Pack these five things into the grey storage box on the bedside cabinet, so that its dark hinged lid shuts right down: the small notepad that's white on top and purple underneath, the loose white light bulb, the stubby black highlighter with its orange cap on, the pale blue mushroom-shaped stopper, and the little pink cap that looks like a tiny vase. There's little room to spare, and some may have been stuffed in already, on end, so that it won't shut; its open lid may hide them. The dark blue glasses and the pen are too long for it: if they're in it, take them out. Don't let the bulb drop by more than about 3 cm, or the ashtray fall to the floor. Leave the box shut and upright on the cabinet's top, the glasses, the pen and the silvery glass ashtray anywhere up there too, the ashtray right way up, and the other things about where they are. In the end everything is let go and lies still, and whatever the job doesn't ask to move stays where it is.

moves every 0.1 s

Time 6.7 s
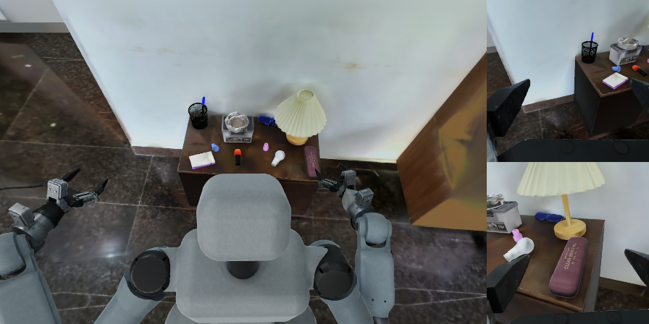C558 R580743398469528591595506530102e593749242 L384703361533530589594498466101e396717221

L501500502e498500501
L504498506500502499500e494499505
L509496513501504498500e487498510
L513495520501506497500e481497515
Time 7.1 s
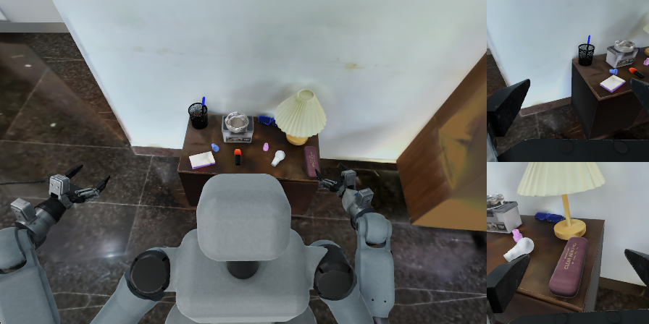C558 R580743398469528591595506530102e593749242 L386702365537529588592497462101e392716224

L517495525501507496500e475496521
L522494530501508496500e471495527
L526493535500510495500e468492533
L532493538500511495500e465489539
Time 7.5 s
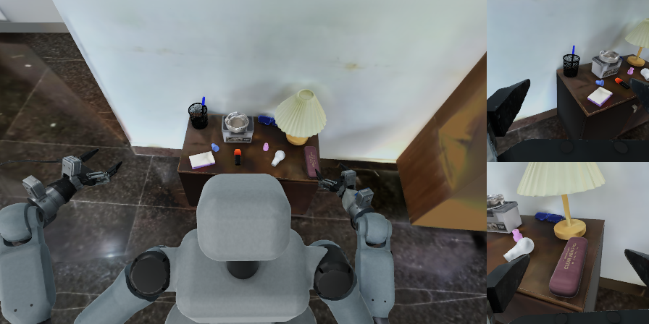C558 R580743398469528591595506530102e593749242 L396699378550525583586492450101e380713236

L536494540499511495500e465486544
L542496541497512496500e466482550
L546497543496513497500e467478556
L550499543495512497500e471474560
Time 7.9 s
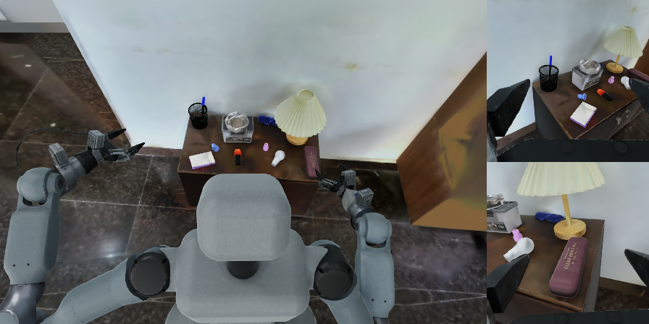C558 R580743398469528591595506530102e593749242 L414696396566525571575485436101e366705257

L553503542494512498500e476470562
L557507539492511500500e482467565
L558511537491510501500e488463567
L560515534491510503500e496460567
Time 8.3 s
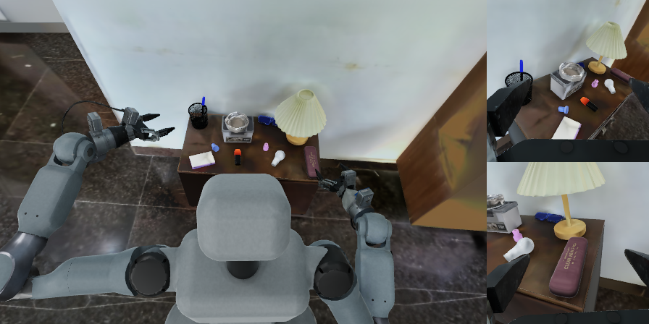C558 R580743398469528591595506530102e593749242 L435698411575530558565478428101e359693281

L558520532491508506500e503458567
L556523529491506508500e511454564
L552525526491505509500e518452561
L548529523491504510500e525453558
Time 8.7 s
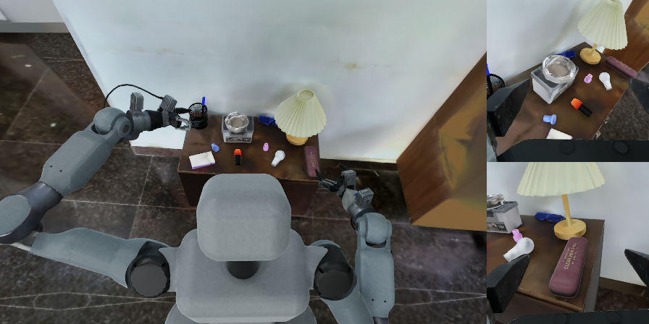C558 R580743398469528591595506530102e593749242 L462708424577547544560473424101e364672311

L542531522492503512500e531455553
L537531520494502514500e536456548
L531530520496500514500e540458542
L525529518497500514500e543460536
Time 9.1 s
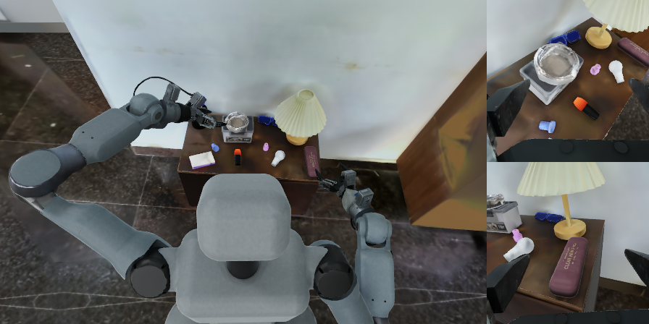C558 R580743398469528591595506530102e593749242 L478720432567564537562478425101e379654330

L519527517497499515500e544464531
L514523517499498514500e544468526
L511519516500498513500e542472520
L506517515501498512500e540476516
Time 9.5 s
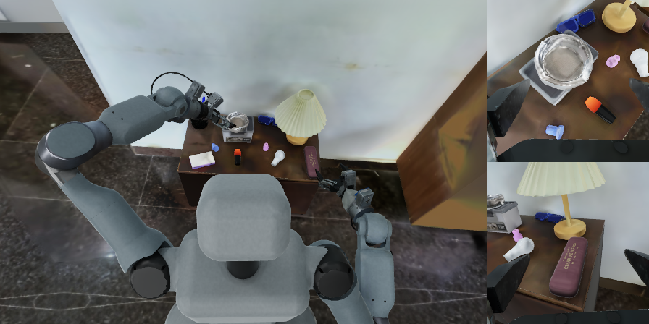C558 R580743398469528591595506530102e593749242 L485729439553576537567489427101e397641341

L505512514501498511500e536480512
L502510512501498510500e531484509
L501506510502499508500e525488506
L499504508502499505500e518491504
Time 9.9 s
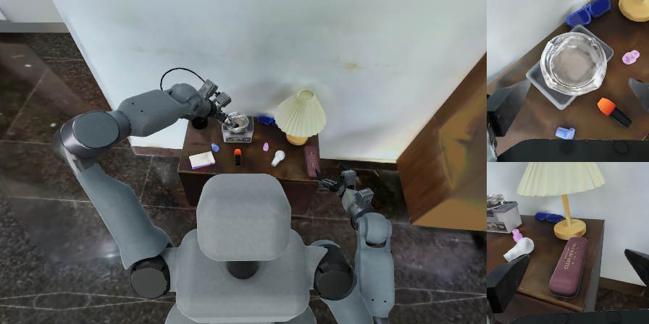C558 R580743398469528591595506530102e593749242 L487733443542582539569499428101e408635345

L499502505e511495502
L498501503e504498501
hold
hold
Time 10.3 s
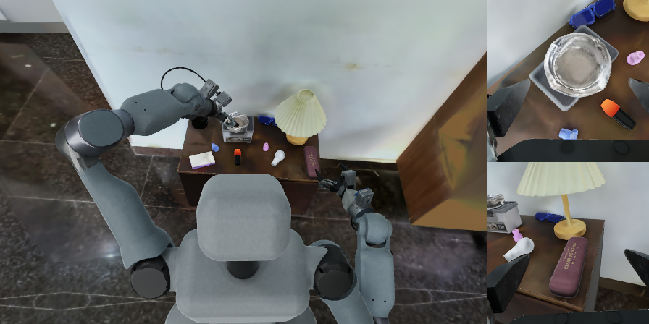C558 R580743398469528591595506530102e593749242 L487733444541582540569500428101e411634345

hold
hold
L505503498499500501460
L509505495499501501460
L512506494500501501460
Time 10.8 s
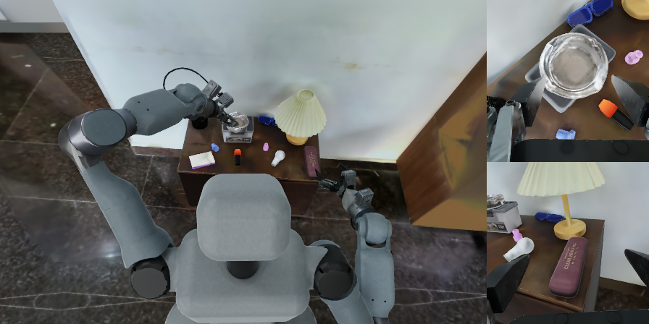C558 R580743398469528591595506530102e593749242 L488734443540582540569501428066e412634346

L512506494499501501464e513495503
L514507493499502501476e514495503
L510506495500501501488
L510507495499501501500
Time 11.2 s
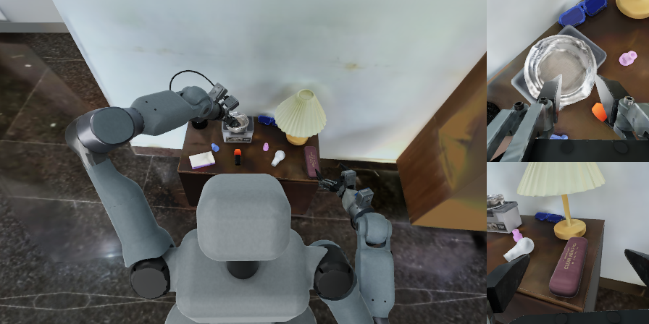C558 R580743398469528591595506530102e593749242 L493736441540583538568501427037e417633347

L512509494
L513509496
L512510498
L509508498
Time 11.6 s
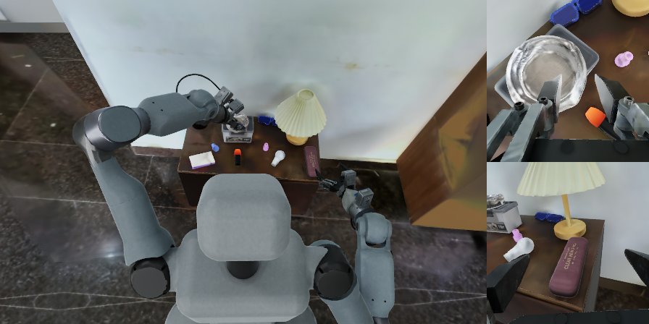C558 R580743398469528591595506530102e593749242 L497740440540584537568501426037e419634349

L507507499499501500500
L506506502
L506506502
L504505502
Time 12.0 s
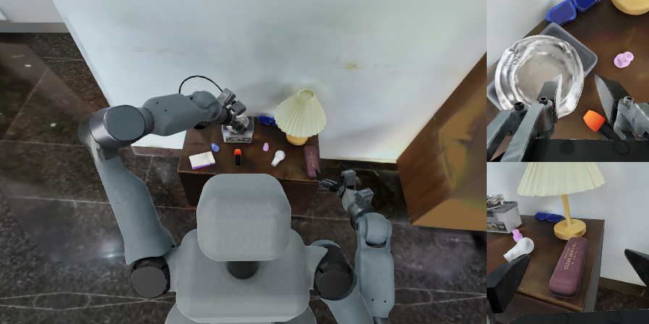C558 R580743398469528591595506530102e593749242 L499743441540584536567500426037e421635351

L504504502
L504504502
L505504502e497507505
L504504501e496508505
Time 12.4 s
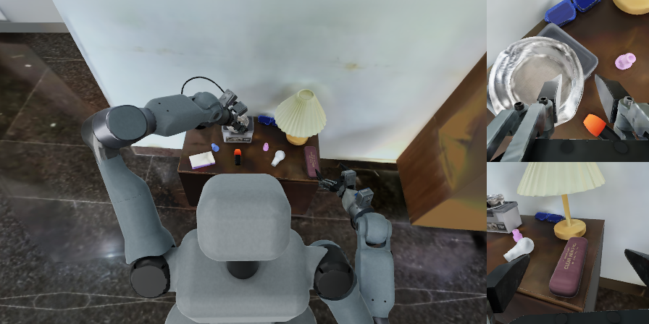C558 R580743398469528591595506530102e593749242 L500744441540584536567500426037e421637353

L502502500500500500463
L501500500500500500463
L501499501500500500476
L501499500500500500486
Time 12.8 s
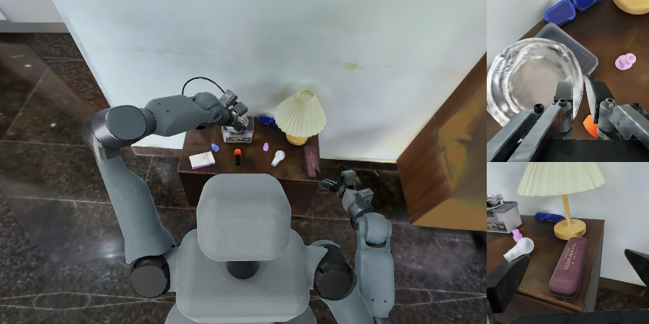C558 R580743398469528591595506530102e593749242 L501745441540584536567500426014e421638353

L501499500501500500487
L501500500501500500487
hold
hold
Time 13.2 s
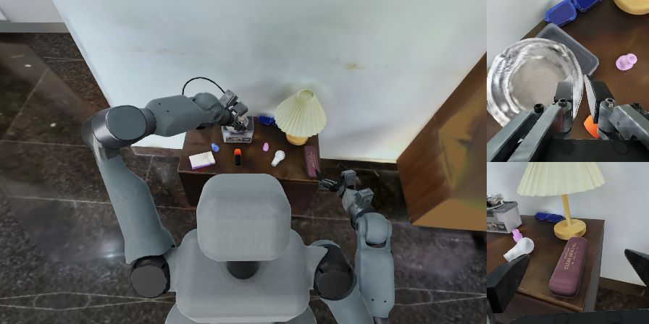C558 R580743398469528591595506530102e593749242 L501745441540584537567501426014e421637353

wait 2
L501493500
L501486500
L501481500
L501480502
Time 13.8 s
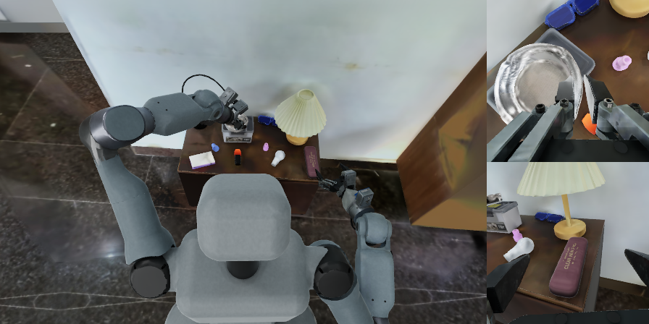C558 R580743398469528591595506530102e593749242 L501741441539584536567501426012e420636352

L501487502
L501493503
L500497502
L500497501
L500497501
L500497501
L500497502
L500497502
L501498501
L500498501
L500498501
L500498501
L501498501
L490493492500501501490
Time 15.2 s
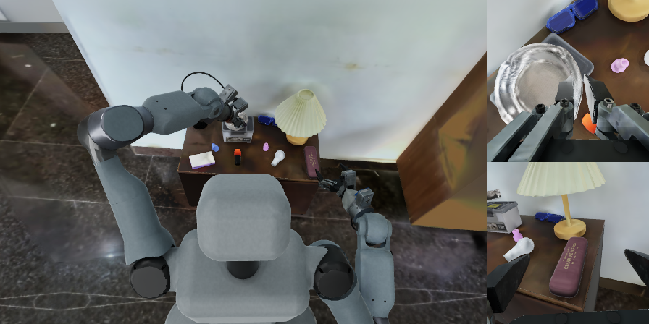C558 R580743398469528591595506530102e593749242 L500738440540584536567501426012e419634350

L479488483501501502490
L479489485
L478497483501501503490
L474502480501502503490e489487480
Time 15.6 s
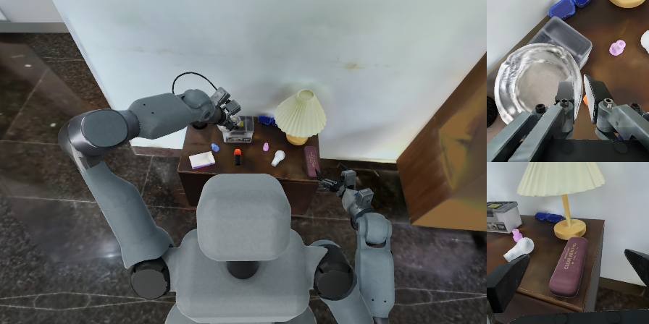C558 R580743398469528591595506530102e593749242 L492735434538585537566504425012e413630343

L470503478502501503490e488486477
L480503485
L480508490501501502490
L473512493501502503490
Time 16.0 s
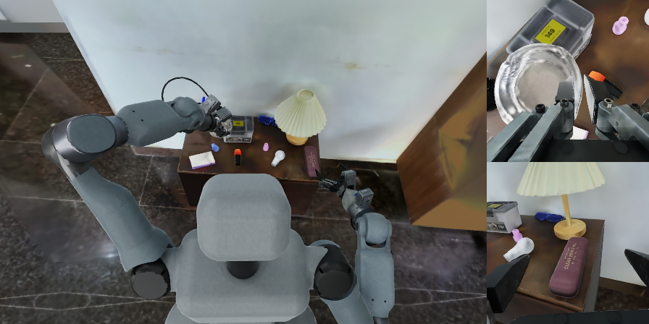C558 R580743398469528591595506530102e593749242 L482737428536585539564508423012e409628337

L465516492501501504490
L470518500501501503490
L473522506501501502490
L472525510501501502490
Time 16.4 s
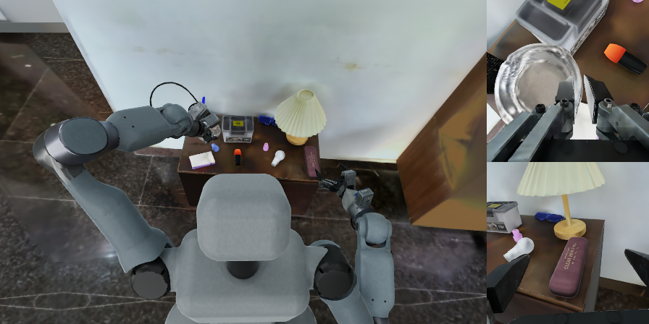C558 R580743398469528591595506530102e593749242 L471745428533586540561512422012e405630336

L482516507
L484516509501499502490e502505507
L481520512502500502490e502508510
L475526512500500503490
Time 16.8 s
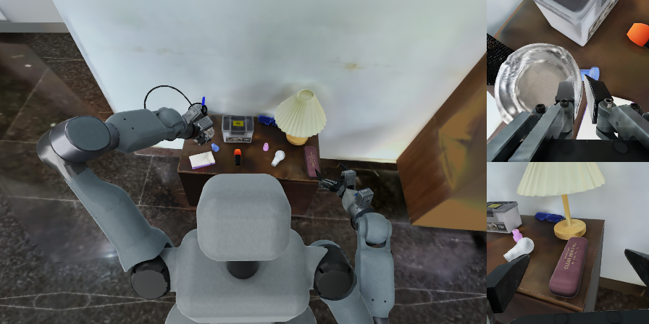C558 R580743398469528591595506530102e593749242 L463752432531586541561515422012e404633339

L482517508
L489514507501500501490
L492516506
L491518503
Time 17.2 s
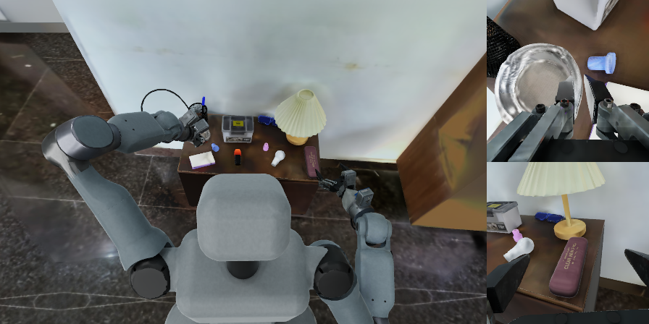C558 R580743398469528591595506530102e593749242 L459759434530586541560516422012e404637343

L492513504500500501490
L495507503
L497506502
L499507502
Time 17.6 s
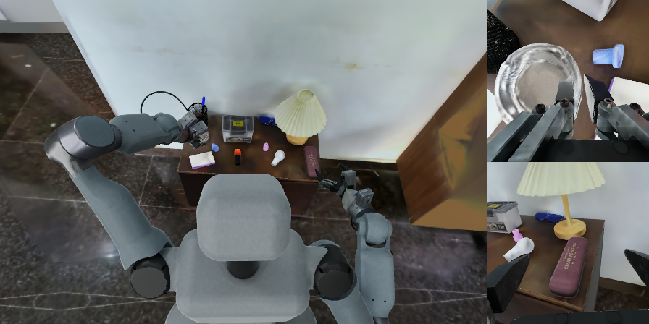C558 R580743398469528591595506530102e593749242 L458762434530586541560516422012e403638344

L498508502
L498506502
L498506501
L498506501
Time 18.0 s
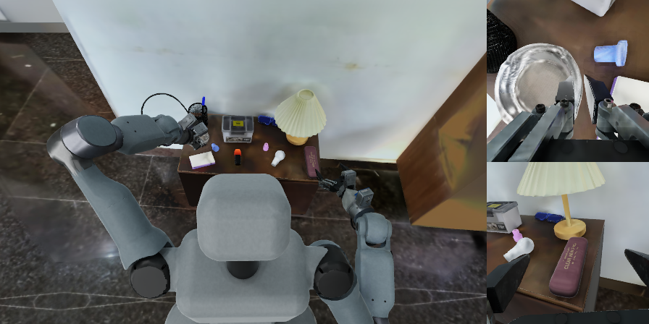C558 R580743398469528591595506530102e593749242 L458765435530586541560516422012e404640345

L498506501
L498504502
L498502502501500501515
L499502501500500501515
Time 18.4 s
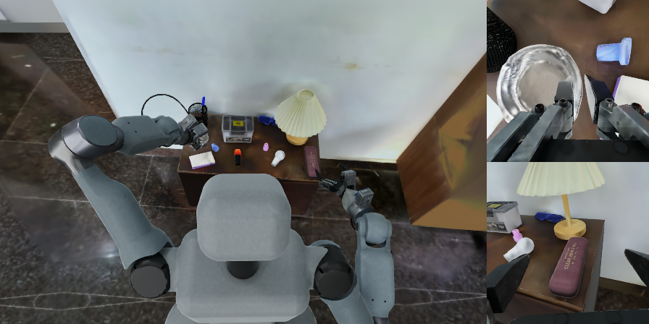C558 R580743398469528591595506530102e593749242 L457766435530586541560517422014e404640346

L499502499500500501512
L499502499
L499502499
hold
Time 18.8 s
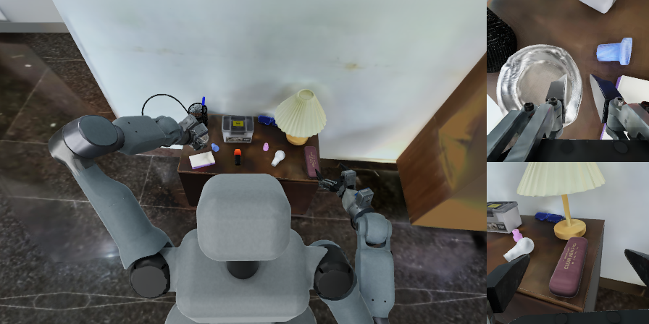C558 R580743398469528591595506530102e593749242 L457766435529586542560517422026e404640345

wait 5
L501481499
L502461499501500499500
L516464502510500497495
L527481499517500496495
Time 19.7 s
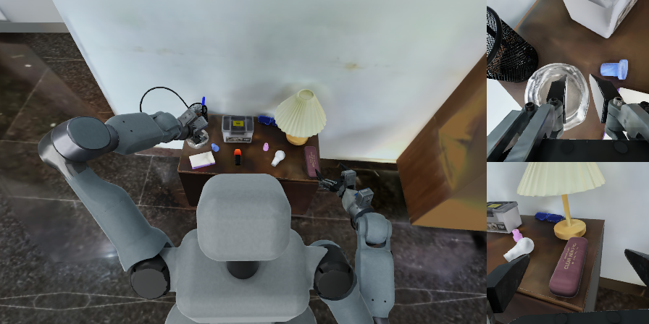C558 R580743398469528591595506530102e593749242 L460754437530581551561525425023e402636341

L535498488517502495491
L536500488517502495494
L535503488516501495491
L535502489517501495493
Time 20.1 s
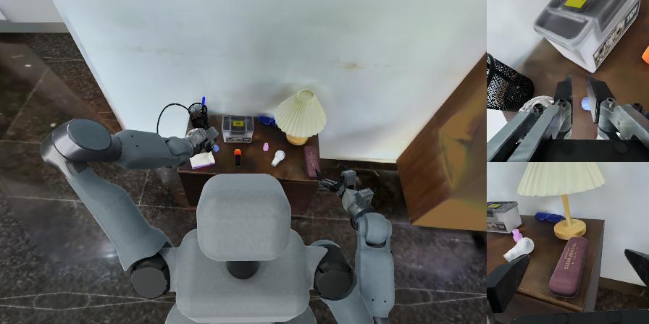C558 R580743398469528591595506530102e593749242 L473753435535561571562541434013e402640344

L522504491509502497500
L520505491507502498500
L520498498512500497500
L522503492509501497500
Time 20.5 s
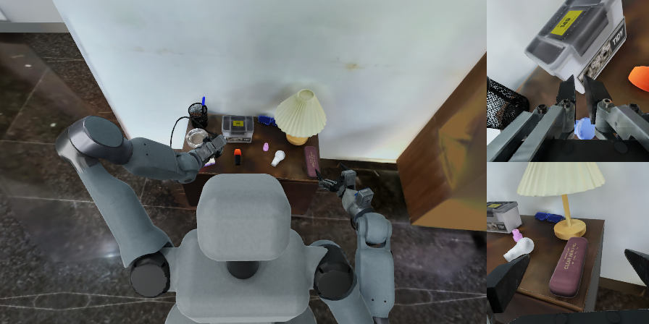C558 R580743398469528591595506530102e593749242 L481754434537549579563549440011e405645350

L513503494504501498500
L511501497505500498489
L511499499506500498489
L512502496504501499500
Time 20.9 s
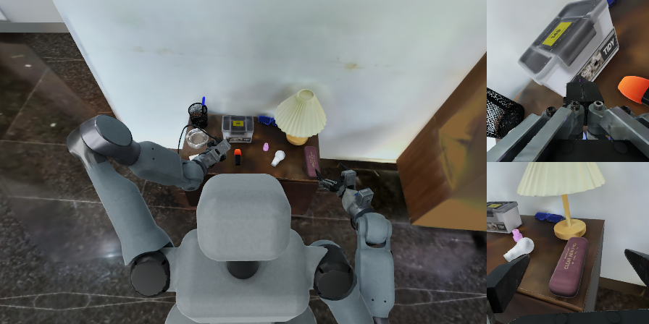C558 R580743398469528591595506530102e593749242 L485754433539541582564552444000e408649355

L509499498504500499500
L509500498504500499500
L508501498503501499500
L507500498503501499500
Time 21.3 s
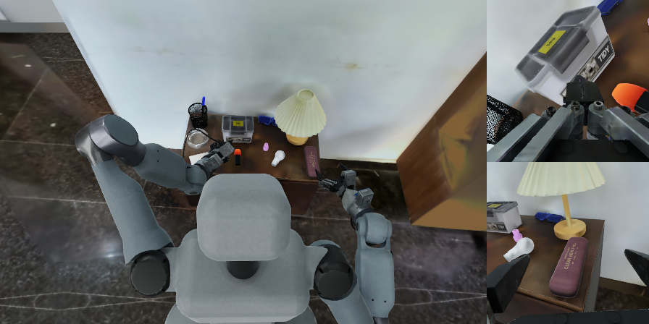C558 R580743398469528591595506530102e593749242 L488754432539536584564555446000e410652358

L506498500504500499500
L506500499503500499500
L504500500
L502499500
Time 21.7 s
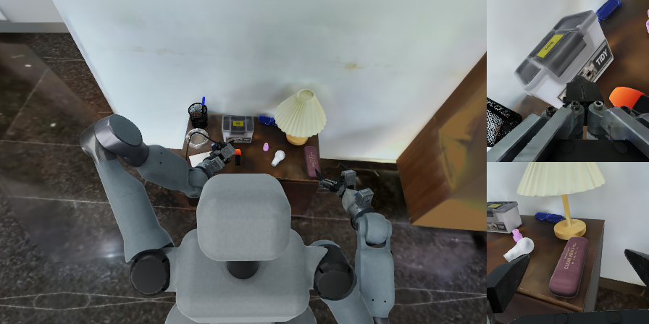C558 R580743398469528591595506530102e593749242 L489754432540534586565556448000e411654359

L502498501
L502498500
L501498500
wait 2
L504502508
L508504516
L510506520
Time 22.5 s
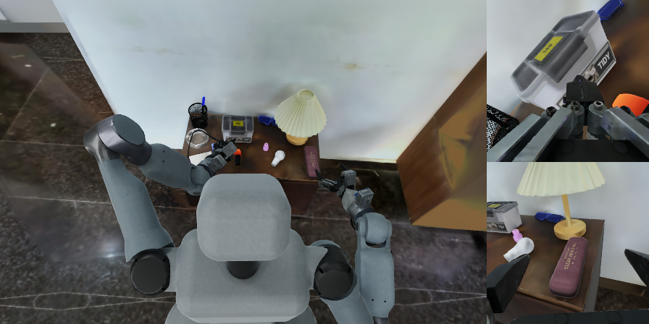C558 R580743398469528591595506530102e593749242 L491755435540533585565556448000e413655360

L509506520
L506504514
L503501509
L502493504
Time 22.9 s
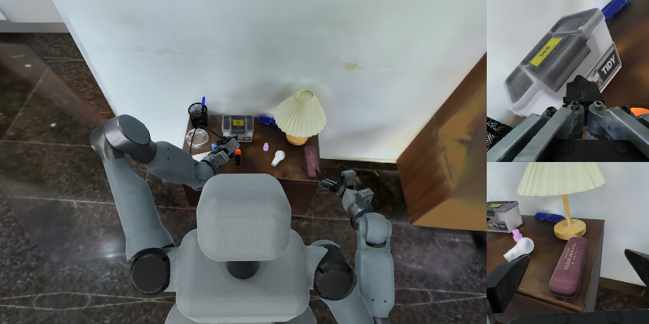C558 R580743398469528591595506530102e593749242 L493757440540533585565556448000e415657362

L501485502
L501475504
L501471507
L501466517
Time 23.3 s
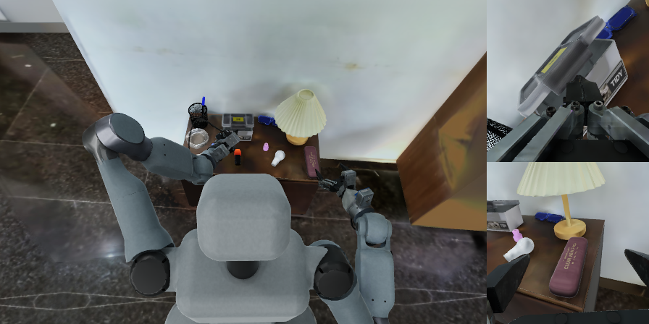C558 R580743398469528591595506530102e593749242 L493748442540534585565556448000e413651359

L501464525
L500465534
L500468537
L499479531
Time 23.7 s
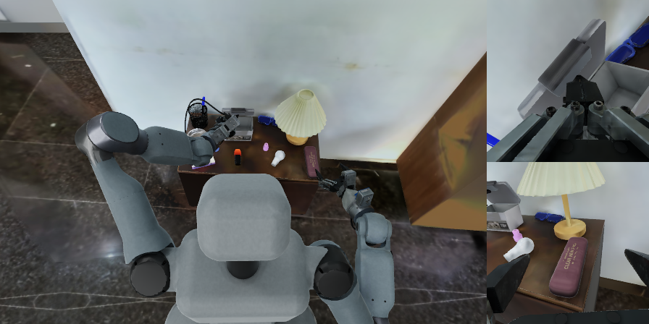C558 R580743398469528591595506530102e593749242 L493737454540534585565556448000e412647356

L499488523
L500496515
L500498511
L501498509
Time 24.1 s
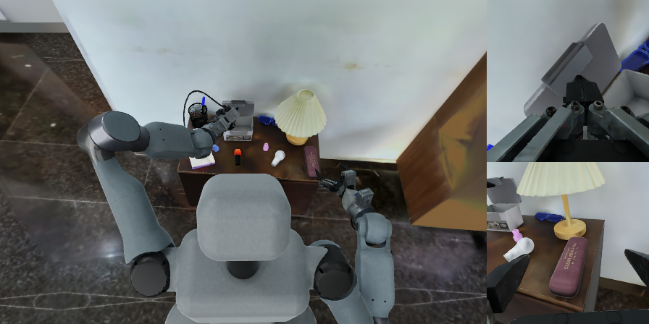C558 R580743398469528591595506530102e593749242 L493735460540533586565556448000e413647356

L501498508
L501498507
L500498506
L500499506
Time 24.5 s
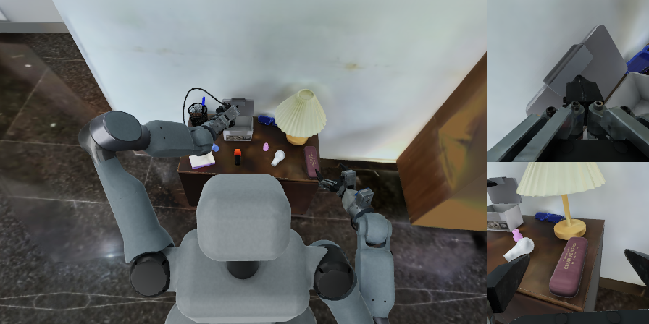C558 R580743398469528591595506530102e593749242 L493734463540533586565556448000e414647357

L501499506
L501499504
L501499502
hold
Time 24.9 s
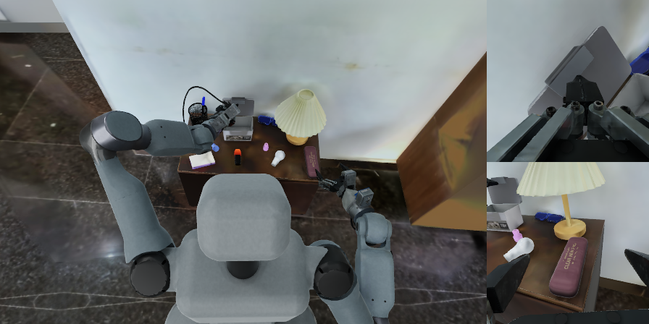C558 R580743398469528591595506530102e593749242 L493734464540533586565556448000e413647357

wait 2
L492499487498501499514
L484498475497502499507
L479498472497502500505
L479505473495504499507
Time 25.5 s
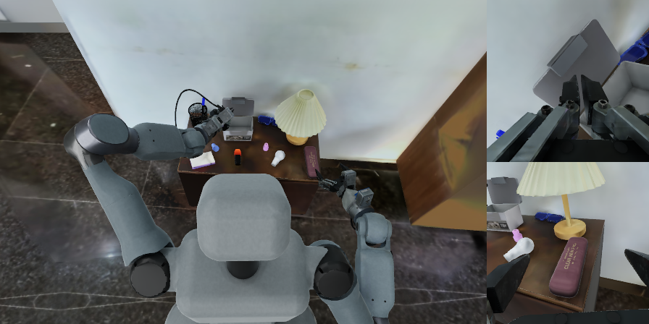C558 R580743398469528591595506530102e593749242 L487734455543536583564553444007e406645351

L476511475493505498509
L473513479493504499507
L474512479493505499513
L474512478493506498511
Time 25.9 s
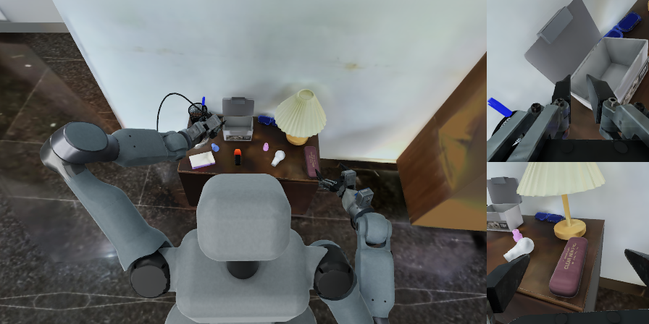C558 R580743398469528591595506530102e593749242 L478738446551543575560545434020e396644343

L473513480493505498508
L473513480493505499513
L473512479493505499512
L472511481493504498508
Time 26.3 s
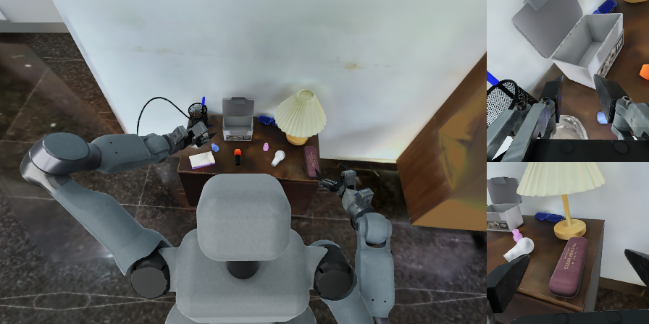C558 R580743398469528591595506530102e593749242 L468744436558550565555536424035e388646335

L473512481493505498513
L472512481493505499511
L472512482493504499507
L473511482493504498513
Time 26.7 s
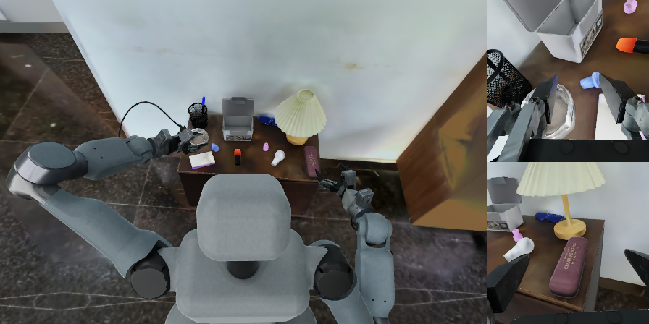C558 R580743398469528591595506530102e593749242 L458749427564555554549525417048e381648329

L472512481493505498512
L472512482494505499508
L472512482493505499513
L472512481493505499511
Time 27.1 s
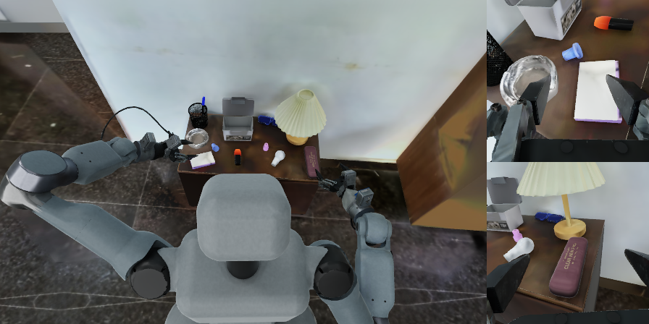C558 R580743398469528591595506530102e593749242 L448754418570558542542515410063e377651325

L473511485494504499508
L483508491496502499500
L486506493497501499512
L487507490497502499511
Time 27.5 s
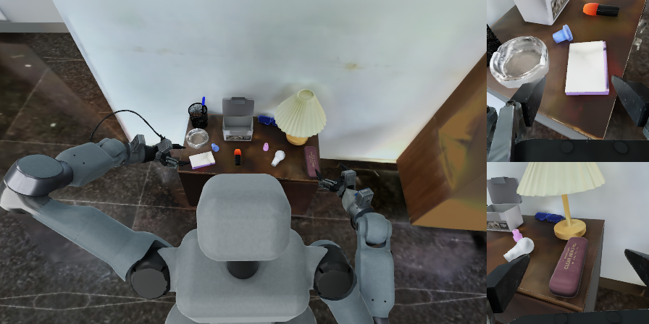C558 R580743398469528591595506530102e593749242 L441757414572559535538508408074e375653324

L486507491497502500508
L489506492497502500500
L491504495
L492504496498500499500
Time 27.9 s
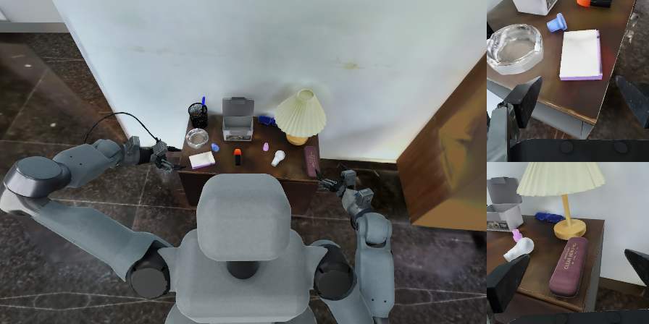C558 R580743398469528591595506530102e593749242 L438759411574560531535505407079e374654323

L494504495
L494503497499501500500
L495503496
L494503497499501500500
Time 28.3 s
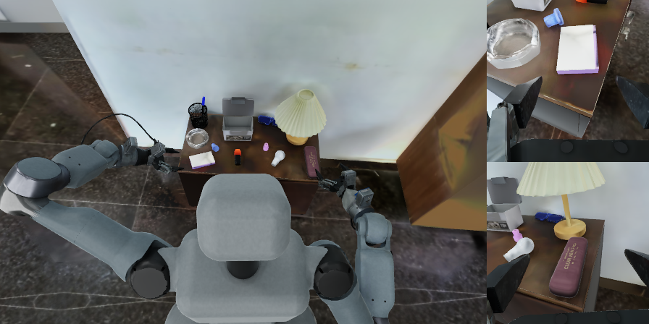C558 R580743398469528591595506530102e593749242 L436760409574560529534503406079e374655323

L495503496
L496502498
L498501499
hold
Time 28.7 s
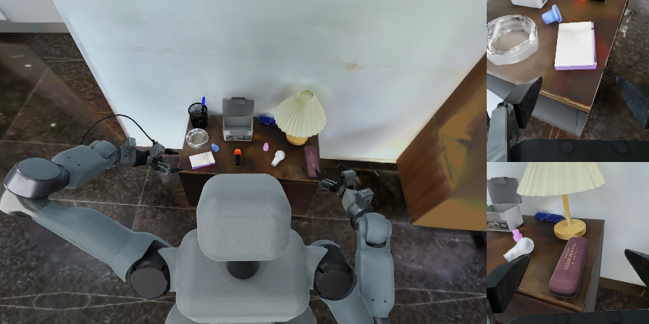C558 R580743398469528591595506530102e593749242 L435760409574560528534503406079e374656323

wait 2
L509507502499501500500
L516512505
L518511506499501501500
L514509505
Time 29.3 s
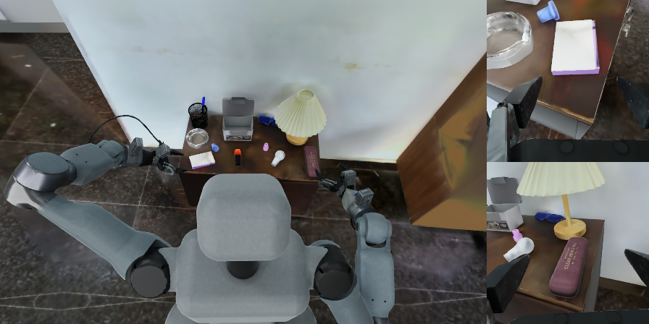C558 R580743398469528591595506530102e593749242 L440764410574562527533501406079e376657328

L509504503
L507504502
L508505503
L508505502
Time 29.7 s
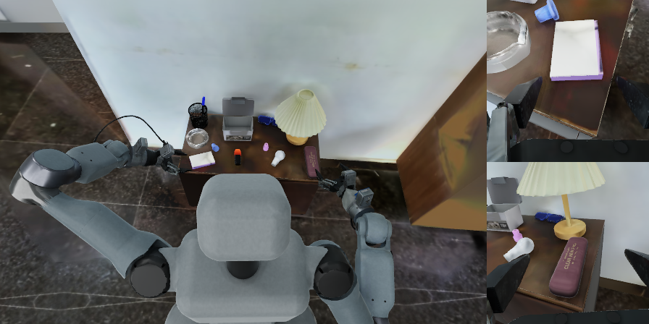C558 R580743398469528591595506530102e593749242 L443766411574562526533501405079e378657331

L506504502
L506503502
L506502503
L505502502
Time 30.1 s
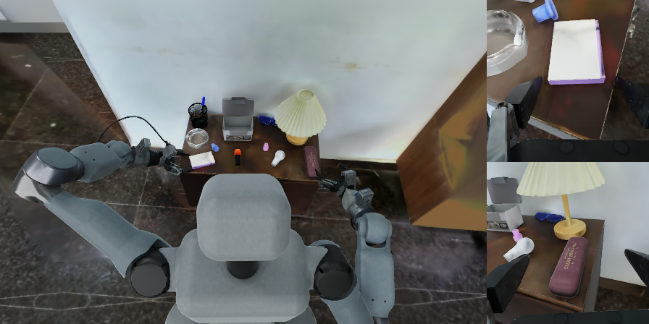C558 R580743398469528591595506530102e593749242 L445768412574562526533501405079e379658333

L505502502
L504502502
L503500501500500500460
L501499501500500500460
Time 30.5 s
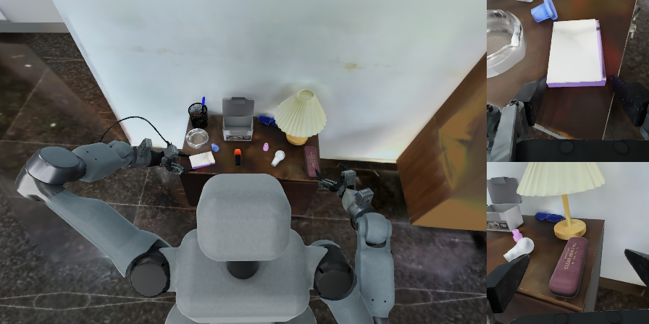C558 R580743398469528591595506530102e593749242 L446768412574562526533501405064e379658334

L500499501500500500460
L501499501500500500460
L501499501500500500460
L501499501500500500460
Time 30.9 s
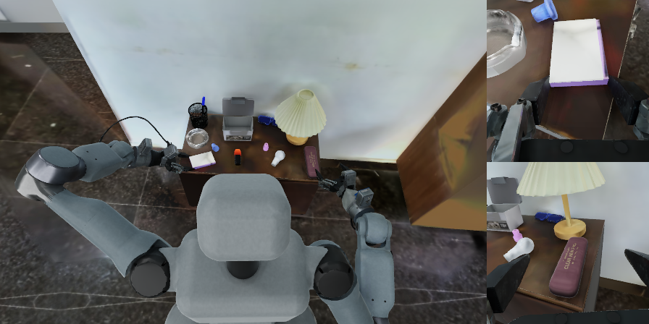C558 R580743398469528591595506530102e593749242 L446768412574562526533501405060e379657333

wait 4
L501484501
L502469502500501501490
L510460510501502505490
L518460515501503510490
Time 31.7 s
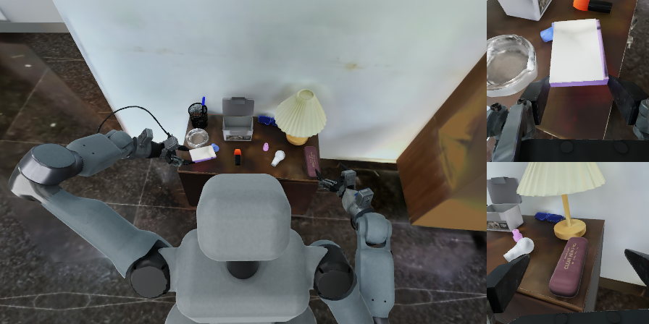C558 R580743398469528591595506530102e593749242 L448757415571566525531502405060e382650332

L527459520501505513490
L530460523501505514490
L531462527501505515490
L531463528501506516490
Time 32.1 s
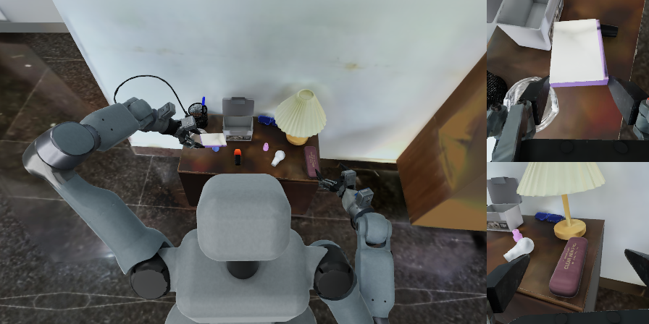C558 R580743398469528591595506530102e593749242 L460741424556580519523507403060e398636337

L528470527502505515490
L525477526502504513490
L520484520501504511490
L522488522501504511490
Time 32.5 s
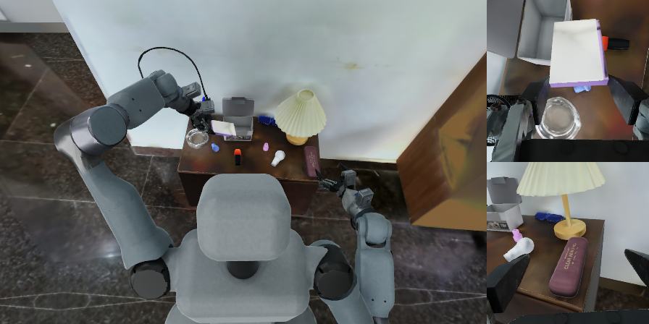C558 R580743398469528591595506530102e593749242 L471733434542589517515512402060e416629343

L523491524501504513490
L521492521501503511490
L520494522501503511490e527510518
L518498522501503511490e525515520
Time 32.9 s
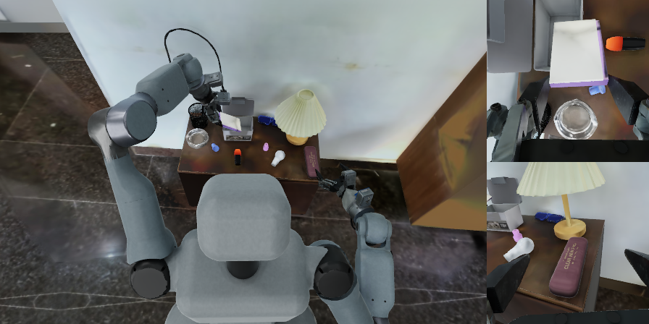C558 R580743398469528591595506530102e593749242 L479730442526595515508514401060e430631350

L525497520501504508490
L512498513501502505490
L508499512501501505490
L507500510500501506490e506515512
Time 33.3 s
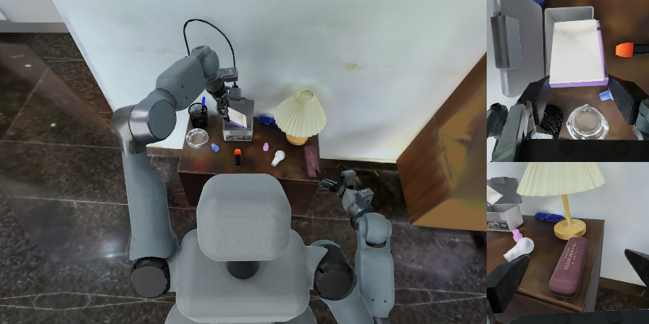C558 R580743398469528591595506530102e593749242 L485730447517597515503515401060e439635355

L510501510500502506490e503517513
L510499509500501502490
L508499508501501502490
L505500506501501503490
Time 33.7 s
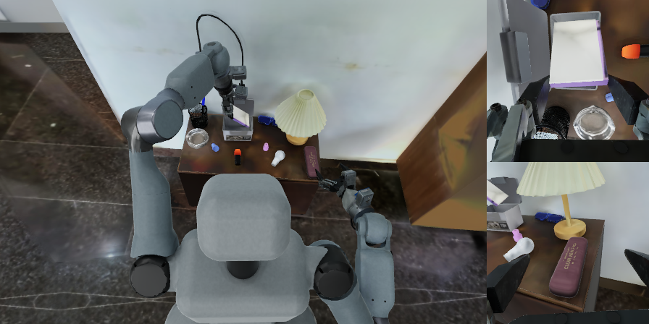C558 R580743398469528591595506530102e593749242 L489729450513598515500515401060e442639359

L503500504e500510507
L501501505500500503490e497512508
L505500504
L507500504500501501490
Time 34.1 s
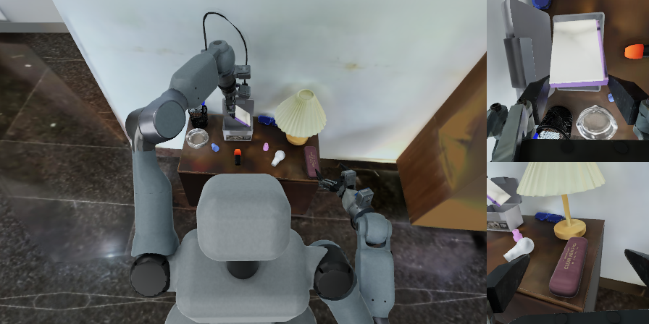C558 R580743398469528591595506530102e593749242 L490730451509598515499515401060e443642361

L503500503
L500500502
L498501501e496504503
L498501501e496504503
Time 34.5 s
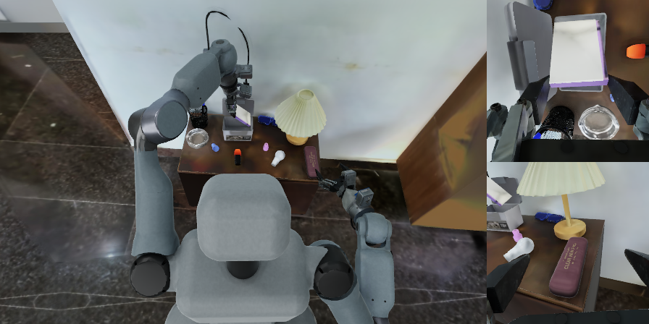C558 R580743398469528591595506530102e593749242 L491730452508599515498515401060e443644362

hold
hold
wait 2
L498513501500501499490
L498525501500502498490
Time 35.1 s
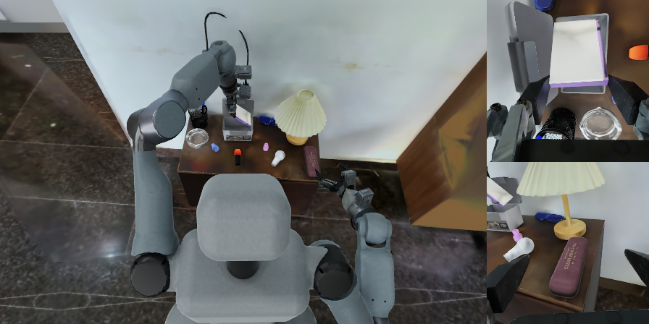C558 R580743398469528591595506530102e593749242 L490732453510598515498516401060e442645363

L499522498
L501519497e490512506
L502518500e489513506
L503521497
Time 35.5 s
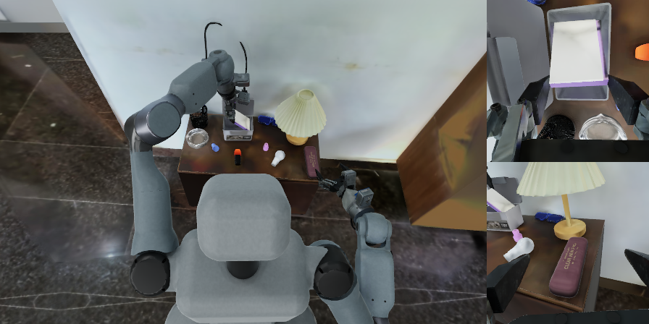C558 R580743398469528591595506530102e593749242 L490740452511598515497515401060e438649365

L502512497
L500508499
L500509501
L500511499e492511504
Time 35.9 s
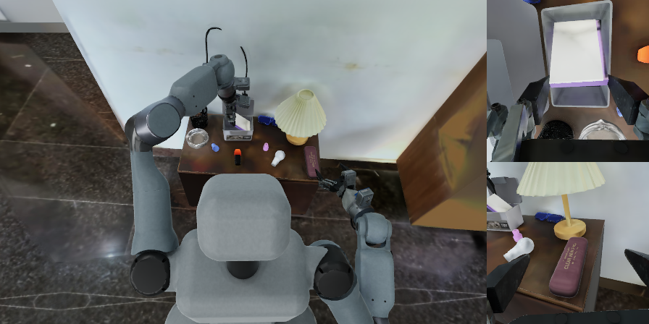C558 R580743398469528591595506530102e593749242 L490744452510598515497515401060e438651366

L500509499e491511504
L504507498
L503506498
L501506499
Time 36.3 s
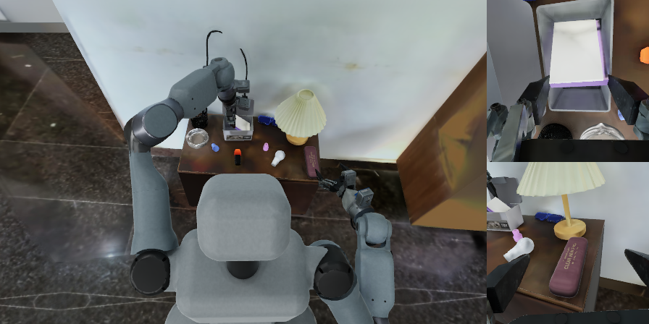C558 R580743398469528591595506530102e593749242 L490747452511598515497515401060e435654367

L500506499
L500505500
L500503500500501500514e495506502
L500501500500501500506e495505502
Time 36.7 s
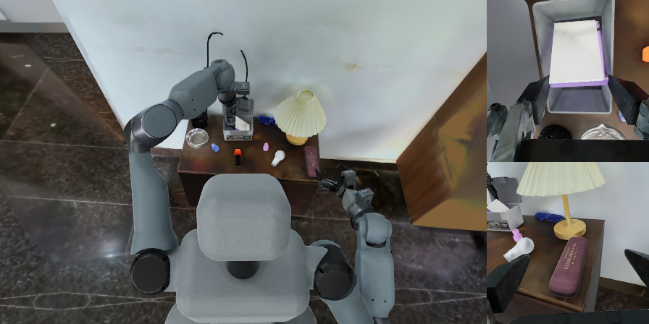C558 R580743398469528591595506530102e593749242 L490748452510598515496515401061e435656367

hold
hold
hold
hold
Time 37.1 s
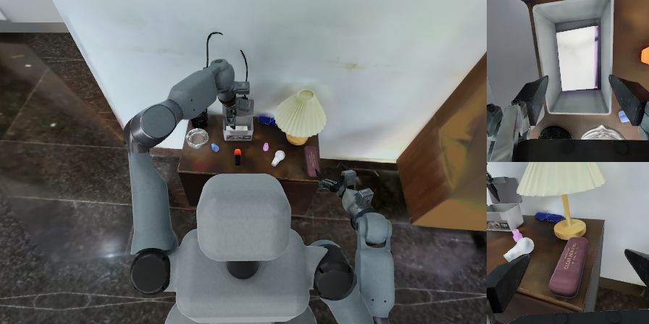C558 R580743398469528591595506530102e593749242 L490748452511598514496515401066e434656367

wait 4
L500487489500504500495
L501473477500508501495
L503478469501513502488
L504493464501515502491
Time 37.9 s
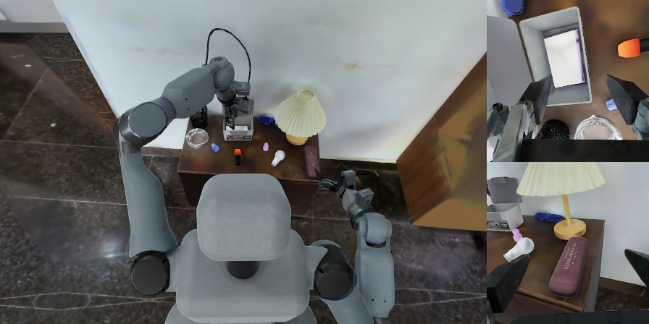C558 R580743398469528591595506530102e593749242 L490741443511598514483516403057e430649363

L502503465500513502494
L503502468500515502494
L503502468500519502495e486495493
L503504475500520503500e489500497
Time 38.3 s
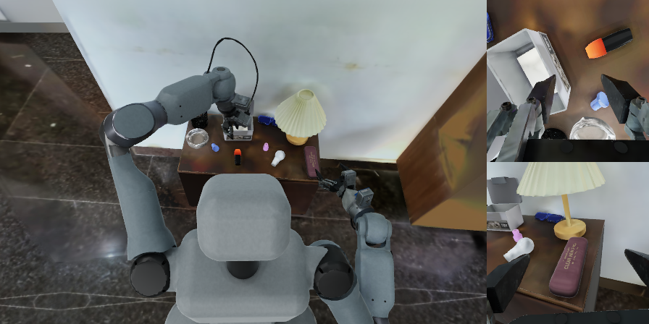C558 R580743398469528591595506530102e593749242 L491742431510599512460515410050e424645360

L504506481500519503500
L504507487500519502500
L502508489500519503500
L501508491500519503500
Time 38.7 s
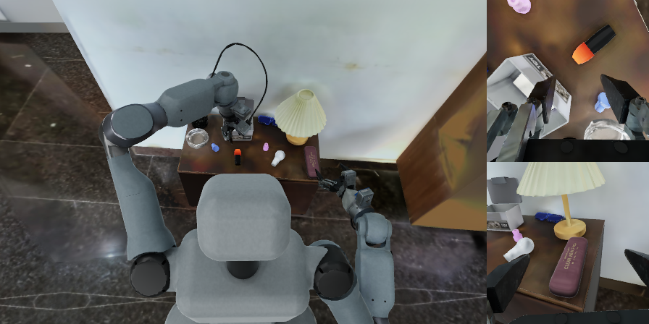C558 R580743398469528591595506530102e593749242 L492745427509599510436513424050e424646360

L502508490500519503500
L501508491500518503500
L502508490500519503500
L502509490500519503500
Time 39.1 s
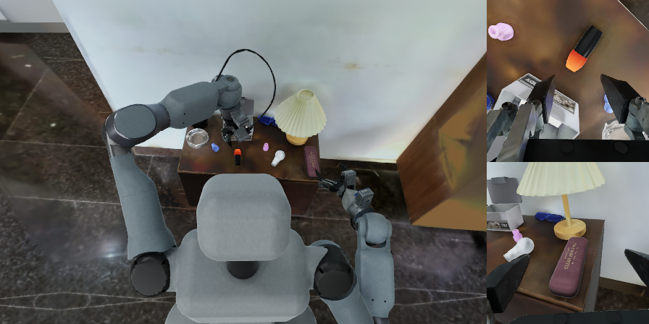C558 R580743398469528591595506530102e593749242 L492748424507599508417511445049e425646361

L502508491500519503500
L502508491500519503500
L503508491500519502500e499507503
L503505493500511501500e496507503
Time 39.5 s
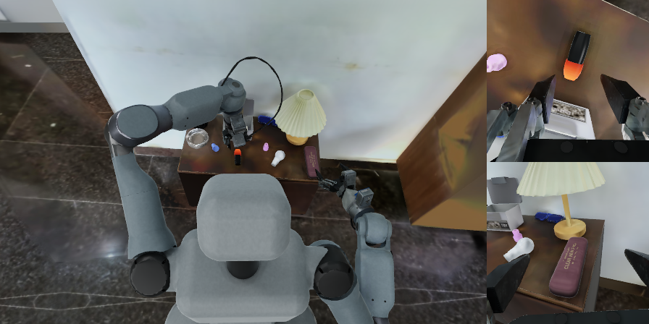C558 R580743398469528591595506530102e593749242 L493751421505600507405507468050e426648362

L503504493500509501500
L502504494500512502500
L503505493500512501500
L502503496500507500500
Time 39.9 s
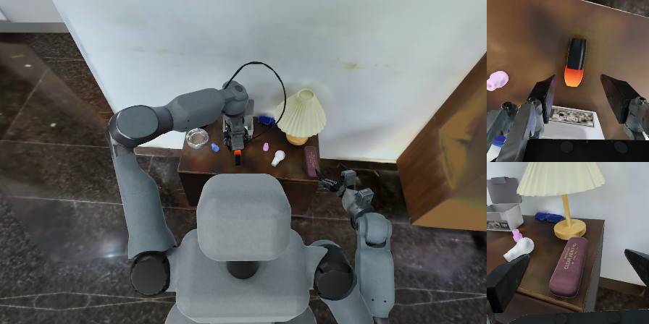C558 R580743398469528591595506530102e593749242 L493752419504600506402505482050e426649362

L501502495499506501500e496508503
L501503496500509501500e495510504
L504504495500510500500
L503504494500509501500
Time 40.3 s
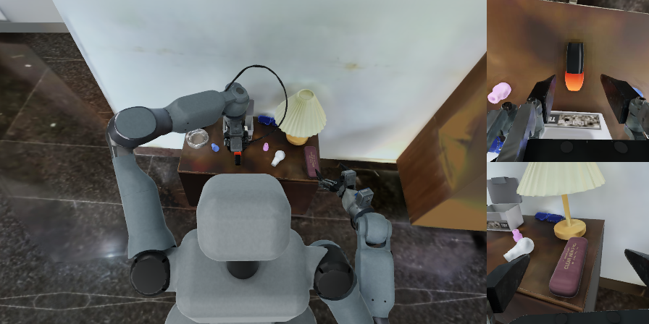C558 R580743398469528591595506530102e593749242 L493753418503600506400503494050e424651363

L502502496500505501500
L502501497e499504502
L502500498e498504501
L501501499
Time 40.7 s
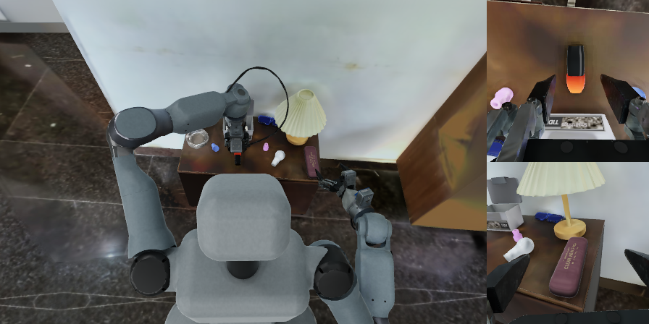C558 R580743398469528591595506530102e593749242 L493753417503600506400503497050e424653364

hold
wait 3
L500510499
L500519500500499500500
L500522498
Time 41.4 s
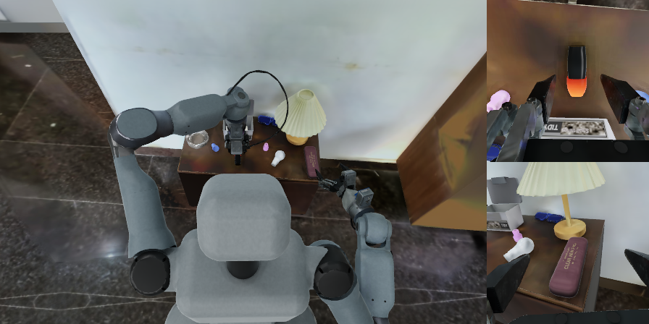C558 R580743398469528591595506530102e593749242 L494758418503600507400503496049e424655364

L499518498500499501500
L500510498e497511504
L500509498e496513504
L502509499
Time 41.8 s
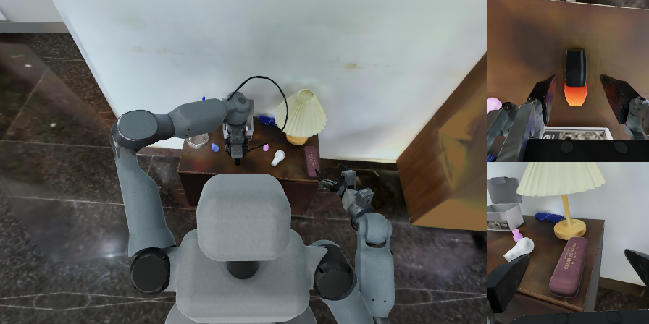C558 R580743398469528591595506530102e593749242 L493762417502600507400502496049e424659366

L501508499
L501506500
L501506500
L500507500
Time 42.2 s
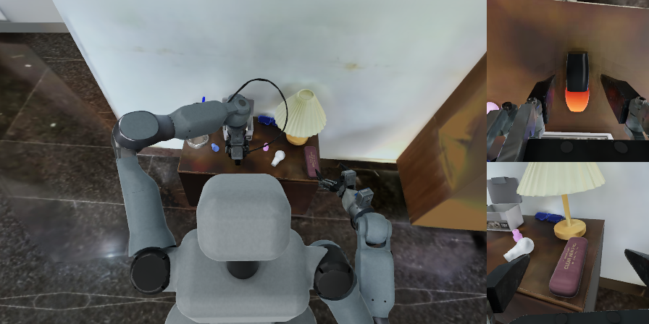C558 R580743398469528591595506530102e593749242 L494765417502600507400503496049e424660367

L500507500e498510503
L500506500e497510503
L501503499499499499460
L500500500500499500460
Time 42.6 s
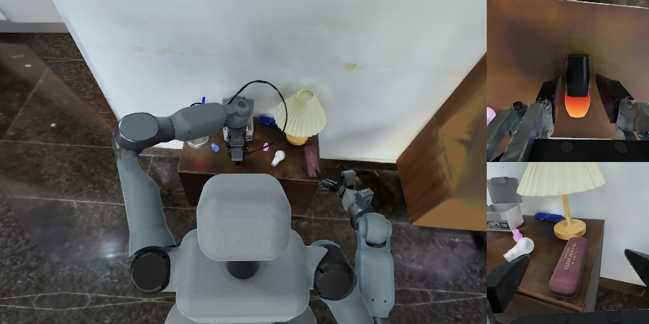C558 R580743398469528591595506530102e593749242 L493767417502600506400503495031e423663367

L500500500500500500462
L501500499500500500476
L501500500500500500476
L501500500500500500476
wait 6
L500484500
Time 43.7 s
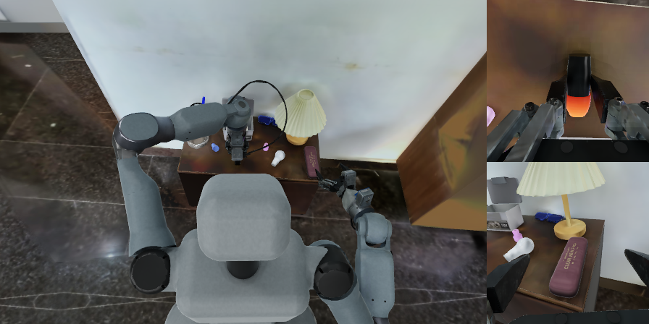C558 R580743398469528591595506530102e593749242 L493766417502600506400502495025e423662367

L500467500500499500490
L501466507502491497490
L500476511502484496490
L497487510501482496490
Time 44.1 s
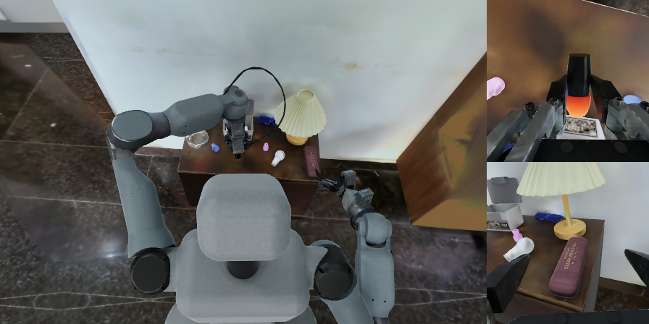C558 R580743398469528591595506530102e593749242 L494756419505600508402506479025e421658365

L499489511502482495490e496489494
L499491511502482495490e496489494
L496492510502482497490
L497493509501482496490
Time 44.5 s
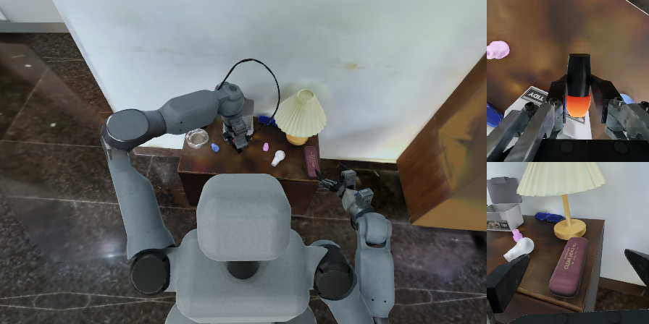C558 R580743398469528591595506530102e593749242 L493752423509599512412513454025e419655363

L498493509501482496490
L499492510501482496490
L500491510502482495490
L499491511502482495490
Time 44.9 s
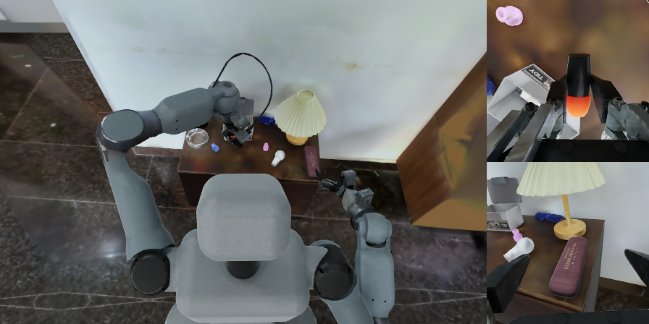C558 R580743398469528591595506530102e593749242 L493749427511598516429519432025e417655362

L499492509501482496490
L501492509502482496490
L500491510502482495490
L500492512501483495490
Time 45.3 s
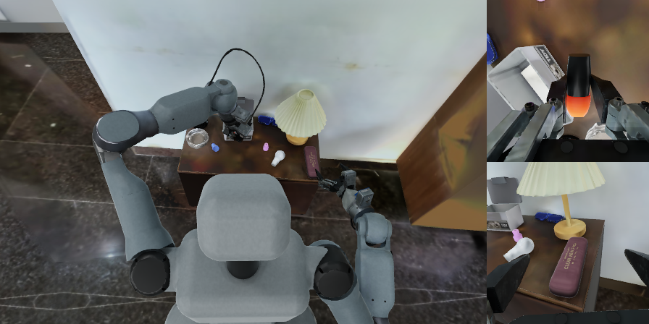C558 R580743398469528591595506530102e593749242 L493747430512597521448524418025e415654361

L499493515501482495490e501497499
L499494522502482495490e505498501
L497495527502482497490
L498496531502482497490
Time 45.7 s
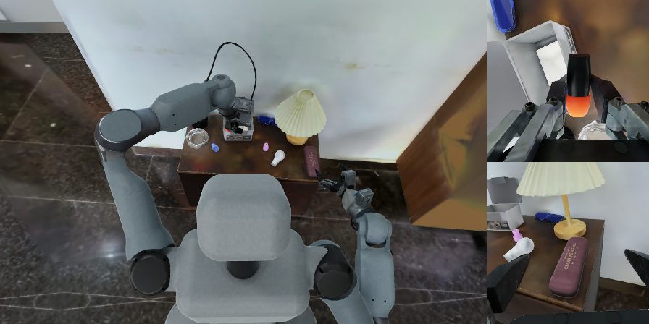C558 R580743398469528591595506530102e593749242 L492744440512596527477529407025e417655362

L499498531501484496490
L499498524501489497490
L499498521501492498490e512498503
L501498518501493498490e513495502
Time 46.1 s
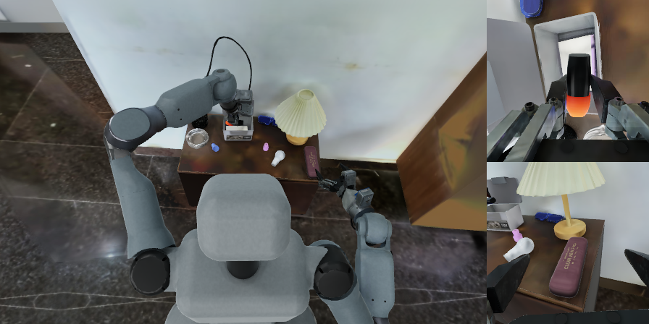C558 R580743398469528591595506530102e593749242 L493744449512595529492530405025e421656364

L496499518501494499490
L495500514501495499490
L497501510500496500490
L499500508500497500490
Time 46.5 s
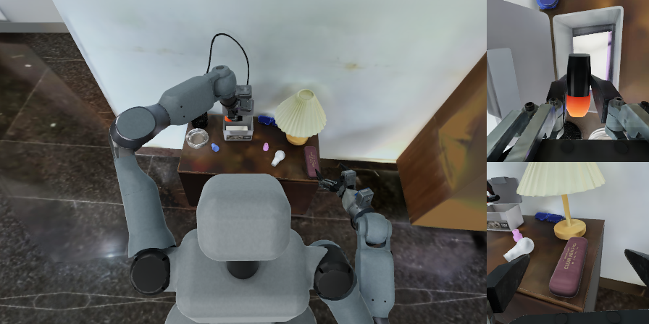C558 R580743398469528591595506530102e593749242 L492743454511595531499531405025e424656365

L499500507500497500490
L498500507500497499490e507494499
L500500506e507493499
L496499508501498501490
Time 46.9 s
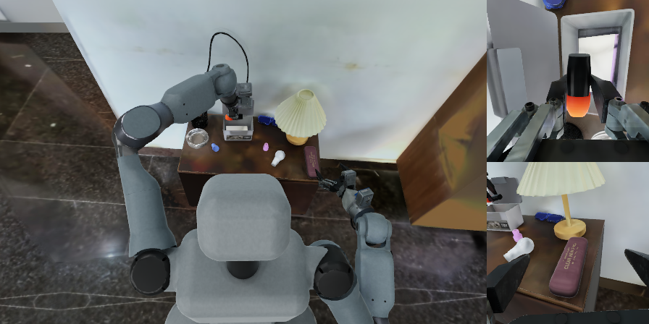C558 R580743398469528591595506530102e593749242 L492743456511594531502531405025e426656365

L497500506
L499500503
L498501501
hold
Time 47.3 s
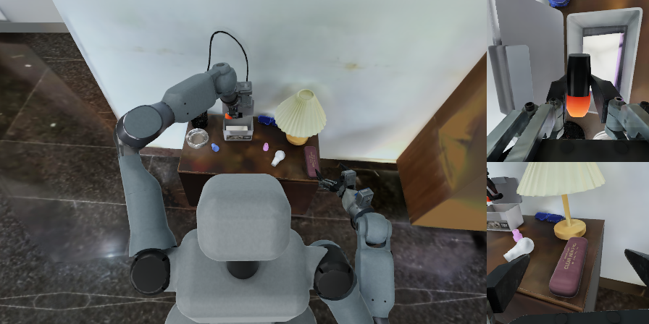C558 R580743398469528591595506530102e593749242 L492743457510594531503531405025e427656366

hold
L499513500
L499524501
L499521499
L499517499
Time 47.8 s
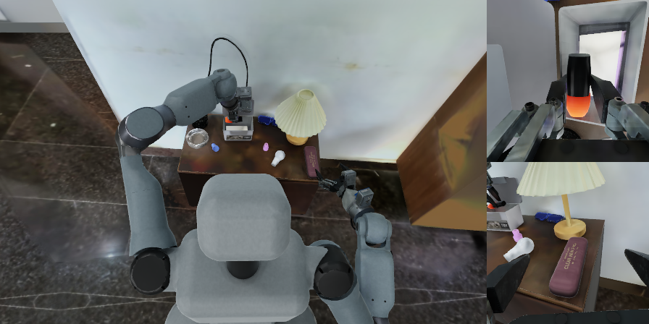C558 R580743398469528591595506530102e593749242 L492750458510594531503531405025e427659367

L499516501
L499519499e502502501
L499511499e503497500
L498507500
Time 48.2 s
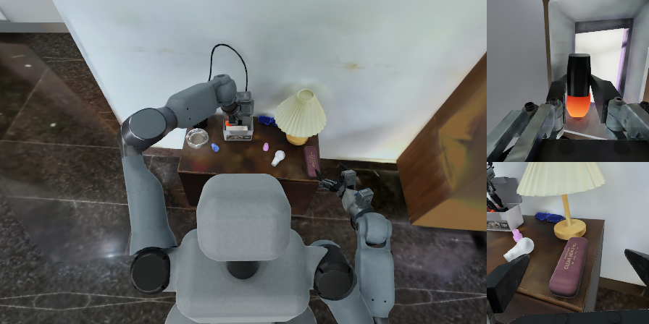C558 R580743398469528591595506530102e593749242 L492755457510595531503531405025e428660368

L500507501
L500509499
L500509499
L500507500
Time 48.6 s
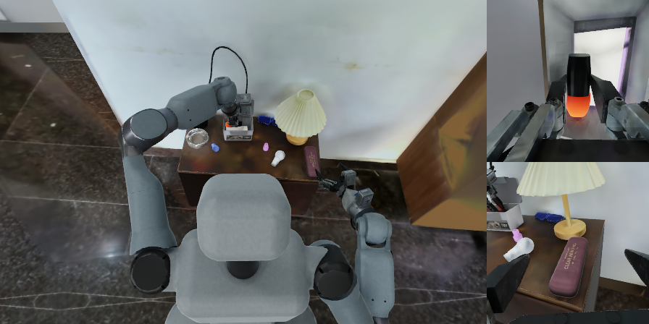C558 R580743398469528591595506530102e593749242 L492758457510594531503531405025e428661368

L499506500
L499506500e503497500
L499506500e503497500
L498503501
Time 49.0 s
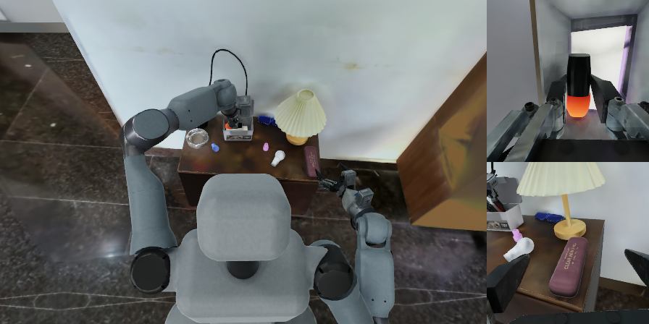C558 R580743398469528591595506530102e593749242 L492761457510594531503531405025e429661368

L500501500501499500514
L500500500501499500507
L500500499500500500505
hold
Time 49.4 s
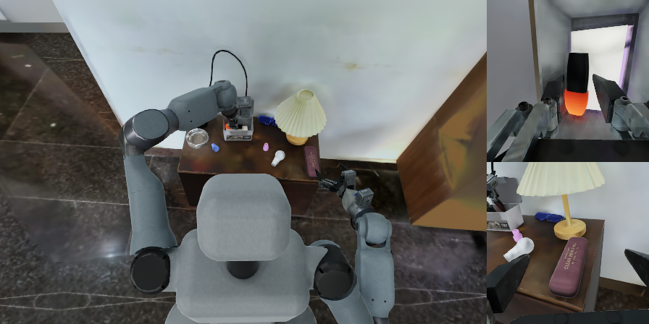C558 R580743398469528591595506530102e593749242 L492761457510594532504532405032e429661368

hold
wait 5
L500480500
L500460500
L503450496501499499500
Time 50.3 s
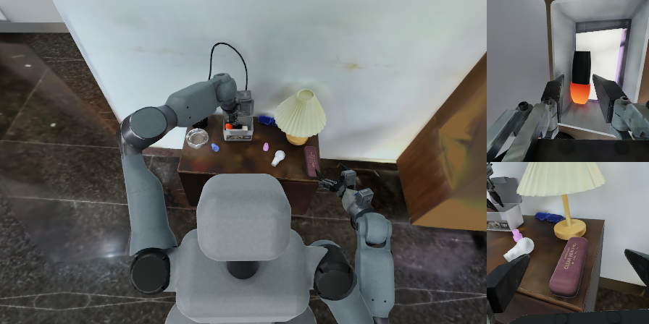C558 R580743398469528591595506530102e593749242 L492751457510594532504531405032e428656366

L506454488500499498500
L511476474499499497515
L513493467499498496515e490480487
L515503461498498496511e492481487
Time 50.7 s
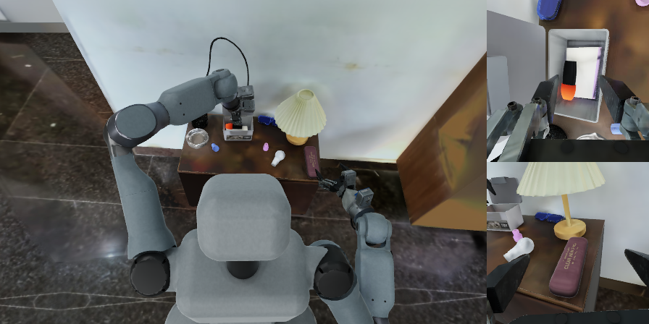C558 R580743398469528591595506530102e593749242 L497741447515594531509530405045e424648361

L506502474
L510505475498498497509
L517506472497496494508
L523507467497496493505e499489493
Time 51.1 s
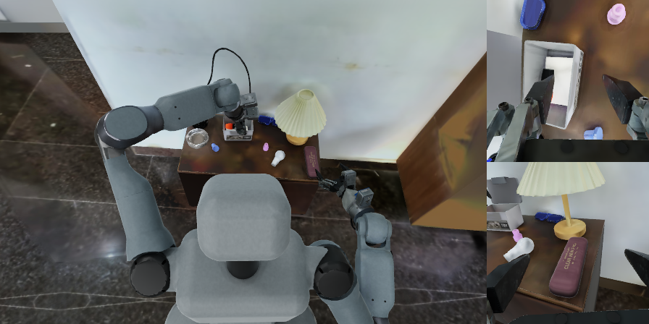C558 R580743398469528591595506530102e593749242 L500742439518593531515528405053e420647359

L516506476498498496500e507483492
L514508482499497497500
L522511482497494492500
L530514475496494490500e505500501
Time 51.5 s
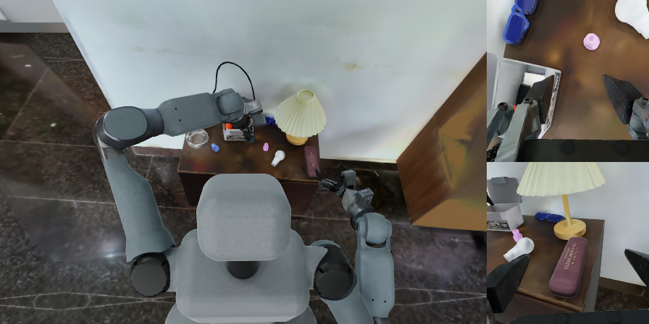C558 R580743398469528591595506530102e593749242 L511745429528592529526522406054e421645358

L519510484497496494500e513489497
L515510486498497496500
L522511486498493493500
L528514480496494491500e508502504
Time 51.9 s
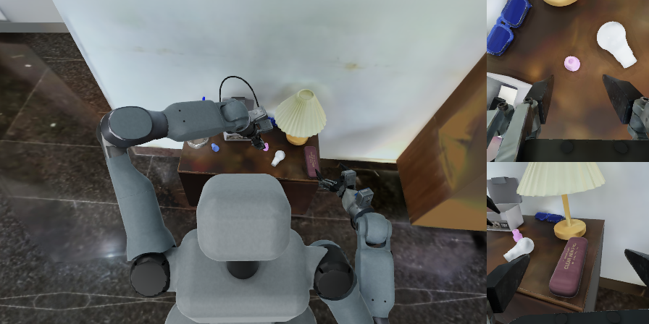C558 R580743398469528591595506530102e593749242 L521748424535589529536515408054e423644359

L520510484497497494500e511496500
L511508491499497497500
L513507491499496496500
L514509488498497496500
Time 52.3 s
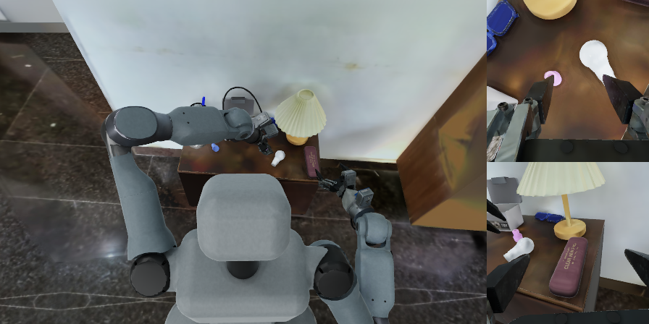C558 R580743398469528591595506530102e593749242 L527751420540587529542511410054e426644360

L512507489498498496500
L510506492498499497500e505501502
L507505493499499498500e505499501
L504505495
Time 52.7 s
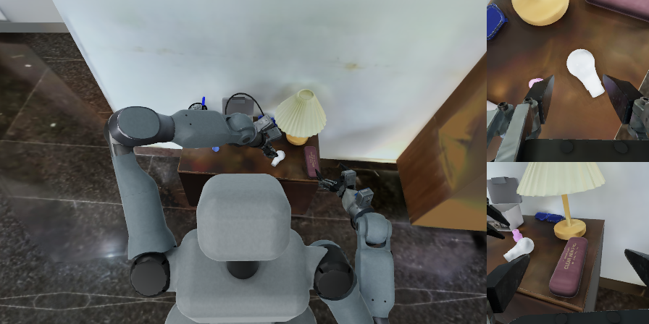C558 R580743398469528591595506530102e593749242 L531752418543585529544508411054e427646361

L503504496499499499500
L504504496
L505504495499499499500
L506503495499499498500
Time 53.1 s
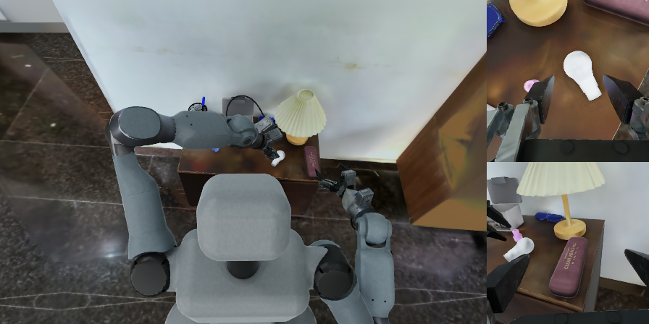C558 R580743398469528591595506530102e593749242 L533753417545585529546506411054e427646361

L504503495
L501503497
L500502498
L500502498
L500502499
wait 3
L504510503
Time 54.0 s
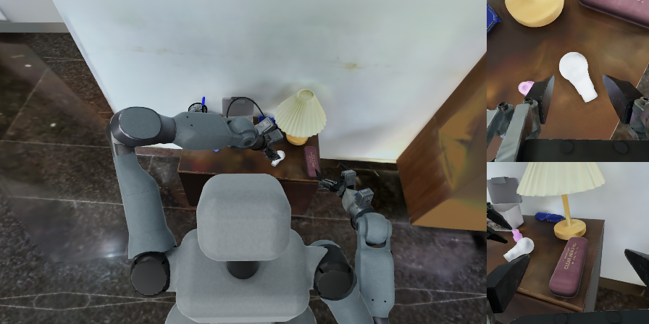C558 R580743398469528591595506530102e593749242 L534754417545584529546505411054e428647362

L508517507
L507520507
L504516507
L502509504e499513506
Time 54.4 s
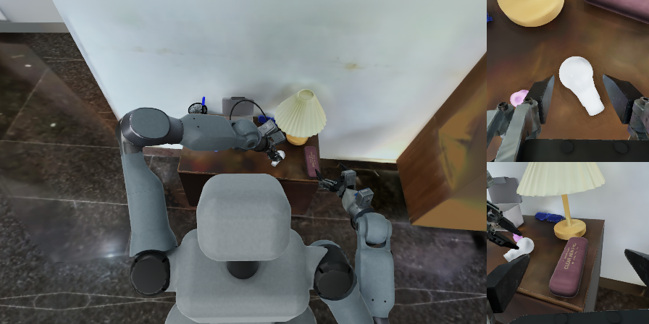C558 R580743398469528591595506530102e593749242 L537759419546584528546505411054e431651365

L502508503e497514506
L504507503
L504507503
L504506502
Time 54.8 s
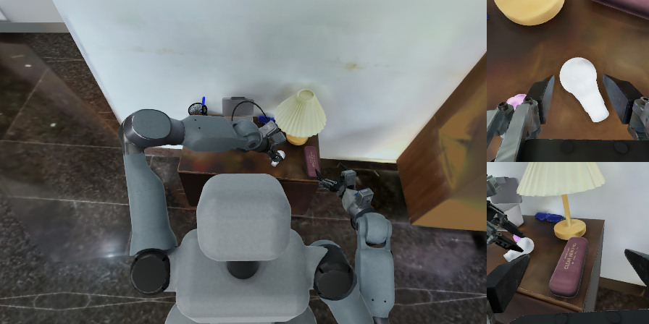C558 R580743398469528591595506530102e593749242 L538762420545584528546505411054e431656367

L503505502
L502505502
L502505502e498511504
L502506501e498512504
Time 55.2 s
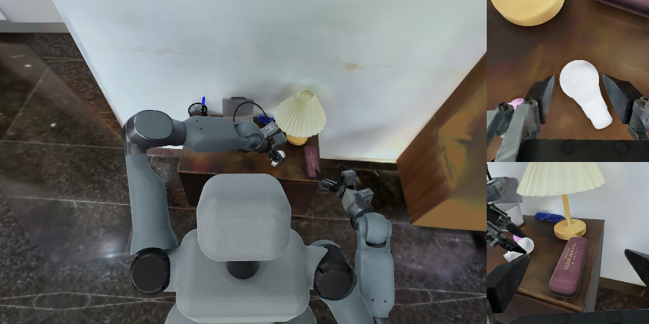C558 R580743398469528591595506530102e593749242 L539764421545585528546505411054e432658368

L502504500
L501501501500499500460
L500500501500500500460
L500500499500500500460
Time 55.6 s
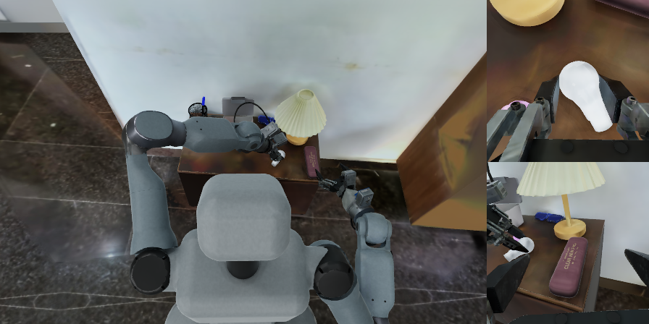C558 R580743398469528591595506530102e593749242 L539765421545584529546505411040e431659368

L500501499500500500460
L500501499500500500460
L500501499499500500460
hold
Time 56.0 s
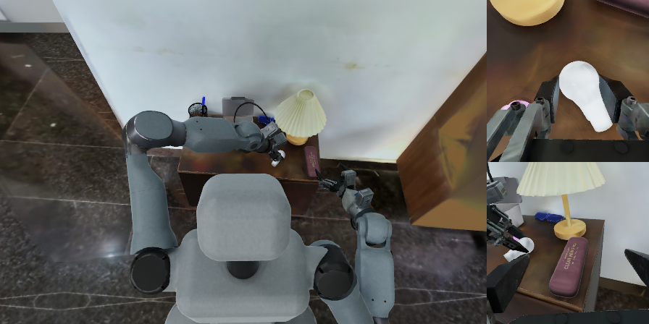C558 R580743398469528591595506530102e593749242 L539765421545584528546505412040e431659368

hold
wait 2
L499484500500501500490
L498468501501502501490
L490462513503508502490
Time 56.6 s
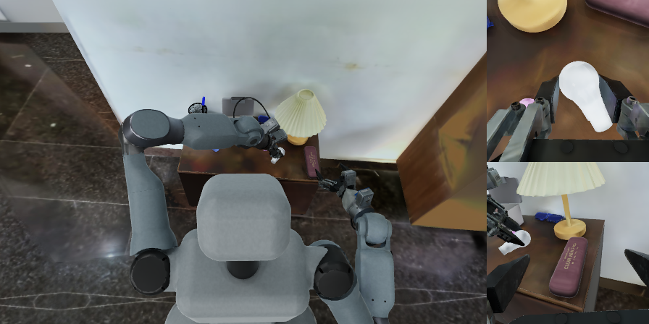C558 R580743398469528591595506530102e593749242 L538758421546585526542505410040e430655366

L482469518504514504490
L472478528505514506490
L472481528505515506490
L482489520503509503490
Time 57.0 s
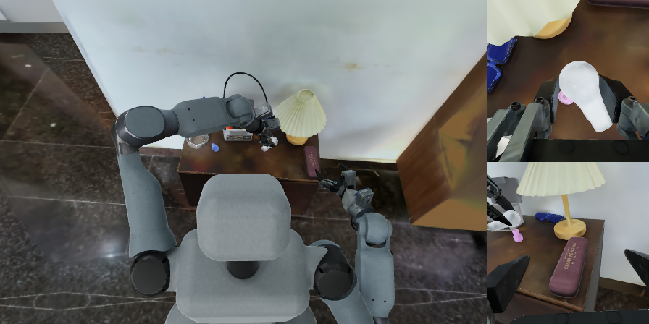C558 R580743398469528591595506530102e593749242 L530749429545587521521512403040e429650363

L482490520504509503490
L478490520504515505490
L472488528505516506490
L472489530506516506490
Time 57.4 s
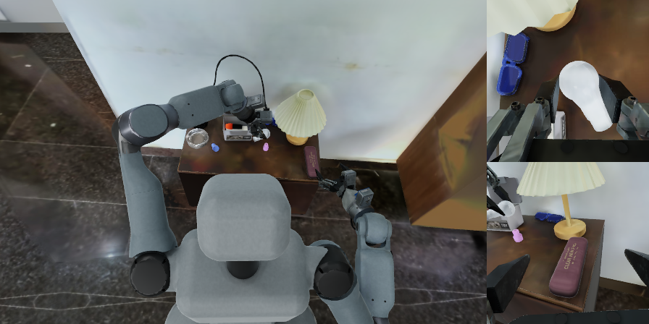C558 R580743398469528591595506530102e593749242 L521745436543589515498518402040e431649363

L472493529505516506490
L473495528505516506490e504514508
L483498519503508504490e498514507
L488497515502507502490
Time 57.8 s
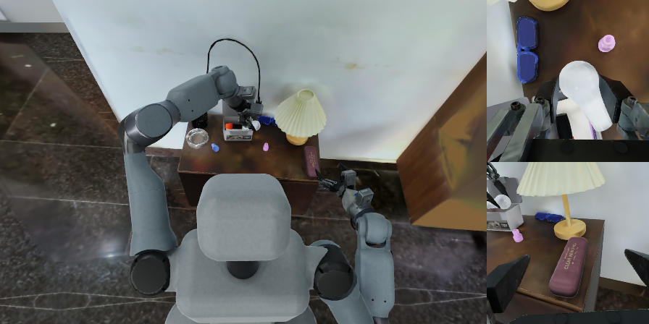C558 R580743398469528591595506530102e593749242 L512744444539591512477522405040e433652365

L487498514503511503490
L484499518503509503490
L489500511502505502490
L491500509502504502490e498511504
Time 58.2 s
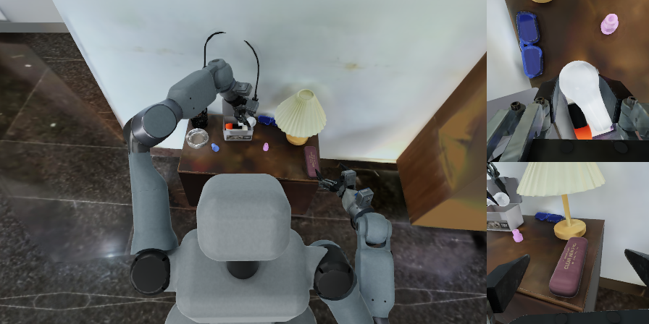C558 R580743398469528591595506530102e593749242 L507744449536593510465523409040e435656367

L491500508502505502490e498513505
L494499508501505500490
L494499507501504501490
L495499507501503501490
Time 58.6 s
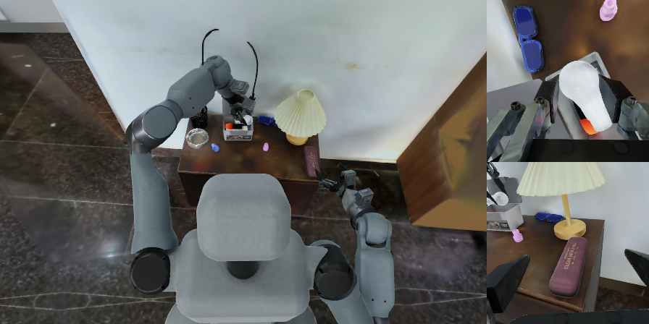C558 R580743398469528591595506530102e593749242 L504744451536593509459524412040e435659369

L496499505501503501490
L495500505501503501490
L495500505501503502490e499508503
L495501505501503502490e499509503
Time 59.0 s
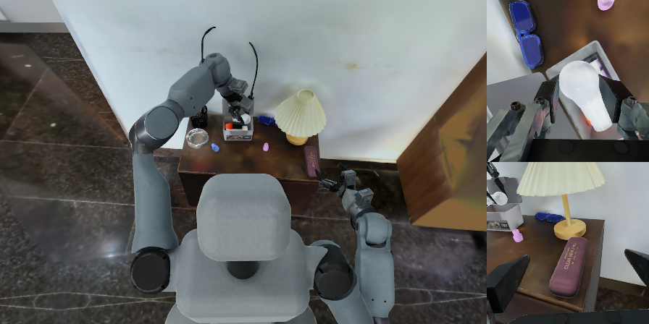C558 R580743398469528591595506530102e593749242 L502744453534594508454524414041e436661369

L501499503
L499499502
hold
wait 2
L501510499500499500490
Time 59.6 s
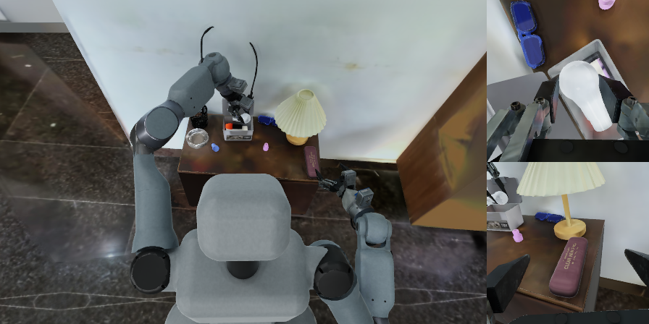C558 R580743398469528591595506530102e593749242 L502744454534594508454524414041e436663370

L502520499500499501490
L500517497
L500515498
L500515501
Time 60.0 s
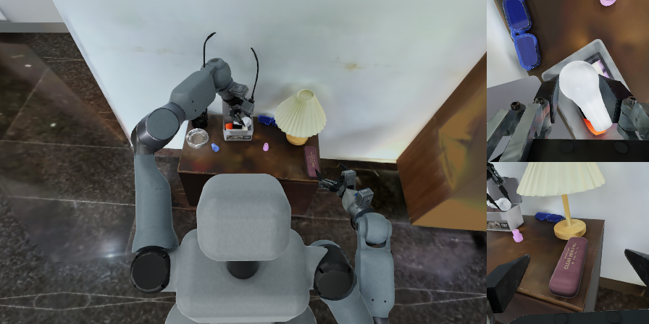C558 R580743398469528591595506530102e593749242 L503750453533594509455524414041e436665371

L498518500
L499511499
L500508500e495509502
L499508500e494510502
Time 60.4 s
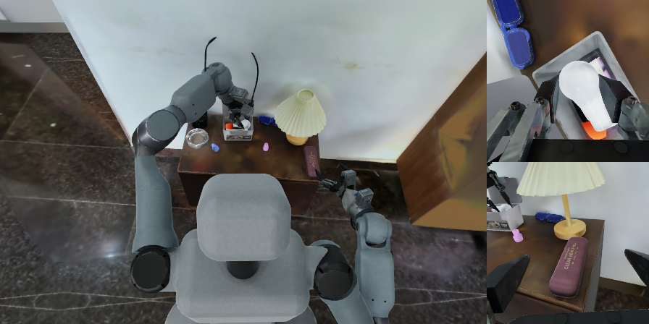C558 R580743398469528591595506530102e593749242 L502755453532594509454524414041e435667371

L501508499
L501506500
L501506501
L500506501
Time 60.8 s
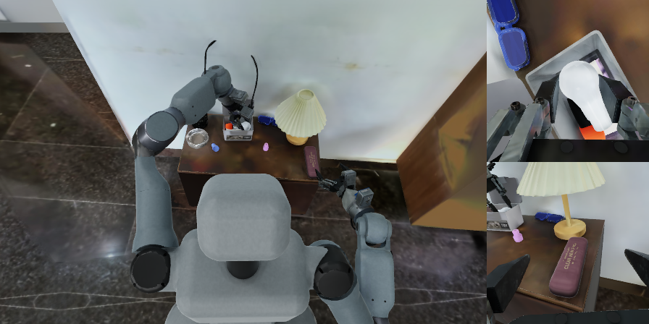C558 R580743398469528591595506530102e593749242 L502757453533594508454523414041e434670372

L500506500
L500505501
L499503500500500500514e496506501
L499502500500500500507e496505501
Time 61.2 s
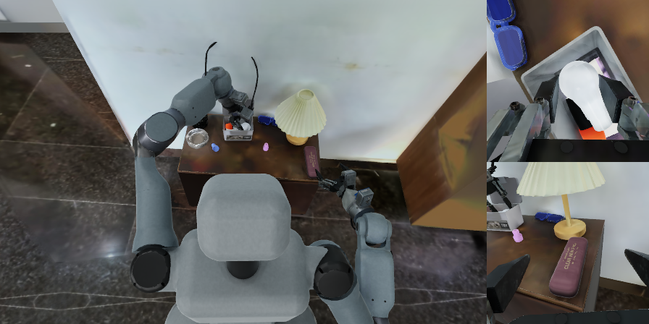C558 R580743398469528591595506530102e593749242 L502759453533594508454524414044e434671372

L501500500500499499505
hold
hold
hold
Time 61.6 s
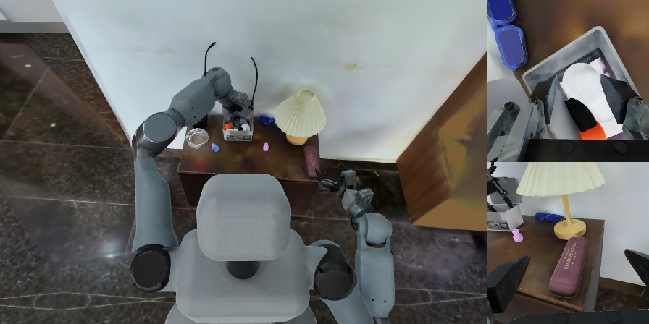C558 R580743398469528591595506530102e593749242 L502759453533594509455524414047e433671372

hold
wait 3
L500480500
L500460500
L505453490499496499500
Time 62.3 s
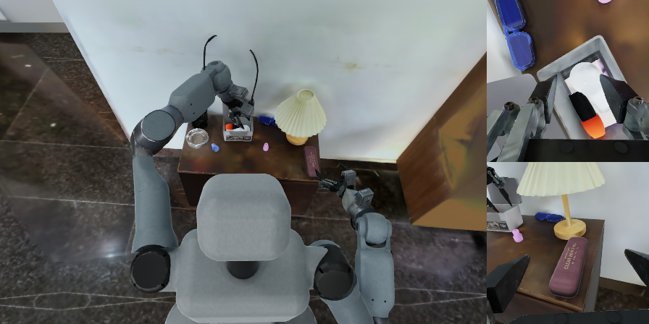C558 R580743398469528591595506530102e593749242 L503749452533594508456523413047e432667371

L507460479497492498500
L511481467495492498500
L513495464495491497500
L513503461494490497500
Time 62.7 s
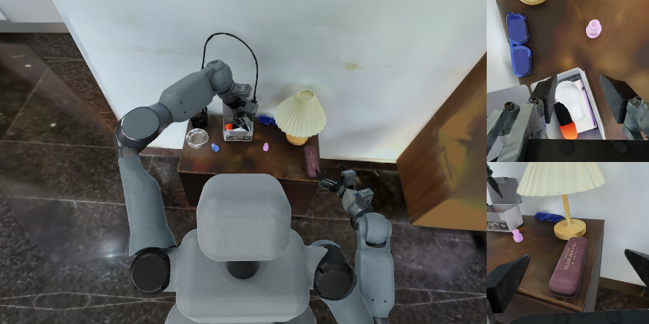C558 R580743398469528591595506530102e593749242 L506742441536593508471519406047e424659367

L507502475497495499500
L510504477496493498500
L513507476494487496500
L510507480495492497500
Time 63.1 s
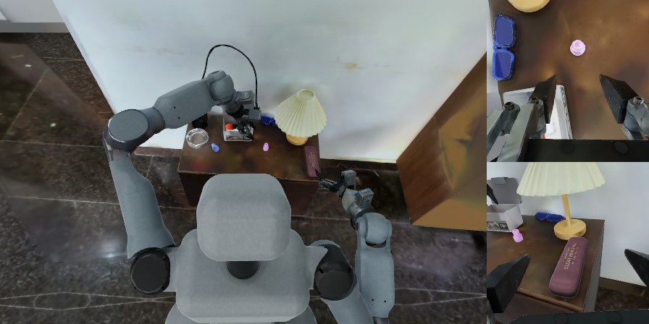C558 R580743398469528591595506530102e593749242 L511743432539592507486513402047e419659365

L511511490495492498500
L512513498495488497500
L510514498495490497500
L508512499496493498500
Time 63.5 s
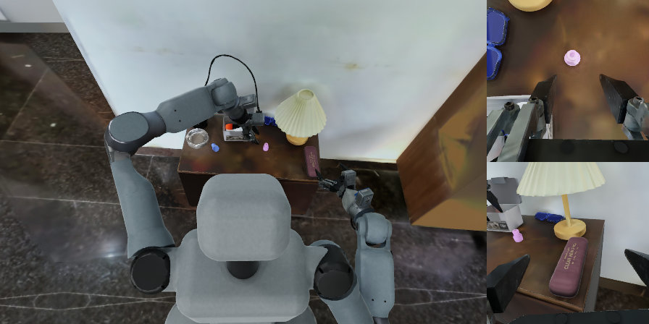C558 R580743398469528591595506530102e593749242 L515748430541591506500507400047e418662366

L506509503497494498500e506499502
L505507503497495498500e508496501
L500507505499496500500
L501506505499496500500
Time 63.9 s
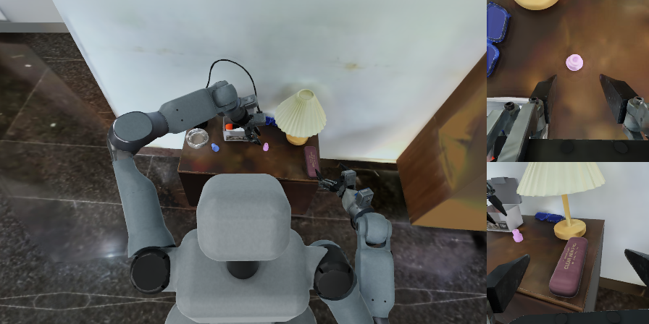C558 R580743398469528591595506530102e593749242 L517751431543590506507503400047e420662366

L503506502498496500500
L503506502499497499500e507496501
L503505503499497499500e507494500
L499505503
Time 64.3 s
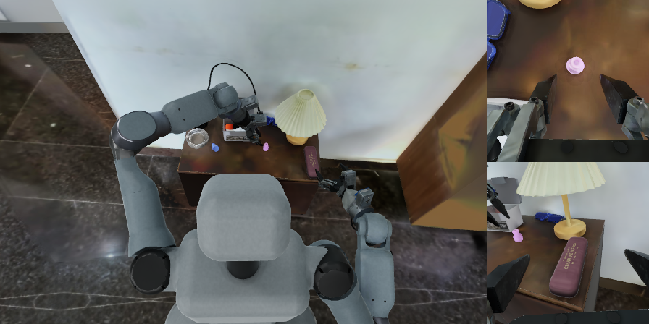C558 R580743398469528591595506530102e593749242 L518753431544590506512501401047e422662367

L500503503
L500501502
L499502501
L499502501
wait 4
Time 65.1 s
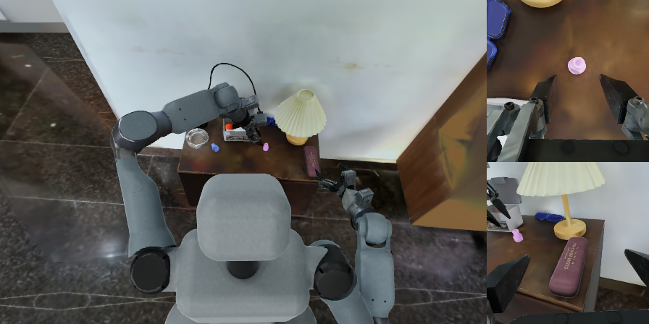C558 R580743398469528591595506530102e593749242 L518753432544590506512501401047e423662367

hold
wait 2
L506510500
L510518500
L511520498499499500500
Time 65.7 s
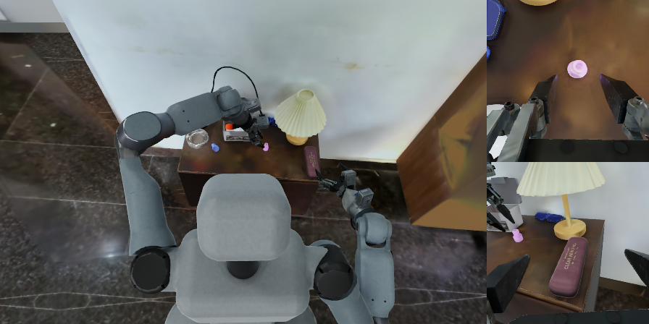C558 R580743398469528591595506530102e593749242 L521758432543590506512501401047e425664368

L509515500e512502503
L505507500e510496501
L502506501
L503506503
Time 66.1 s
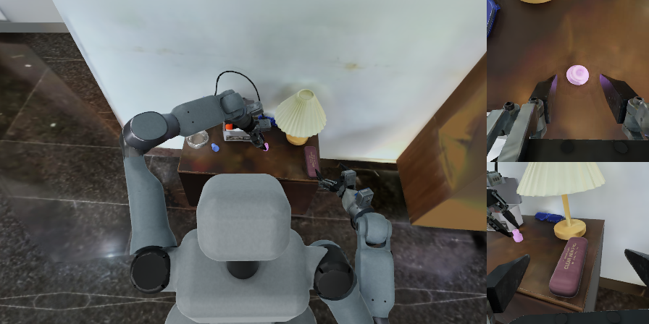C558 R580743398469528591595506530102e593749242 L523761432543590506513501401047e427665369

L505508500
L503506500
L502505501
L503505501
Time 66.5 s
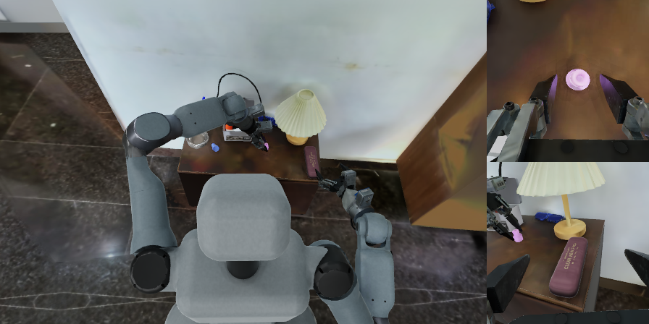C558 R580743398469528591595506530102e593749242 L524764432544590506513501401047e429666370

L503505500
L503504500
L502503501e505498500
L501501501500500500460e504497500
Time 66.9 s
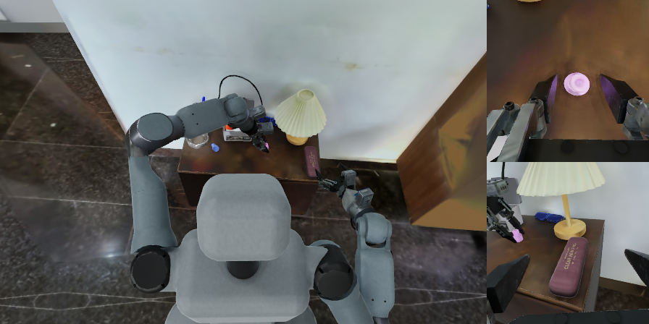C558 R580743398469528591595506530102e593749242 L525766432544590506513500401041e430667370

L499500501501500501460
L499498501500500501465
L500499500500500500475
L500499501500500500475
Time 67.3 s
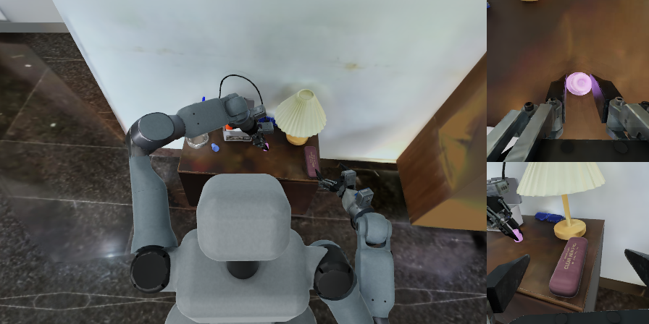C558 R580743398469528591595506530102e593749242 L525766432543590506513500401026e431666370

L499499500500500500475
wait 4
L498485501
L497470501
L484465502501501503490
L471469500501502505490
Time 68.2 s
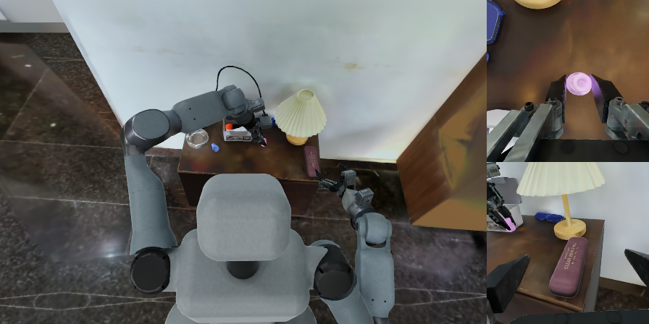C558 R580743398469528591595506530102e593749242 L520756432540591506512501401026e429660368

L464478501500501507490
L464485501500501507490e496476489
L468489501500502506490e498478489
L467489504501501506490
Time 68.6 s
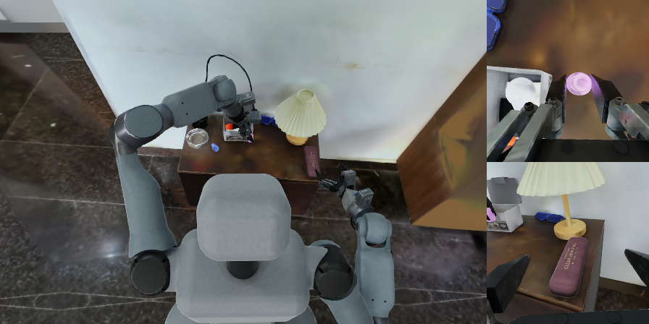C558 R580743398469528591595506530102e593749242 L506749432532595505509502400026e427651364

L466490508501501506490
L468490509500501506490
L471491516500501505490
L474492522501501505490
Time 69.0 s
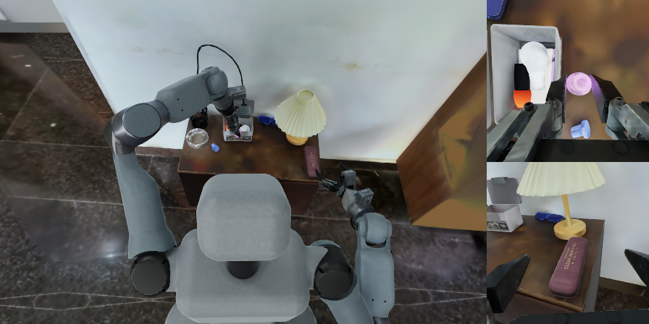C558 R580743398469528591595506530102e593749242 L494746437524597504507503400026e427648362

L476494523501501504490
L486497515
L490499515500499502490
L493500514
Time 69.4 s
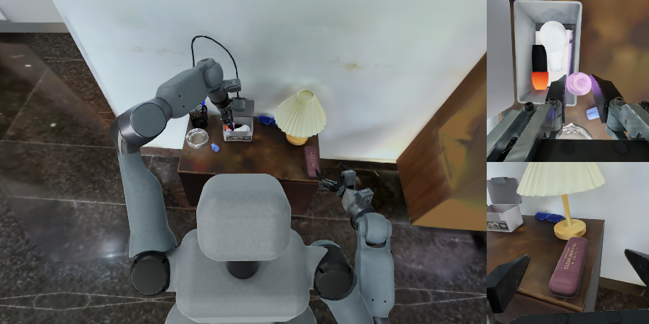C558 R580743398469528591595506530102e593749242 L488744443520598505506503400026e430649363

L493500515
L493500513500500501490
L495500510
L497500508
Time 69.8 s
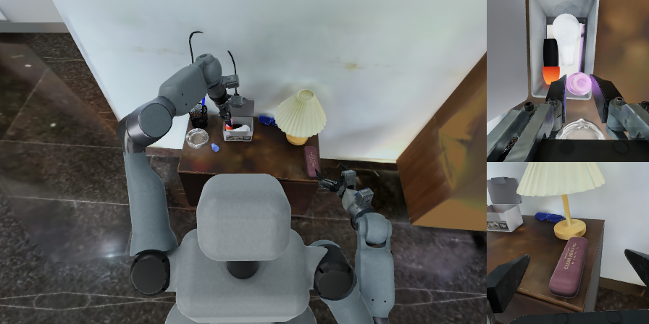C558 R580743398469528591595506530102e593749242 L486744448519598505506503400026e432652365

L496500507500500501490e499509504
L497500506e499509504
L501499505
L499499505
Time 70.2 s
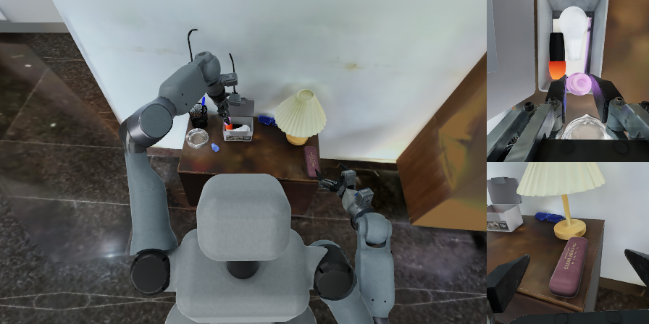C558 R580743398469528591595506530102e593749242 L484744450518598505506504400026e432655366

L499499505
L500500503
hold
hold
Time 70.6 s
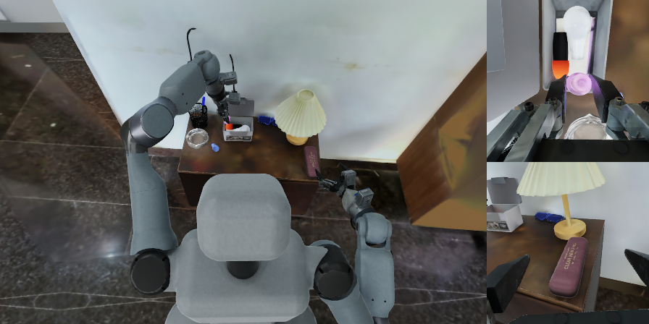C558 R580743398469528591595506530102e593749242 L484744451519598505506504400026e433656367

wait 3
L501510499499502498490
L502519498497503495490
L501524498497501496490
L500519500
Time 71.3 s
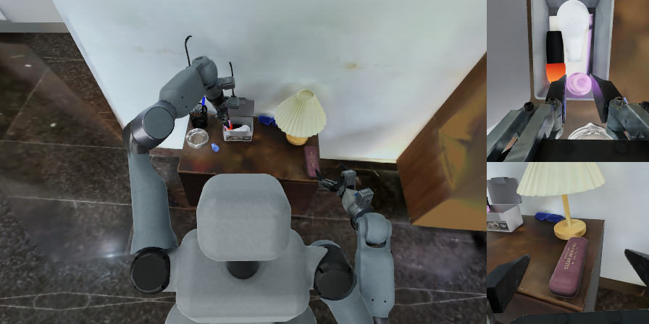C558 R580743398469528591595506530102e593749242 L484751450522597501503501400026e432660369

L502514500
L502507500
L502507499
L501506500e494508502
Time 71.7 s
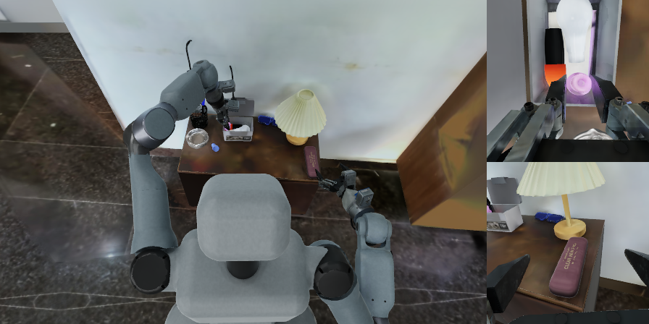C558 R580743398469528591595506530102e593749242 L484755451522598502503501400026e432663369

L501507499e493509502
L503506499
L503505499
L501505500
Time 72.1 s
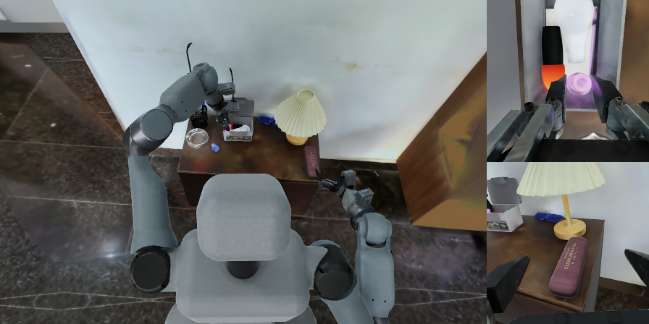C558 R580743398469528591595506530102e593749242 L484758450523597501503501400026e431665370

L501505500
L501505500
L501502500500500499514
L501500500500500499507
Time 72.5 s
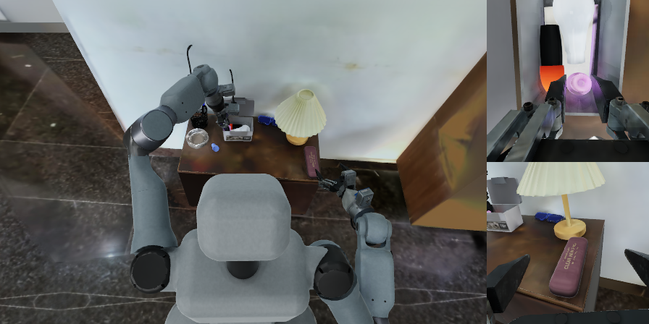C558 R580743398469528591595506530102e593749242 L484759450523597501503500400026e431666370

hold
hold
hold
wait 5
L500481500
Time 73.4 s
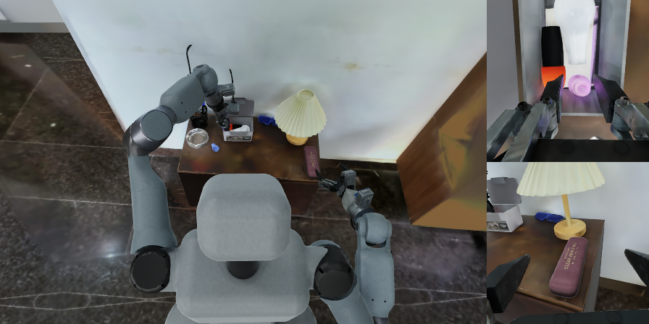C558 R580743398469528591595506530102e593749242 L484758450523597501503500400032e430665370

L500462500
L498453501502504501500
L496456499503508502500
L493476495503513504511
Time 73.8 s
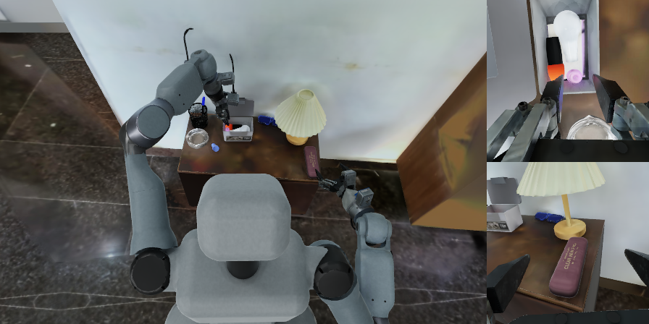C558 R580743398469528591595506530102e593749242 L483743449522598501494502400034e431658367

L491493492504516505511
L490505488503517505510
L489505488503518505505
L488506490503518505500
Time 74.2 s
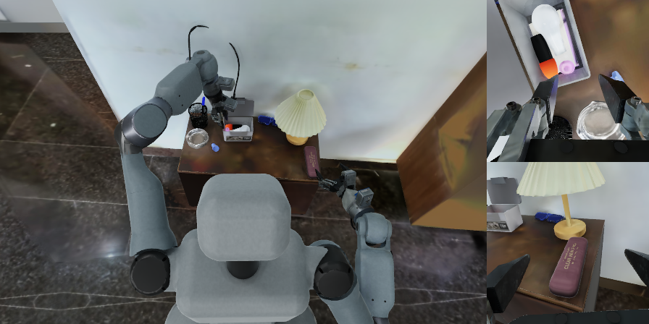C558 R580743398469528591595506530102e593749242 L480743445516599501469506405045e429654366

L490508489503518505500
L489509489503518505500
L489508489503518505500
L489508489503518505500
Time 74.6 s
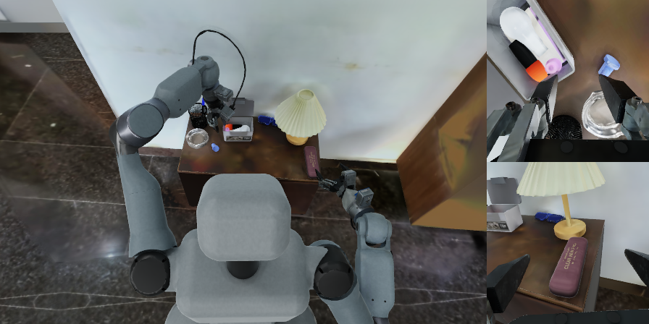C558 R580743398469528591595506530102e593749242 L476746441510599503444508418045e427652364

L489508488503518505500
L489508488503518505500
L489508488503517505500
L490508489502516504500
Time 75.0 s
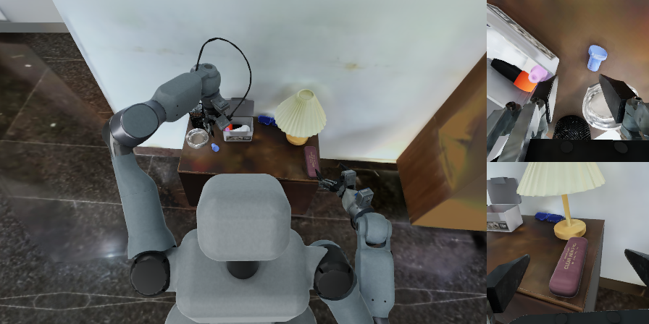C558 R580743398469528591595506530102e593749242 L472750437504600505424507435045e425649362

L491507491502514503500
L492505493502511503500
L495503495501506502500
L496502496501504502500
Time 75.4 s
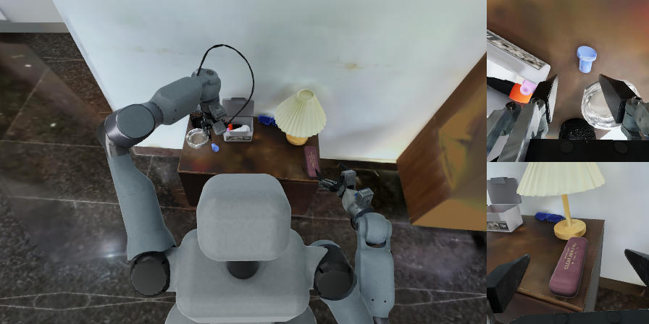C558 R580743398469528591595506530102e593749242 L470752434502600507416506447045e423647360

L494502497501505502500
L495503497501506502500e492503499
L495503497501506502500e491504500
L498503495501507501500
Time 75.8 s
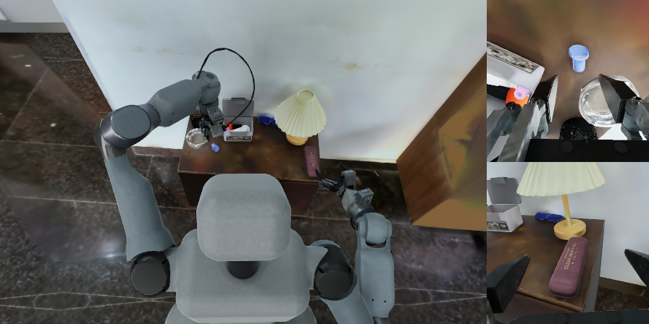C558 R580743398469528591595506530102e593749242 L468753433501600509411505454045e420648360

L498502496501506501500
L498501498
hold
hold
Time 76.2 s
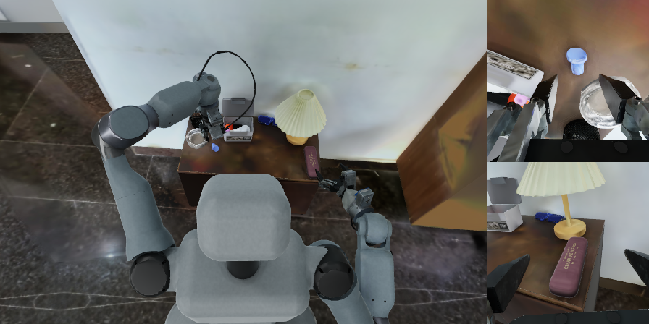C558 R580743398469528591595506530102e593749242 L468753432501600509409504458045e420648360

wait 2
L499511500500496501500
L500520500500493501500
L501524497499494501500
L500519498500495500500
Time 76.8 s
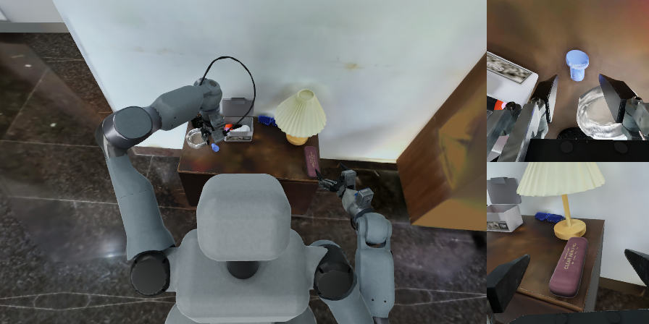C558 R580743398469528591595506530102e593749242 L468759433499600509413504451045e421650361

L500511499500497500500
L499509499
L500509500e495511504
L500510500e495512504
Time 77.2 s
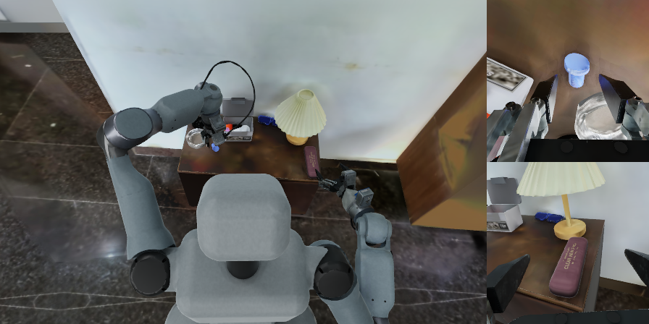C558 R580743398469528591595506530102e593749242 L468764432498600510414503449045e420653362

L502508500
L501505501
L501505501
L501505501500499500500
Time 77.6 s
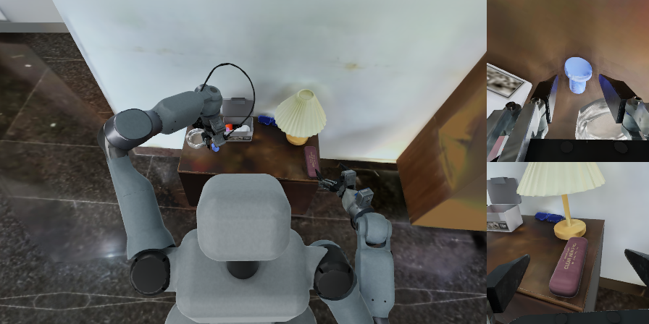C558 R580743398469528591595506530102e593749242 L468766432499600509414504449045e419655363

L500506501
L500504501e496507502
L500502500500499500460e496506501
L502500500500499499460
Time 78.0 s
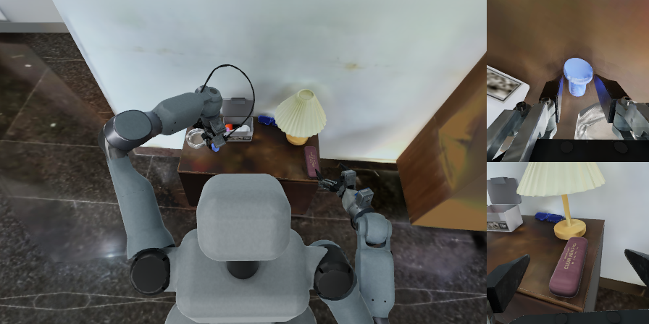C558 R580743398469528591595506530102e593749242 L468767433499600509415504448026e419657364

L501500500500500500466
L501500500500500500483
L501500500500500500483
L501500500500500500483
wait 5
L500486500
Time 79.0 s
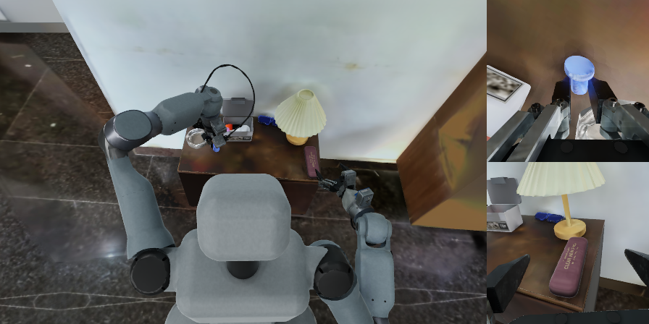C558 R580743398469528591595506530102e593749242 L468767432498600509415503448017e419656363

L500471500
L503458505
L504456508502499500490
L511460519505498500490
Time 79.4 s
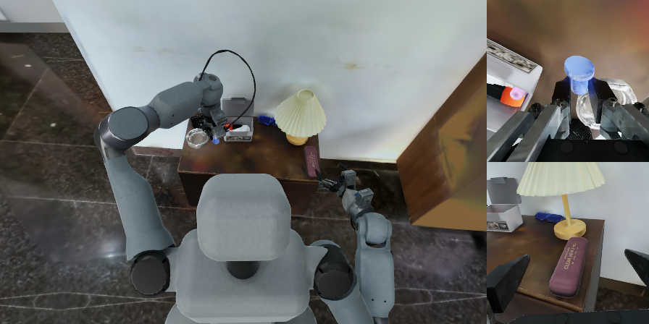C558 R580743398469528591595506530102e593749242 L469752434498599510415504447017e420651361

L518465528507497500490
L520480531508497500490
L519492531508497500490
L516500527506497500490
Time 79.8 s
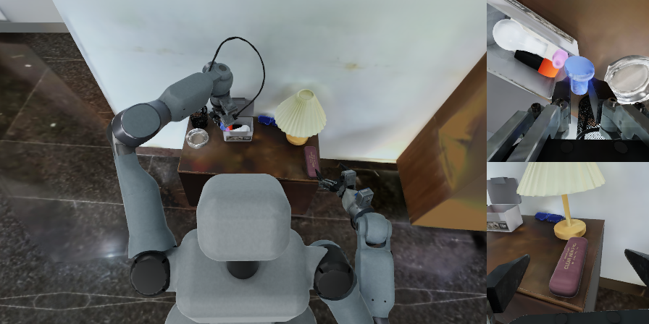C558 R580743398469528591595506530102e593749242 L477745446497598520417509445017e427650363

L510500516504498500490
L508499514503498500490
L508499515503498500490
L509500514503498500490
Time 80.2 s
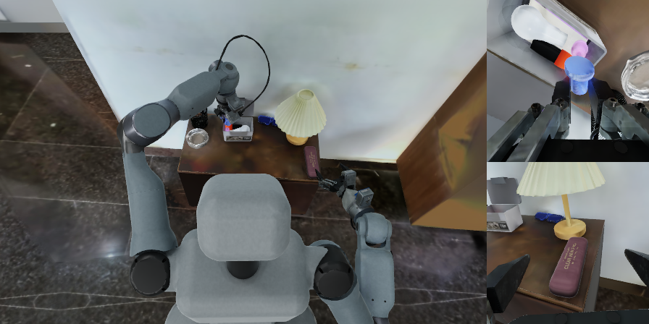C558 R580743398469528591595506530102e593749242 L481745452496597525419511443017e432652365

L506499512503499500490
L505499510503499500490e501509504
L504500508e499510504
L505501505
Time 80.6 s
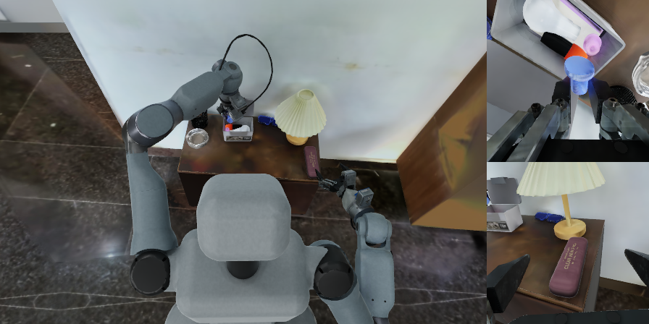C558 R580743398469528591595506530102e593749242 L483745455495596528419513442017e434654366

L503499505501499500490
L503499505
L503500505502500500490
L502500505
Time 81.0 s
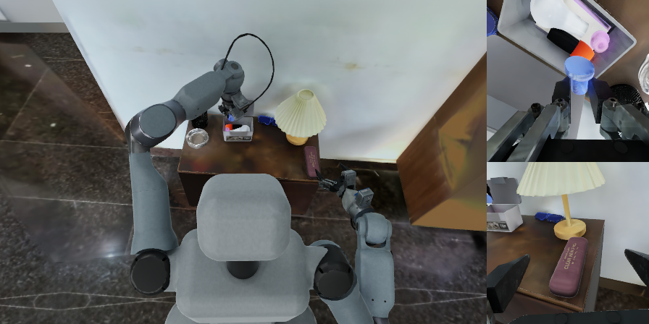C558 R580743398469528591595506530102e593749242 L485745457495595529420514442017e435655367

L501500502e498506502
Le497506502
hold
hold
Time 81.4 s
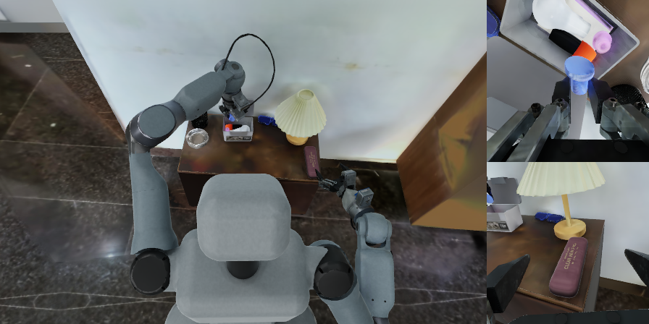C558 R580743398469528591595506530102e593749242 L485745457495595530420514442017e435656368

L498499501
L498500501
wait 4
L500509500
L501517500
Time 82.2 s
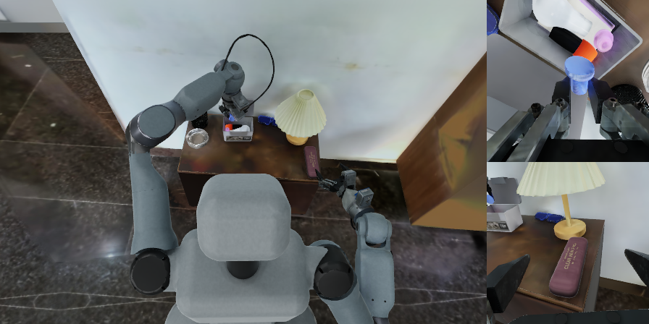C558 R580743398469528591595506530102e593749242 L485747458495595530420515442017e434657368

L500521498
L500514498
L500510498
L500510499e495510503
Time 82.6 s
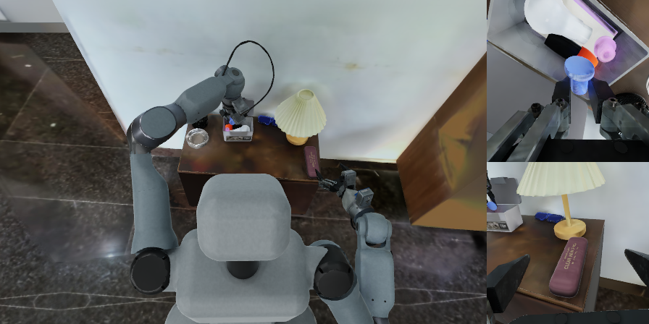C558 R580743398469528591595506530102e593749242 L485752458495595530420514442017e434660369

L500511499e494512503
L502510498
L502506499
L501505500
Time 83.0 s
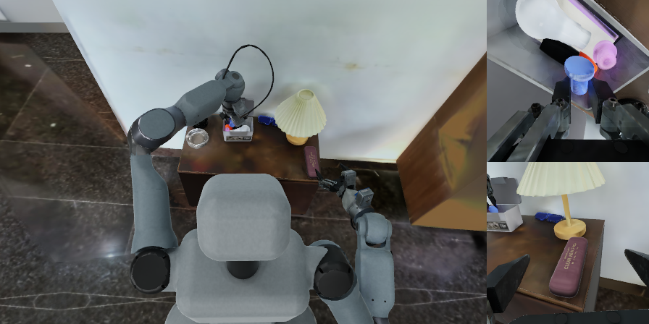C558 R580743398469528591595506530102e593749242 L485755457495595530420514442017e433663370

L500506500
L500506499
L500505499e495508502
L499503499500500500514e495507501
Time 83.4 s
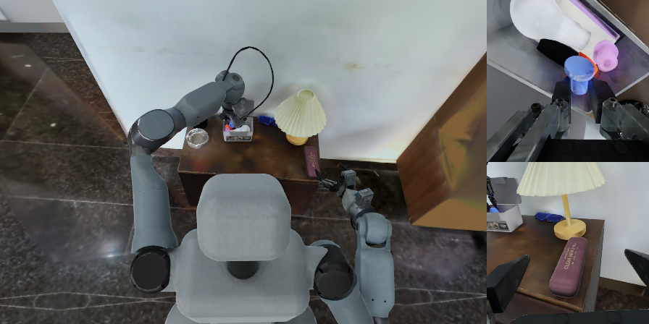C558 R580743398469528591595506530102e593749242 L484757458495595530420514442018e433665370

L502502498499500499507
L502500499500500499505
hold
hold
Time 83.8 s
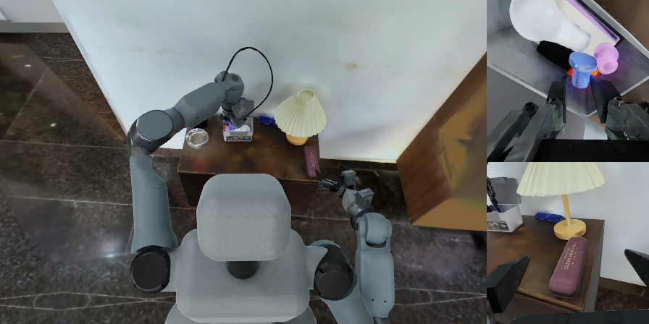C558 R580743398469528591595506530102e593749242 L485757457496595530420514442024e432665370

hold
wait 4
L500482500
L500463500
L501451501501500499495
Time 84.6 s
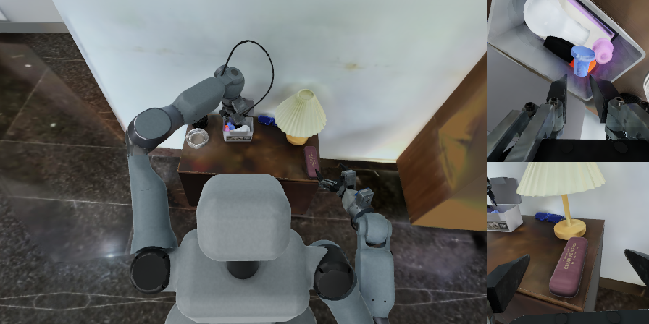C558 R580743398469528591595506530102e593749242 L485748457496596529420515442024e431661369

L501451500502500499495
L502449497503501497486
L505446494504502495488
L506457511506502494484e495480490
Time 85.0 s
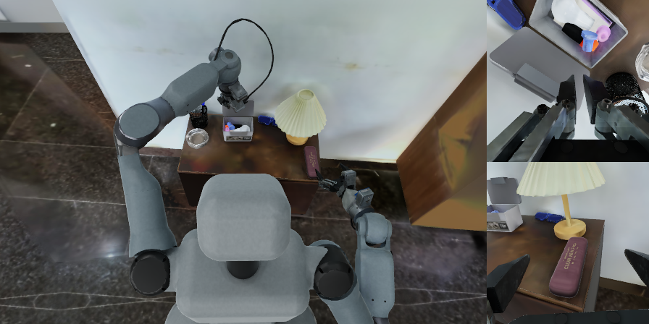C558 R580743398469528591595506530102e593749242 L487728456502594534420522444007e428653365

L507471529507503493490e507492498
L501493537505501496500
L498505537503500497500
L500513536502500498500
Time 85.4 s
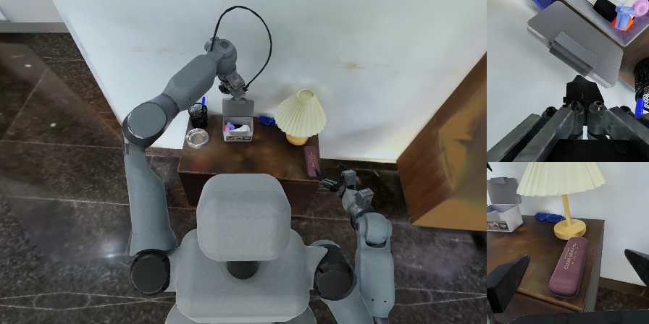C558 R580743398469528591595506530102e593749242 L489724470510591540420531449000e432655366

L498521529502499498500
L498530522
L497532515501500499500
L498514493
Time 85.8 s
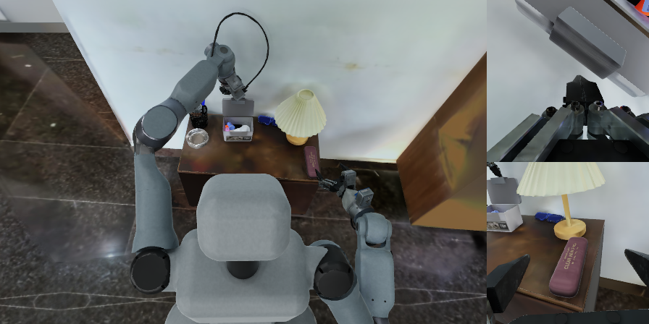C558 R580743398469528591595506530102e593749242 L489734477512590543422535449000e435661369

L496498473
L500492473
L504499469
L503502464e475492490
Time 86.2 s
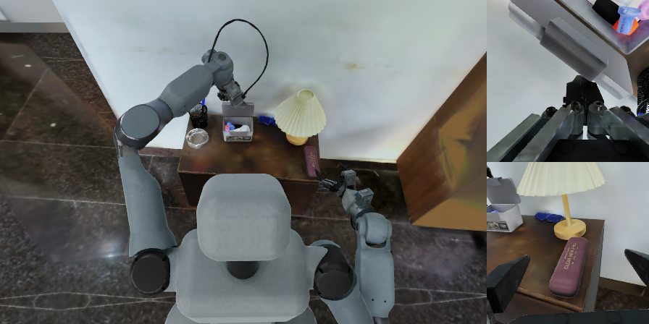C558 R580743398469528591595506530102e593749242 L488732466512589543422535448000e425656365

L502501471e480496492
L504507470
L501513468
L500513473
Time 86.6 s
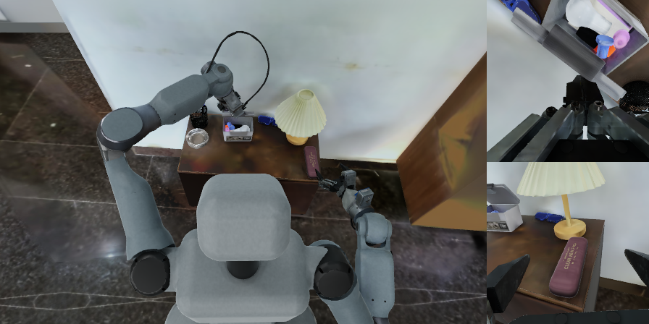C558 R580743398469528591595506530102e593749242 L489734455512589543422536449000e417654362

L501516478
L499518482
L498519484
L499516487
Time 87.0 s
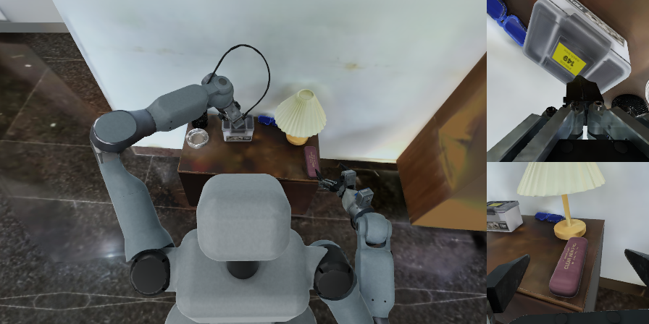C558 R580743398469528591595506530102e593749242 L489740448512589543422535449000e413654360

L499511492
L499510494
L498510496
L498511496
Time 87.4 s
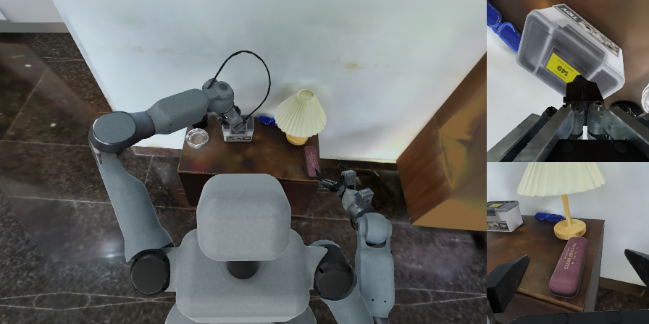C558 R580743398469528591595506530102e593749242 L489743446512589543421535449000e412655360

L498510497
L498509497
L498508497
L498507498
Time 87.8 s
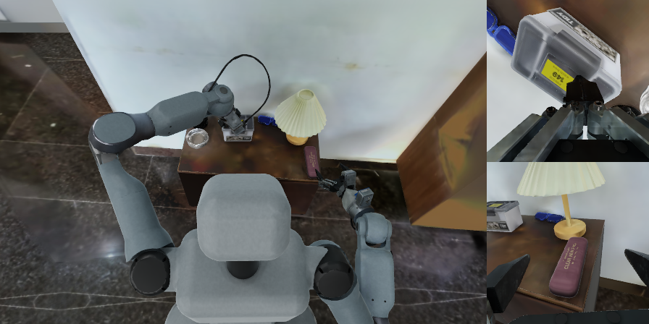C558 R580743398469528591595506530102e593749242 L489745445512590543421535449000e412656360

L498508498
L498506498
L498504499
L498502500
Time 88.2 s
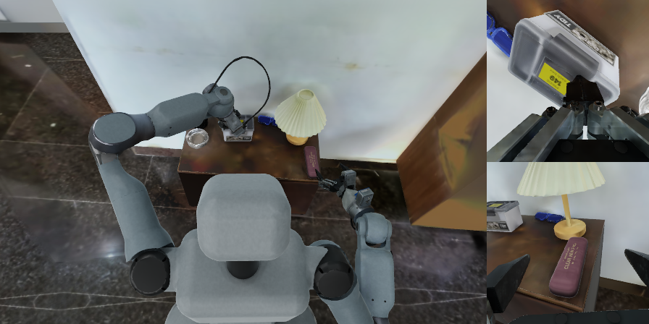C558 R580743398469528591595506530102e593749242 L489747445512590543421535449000e412656361

L498502500
L498502500
L498502500
L498502500
L499502500
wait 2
L497487495499500501520
L495472491499500501520
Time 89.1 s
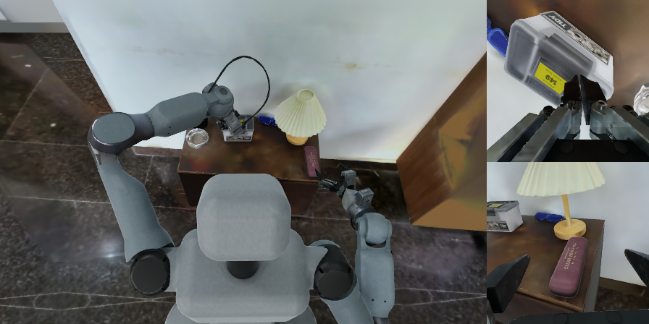C558 R580743398469528591595506530102e593749242 L488745443511590541421533448009e411655359

L493468486501500499536
L492474481501501499525
L490482475500501500535
L491481475500501500524
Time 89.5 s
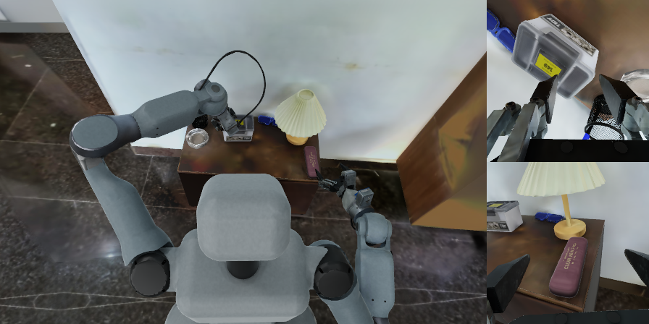C558 R580743398469528591595506530102e593749242 L483735436512590542421534449051e404650353

L490482475500500500535
L490481476500500500524e485486480
L491482475500501500535e485486479
L488482476501501500524
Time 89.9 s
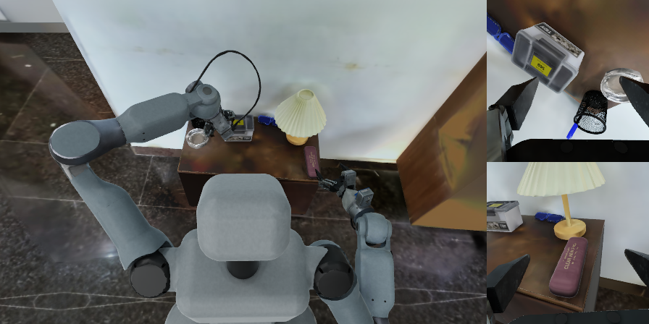C558 R580743398469528591595506530102e593749242 L479728426512590542421534449092e398645346

L493490484500500500515
L499497494
hold
hold
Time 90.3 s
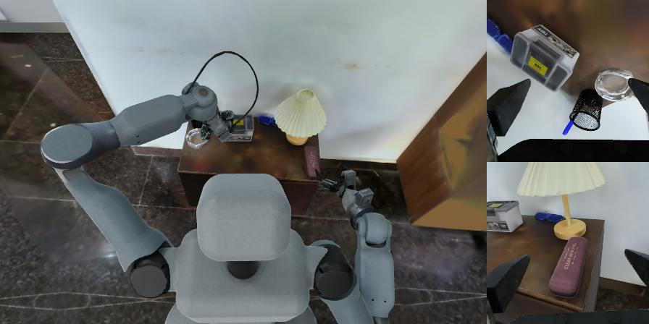C558 R580743398469528591595506530102e593749242 L478726423512590542421534449101e396644343

hold
hold
hold
hold
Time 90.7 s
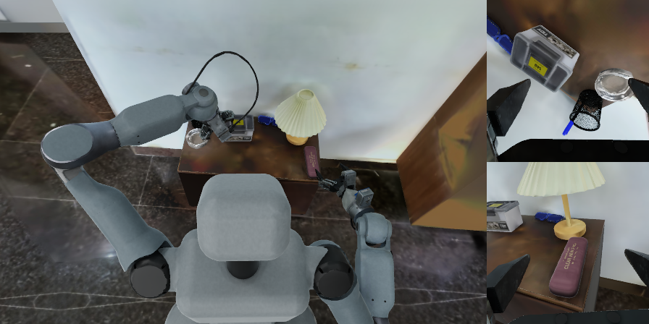C558 R580743398469528591595506530102e593749242 L478726423512590542421534449101e396644343

hold
hold
hold
hold
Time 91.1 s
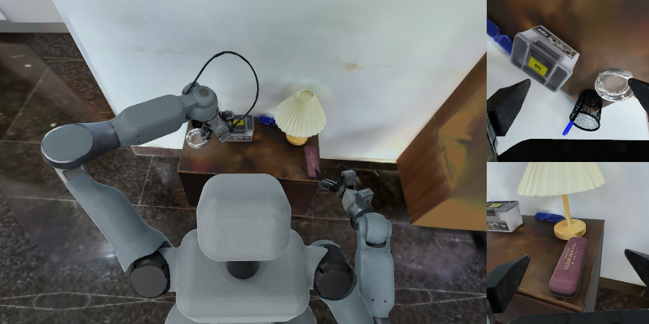C558 R580743398469528591595506530102e593749242 L478726423512590542421534449101e396644343

hold
hold
hold
hold
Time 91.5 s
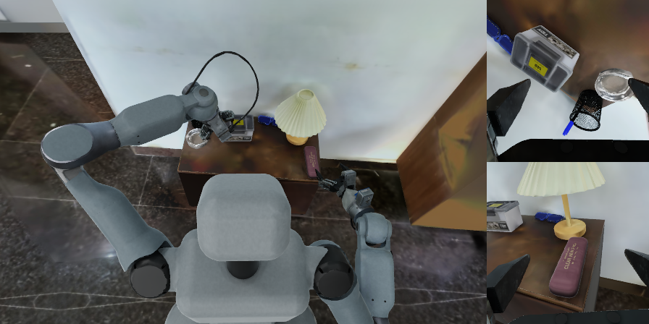C558 R580743398469528591595506530102e593749242 L478726423512590542421534449101e396644343

done
